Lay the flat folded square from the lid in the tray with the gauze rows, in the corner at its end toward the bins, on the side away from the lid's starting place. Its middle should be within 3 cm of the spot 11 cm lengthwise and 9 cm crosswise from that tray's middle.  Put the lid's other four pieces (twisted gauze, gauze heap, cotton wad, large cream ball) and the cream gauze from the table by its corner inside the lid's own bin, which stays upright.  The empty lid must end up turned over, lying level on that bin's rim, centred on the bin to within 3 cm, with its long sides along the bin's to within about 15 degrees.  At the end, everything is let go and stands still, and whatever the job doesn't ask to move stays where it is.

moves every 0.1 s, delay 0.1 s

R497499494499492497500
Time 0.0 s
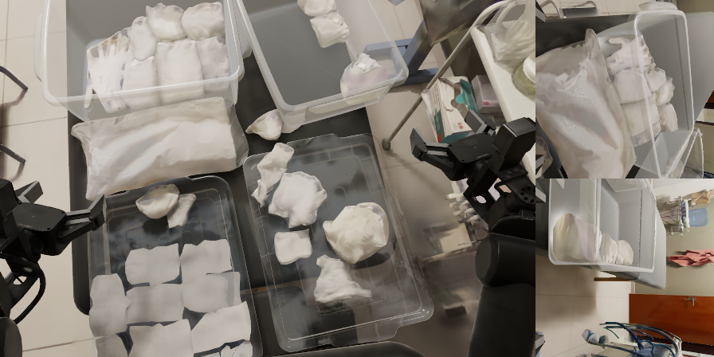C572 R574658334468530590595503532107e573651202 L416653299518556581598500479107e420645180

R493497488498485495500
R495498485498483493500
R495498485498482493500e546482494
R495499485498482493500e546480497
R494500484497482493500
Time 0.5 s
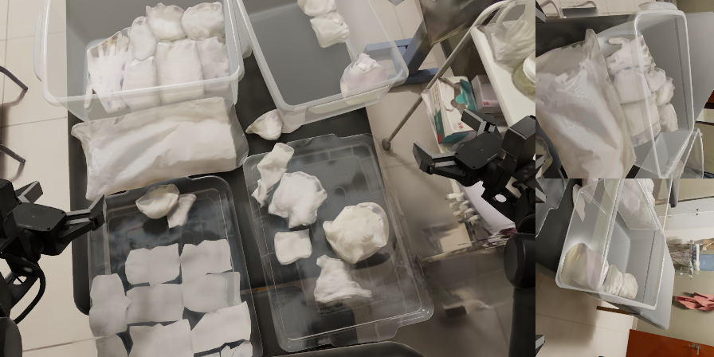C572 R570656327446536576580495560107e589645202 L416653299518556581598500479107e420645180

R493500484497482494500
R494499485498483493500
R494500485498483493500
R493500484497482494500
R493501485497482494500
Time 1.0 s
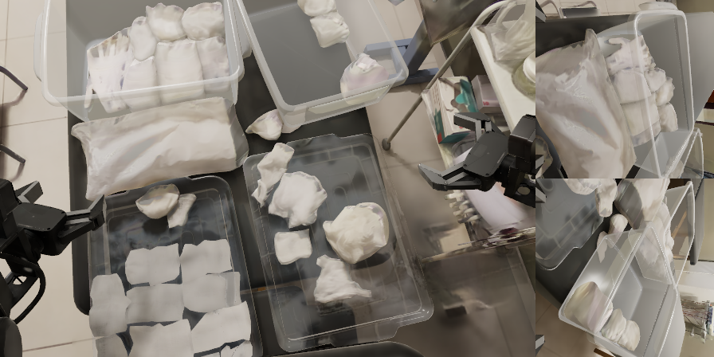C572 R566655319429546553555490583107e603637204 L416653299518556581598500479107e420645180

R493501486498482493500
R492501486498482493500
R492502486498482494500
R491503485498482494500
R490504484498482493500
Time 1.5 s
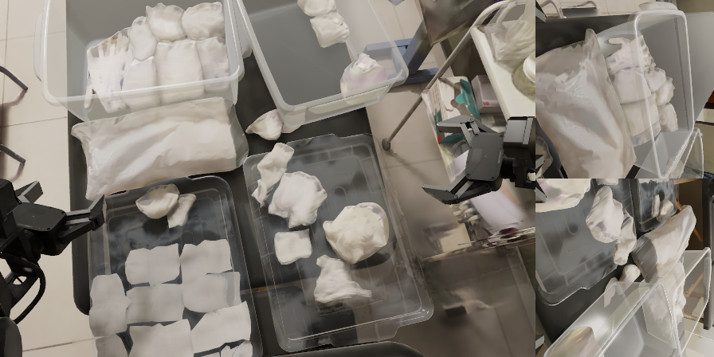C572 R562655311422555529527489596107e612631210 L416653299518556581598500479107e420645180

R489505483498482493500
R489506482498482494500
R489508482498482494500
R489509482498482494500
R488510482498482494500
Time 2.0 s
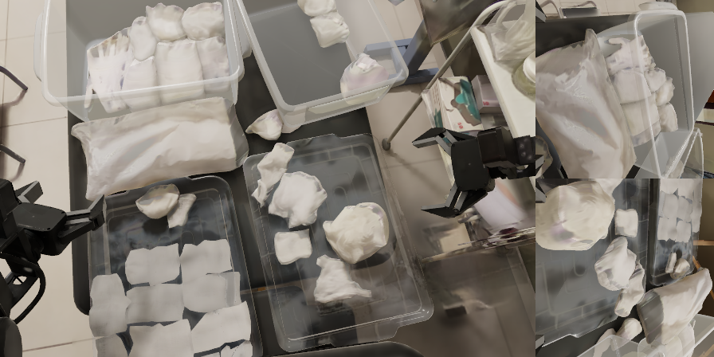C572 R557659302424564501493491599107e617626217 L416653299518556581598500479107e420645180

R488510483498482493500
R493506491499490496500
R494505492500491497500
R493507489499489496500e506489513
R492506489499489496500e507487515
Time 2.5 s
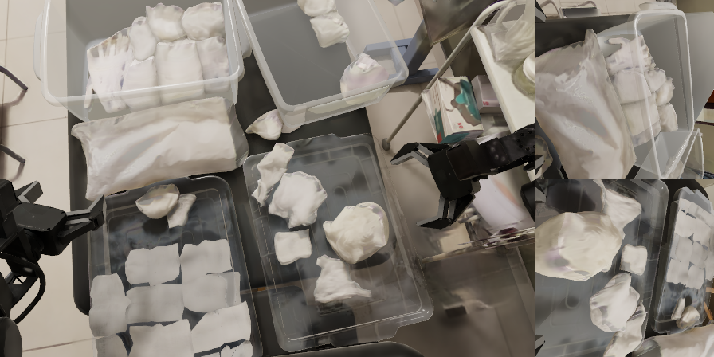C572 R551663294433571480466495594107e618623224 L416653299518556581598500479107e420645180

R497503495499494498500
R497503495499495498500
R497503495499494498500
R496503494500494498500e504491509
R496503495500495498500e505489509
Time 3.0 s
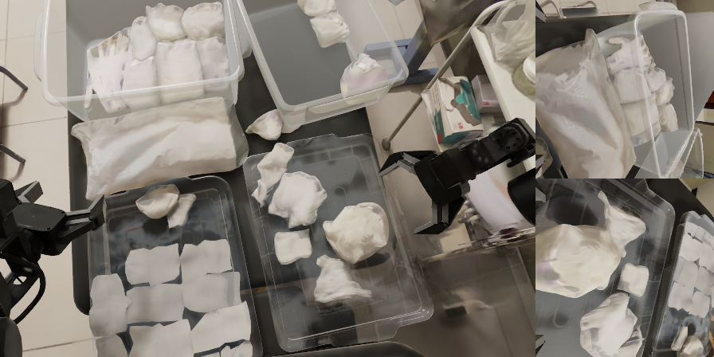C572 R550665291438573472457498590107e619621228 L416653299518556581598500479107e420645180

R497503494499494498500
R496502494499494498500
R497502497500496499500
R498500499e503494505
Re504493504
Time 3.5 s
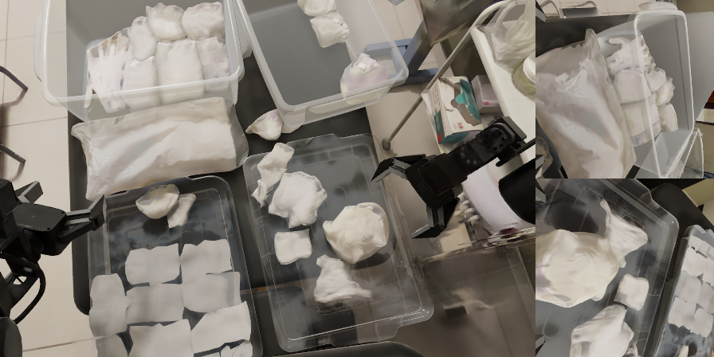C572 R548666288442574466449499586107e620619231 L416653299518556581598500479107e420645180

hold
hold
hold
R491511496
R483520491
R483518489
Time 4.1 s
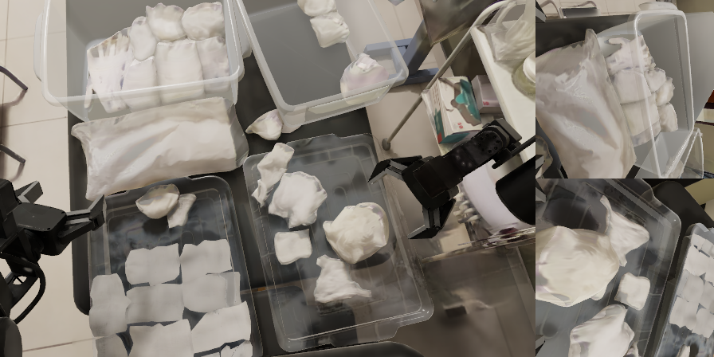C572 R546669288442575467449499586107e620618232 L416653299518556581598500479107e420645180

R486515490
R488515492
R488514492
R492509494e499501502
R494507495e500499502
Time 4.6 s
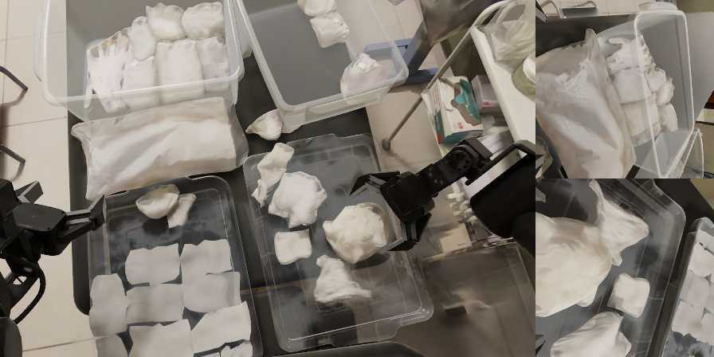C572 R540676284442575467449499586107e617623231 L416653299518556581598500479107e420645180

R496506496
R495506497
R495506497
R496504497
R497504498
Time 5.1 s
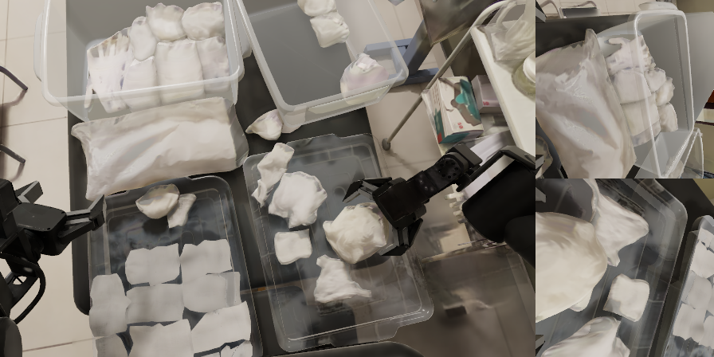C572 R538679282442575467449499586107e617623231 L416653299518556581598500479107e420645180

R496505497
R497505497499500500460
R498503498499500500460
R499502499500500500460
R500501499500500500460
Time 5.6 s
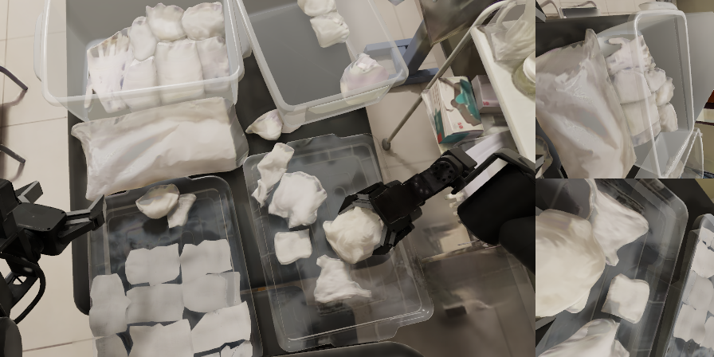C572 R537680282442574466449499586069e616624231 L416653299518556581598500479107e420645180

R500501499500500499460
R500501499500500499460
R500501499500500500460
R500501499500500500460
R500501499500500500460
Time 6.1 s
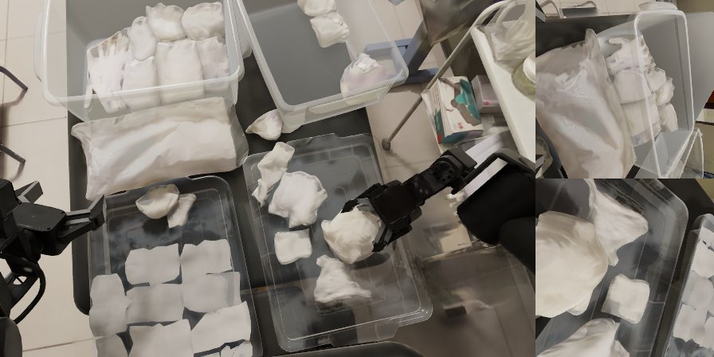C572 R536680282442575466449499586062e616624231 L416653299518556581598500479107e420645180

hold
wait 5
R500478502499504500490
R499455504499509500490
R499451514502512500490
R498460519502514500490
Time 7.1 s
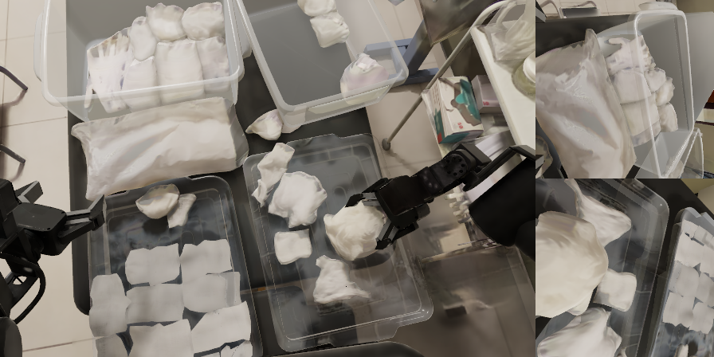C572 R536670283440574471457501591062e619620230 L416653299518556581598500479107e420645180

R497471522502516501490
R497478523502518502490
R497482525501518502490
R496483527501518502490
R495482529502518502490
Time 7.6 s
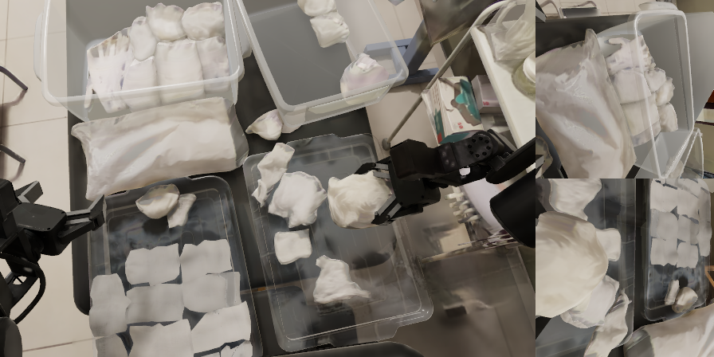C572 R535659295433574492488500599062e621618229 L416653299518556581598500479107e420645180

R495481529502518502490
R495481529502518502490
R495481529502518502490
R495481529502518503490
R495480529502518503490
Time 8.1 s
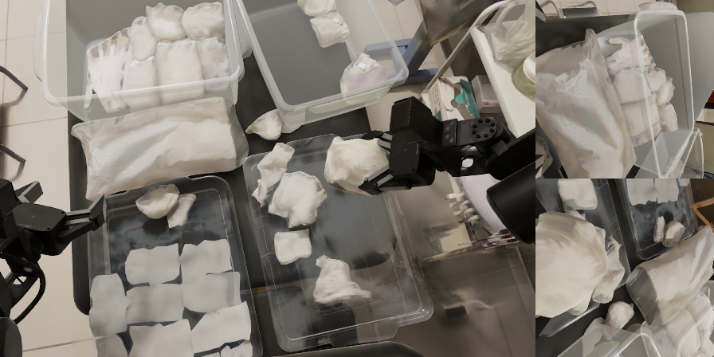C572 R534653309433573516523499597062e614625233 L416653299518556581598500479107e420645180

R495480529502518502490
R494479529502518502490
R493481529502517503490
R492482529502517503490
R492485529502518502490
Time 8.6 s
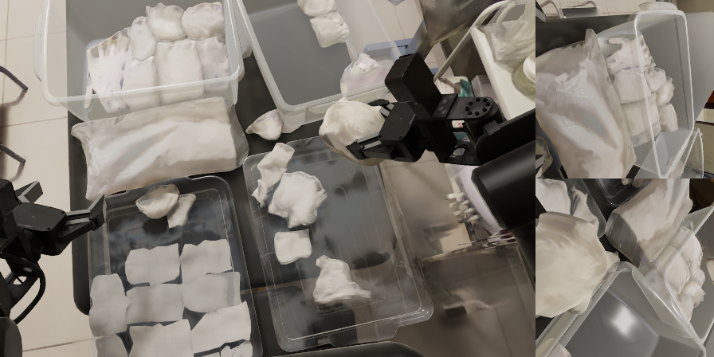C572 R532646323442571539555499584062e603633243 L416653299518556581598500479107e420645180

R492486529502518503490
R494487532501518502490
R496485540501522502490e490486534
R493486546501521502490e480490535
R489488549501518502490e473493535
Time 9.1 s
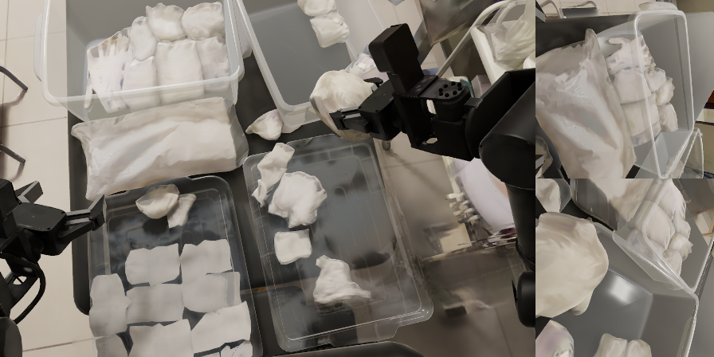C572 R529644338455569557578499563062e594633254 L416653299518556581598500479107e420645180

R486491546501514502490e472493532
R488494526500506502490
R489498522500505501490
R488500530501507501490
R483501533501508501490e487489518
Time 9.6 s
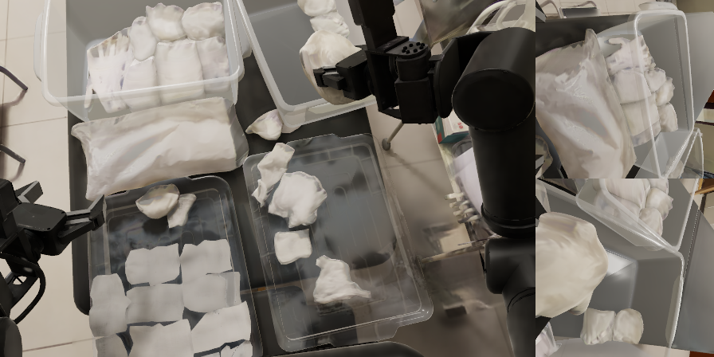C572 R524643354465568564587499549061e585631264 L416653299518556581598500479107e420645180

R490499521501505501490e499488513
R491502521500505500490
R490505530501508501490
R483505533501508502490
R489502520500505501490e491491511
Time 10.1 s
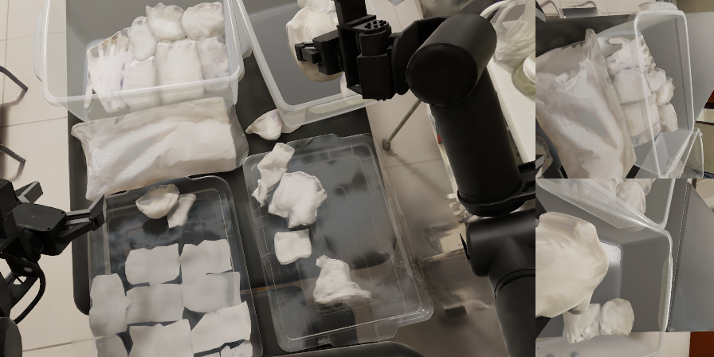C572 R518646368473568569593499537061e578627270 L416653299518556581598500479107e420645180

R490507517500503501490e495491510
R493515524501503500490
R490521526500503500490
R492511516
R494514513
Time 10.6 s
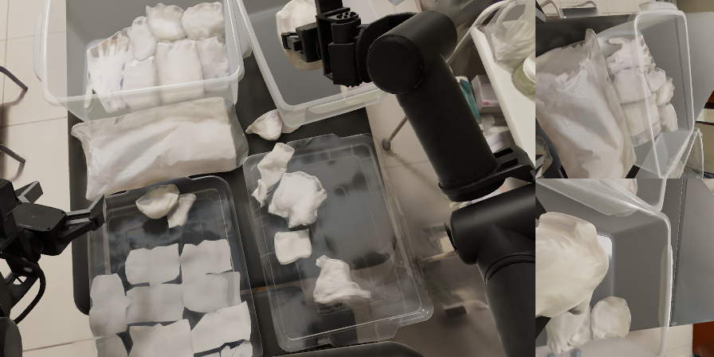C572 R514654378478568570595499531061e572624275 L416653299518556581598500479107e420645180

R494521516
R493529516
R494516511
R495516511
R494522516
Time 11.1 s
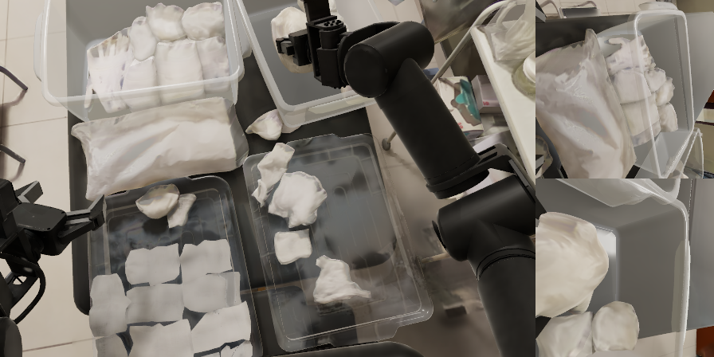C572 R512666384478568570595499531061e567623277 L416653299518556581598500479107e420645180

R494529515
R495517511
R495512510
R495511511e489489508
R496512509e489489507
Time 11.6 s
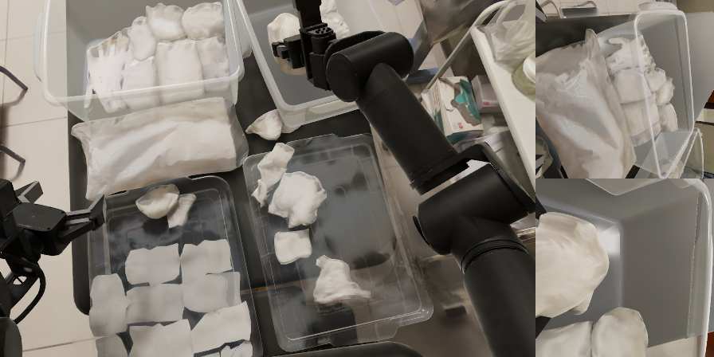C572 R510677390478568570595500531061e560621279 L416653299518556581598500479107e420645180

R498508509
R496506507
R496504506
R497502506
R497502505
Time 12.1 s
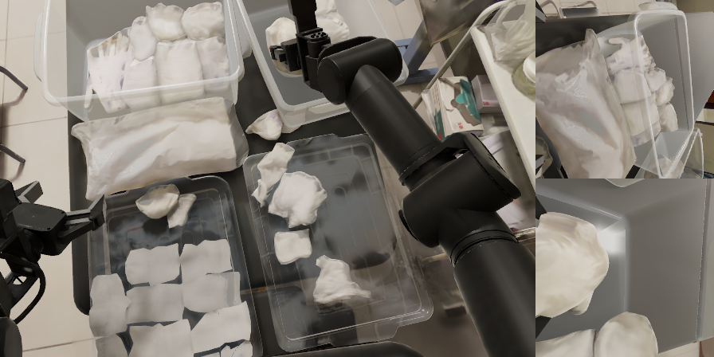C572 R509683393478568570595499531061e554617281 L416653299518556581598500479107e420645180

R498504504
R498504502
R499502500500500500530
R499501499500500500530
R499500499500500501525
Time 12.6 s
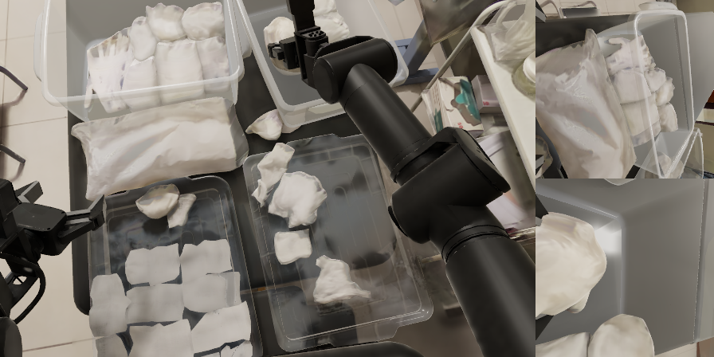C572 R508684395478567571595499531073e550615282 L416653299518556581598500479107e420645180

R499496501500500501508
R499496501e503495503
R499496502e503495503
R502496503
R500497502
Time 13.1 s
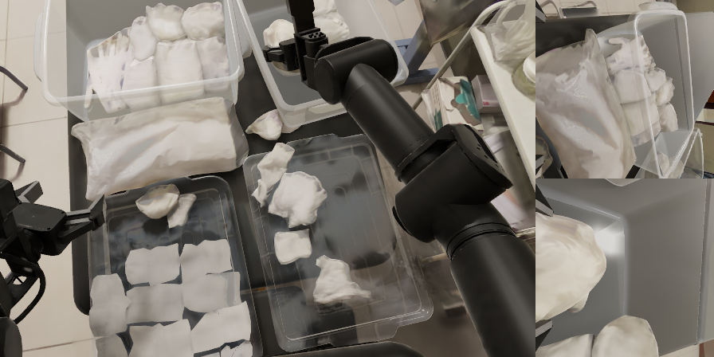C572 R508684394478568570595500531090e551614282 L416653299518556581598500479107e420645180

R499497502
R498498500
R499498500
hold
hold
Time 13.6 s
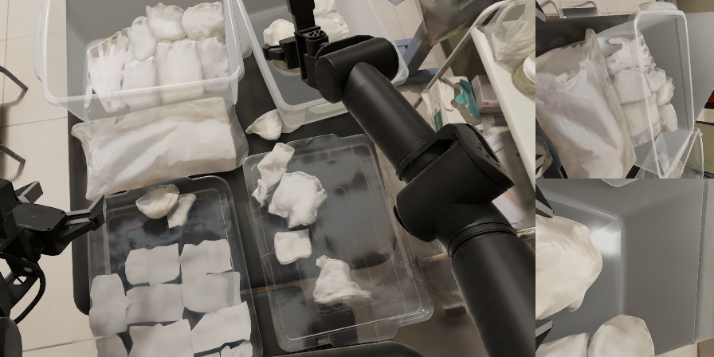C572 R508683395477567571595500531090e553614283 L416653299518556581598500479107e420645180

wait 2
R504482487495500499500
R508464473491500497500
R509450471492499498500
R506451470491499498500
R509452470490500498500
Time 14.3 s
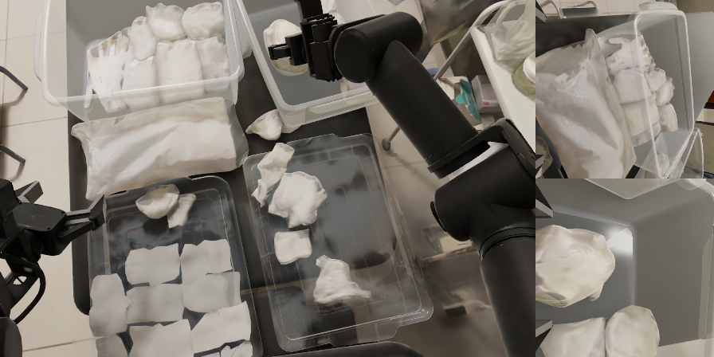C572 R512671383482577561595499530090e564614282 L416653299518556581598500479107e420645180

R510450471489500498500
R514452471488502497500
R515454469486504497500
R509468469489505499500
R506480470493506500500e509508495
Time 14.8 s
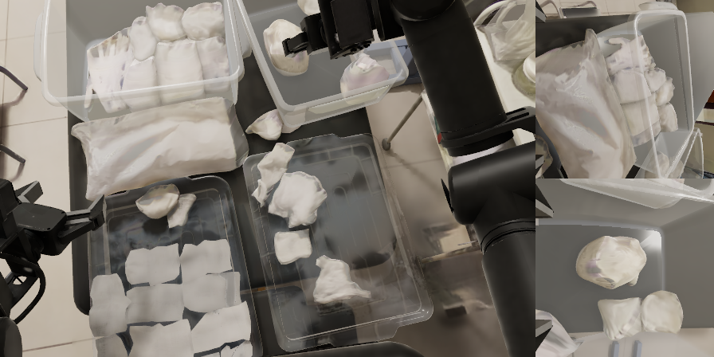C572 R520647365491591541597498525090e569609284 L416653299518556581598500479107e420645180

R505490467494506500500e543495493
R507497480497503497500
R508500479501504496500
R501499469501507500500
R504502462500507498500e544486487
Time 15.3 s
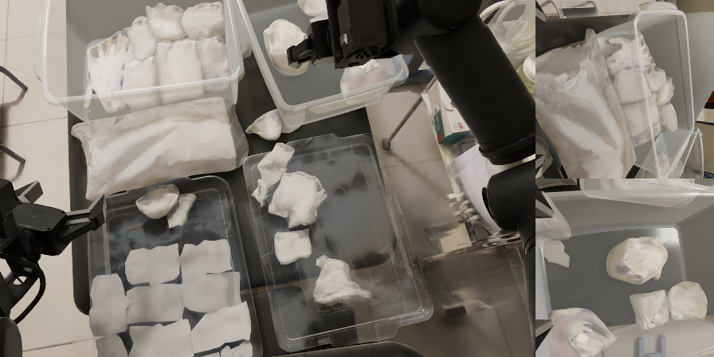C572 R521644352493593537599501515090e580608282 L416653299518556581598500479107e420645180

R502502476500503498500e527484494
R501499477501503499500
R500499469501507500500
R499502462500507499500e525482491
R500502476500503499500e516481497
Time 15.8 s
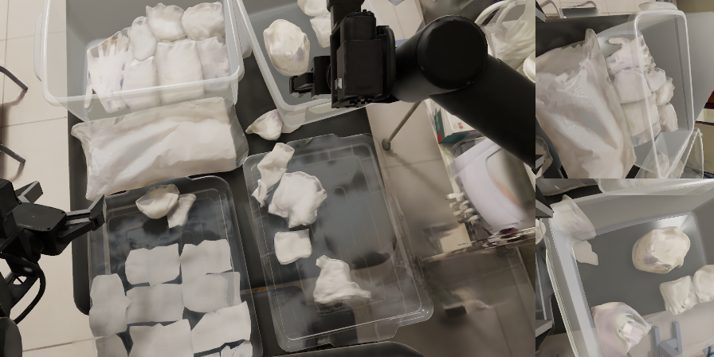C572 R522644337499593537600501503090e595603277 L416653299518556581598500479107e420645180

R498503478501504499500
R496506471501508499500
R493510464501508500500
R497505478501504499500
R494509479502504499500e498484506
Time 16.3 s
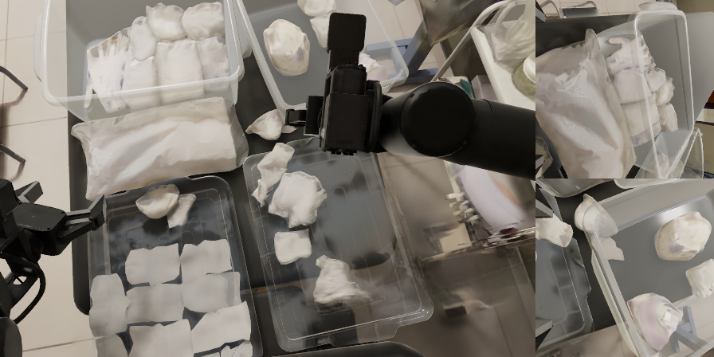C572 R521648323504593537600500490090e600596276 L416653299518556581598500479107e420645180

R491512476503509499500e491480511
R488517468503509498500
R492510480502505499500
R491512480501504499500
R488515478503508499500e466480521
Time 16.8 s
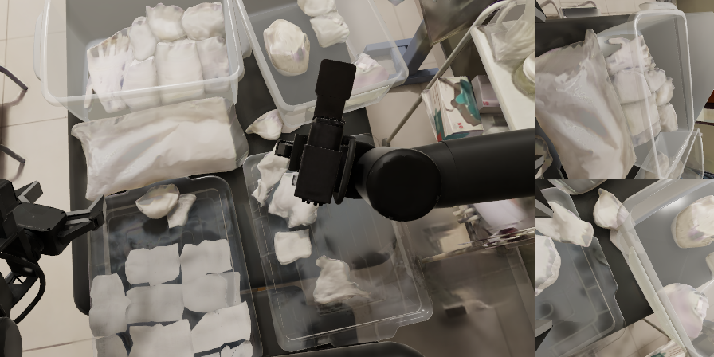C572 R517654312510591540597500476090e595590281 L416653299518556581598500479107e420645180

R486518472502507498500e456479524
R492512482502504498500
R494510486502504499494
R493510486501505499494
R492509485501503499500e468492509
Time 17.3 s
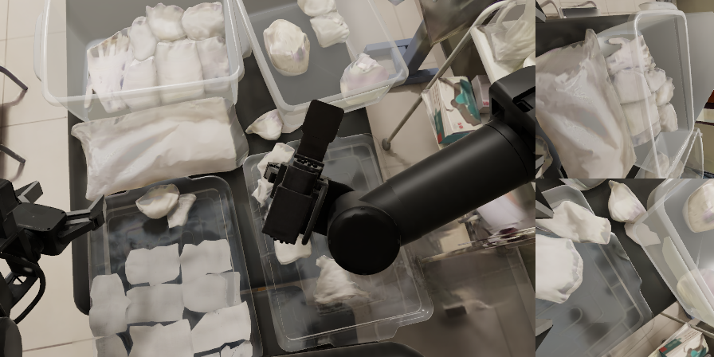C572 R513661302517590541593499462085e578584289 L416653299518556581598500479107e420645180

R494506489501503500500
R495505492501502499500
R496505493501502499500e479494504
R496505493e479492504
R496502495501501500500
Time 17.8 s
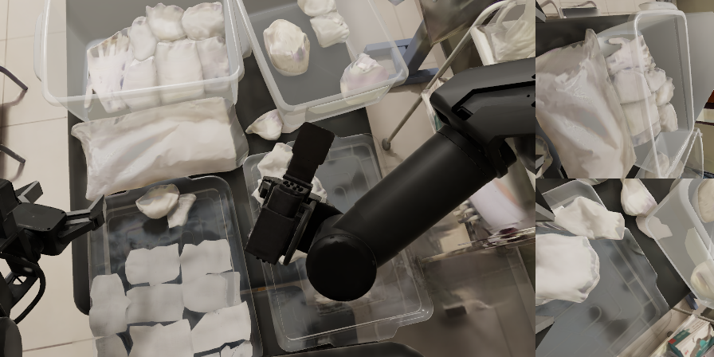C572 R511664297520589541591499458085e567583291 L416653299518556581598500479107e420645180

R497503495
R497504494501502500500
R498503495e482491501
R498502498e487489501
R498497501
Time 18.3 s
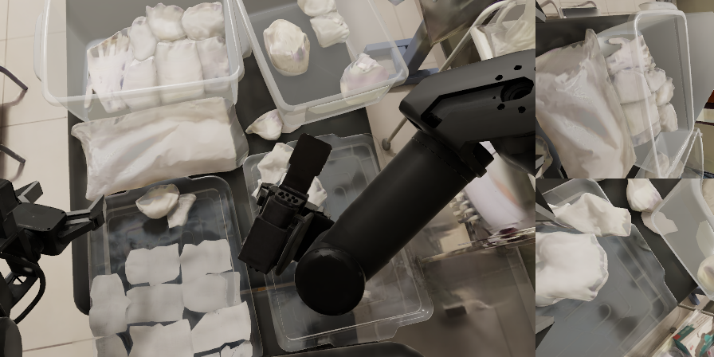C572 R510666295521589541589499455085e560582292 L416653299518556581598500479107e420645180

hold
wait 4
R503513506
R506526512
R508524510
R507520508
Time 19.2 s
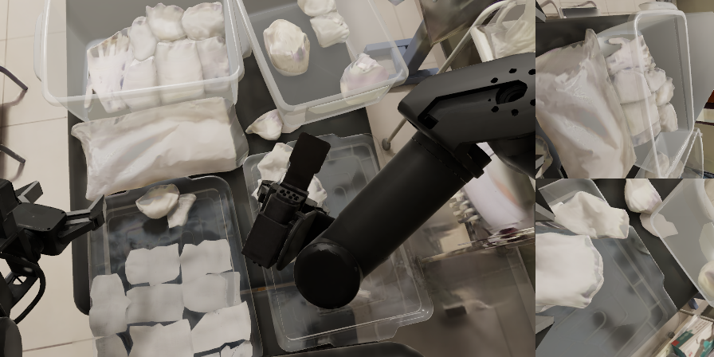C572 R510671298521588542590500456085e560583292 L416653299518556581598500479107e420645180

R505519509
R506519508e502506499
R504511504e499501500
R503507503
R502508505
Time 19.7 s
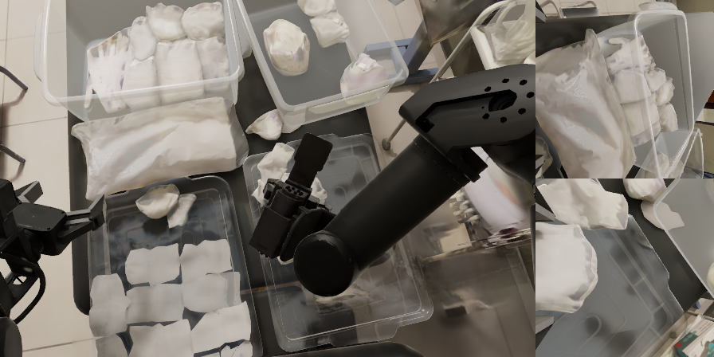C572 R512679301521588542590500456085e562587291 L416653299518556581598500479107e420645180

R503510504
R503508502
R502506502
R502506503
R502506502500500500489
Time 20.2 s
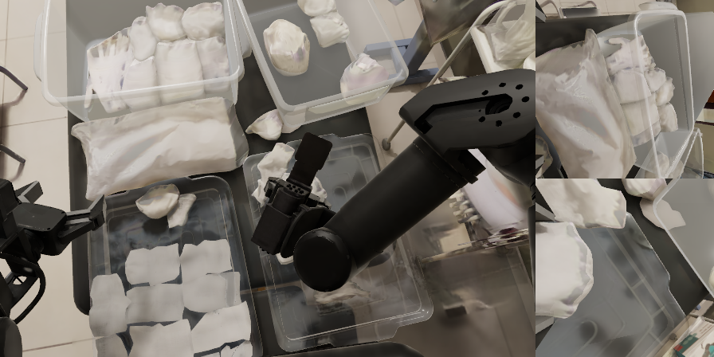C572 R513682303521588542590500456085e562588291 L416653299518556581598500479107e420645180

R502504501499500500489
R501502500499500500477
R501501501500501500482
R502502500500501500488
R502502500500500500494
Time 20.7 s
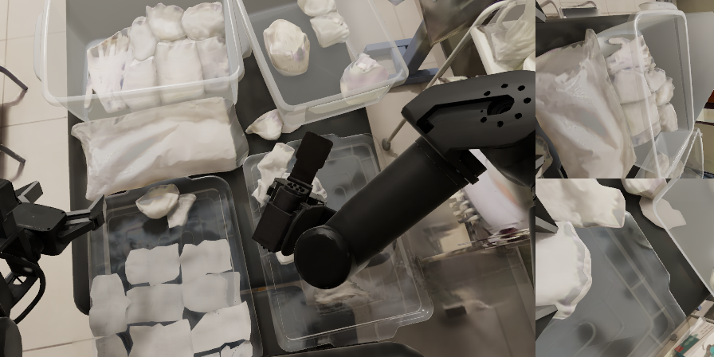C572 R513683304520588542590500456064e563589291 L416653299518556581598500479107e420645180

R501503500
R501503499
R501502499
R501501499500500499460
R501500499499500499460
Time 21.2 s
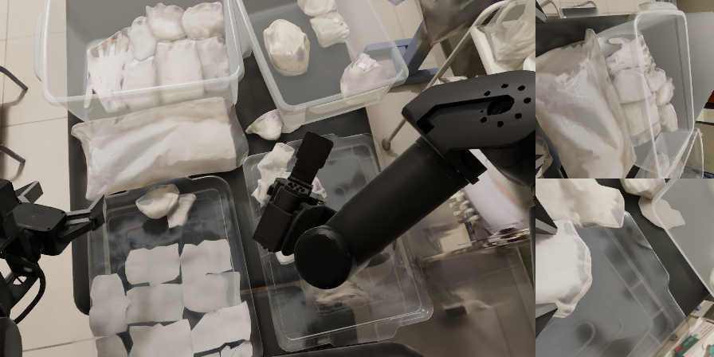C572 R513683304521588542590501456060e563589291 L416653299518556581598500479107e420645180

R501499499499500500460
R501499499500500500460
R501499499500500500460
R501500499500500500460
hold
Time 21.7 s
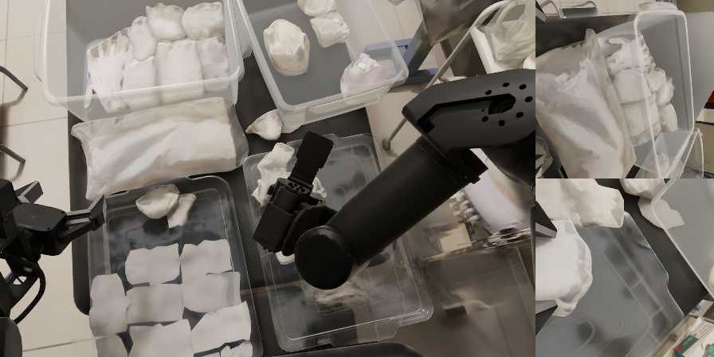C572 R513682304520588542590500456055e563588291 L416653299518556581598500479107e420645180

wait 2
R501486499
R501471498
R498461501
R499461504500498500490
R501462508500497501490
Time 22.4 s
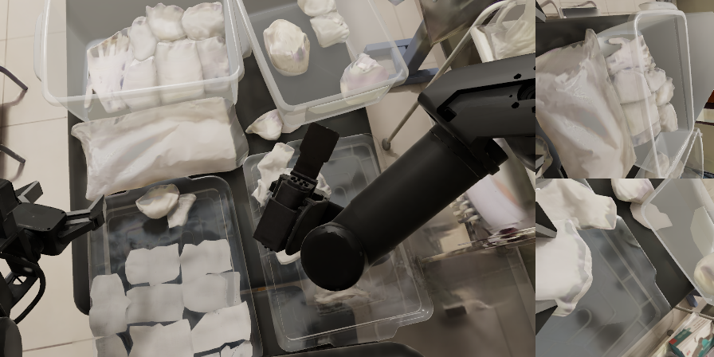C572 R514671303521589541590499456055e566580291 L416653299518556581598500479107e420645180

R502464509501497501490 Le494496498
R504467514500492501490e523465492 L512499497499506501500e484492497
R505468520500487501490e532464487 L523499494497512503500
R505471521501490501490 L525498494498512503500
R505474521501490501490 L526499494498512503500
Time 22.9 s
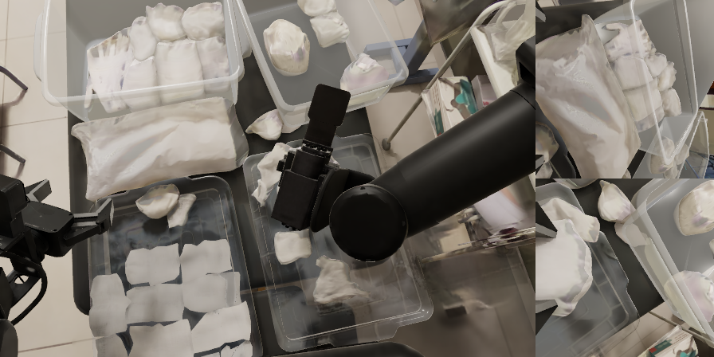C572 R516656308515589542595498469055e578565288 L421653298524558578595501470107e414642180

R506474525500487501490 L529499493497513503500
R508476525501490501490 L526499494497512503500
R507478528501490501490 L526498494497513503500
R505480531500486501490e523495486 L531497493497514503500
R506483529500490501490e518500490 L525497495498511503500
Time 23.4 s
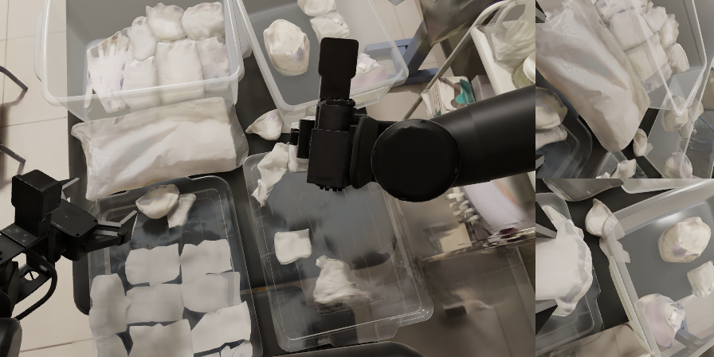C572 R519646319504590543600499493054e590556281 L434652295537564568586504449107e405638183

R503489530499493501490 L523498495498511502500e480489512
R501492534498492500490 L525499494498512502500e478487515
R502490539499493500490 L524499495498512503500
R500494540499493500490e492506507 L525500494498512503500
R498498539499493500490e488510510 L526500493498512503500
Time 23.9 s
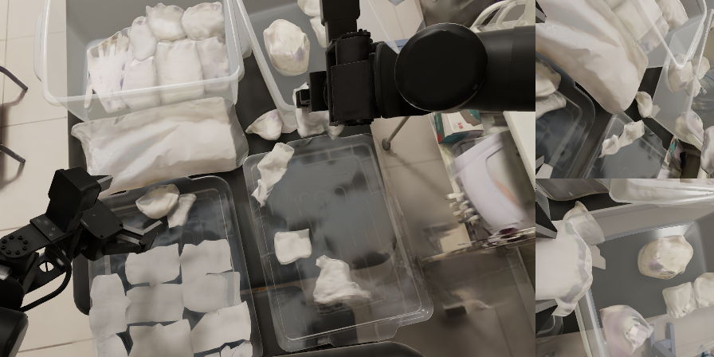C572 R520641335497592540600499509054e592555280 L446652292546568556574505433107e396633191

R497503538498493501490 L526501492497513503500
R497504538498493500490 L526501493498512503500
R499505538498493499490 L526502493498511503500
R499506537498493499490 L527503492497511502500e488489527
R500515532498495500490 L527503492498510502492e490490527
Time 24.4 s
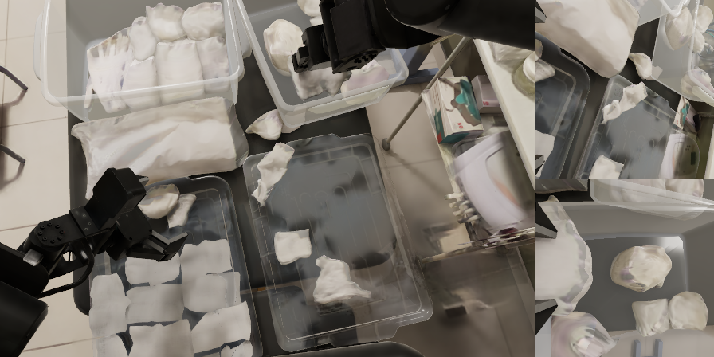C572 R519643355491593535597499525054e581560286 L461653288554573541556505417107e390630204

R499524527498496500490e475523513 L525505493499509503492
R500529522498496499490e475526512 L526506491498509502494
R498532513 L526507491498508502493
R498535505 L526508491498508502495
R499539501 L527507490498509502500e503498526
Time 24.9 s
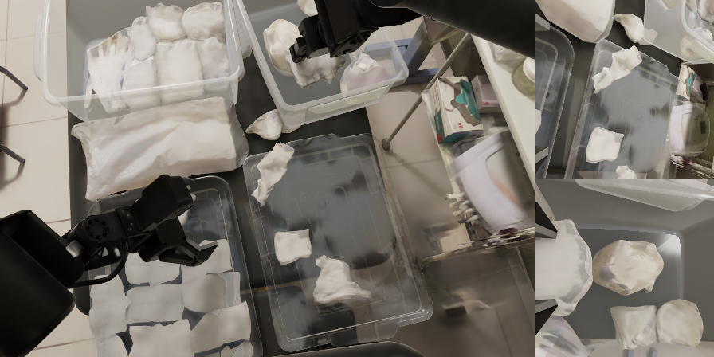C572 R518657365490594533595499531054e570569290 L474656284556577531543504410095e390629217

R500539500 L526508491499508502493e503496527
R500539499 L524509491499508502494
R500539498e496529501 L525509490498509502500
R500539498e495531500 L526509490498509502494
R498537498 L525508491498508502495
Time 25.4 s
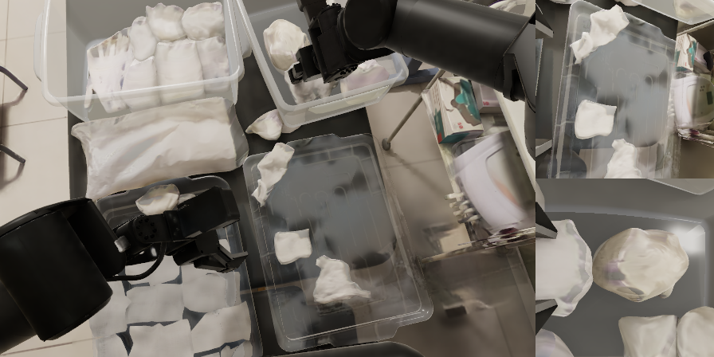C572 R519676365491594533595499531054e567580291 L487660280558579520529503404088e393629229

R497531499 L521508491498507502500
R498523499 L516505494499505501500e505495519
R500512500500500500531 L514505494499504501494e504494518
R500504500500500500531 L512505497499504501494
R500501500500500500526 L512505495498504501500
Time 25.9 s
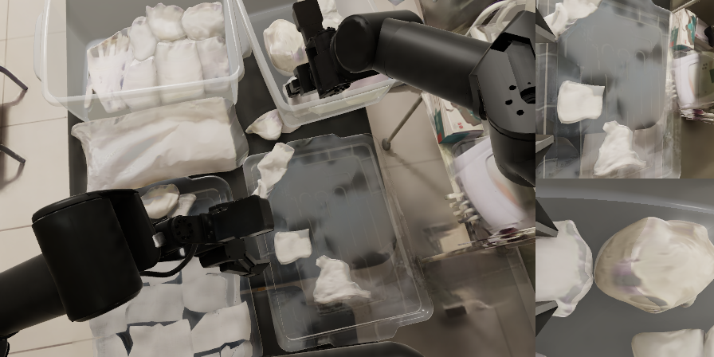C572 R518685365490594533595499531075e565588291 L496663277557581513520501402080e397629238

R500500500500500500509 L510504496499503501500
Re502506499 L508503496499503501500
Re503506499 L506503497e500493510
L505503498500502501500e499491510
L503502499
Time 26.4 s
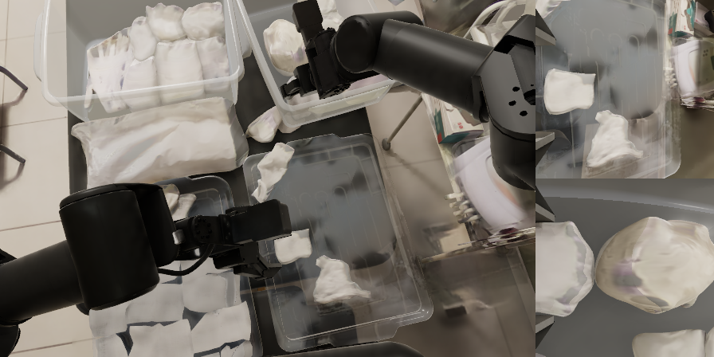C572 R518685364490594532595500531084e565589291 L500664276557582509515501401079e400629243

L504502498499502501500
L503502498
R500498500
Le495491505
Le495491505
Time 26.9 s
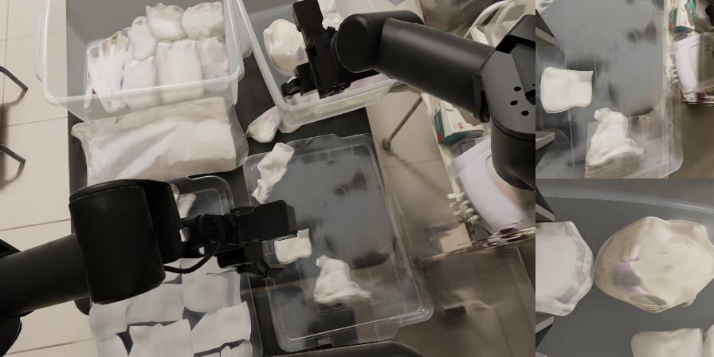C572 R518685365490594533595499531084e565589291 L502665275557582507513500401079e401628245

L498501502
hold
hold
hold
hold
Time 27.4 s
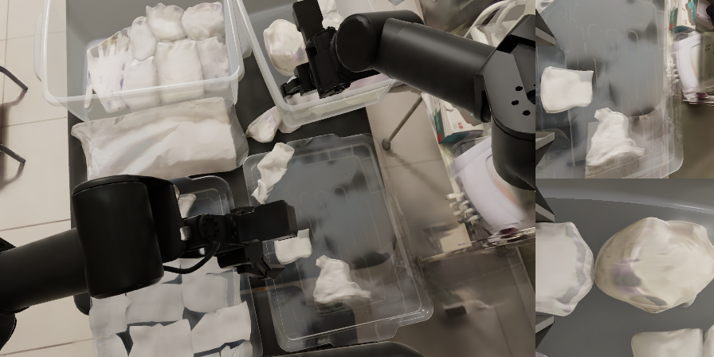C572 R518685365490594533595499531084e565589291 L501665275556582507513500401079e400626246

hold
hold
hold
hold
R501486498 L509512500
R501471497 L518524500500499500500
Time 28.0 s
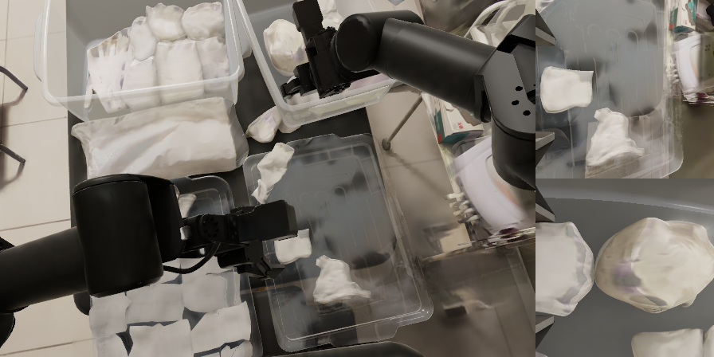C572 R518684364490594532595499531084e566588291 L502666276556582508514500401079e400626246

R500471501 L517521497
R499470500 L514519497
R500467496 L515520501e508503505
R499472500 L511516498e505500505
R501472499e512492497 L508511499
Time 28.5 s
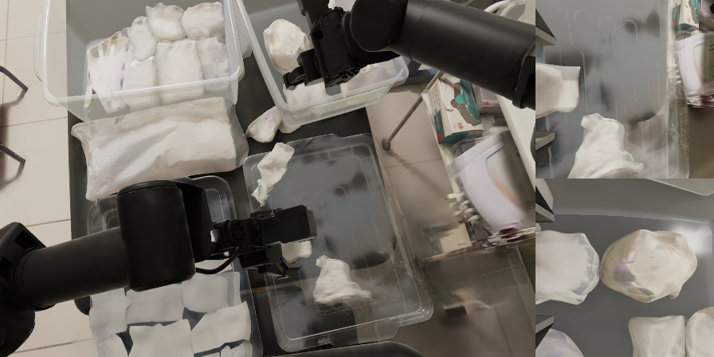C572 R519671362490594532595499531084e573581290 L509676276556582508515500401079e405629248

R503468495e516491496 L509511501
R501474498 L508508501
R501476496503493502500 L505505499
R505472493505486503500 L505504500
R508468493505485503500 L504504500500500499495
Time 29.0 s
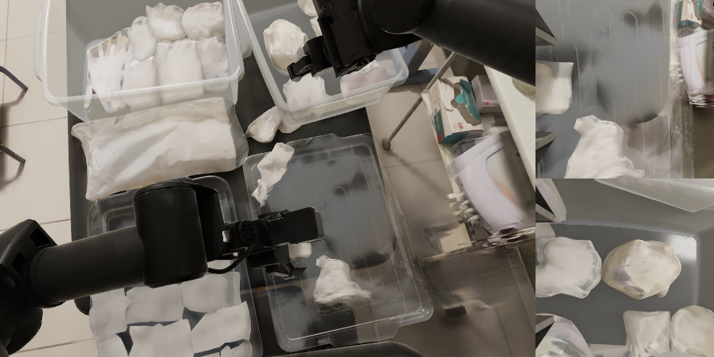C572 R521657359485593534592500540084e581575288 L512681277556582508514500401079e407630249

R507473493505487503500 L503502499500500499495
R505479494504489502500 L501502499
R505483494503491502500 L500501499500500500490
R503485496503493502500 L500501499500500500491
R503488497502494501500 L500501499500500500494e499496504
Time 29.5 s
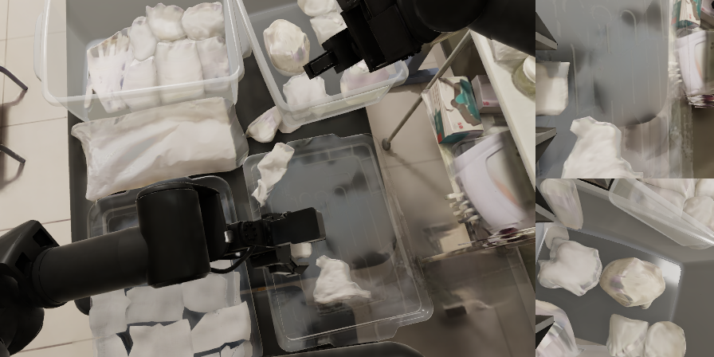C572 R524648356476590536583500556084e591570284 L513681277557582508514500401069e408630249

R501490497501495501500 Le499495505
R501491499502496501500
R502493499502497501500
R501493498501497501500
R501492499501497501500
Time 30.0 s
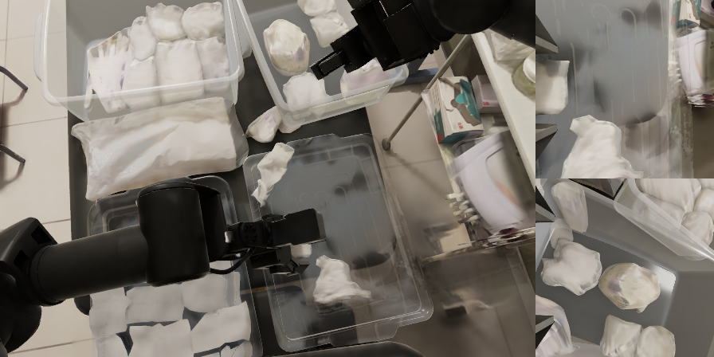C572 R526645355472589536578500562084e594568282 L513681277557582508514500401066e407629249

R501494500
R500497500e502503499 L500500500500500500490
R499498500 L500500500500500500490
L500500500500500501493
hold
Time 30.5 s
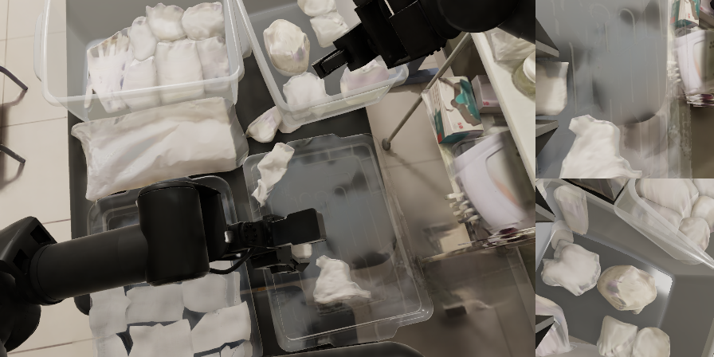C572 R526643355470588536577500564084e595568281 L513681276557582508514500401059e407629250

hold
hold
L499501500500500500460
L499500500500500500460
L499500500500500500460
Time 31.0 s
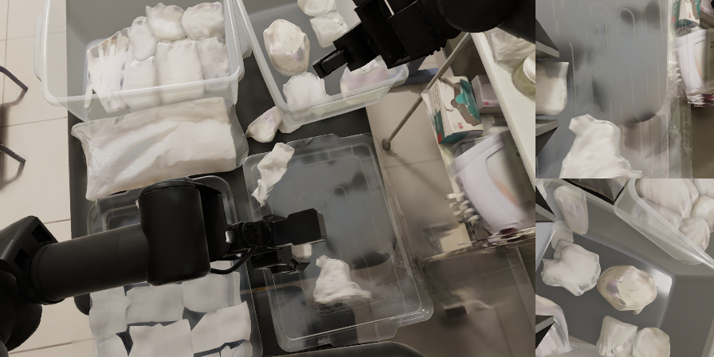C572 R526643355470588536577500564084e596568281 L513681276557582508514500401058e407629250

L499500500500500500460
L499500500500500500460
L500500500
L500500500
hold
R505501486500493500500 L496485500
R511501472500487501500 L493471499
R511501473500489501500 L498467502
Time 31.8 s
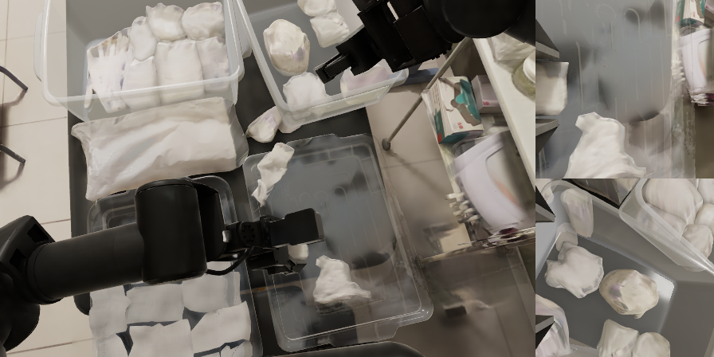C572 R527643351468588534572500569084e598568279 L511679276555583507514499401058e406628250

R511501472501489500508 L491470503
R511501467501486501508 L483470502
R510500473500488501505 L483475504
R509501475500489500505 L479484505501499499490e475477497
R509501473500488500500e519508481 L471492504e466472489
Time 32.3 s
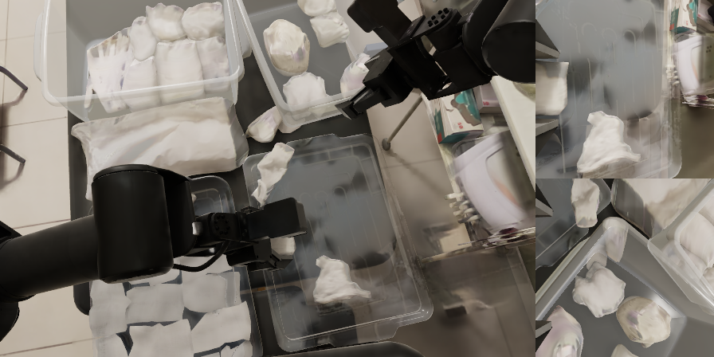C572 R533644337460588527556500583091e610569270 L503666276556582508515499401058e400623249

R511501471500488501500e520509478 L467495505
R509501470500488502505 L468496503501499499490
R509502470500488501500 L468496503
R509502471500488501500 L468497503
R507502471500488501505 L468498503
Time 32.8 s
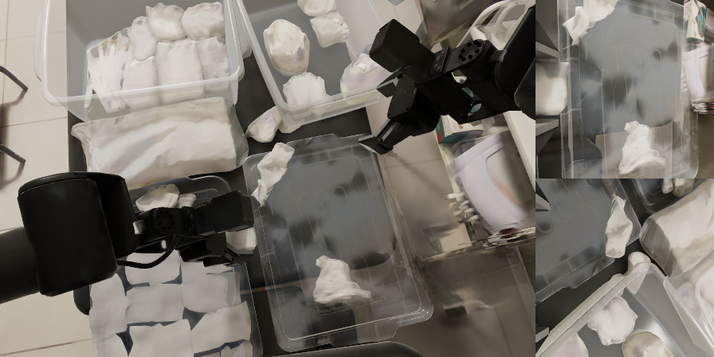C572 R539645323454587517536501593098e619572259 L485665279556582509517500401058e384610239

R506504471500488501500 L467498504500499499490
R505504471501487501500 L468498503
R504505468500488501500 L467499503
R502506465500488501500 L467499503500499500490
R501507466500488501500 L467499504
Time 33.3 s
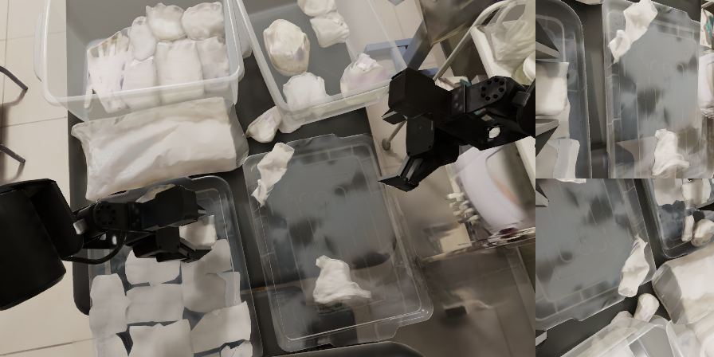C572 R542647308450586507514500599102e626575248 L467665281556582510518500402058e375598225

R499509465500488501500 L468499503
R497510463500488501500 L467500504500499499490
R496511461499488501500 L468500504
R497507476499493500500 L481499502
R496508477499493500500 L481500502
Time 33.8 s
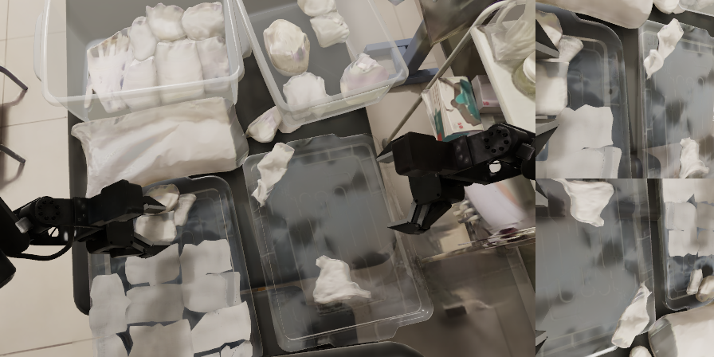C572 R542651292449586497493500600102e630579239 L450665282555582511520500402058e371588214

R494510470500490501500 L475500502500500499490
R492512462499488501500 L467502504
R495508476499493501500 L482501502
R493509477499494501500 L484509501
R491513472500493500500 L481517501501500498490
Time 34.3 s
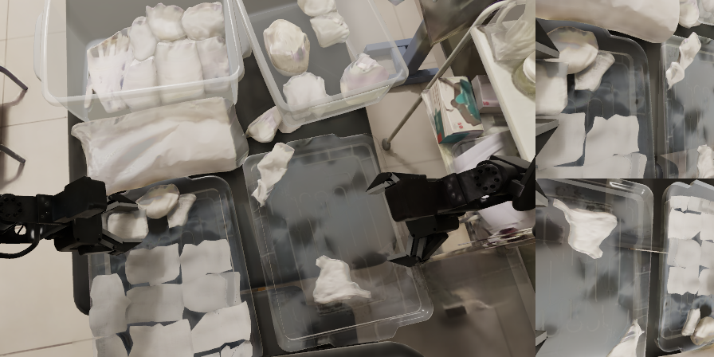C572 R540655279449585489479499598102e631581235 L438666284555583512521500402058e370583209

R489515467499492501500 L476522501
R493509479499495501500 L487513499
R493509485 L495512499
R490511487 L498514500
R490511485 L498516499
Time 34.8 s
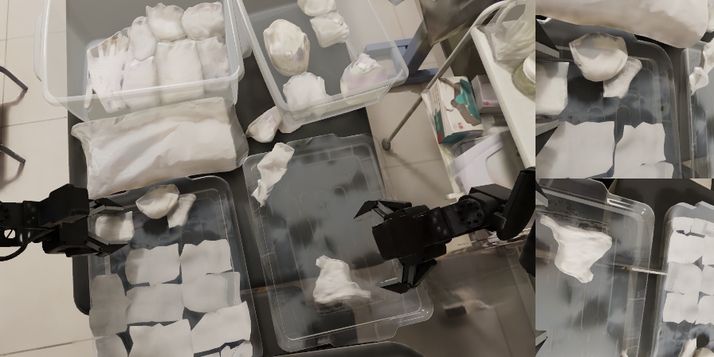C572 R535661269449585486471499596102e631582235 L428675284555582513522501402058e370584209

R492509487 L499512499
R493507490 L500509500
R494506491 L501507500
R495504492e499506502 L502506500
R496504493e499506501 L503505500
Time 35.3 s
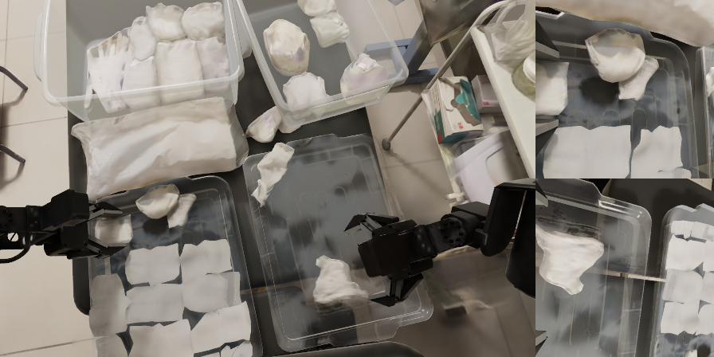C572 R533665265449585486471499596102e630583238 L426680284555582513522500402058e371587210

R496504493 L503504500
R496503494 L503504500
R497501497 L504501500500501499517
R499500498 L504499500500501499517
L504498500500501499515
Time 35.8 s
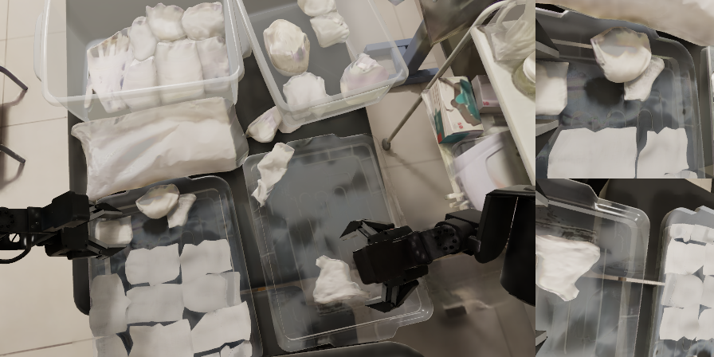C572 R531666263449585485471499596102e630584239 L425682284555582513522500402064e371587211

L505497501500501499505
L505497501
L505496501
L506496502
L505497502
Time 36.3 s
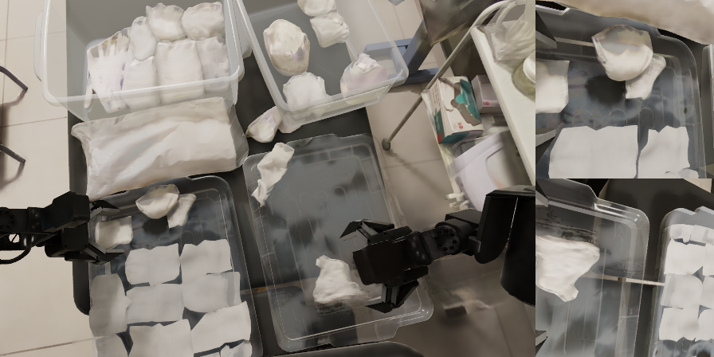C572 R531666263449585485471499596102e630584239 L425682283555583512522500402074e371587211

L504498501
L503498500
L502499500
hold
hold
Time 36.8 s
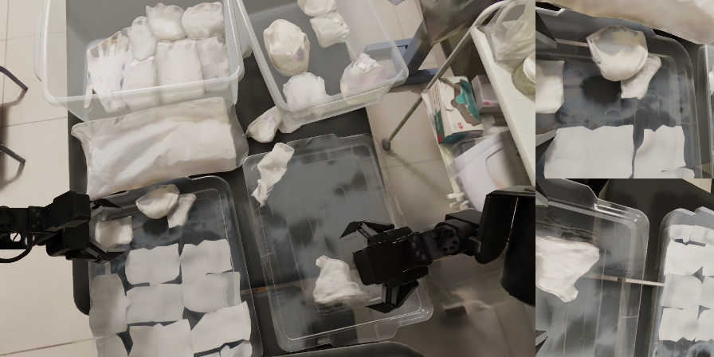C572 R531666263449585485471499596102e629584240 L426681284556582512521500402074e371587211

hold
R491513498 L498491500
R483525496 L495483500
R487523494 L493485501
R489522495 L493483500
R487525496 L492479498
R488522495 L490475500
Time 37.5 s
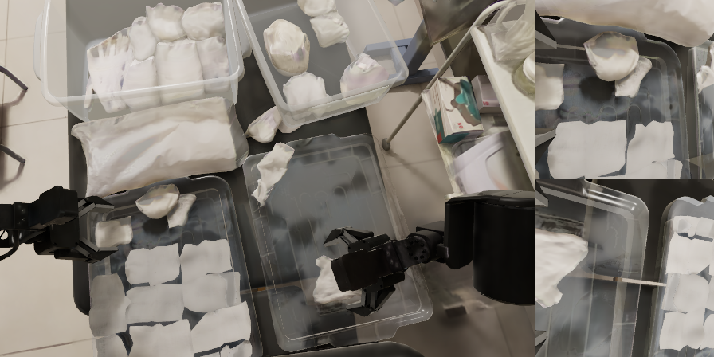C572 R524676261449585486471499596102e625588249 L425674283557582512521500402074e370583208

R491518496 L491476499
R494512498 L492477500
R497507498 L492480500
R498504500 L494484500
R499503501500500499494 L495488500
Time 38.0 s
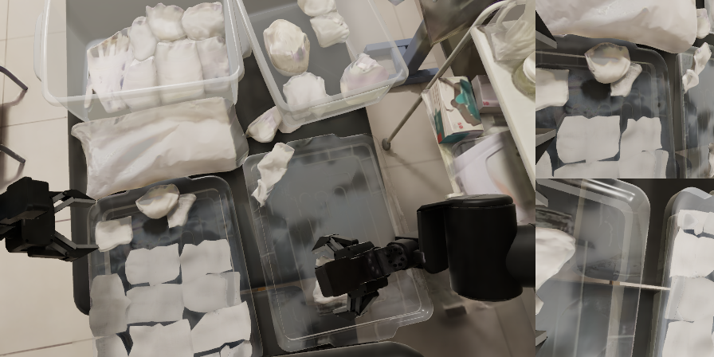C572 R521682260449585485470499596102e621592255 L421662283556582512521500402074e370577204

R500502501500500500494 L496490499
R500501502e501503497 L495492499
R501502502 L496493500
R500501502 L497494500
R500501502 L497494500
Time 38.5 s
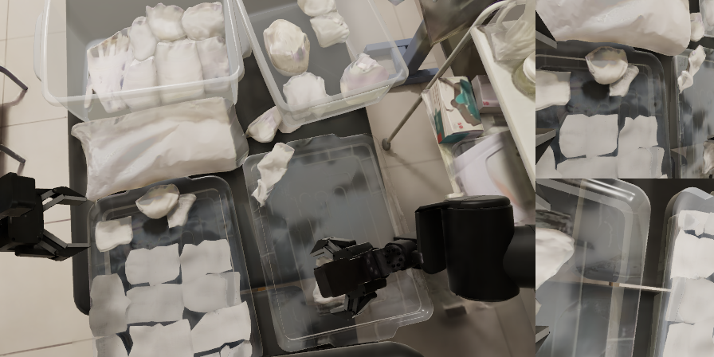C572 R521683259449585484470500595097e621593255 L420658283556582512521500402074e371575202

L497495499
R500500501500501500490 L497497500
R500500501500500500490 L498499500
R500500500500500500493
hold
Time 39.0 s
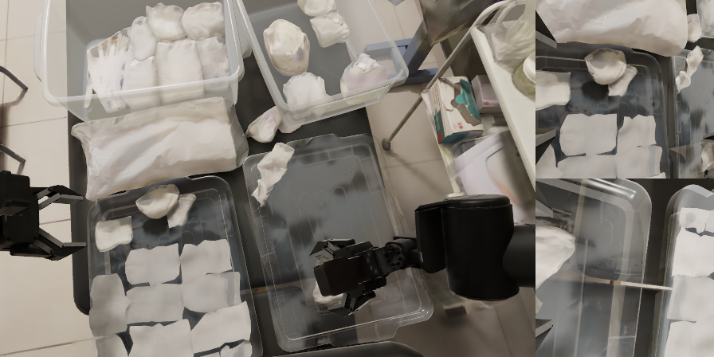C572 R521683260449585485471500596088e621593256 L419656283556582512521500402074e371574201

hold
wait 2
R500500500500500500490
R500500500500500500490
R500500500500500500493
hold
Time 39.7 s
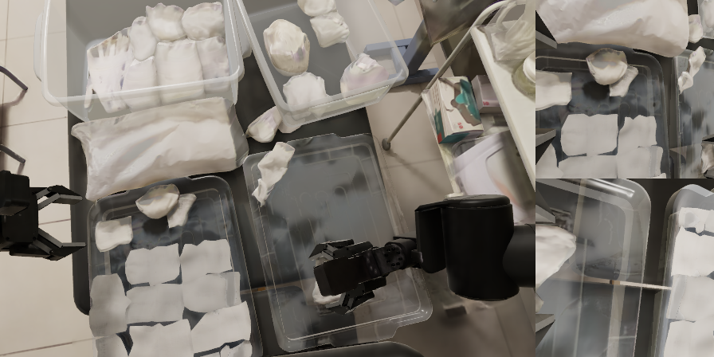C572 R520683260449585485471500596082e621593255 L419656283556582512521500402074e371574201

hold
hold
R500500500500500499460
R500499500
R500499501501500500460
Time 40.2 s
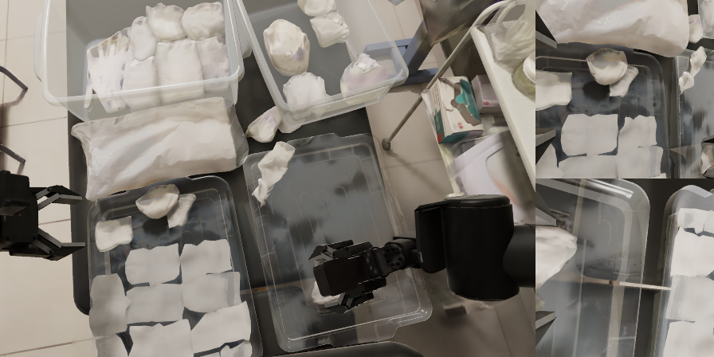C572 R520683260449585485471500596077e621593256 L419656283556582512521500402074e371574201

R501499501500500500460
R501499501500500500460
R501499501500500500460
hold
hold
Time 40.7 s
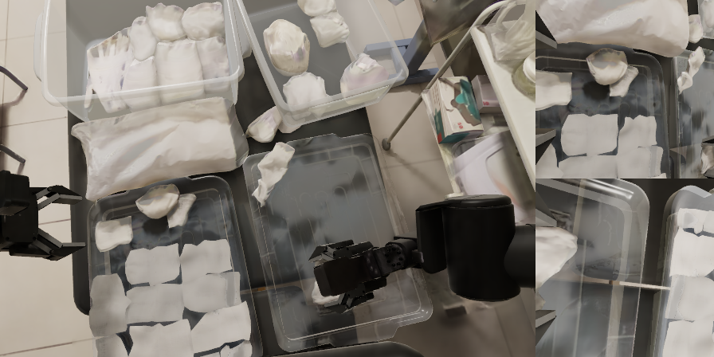C572 R520682260449585485471500596076e621592255 L419656283556582512521500402074e371574201

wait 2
R503478507500503500490
R506456514500506500490
R505454527502510500490
R505464534502514500490
R504475537502515500490
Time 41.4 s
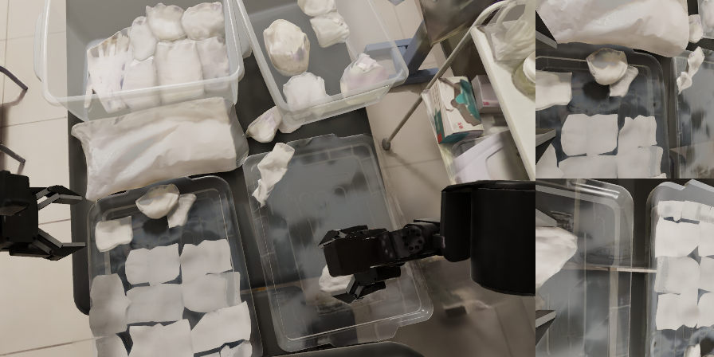C572 R523669266449585489483502598076e624587251 L419656283556582512521500402074e371574201

R504481537502515500490
R504488528502512499490
R504489529502512499490
R504487532500514500490
R504488530501511500490
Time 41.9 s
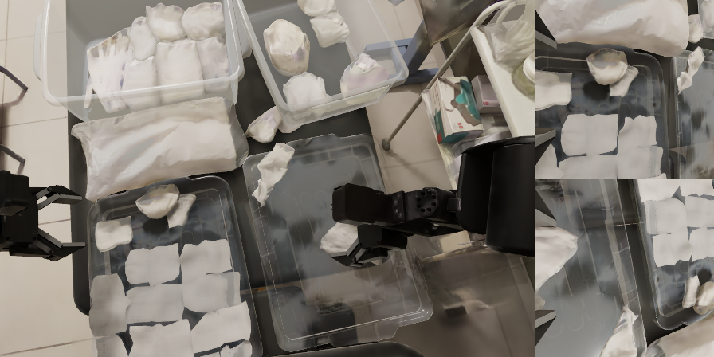C572 R525660283449586505511501599076e624583251 L419656283556582512521500402074e371574201

R504489530501511500490e497502505
R504488532500514499490e496503507
R503490527501512500490
R502489527501512500490
R504488531500514500490
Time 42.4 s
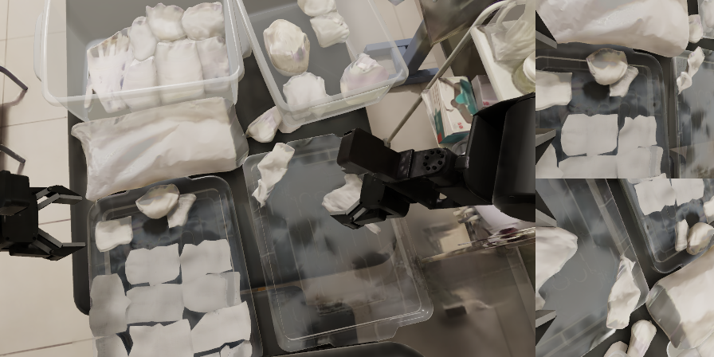C572 R527656296451586515530500595076e623583254 L419656283556582512521500402074e371574201

R503488529501511500490
R504489528500512499490
R504488531500514499490
R503488529501512500490
R502489529501512500490
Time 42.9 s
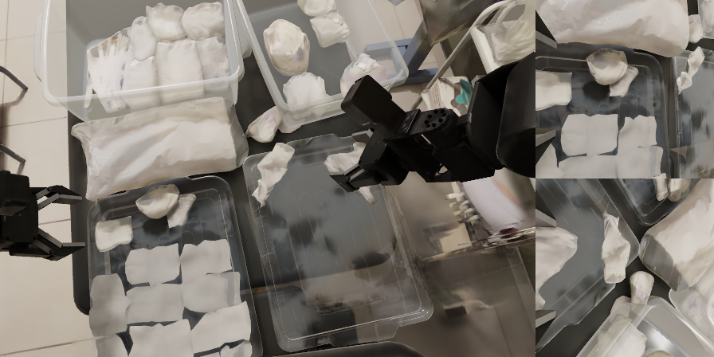C572 R530650311457587526552500585076e620582259 L419656283556582512521500402074e371574201

R501490533500515500490
R500491527500511500490
R498493528500510500490
R497493533500513499490
R496493529501512500490e486506516
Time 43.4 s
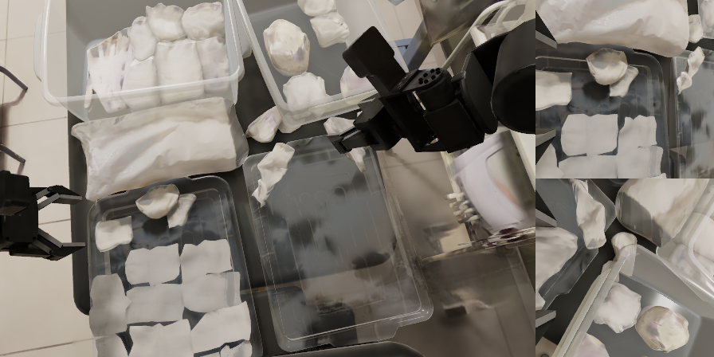C572 R530646327466587536572500569076e614582266 L419656283556582512521500402074e371574201

R494496529500510500490e485508516
R492499532499510500490
R490498535499510500490
R494498522499506500490
R492500522500506500490
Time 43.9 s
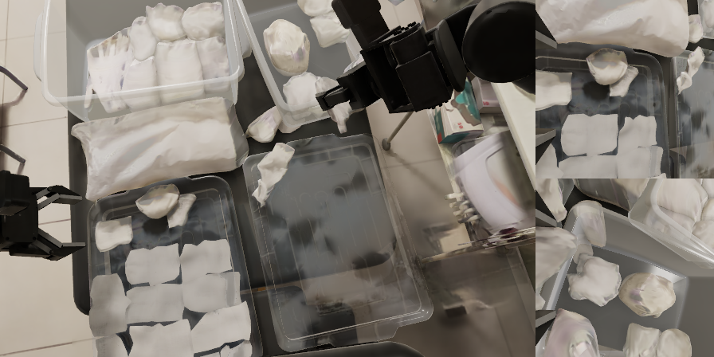C572 R527645341472587540582500557076e606583275 L419656283556582512521500402074e371574201

R490502529499509500490
R486502533499510500490
R492501523500507499490
R491503522499507500490
R489506529499510500490
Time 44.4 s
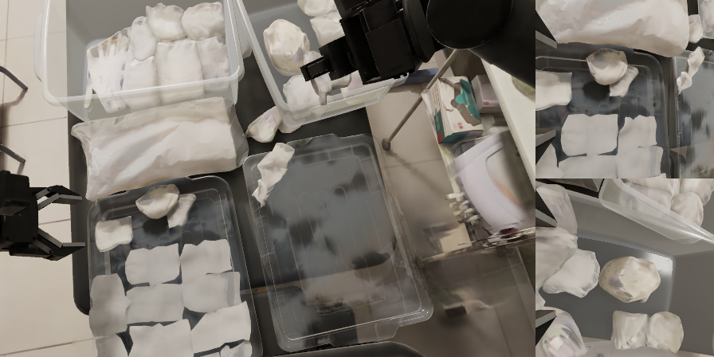C572 R522646355479588543590500543076e594584282 L419656283556582512521500402074e371574201

R487507533499511499490e466509516
R492504519499506499490e478508509
R493516511499503501490
R494527513500503501490
R493534513499503500490
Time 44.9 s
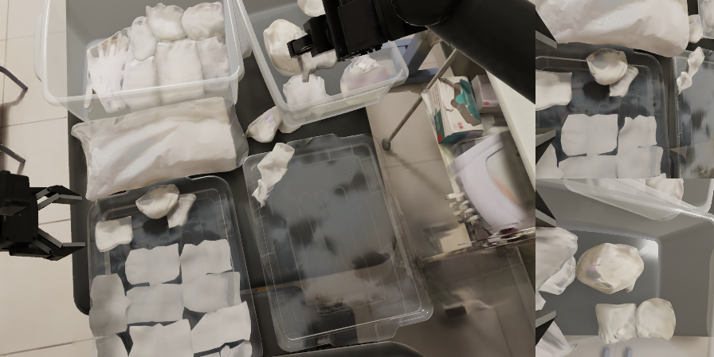C572 R518650366485588545594500533076e584587287 L419656283556582512521500402074e371574201

R496536506
R498538501
R499539497
R499527497
R499522497
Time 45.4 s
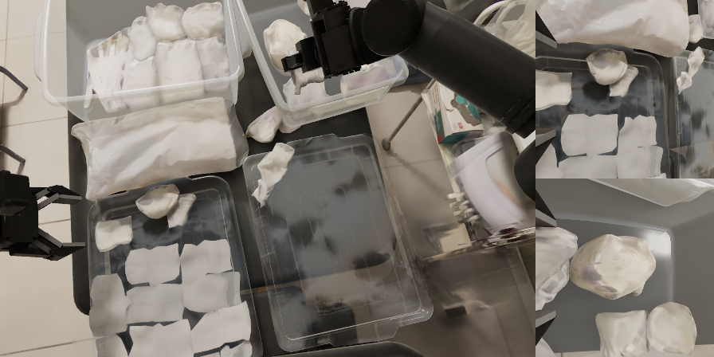C572 R517667369486588545595500531076e578594288 L419656283556582512521500402074e371574201

R499521499
R498522497
R499518498
R499514498e496512498
R499512498e497511498
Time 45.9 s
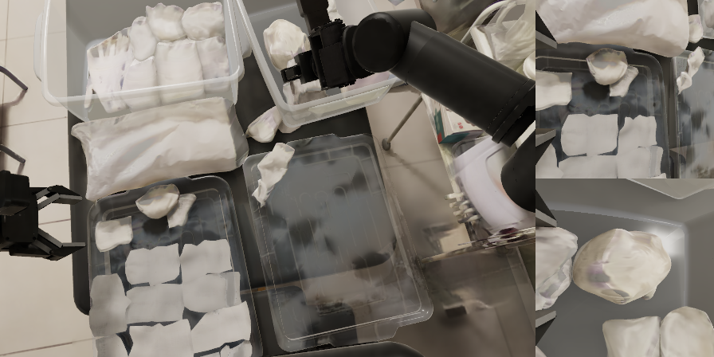C572 R517675369486588545595499531076e576598287 L419656283556582512521500402074e371574201

R497510498
R497508499
R498508499
R498508498
R499504498500500500519
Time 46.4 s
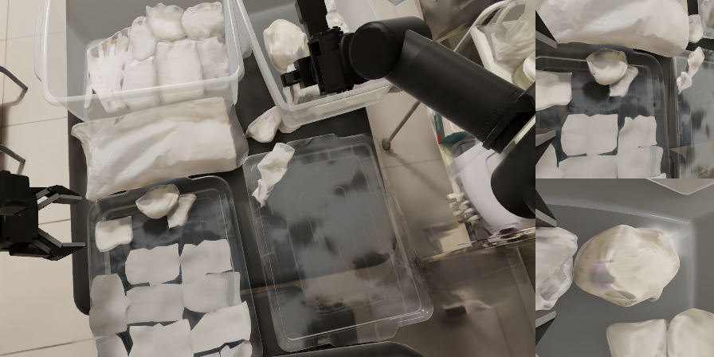C572 R517679369486588545595500531076e575600287 L419656283556582512521500402074e371574201

R499501498500500500519
R499500498500500500516
R499499499499500500505
R498500499
R498499500
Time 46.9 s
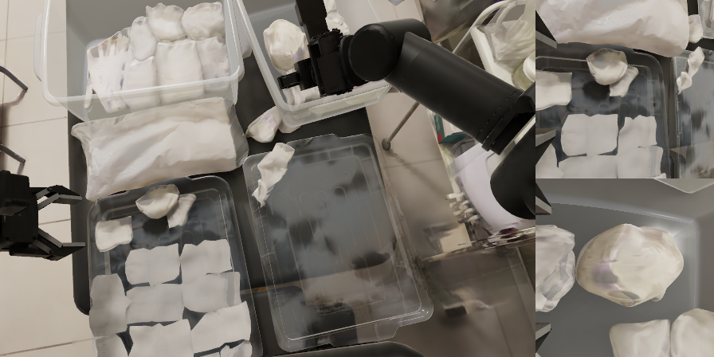C572 R517680369486589544595499531094e575601287 L419656283556582512521500402074e371574201

R498499499
R498499499
hold
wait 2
R501476497
R502453493
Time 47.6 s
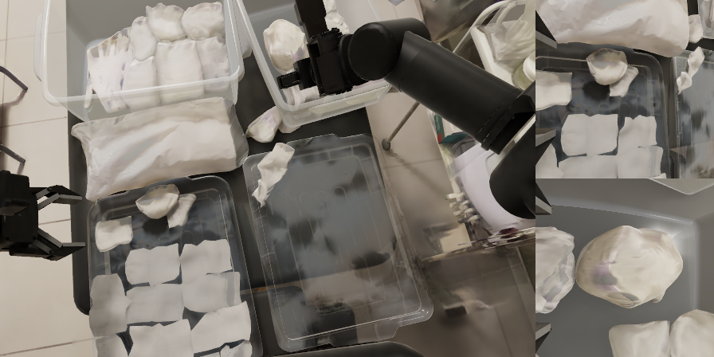C572 R517678367487589543595499531094e576599286 L419656283556582512521500402074e371574201

R501439494
R501440491
R500446480499504500500e517493496
R499450472496509499500e514499495
R491469467496509501494
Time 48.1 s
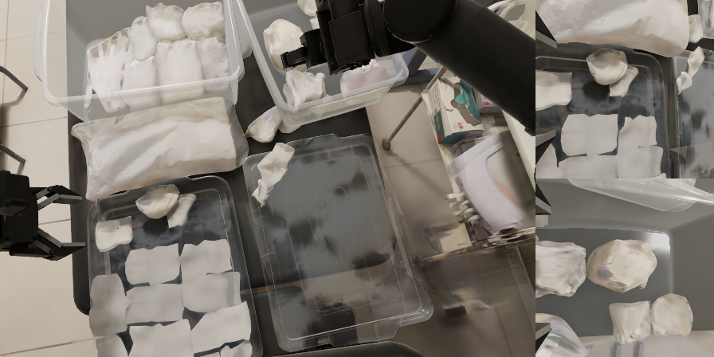C572 R518649358491591541597499524094e585593285 L419656283556582512521500402074e371574201

R488484468499508501494
R488493465498508500495
R492496477499504500500
R489499478500504500488e505497498
R488502472500508500489e505497499
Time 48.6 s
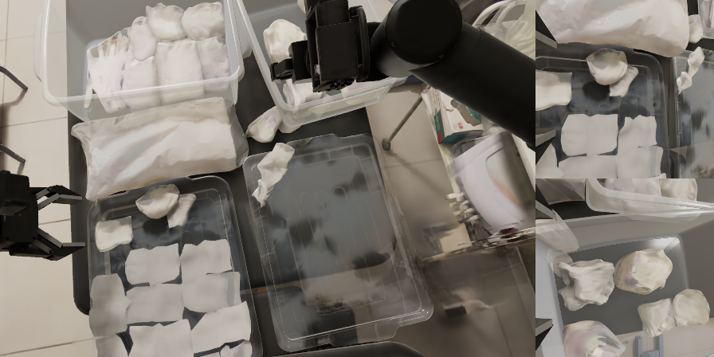C572 R514643346495591541599500512086e588596283 L419656283556582512521500402074e371574201

R484503466501507499492
R489503477500505499500
R487505475500504500488
R486504470500507500489e497489504
R481505463500507500492e493474509
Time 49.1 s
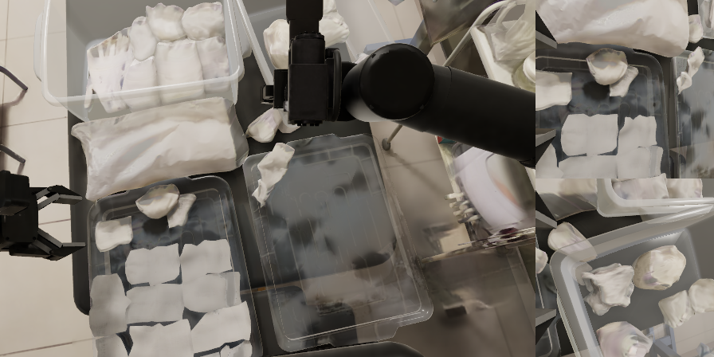C572 R507644330501591541600500496068e588595284 L419656283556582512521500402074e371574201

R489501478502504499500
R490503478501504499488
R488507473500508499488e481474511
R484507467501507499492e472469514
R490504479502504499500
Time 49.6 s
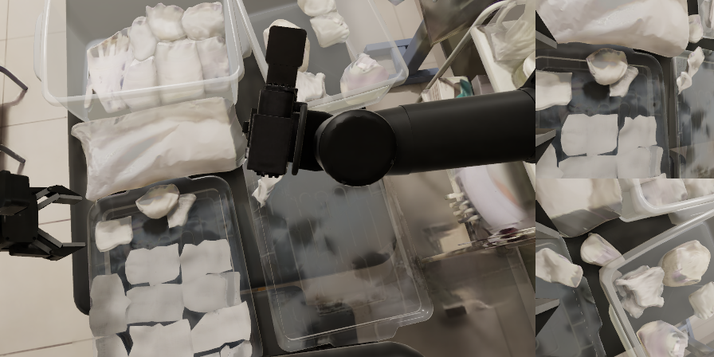C572 R501646318506591542599501484056e582586287 L419656283556582512521500402074e371574201

R493512482
R492522479500501499500e481500505
R490528473e476500506
R494517483500500499500
R497516488
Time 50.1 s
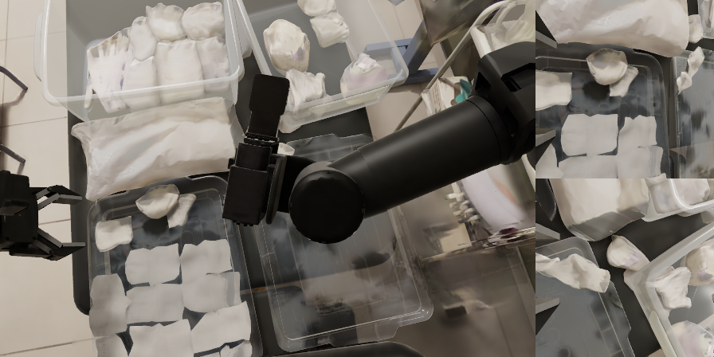C572 R496654307508590543598500480055e572583290 L419656283556582512521500402074e371574201

R497518490e486497503
R498519489e484493503
R499512494
R499510494
R499509495e488492502
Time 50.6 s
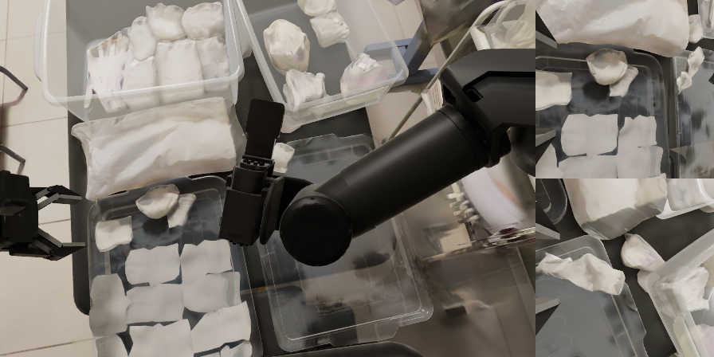C572 R495660303509590543598500480055e566582291 L419656283556582512521500402074e371574201

R499509495e486489502
R499505498
R499507497
R499508496
R500506497e490493501
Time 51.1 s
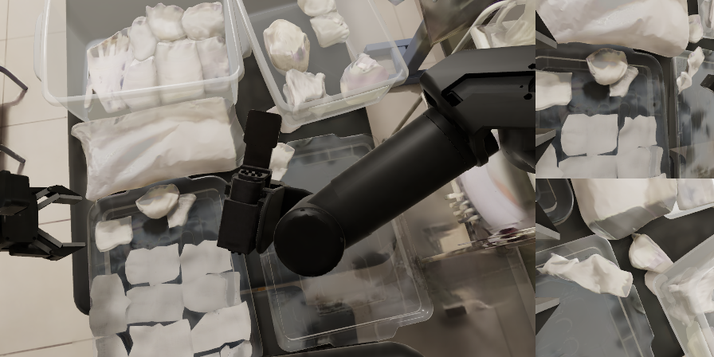C572 R494664301509590543598500480055e562580292 L419656283556582512521500402074e371574201

R500503499e492491501
R500499502
hold
hold
R502514506
R503526512
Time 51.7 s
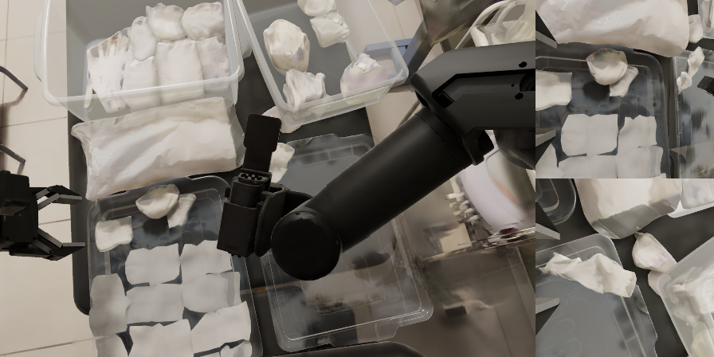C572 R494666301508590543598500481055e560579292 L419656283556582512521500402074e371574201

R505525510
R504521508
R502519508
R503518507
R502512504
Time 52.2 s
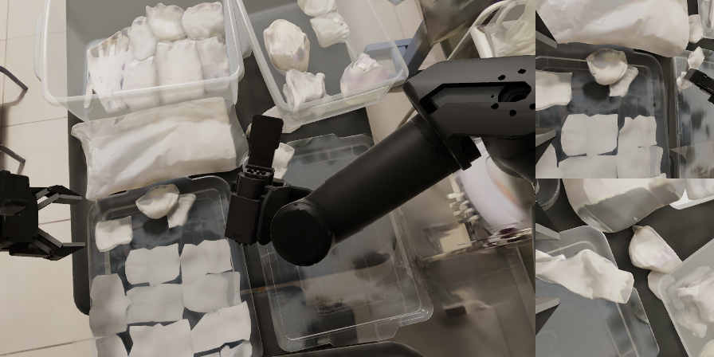C572 R495676306508590543598500480055e560584292 L419656283556582512521500402074e371574201

R501510503
R500509503
R501509503e504511498
R501508503e504512498
R502509502
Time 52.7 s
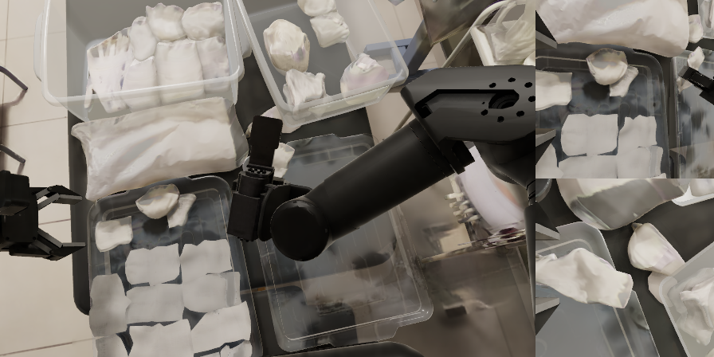C572 R496681308508590543598500481055e560588291 L419656283556582512521500402074e371574201

R501507503
R501505502500500500493
R501504501500500500493
R501503500500500500488
R501502500500500500491
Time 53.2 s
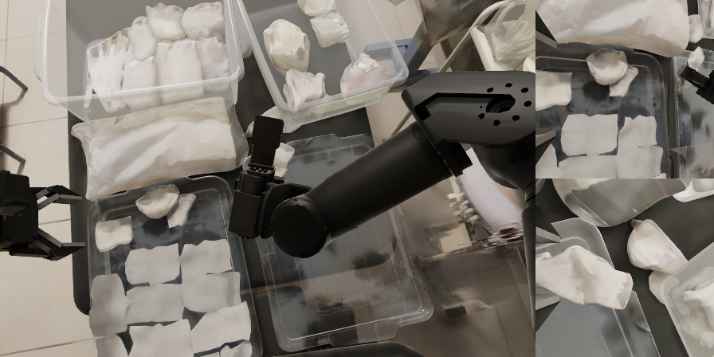C572 R496683310508590543598500481046e561590291 L419656283556582512521500402074e371574201

R501502499500500499494
R501502499
R502502499e503505499
R502502499e504505499
R501502499499501500460
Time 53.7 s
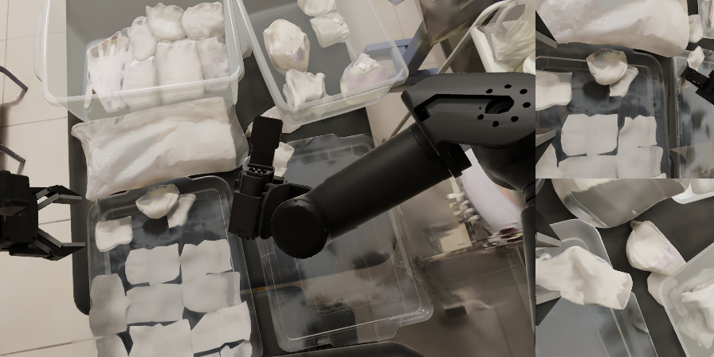C572 R496682310508590544598500481042e561590291 L419656283556582512521500402074e371574201

R501501499499500500460
R502501499499500500465
R502500499500500499466
R501500499500500499466
hold
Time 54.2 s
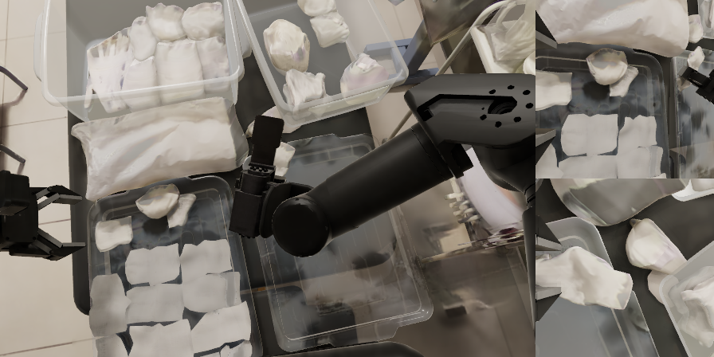C572 R496683310509590543598500480035e562590291 L419656283556582512521500402074e371574201

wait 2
R499477494502500500490
R499454488504500499490
R499440492506500501490
R502438496506500501490
R515443505504505501490
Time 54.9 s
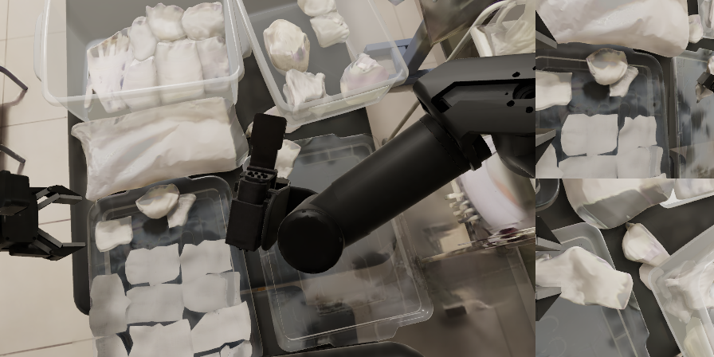C572 R498664304512588547598498479035e565580291 L419656283556582512521500402074e371574201

R524447512502509502490
R530454523502511502490e529462491
R530459531502511501490e528462489
R522470538502508501490
R514483539501506502490
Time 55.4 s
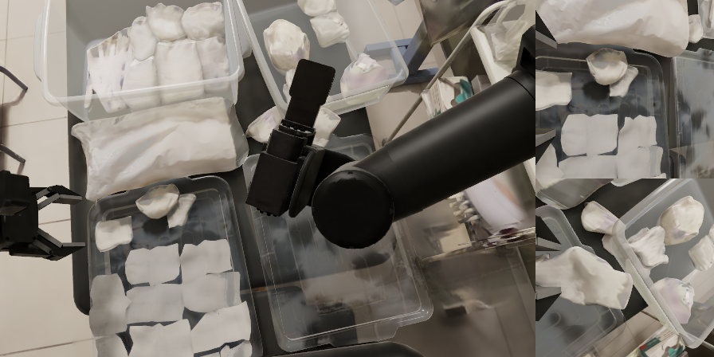C572 R512646313519588544593498465035e575566289 L419656283556582512521500402074e371574201

R511489538501505502490
R506491526501504502490e504489496
R505494527501504502490e501492498
R506495534501503501490
R508497539500504501490
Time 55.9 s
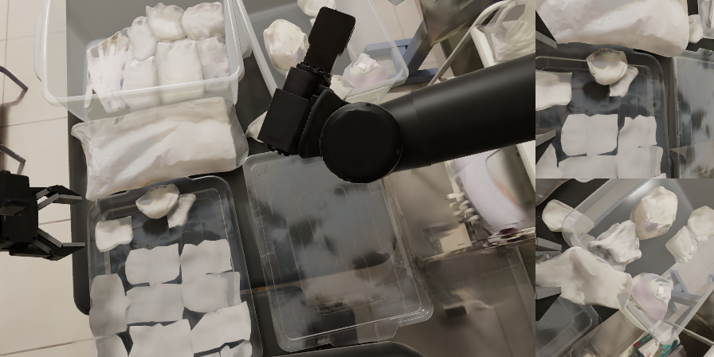C572 R516643328521588542591499458035e580563287 L419656283556582512521500402074e371574201

R505497527501503501490
R504497527501503502490
R504498532500503502490
R507498538500505501490e498513503
R503497526501503501490e499513503
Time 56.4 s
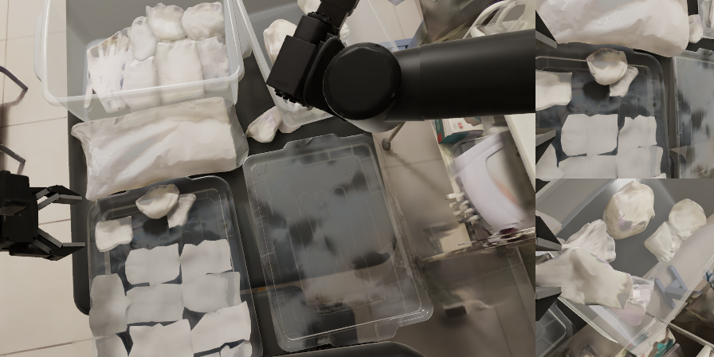C572 R520643343522589540588499453034e580564287 L419656283556582512521500402074e371574201

R503499525500503502490
R505498532500503502490
R507497539500505501490
R504498526500503501490
R504500526501503501490e493516504
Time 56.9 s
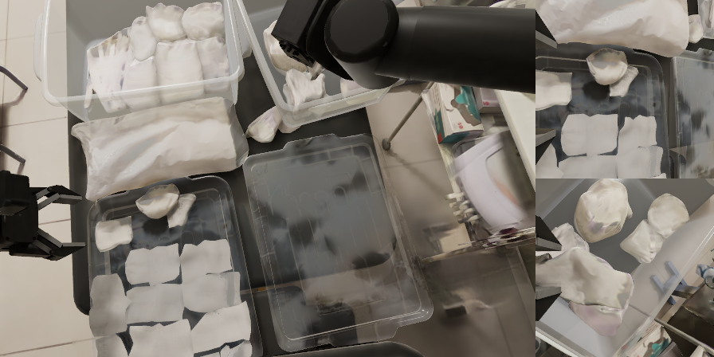C572 R523644358524590537585499448034e576569289 L419656283556582512521500402074e371574201

R505504531500504501490e488521505
R506508535499506502490
R504503524500503502490
R503512517
R502524516500501501490
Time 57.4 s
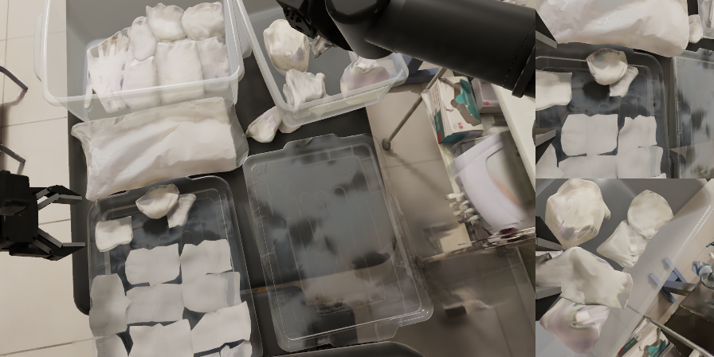C572 R525647371524591534583499444034e569576291 L419656283556582512521500402074e371574201

R504532516e483530502
R503519510e491523500
R500522503
R499527505
R501534504
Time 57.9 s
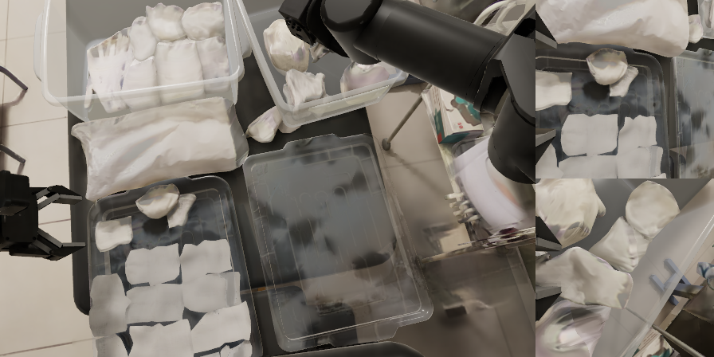C572 R526660376524591534582500443034e564586291 L419656283556582512521500402074e371574201

R502524503
R501519503
R500517504e492516497
R501518502e492517497
R499515501
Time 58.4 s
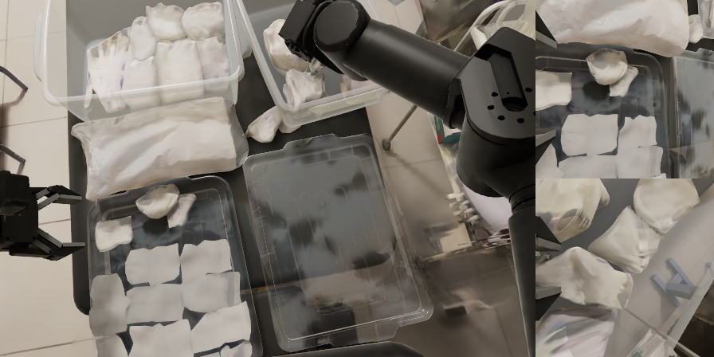C572 R527673377525591534582499443034e558594290 L419656283556582512521500402074e371574201

R499510502
R499507503
R500506503
R500506502
R501507502
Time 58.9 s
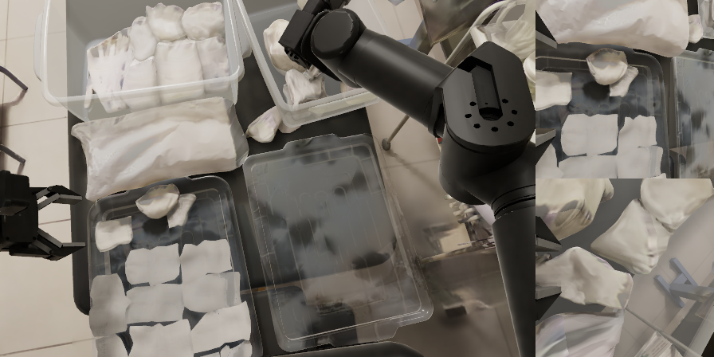C572 R527678377524591534582499443034e555597289 L419656283556582512521500402074e371574201

R500506501
R500503500501500500515
R500501499500500500515
R500501499500500500512
R500497502
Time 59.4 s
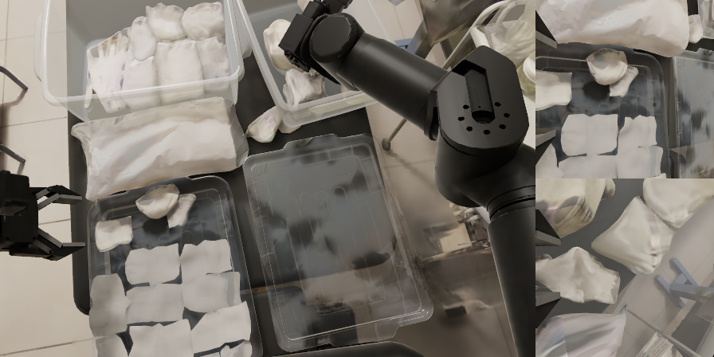C572 R527680377524591534582499443046e554598289 L419656283556582512521500402074e371574201

R500497502
R500497502
R500497502
R501497502
R500497502
R500498502
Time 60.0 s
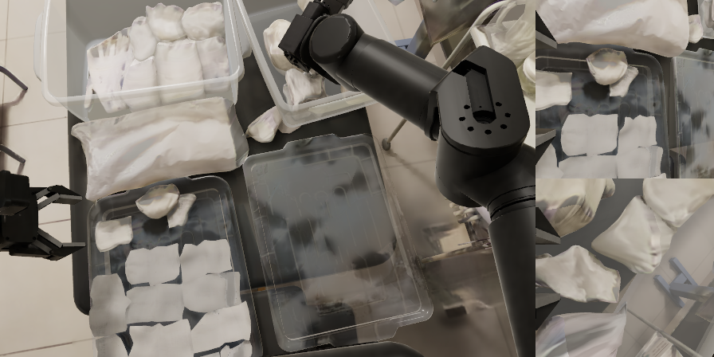C572 R527680377525591534582499443047e554598289 L419656283556582512521500402074e371574201

R500498501
hold
hold
hold
hold
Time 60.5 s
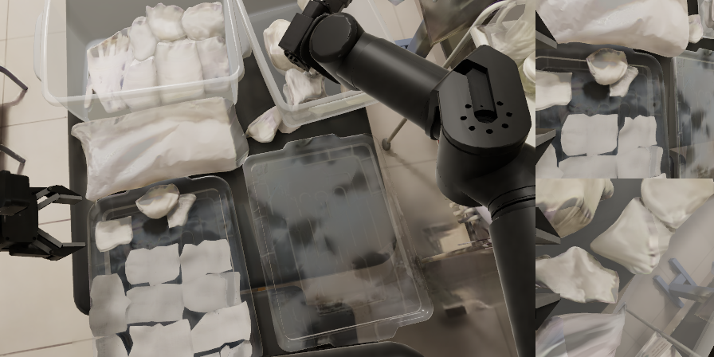C572 R527679377524591534582500443047e556597289 L419656283556582512521500402074e371574201

R497478496
R493457492
R487446490
R486447486
R485452479501498501500
R484454473501497500500
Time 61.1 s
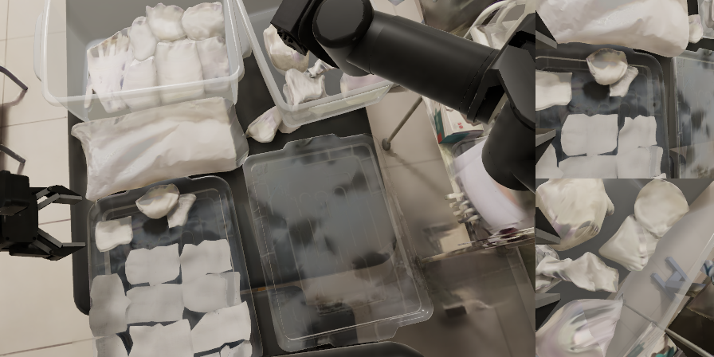C572 R523658371525591534581499442047e566588291 L419656283556582512521500402074e371574201

R481467471501496500500
R480477474501497501500
R482483473
R479487474500499500510
R475493473500499500510e492486502
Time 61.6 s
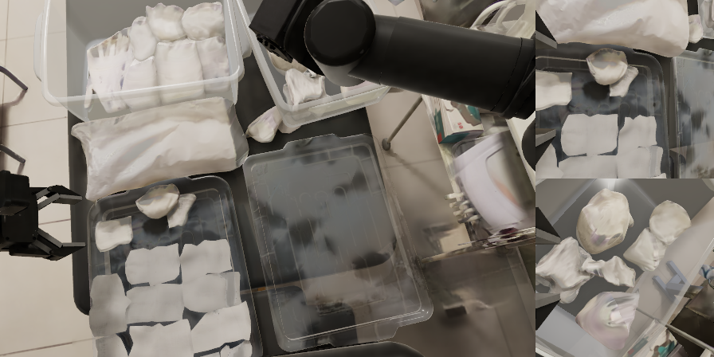C572 R514643356524590536583500444050e571581291 L419656283556582512521500402074e371574201

R473496472499498501507e489484502
R475496474500498500510
R475499474499499500508
R474502472499499500505
R474505472499499500510e480491502
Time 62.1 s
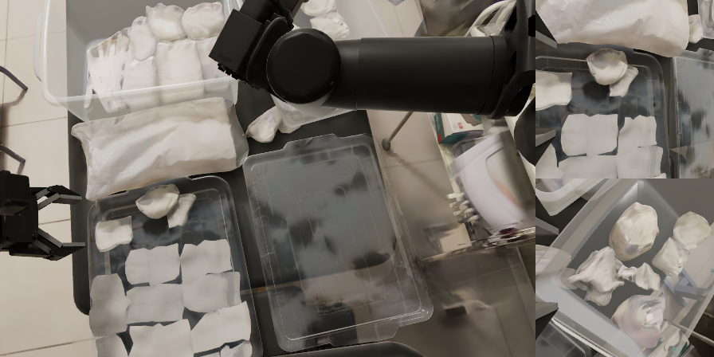C572 R503642344523591535583500445064e567577291 L419656283556582512521500402074e371574201

R473508472498499500509e478490502
R476506475499499500506
R483519483
R490532489
R495536493
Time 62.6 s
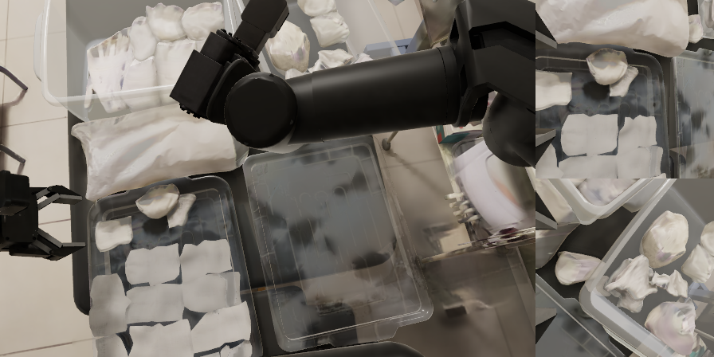C572 R491649333522592534584501445072e558577292 L419656283556582512521500402074e371574201

R497523495
R499519498
R500519500e494506500
R501520499e494506500
R501516499
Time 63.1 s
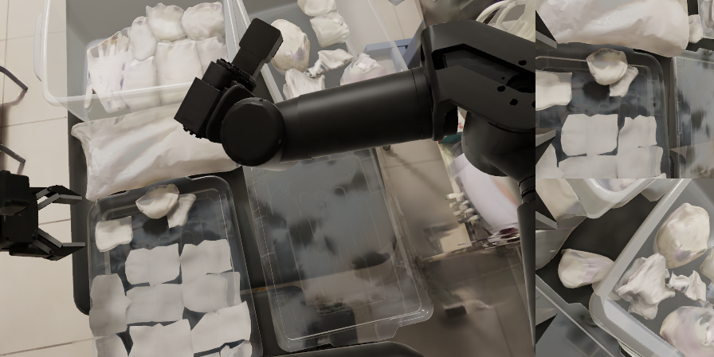C572 R490658332522592534584500445072e555582292 L419656283556582512521500402074e371574201

R500514499
R500512499
R500510500
R500510500
R500510499
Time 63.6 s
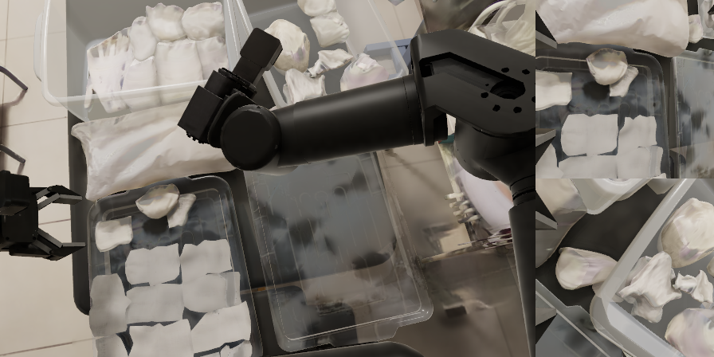C572 R491663332522592534584500445072e554585292 L419656283556582512521500402074e371574201

R500510498
R500507498
R500504499
R500502500
R500502499
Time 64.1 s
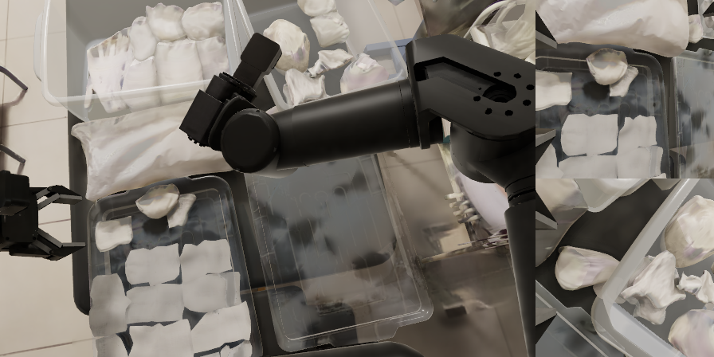C572 R491665332522592534584500445072e553586291 L419656283556582512521500402074e371574201

R500502499
R500502499
R500502499
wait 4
R503514504
R506526509
R508526507
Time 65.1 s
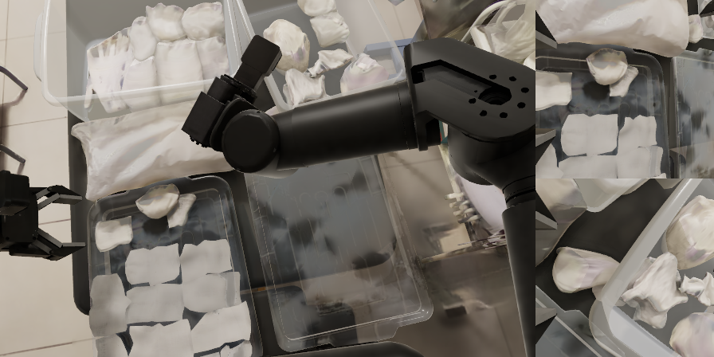C572 R491669334521592534584500446072e553588291 L419656283556582512521500402074e371574201

R507521506
R505518506
R505516505e501516497
R503510504e502513497
R503509502
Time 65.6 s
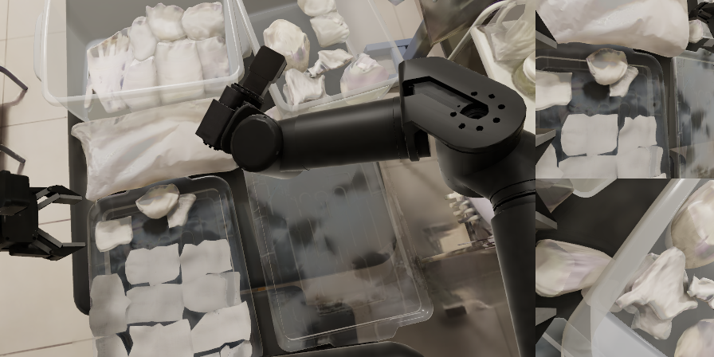C572 R494679337522591534584500446072e553594290 L419656283556582512521500402074e371574201

R503508504
R502507503
R502507503
R501504502
R502504502
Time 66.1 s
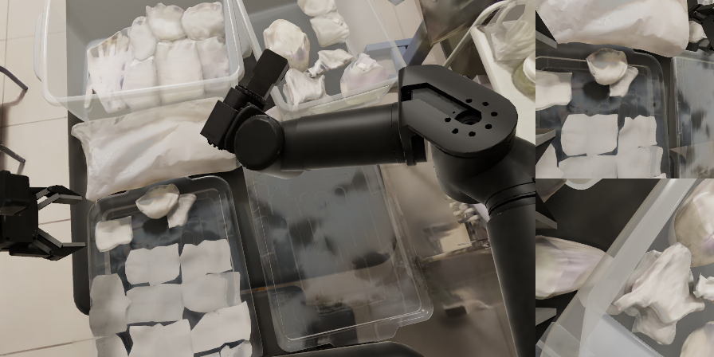C572 R495683338522592533584500445072e553597289 L419656283556582512521500402074e371574201

R501505502
R501504501500500499488
R501503501500500499487
R501501501500500500460
R501500500500500500460
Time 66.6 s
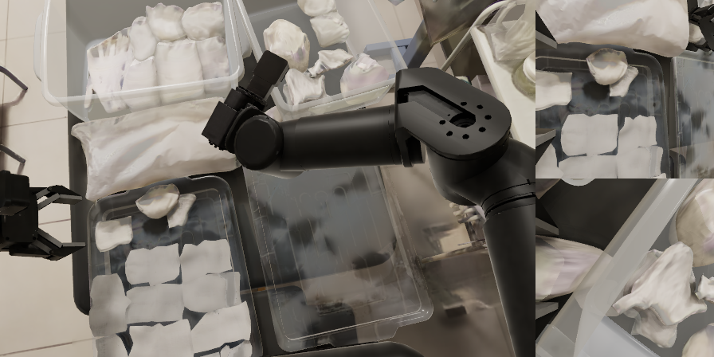C572 R495684339522592533584499446059e552598289 L419656283556582512521500402074e371574201

R501499500501500500460
R501499500500500500460
R501499500500500500460
R501499500500500500460
hold
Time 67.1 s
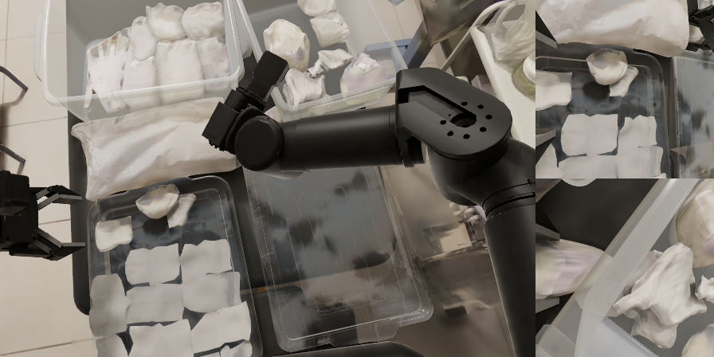C572 R495684339522591534584500446054e552597289 L419656283556582512521500402074e371574201

hold
hold
R497484499
R493469498
R489459500
R489459500
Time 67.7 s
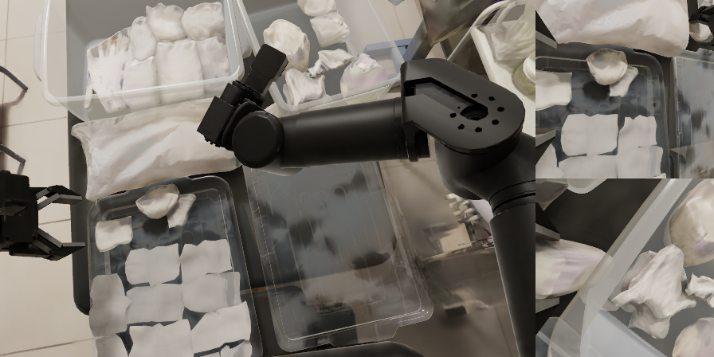C572 R494677338523591533584498446054e553594290 L419656283556582512521500402074e371574201

R481458493
R473457486
R477452488501494501490
R487447495502490500490
R501447507503488500490
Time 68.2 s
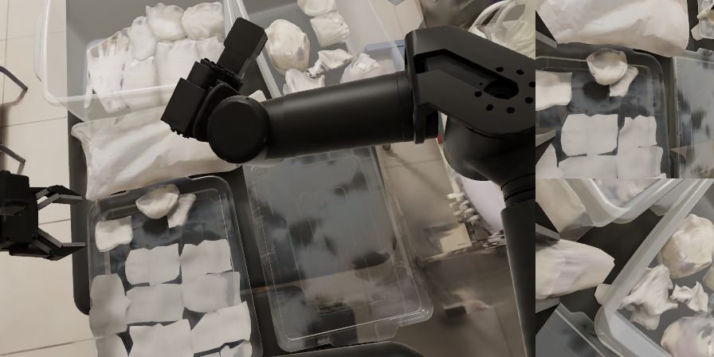C572 R486655333522591534586498450054e552583291 L419656283556582512521500402074e371574201

R508450512504485500490
R519468520503486500490
R523485523501487501490
R524494520500490500490
R525498521501491500490
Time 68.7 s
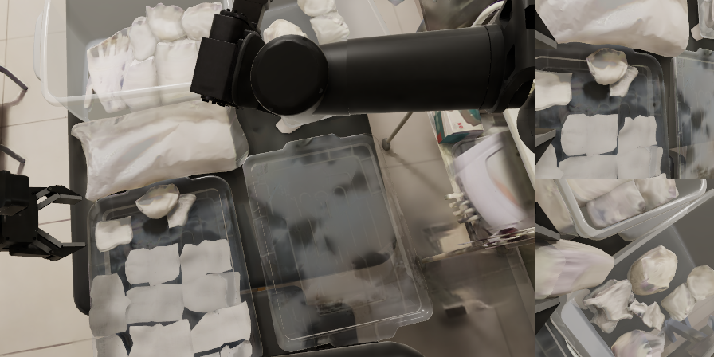C572 R493640340512590541596499472054e566572291 L419656283556582512521500402074e371574201

R525500524501490500490
R528502525500492500490
R527501525500491500490
R528503526501490500490
R529503526501491500490
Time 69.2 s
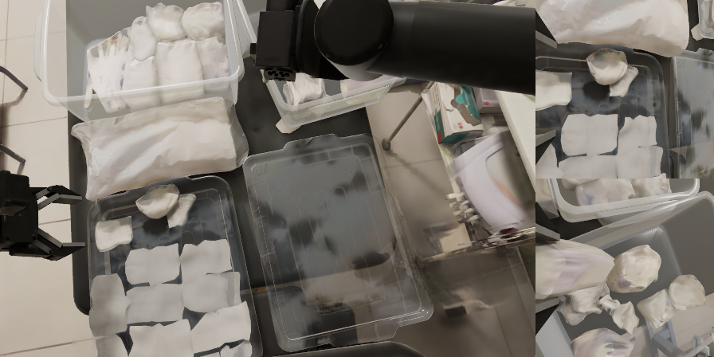C572 R505641352504590543600500491054e576570289 L419656283556582512521500402074e371574201

R526511522500492500490
R523519520500493500490
R519521516500494499490
R512528509500497499490
R505534504
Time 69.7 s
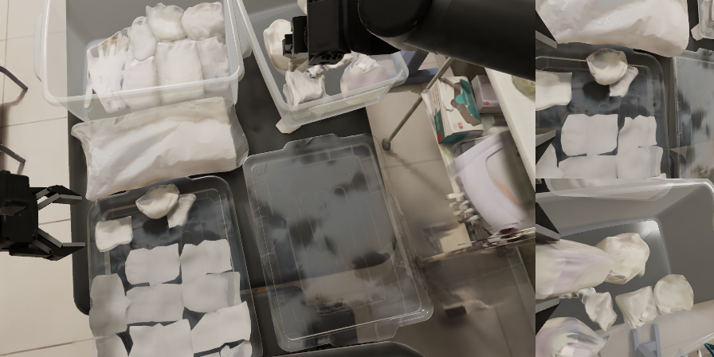C572 R516648362498590544600500505054e580572288 L419656283556582512521500402074e371574201

R502537500e498524502
R501523499e499518501
R499518498
R499516501
R499519500
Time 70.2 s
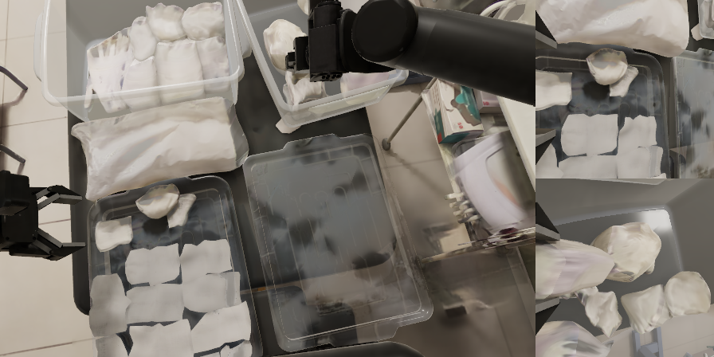C572 R517660363498590544600499505054e580579289 L419656283556582512521500402074e371574201

R499516499
R499513499
R499510500
R499509500
R499509500
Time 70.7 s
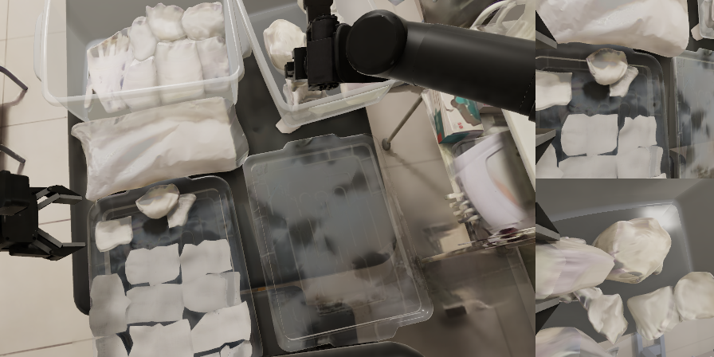C572 R517667362498590544600499505054e578582289 L419656283556582512521500402074e371574201

R498509500
R499506500
R499502500500500500521
R499500500500500500521
R499499500500500500518
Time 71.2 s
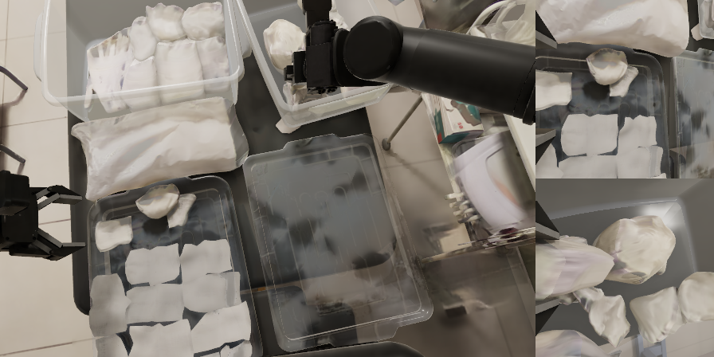C572 R517669362498590544600499505062e578583289 L419656283556582512521500402074e371574201

R499498500500500500506
R499498500
R498498500
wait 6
R500477499
R501455498
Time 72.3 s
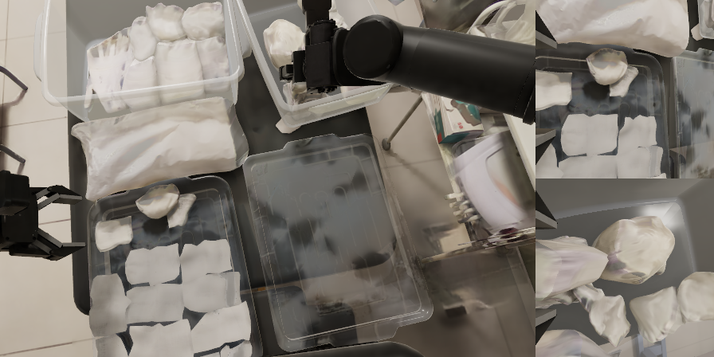C572 R517668362499590543600499505074e579582289 L419656283556582512521500402074e371574201

R505443496502500502500
R509446489503499502500
R515463481506497503500e542495481
R518478477509496505500e549506474
R520490471508496507500
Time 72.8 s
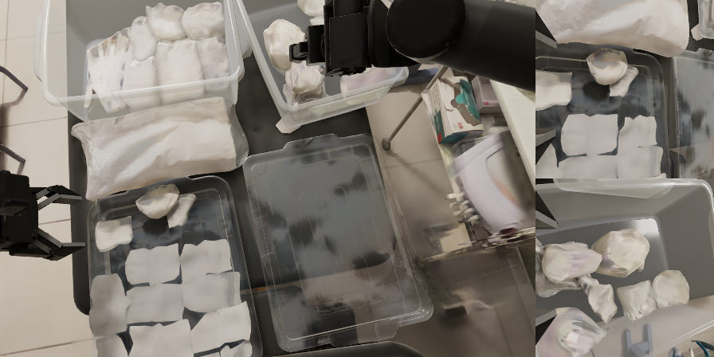C572 R522645356495587549600502508074e592574283 L419656283556582512521500402074e371574201

R518494469508496506500
R517496467508497505500
R515499465507496505500
R510501478503497503500
R508504477502501506500
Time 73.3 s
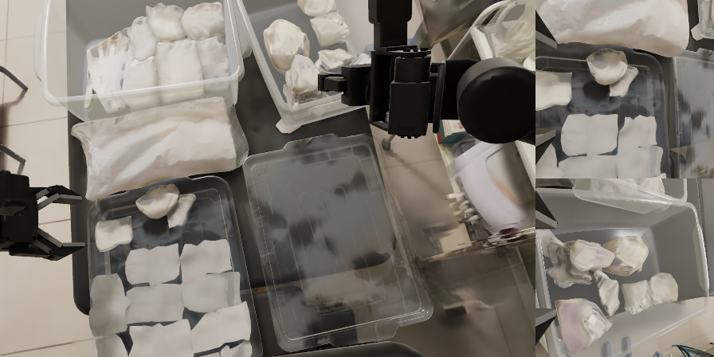C572 R531641341482578560598510516074e614578266 L419656283556582512521500402074e371574201

R508503470504503509500
R510507462503503510500
R508508462503503510500
R507509462502504510500
R506510460502504510500
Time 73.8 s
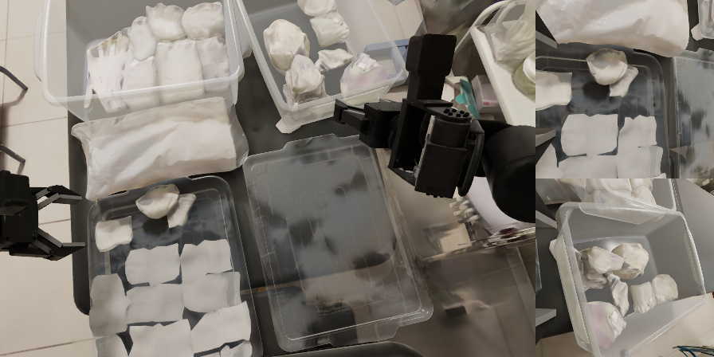C572 R534641328474569568596525512074e624582253 L419656283556582512521500402074e371574201

R504508474501503506500e509510477
R503510474500502505500
R503507469502503508500
R505511461501504510500
R504510474500502506500
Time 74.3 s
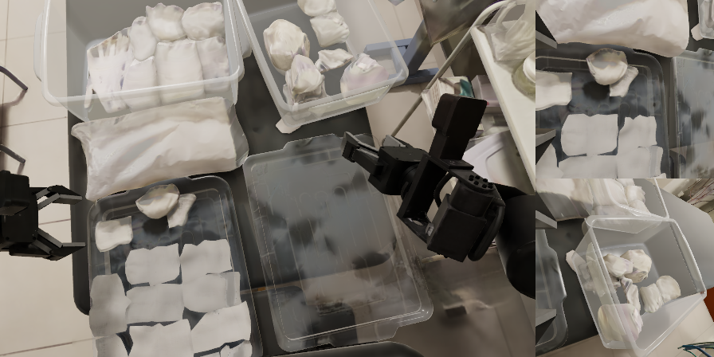C572 R536642313468560573592538509074e629586240 L419656283556582512521500402074e371574201

R504510473500502505500
R504506468503504508500
R505513459500504509500
R503512473498502506500
R503511474499503506500
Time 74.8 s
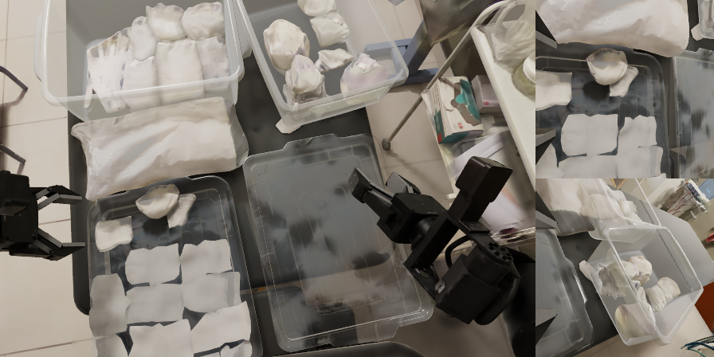C572 R538645299464553577587549507074e632588230 L419656283556582512521500402074e371574201

R503507468503504508500
R503514459500503509500
R503514473498502505500
R503513474499503505500
R502509468502504509500
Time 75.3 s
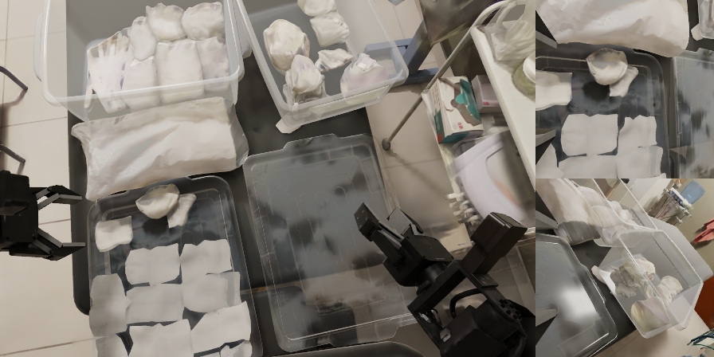C572 R539647286462544581580560505074e631591227 L419656283556582512521500402074e371574201

R502517460499504509500
R502517460498504510500e492531499
R501516461498505512500e489535494
R501514467498505510500
R500514466498505510500
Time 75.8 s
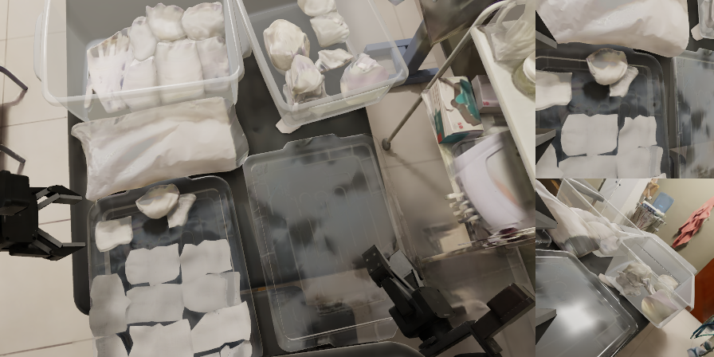C572 R540651268462534586566575499074e626607227 L419656283556582512521500402074e371574201

R500512464498506512500
R499513468498505510500
R499512469499505510500
R499512466499506512500e485525465
R499512468498505510500e490513455
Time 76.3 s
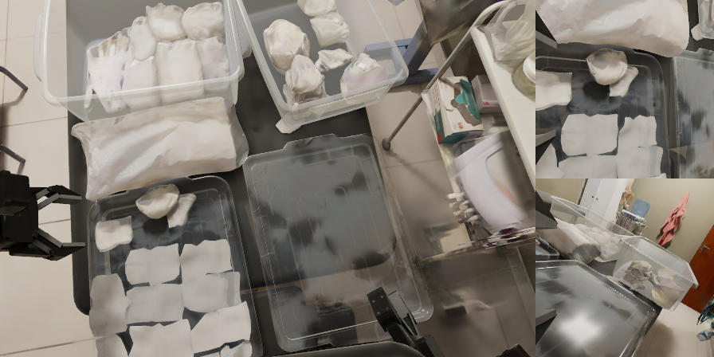C572 R540655254464527589550587494074e620620220 L419656283556582512521500402074e371574201

R500512466498506509500
R501512463498507511500
R502512464497507511500e492488440
R502512461498508513500e489490449
R501514458498509515500e487493457
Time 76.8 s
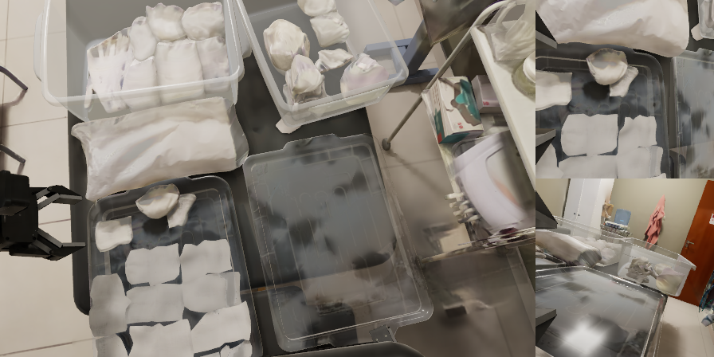C572 R540660239468521592531595489074e616621195 L419656283556582512521500402074e371574201

R501511464498508512500e489493467
R499517467498508512500e488495470
R499524472497508511500
R500520482498507508500
R500518492498505504500
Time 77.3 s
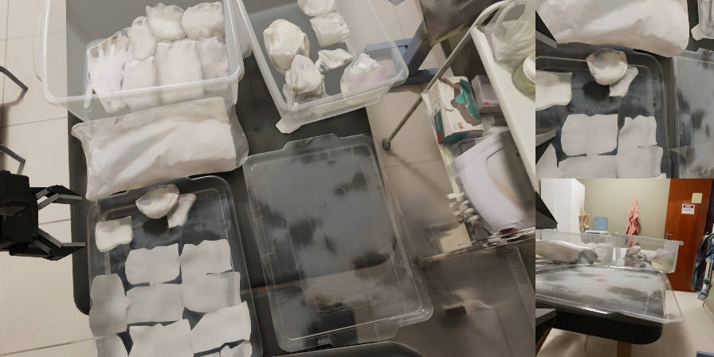C572 R540668227475519595512598484074e611619182 L419656283556582512521500402074e371574201

R499519498498503502500e492495484
R499516500499502502500e492495485
R502515498
R501511498499502501500
R500509499
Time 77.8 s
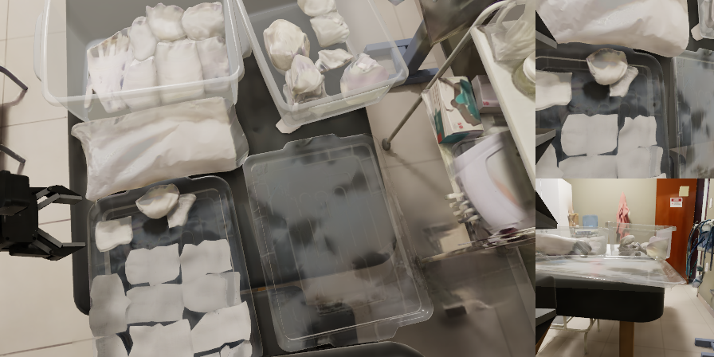C572 R539677226479520596506598481074e608619177 L419656283556582512521500402074e371574201

R500508499
R500508499499501500500
R500507500e495498493
R499507500500501501500e496498493
R501505497
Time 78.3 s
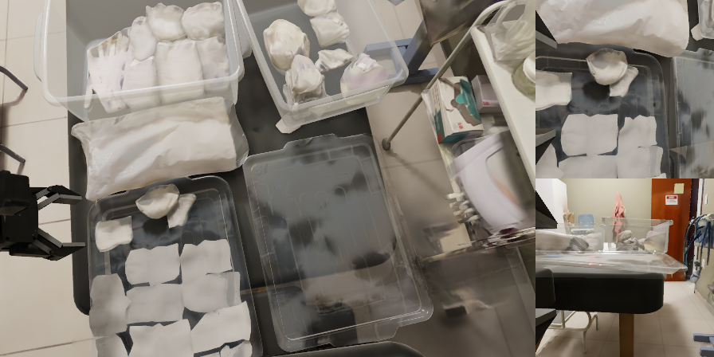C572 R539681226481521596504598480074e606619175 L419656283556582512521500402074e371574201

R501502498
hold
hold
hold
hold
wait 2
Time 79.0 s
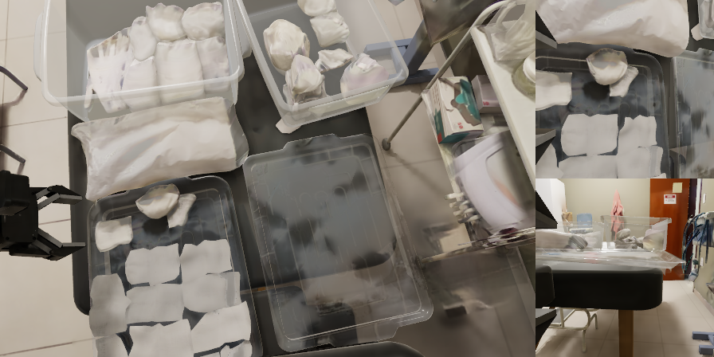C572 R539681226481521596504598479074e605620175 L419656283556582512521500402074e371574201

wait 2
R497501515
R494501529
R495498528
R495499526
R495501527
R495499527e498506505
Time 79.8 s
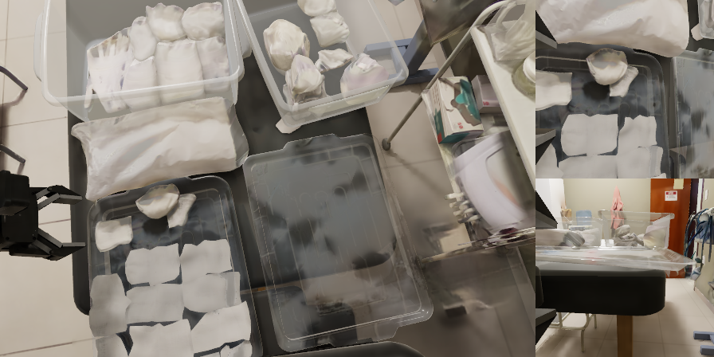C572 R537683237481522596504598478074e605623178 L419656283556582512521500402074e371574201

R497498516e498502500
R499499513
R497500513
R497499515
R498499512
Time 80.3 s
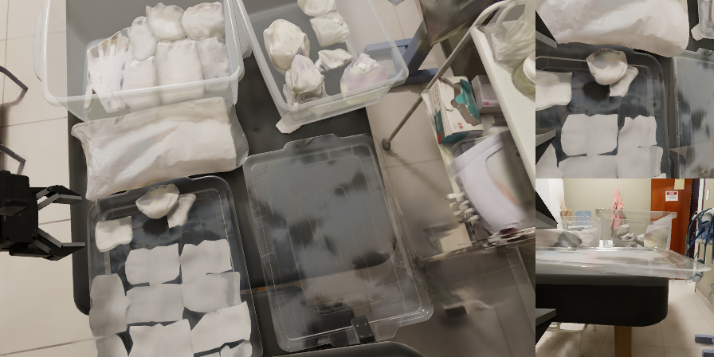C572 R535683245481522596504598479074e605626180 L419656283556582512521500402074e371574201

R498498510
R498498510
R498498510
R498499510
R498499508
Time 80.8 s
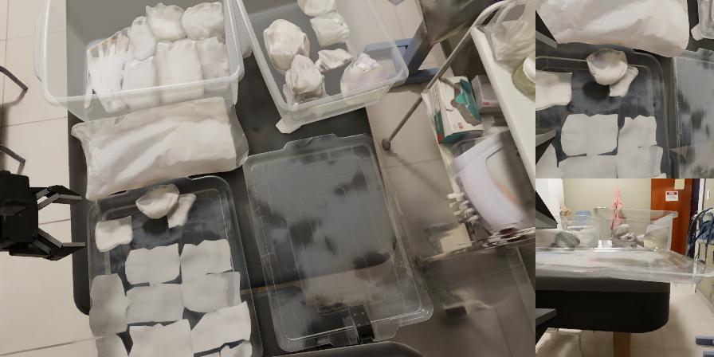C572 R535683249481522596504598479074e604627182 L419656283556582512521500402074e371574201

R498498505500500500460
R499498503500500500460
R499498502501500501460
R499499501501500501460
R500499502500500500468
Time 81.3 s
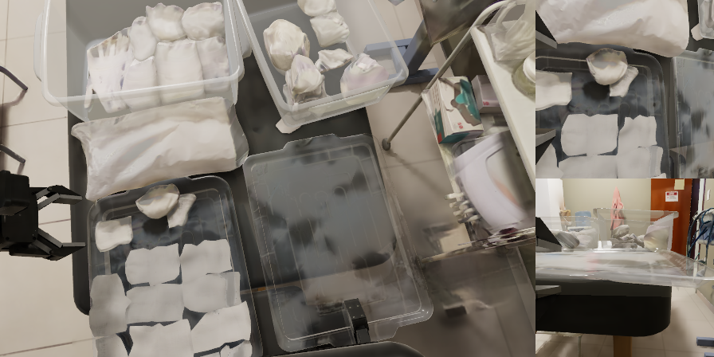C572 R534683250481521596504598479025e604628183 L419656283556582512521500402074e371574201

R500499501500500500483
R500500500500500500489
R500500500500500500489
R500500500500500500489
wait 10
R514497503
R529494505500501502490
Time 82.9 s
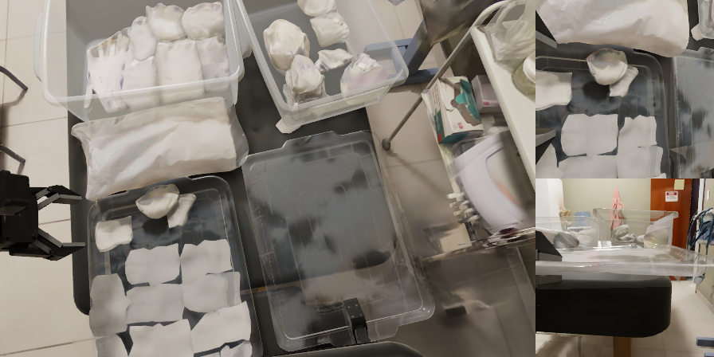C572 R535683251481522596504598479012e605627183 L419656283556582512521500402074e371574201

R536491507
R534489507500501502490
R525485502502501496490
R517480497504500489490
R508478490503500485490
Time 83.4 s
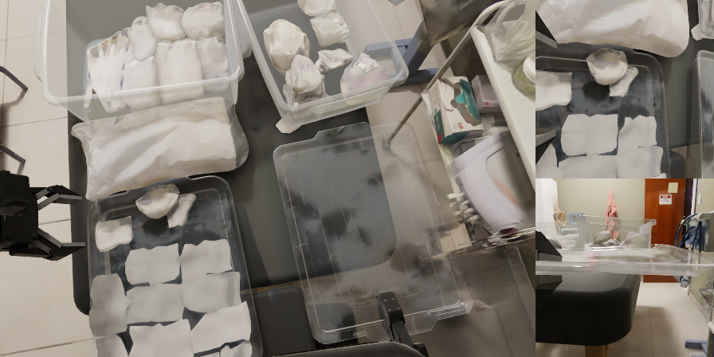C572 R550678253483520596507598481012e615618187 L419656283556582512521500402074e371574201

R502476487503501483490e490499482
R499476487504501483490e485500475
R502479485504502482490
R503479486504501481490
R502479486504501481490
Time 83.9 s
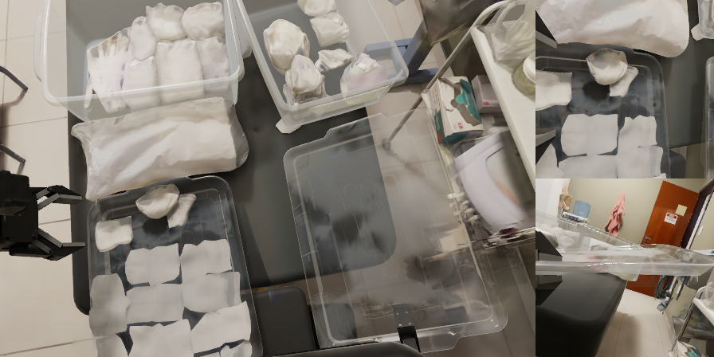C572 R552663247491516598540591489012e610615176 L419656283556582512521500402074e371574201

R504479487504501481490e481474459
R505480488504501481490e478468457
R508481489504503480490
R506482491504503480490
R505485493504503481490
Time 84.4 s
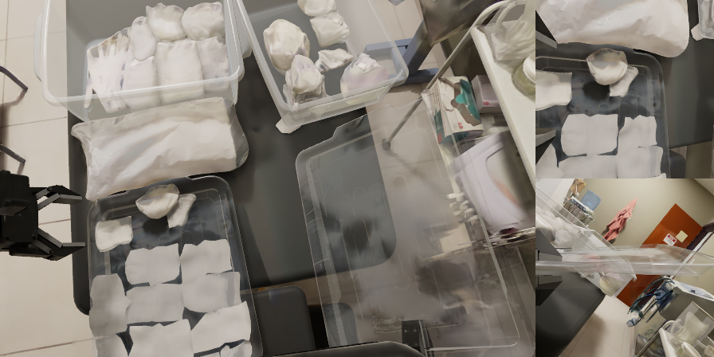C572 R552653243495509600566575496012e602605161 L419656283556582512521500402074e371574201

R505486494504503481490
R505487495504503480490
R505488496504503480490
R505489498504503481490
R505490499505503481490
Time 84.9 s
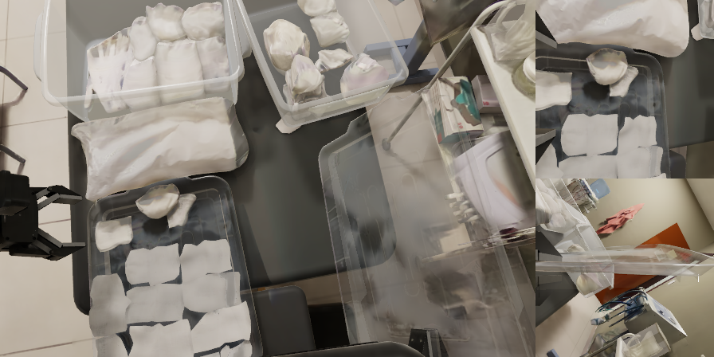C572 R553645241501500600587549500012e589596150 L419656283556582512521500402074e371574201

R504490499505503481490e469491487
R504491500504503481490
R505492500504503480490
R505492501505503480490
R504493501505504481490e487501497
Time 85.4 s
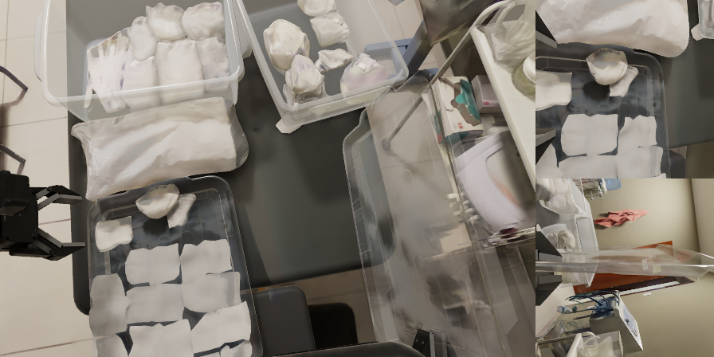C572 R553640241502489599599516500012e574592144 L419656283556582512521500402074e371574201

R504493500505504481490e491501499
R503493502505503481490
R504494503504504481490
R504495504504504481490e489501499
R504495504505504481490e503502501
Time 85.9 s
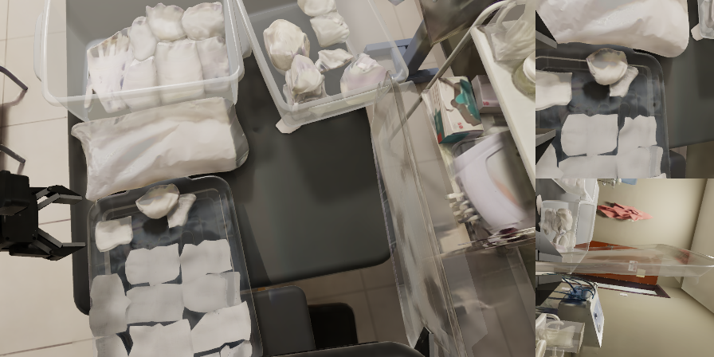C572 R554637241502480598598482494012e565593143 L419656283556582512521500402074e371574201

R502495505505503481490
R501495506505503481490
R502495508505504482490e505502501
R502495510505503482490e507503501
R498496521505501482490
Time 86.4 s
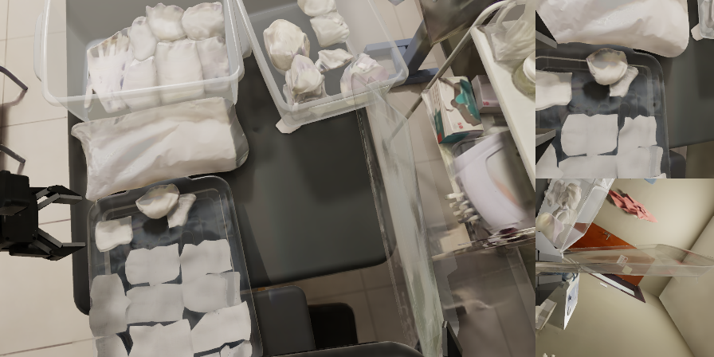C572 R554636244499471596584448486012e567595143 L419656283556582512521500402074e371574201

R497496532504500483490
R498495528503500488490e517513505
R499495528503500489490e524513507
R494497532503498488490
R495496531503499489490
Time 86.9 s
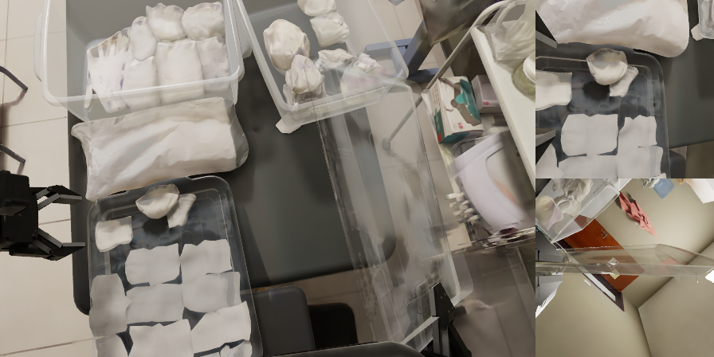C572 R551636259490469594569429484012e572602146 L419656283556582512521500402074e371574201

R497495532503500488490e518521512
R497496535504500486490e525523515
R494495531504498488490
R495495531503499488490
R496496535503500486490e521524521
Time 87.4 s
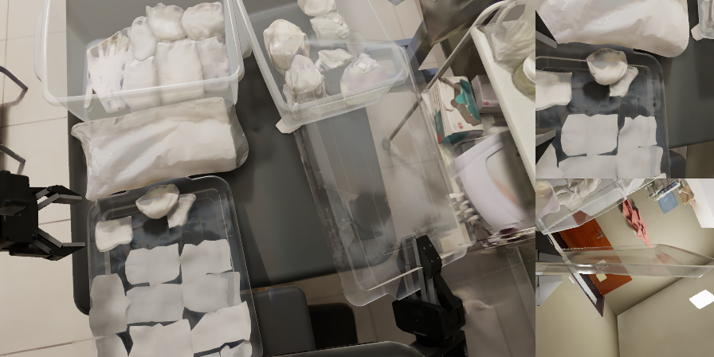C572 R549636274482469593553417483012e578612152 L419656283556582512521500402074e371574201

R498494532504500488490e528522523
R493495531504498488490
R493497534503499487490
R496497532503500489490
R496499531503499490490e516521528
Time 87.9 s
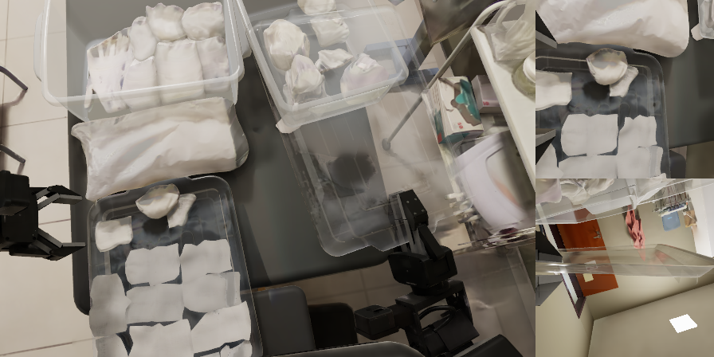C572 R547636291473471592532407480012e585624163 L419656283556582512521500402074e371574201

R495501534503499489490e518522532
R494500532503499490490
R495501532501500495490
R495504534
R494504536500500499490
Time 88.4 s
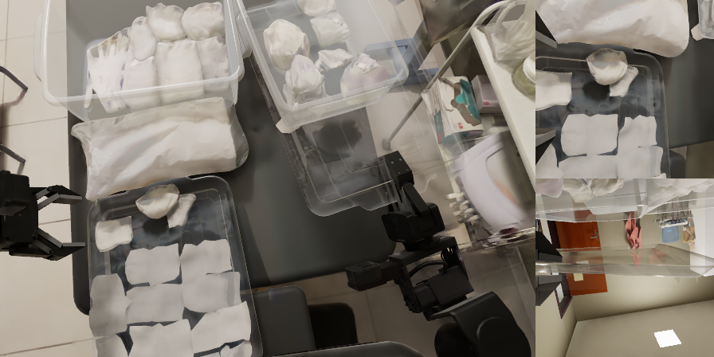C572 R544638307468474591518404479012e589635177 L419656283556582512521500402074e371574201

R496501525
R496501524500501499490
R495506530e500514529
R494505533500500499490e501514533
R495503524
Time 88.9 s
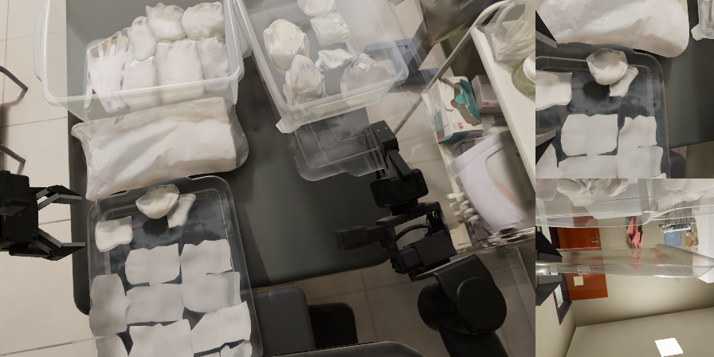C572 R541642322468476592516403481012e587643190 L419656283556582512521500402074e371574201

R496502520500500499490
R497503519
R497502517
R498502514500501500490
R498501511
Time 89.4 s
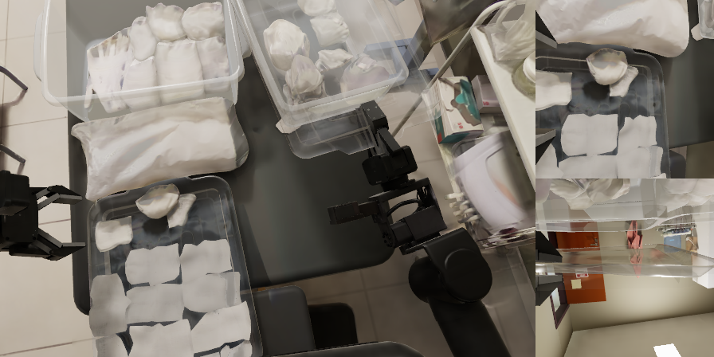C572 R539644331467478592515403482012e586646200 L419656283556582512521500402074e371574201

R498500509e503501510
R499500508500500500490e504500510
R498500508
R499500508
R499500507
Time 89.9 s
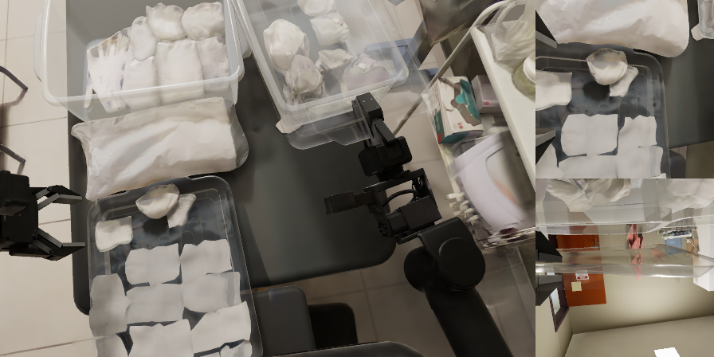C572 R538645336467479592514403483012e586647205 L419656283556582512521500402074e371574201

R499500505500500500490
R500499502
hold
hold
hold
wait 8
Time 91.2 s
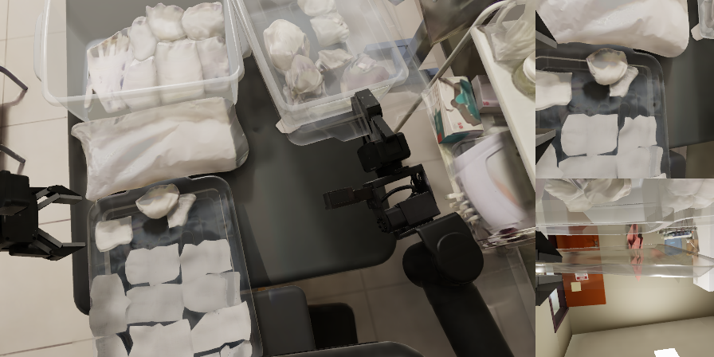C572 R537645337467479592514403483012e585648206 L419656283556582512521500402074e371574201

R501513502500502500490
R502527505500503500490
R500526504
R499515502
R499507500500500499519
R498506500499500499519
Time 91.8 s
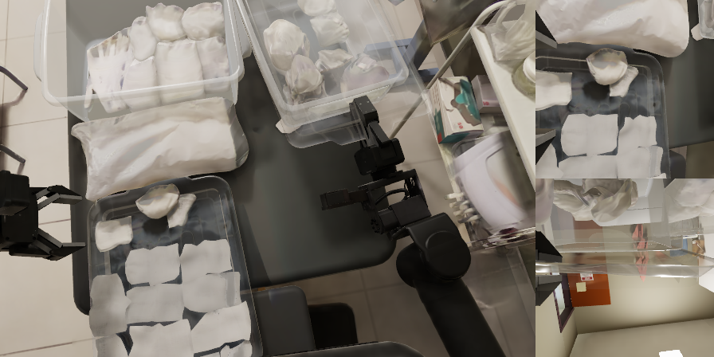C572 R538653338470479593513403482014e584649207 L419656283556582512521500402074e371574201

R498505500499500500531
R499506500499500500520e506498503
R504506486497500499512e513493489
R507505473494499497500
R508506469493500498500
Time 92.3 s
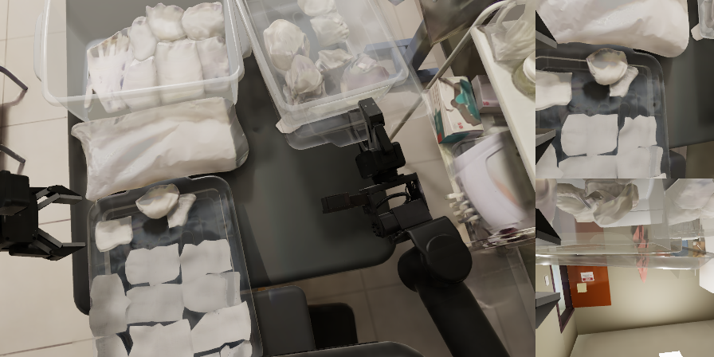C572 R539654335470481593513402484045e586647205 L419656283556582512521500402074e371574201

R506505482496500499500
R504505485496500499500
R505504484496500498500
R505505484496500499500
R505505487496500499500
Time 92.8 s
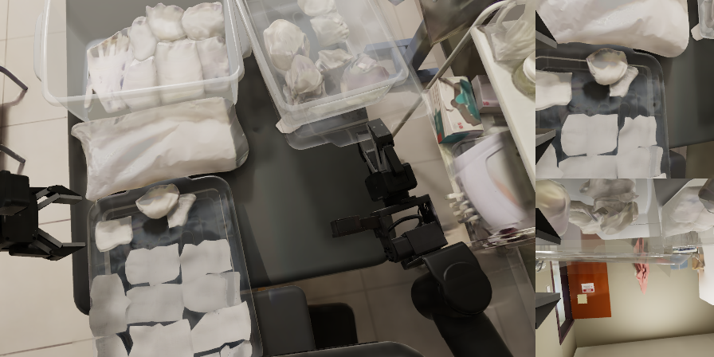C572 R542654325469488594511401491046e591643195 L419656283556582512521500402074e371574201

R504504489497500499500
R503504491
R503504492498500499500
R503504492
R502504493497500499500
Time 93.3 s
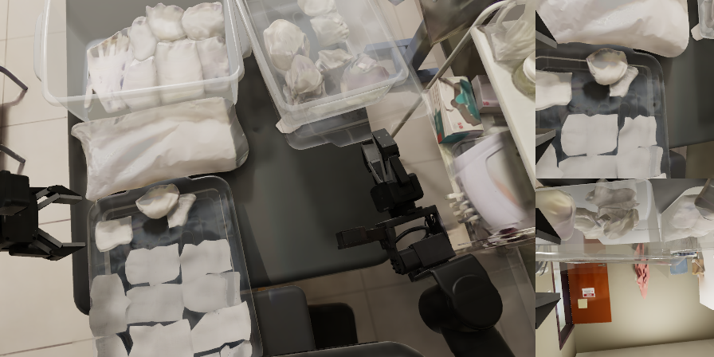C572 R544655321469490595510401493046e592640191 L419656283556582512521500402074e371574201

R501505496498500499460
R501506498499500499460
R501506499499500499466
R500505499499500500486
R500505499
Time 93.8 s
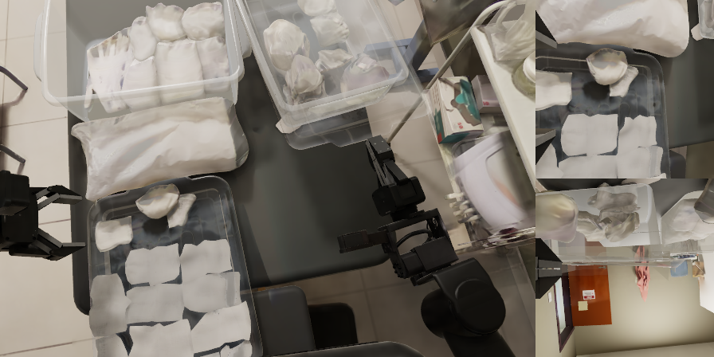C572 R544655320469491595509401494001e593640190 L419656283556582512521500402074e371574201

R500505499
R499503499
R499502499
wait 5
R497500509
R494500519
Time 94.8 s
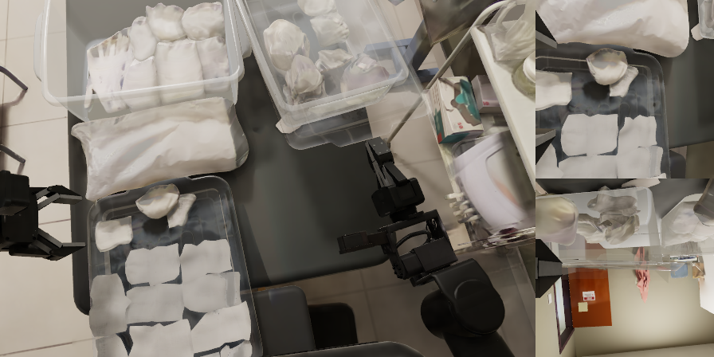C572 R544657320469493595509401495000e593640191 L419656283556582512521500402074e371574201

R493497524
R493497524
R493497524
R494497522
R496497515
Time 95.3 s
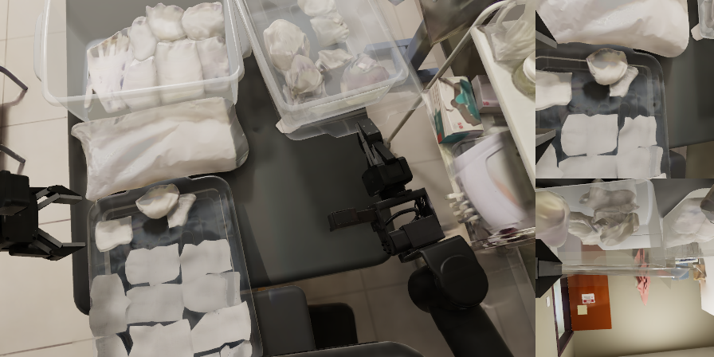C572 R541657331469493595509401496000e589645199 L419656283556582512521500402074e371574201

R497497512
R496498512
R496497512
R497497510
R498497508
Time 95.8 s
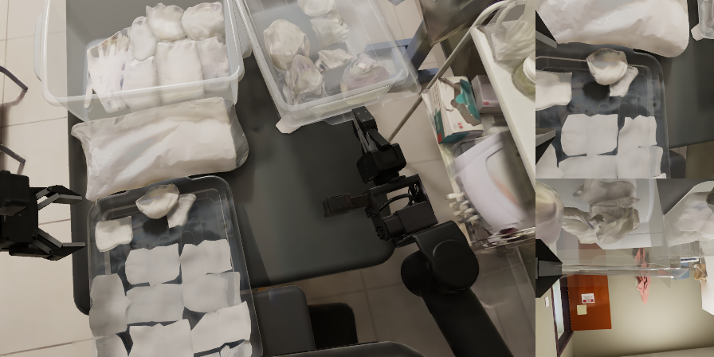C572 R539657336469493595510401496000e587647205 L419656283556582512521500402074e371574201

R498497508
R498496508
R498495507
R499496505
R499497502
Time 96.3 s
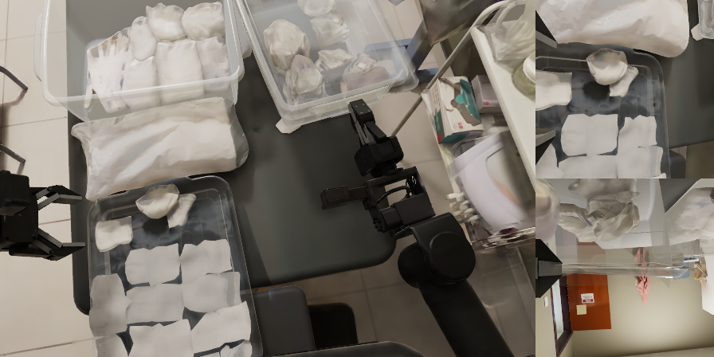C572 R538656339469493595509401495000e587648207 L419656283556582512521500402074e371574201

R500498501
R500498501
R500498501
R500498501
R500498501
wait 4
R504498486
R509496472
R510500472
R510496472499500499516
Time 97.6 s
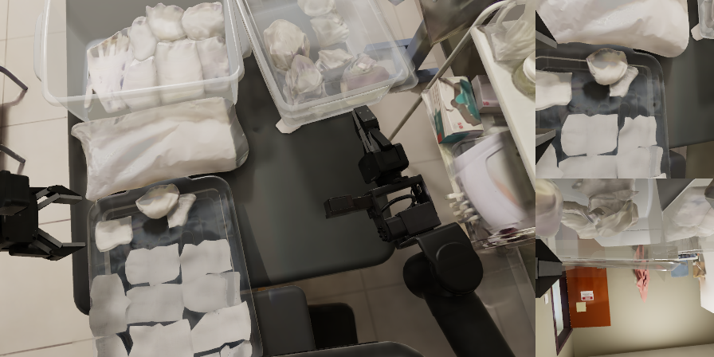C572 R539654334469492595509401494000e589646202 L419656283556582512521500402074e371574201

R509490472499500500516
R509491475499500500513
R505496485
R507489480500501500525
R510479470500501500525
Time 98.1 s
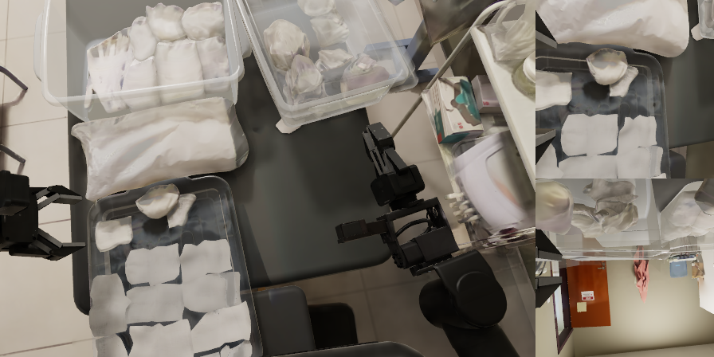C572 R543650323469492595509401495019e593640192 L419656283556582512521500402074e371574201

R508487478499500500516
R503498492
hold
hold
hold
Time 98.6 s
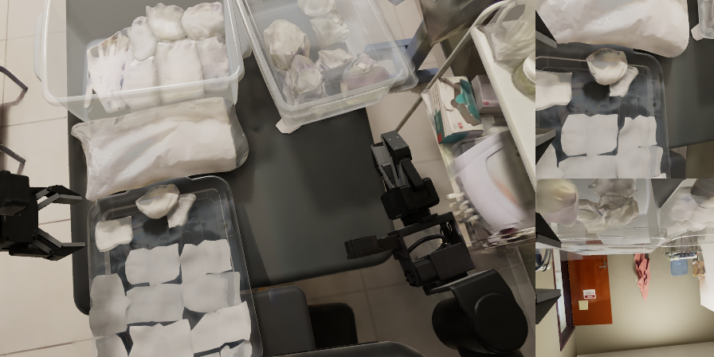C572 R545646316469493595509401495039e595636185 L419656283556582512521500402074e371574201

hold
hold
hold
hold
hold
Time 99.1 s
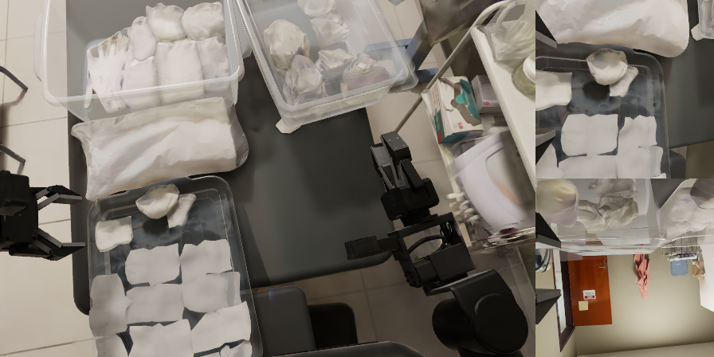C572 R545646316469493595509401496039e595636185 L419656283556582512521500402074e371574201

hold
hold
hold
hold
hold
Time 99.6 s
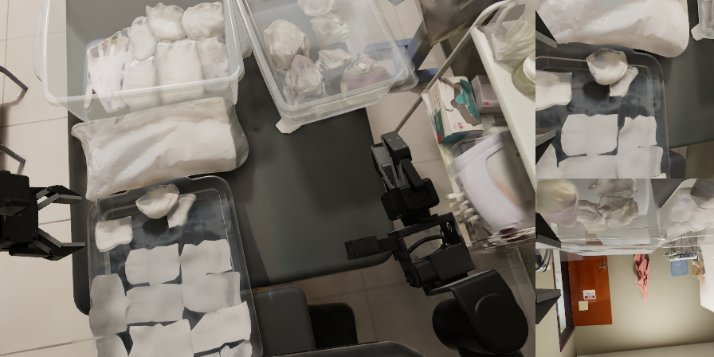C572 R545646316469493595509401496039e595636185 L419656283556582512521500402074e371574201

done
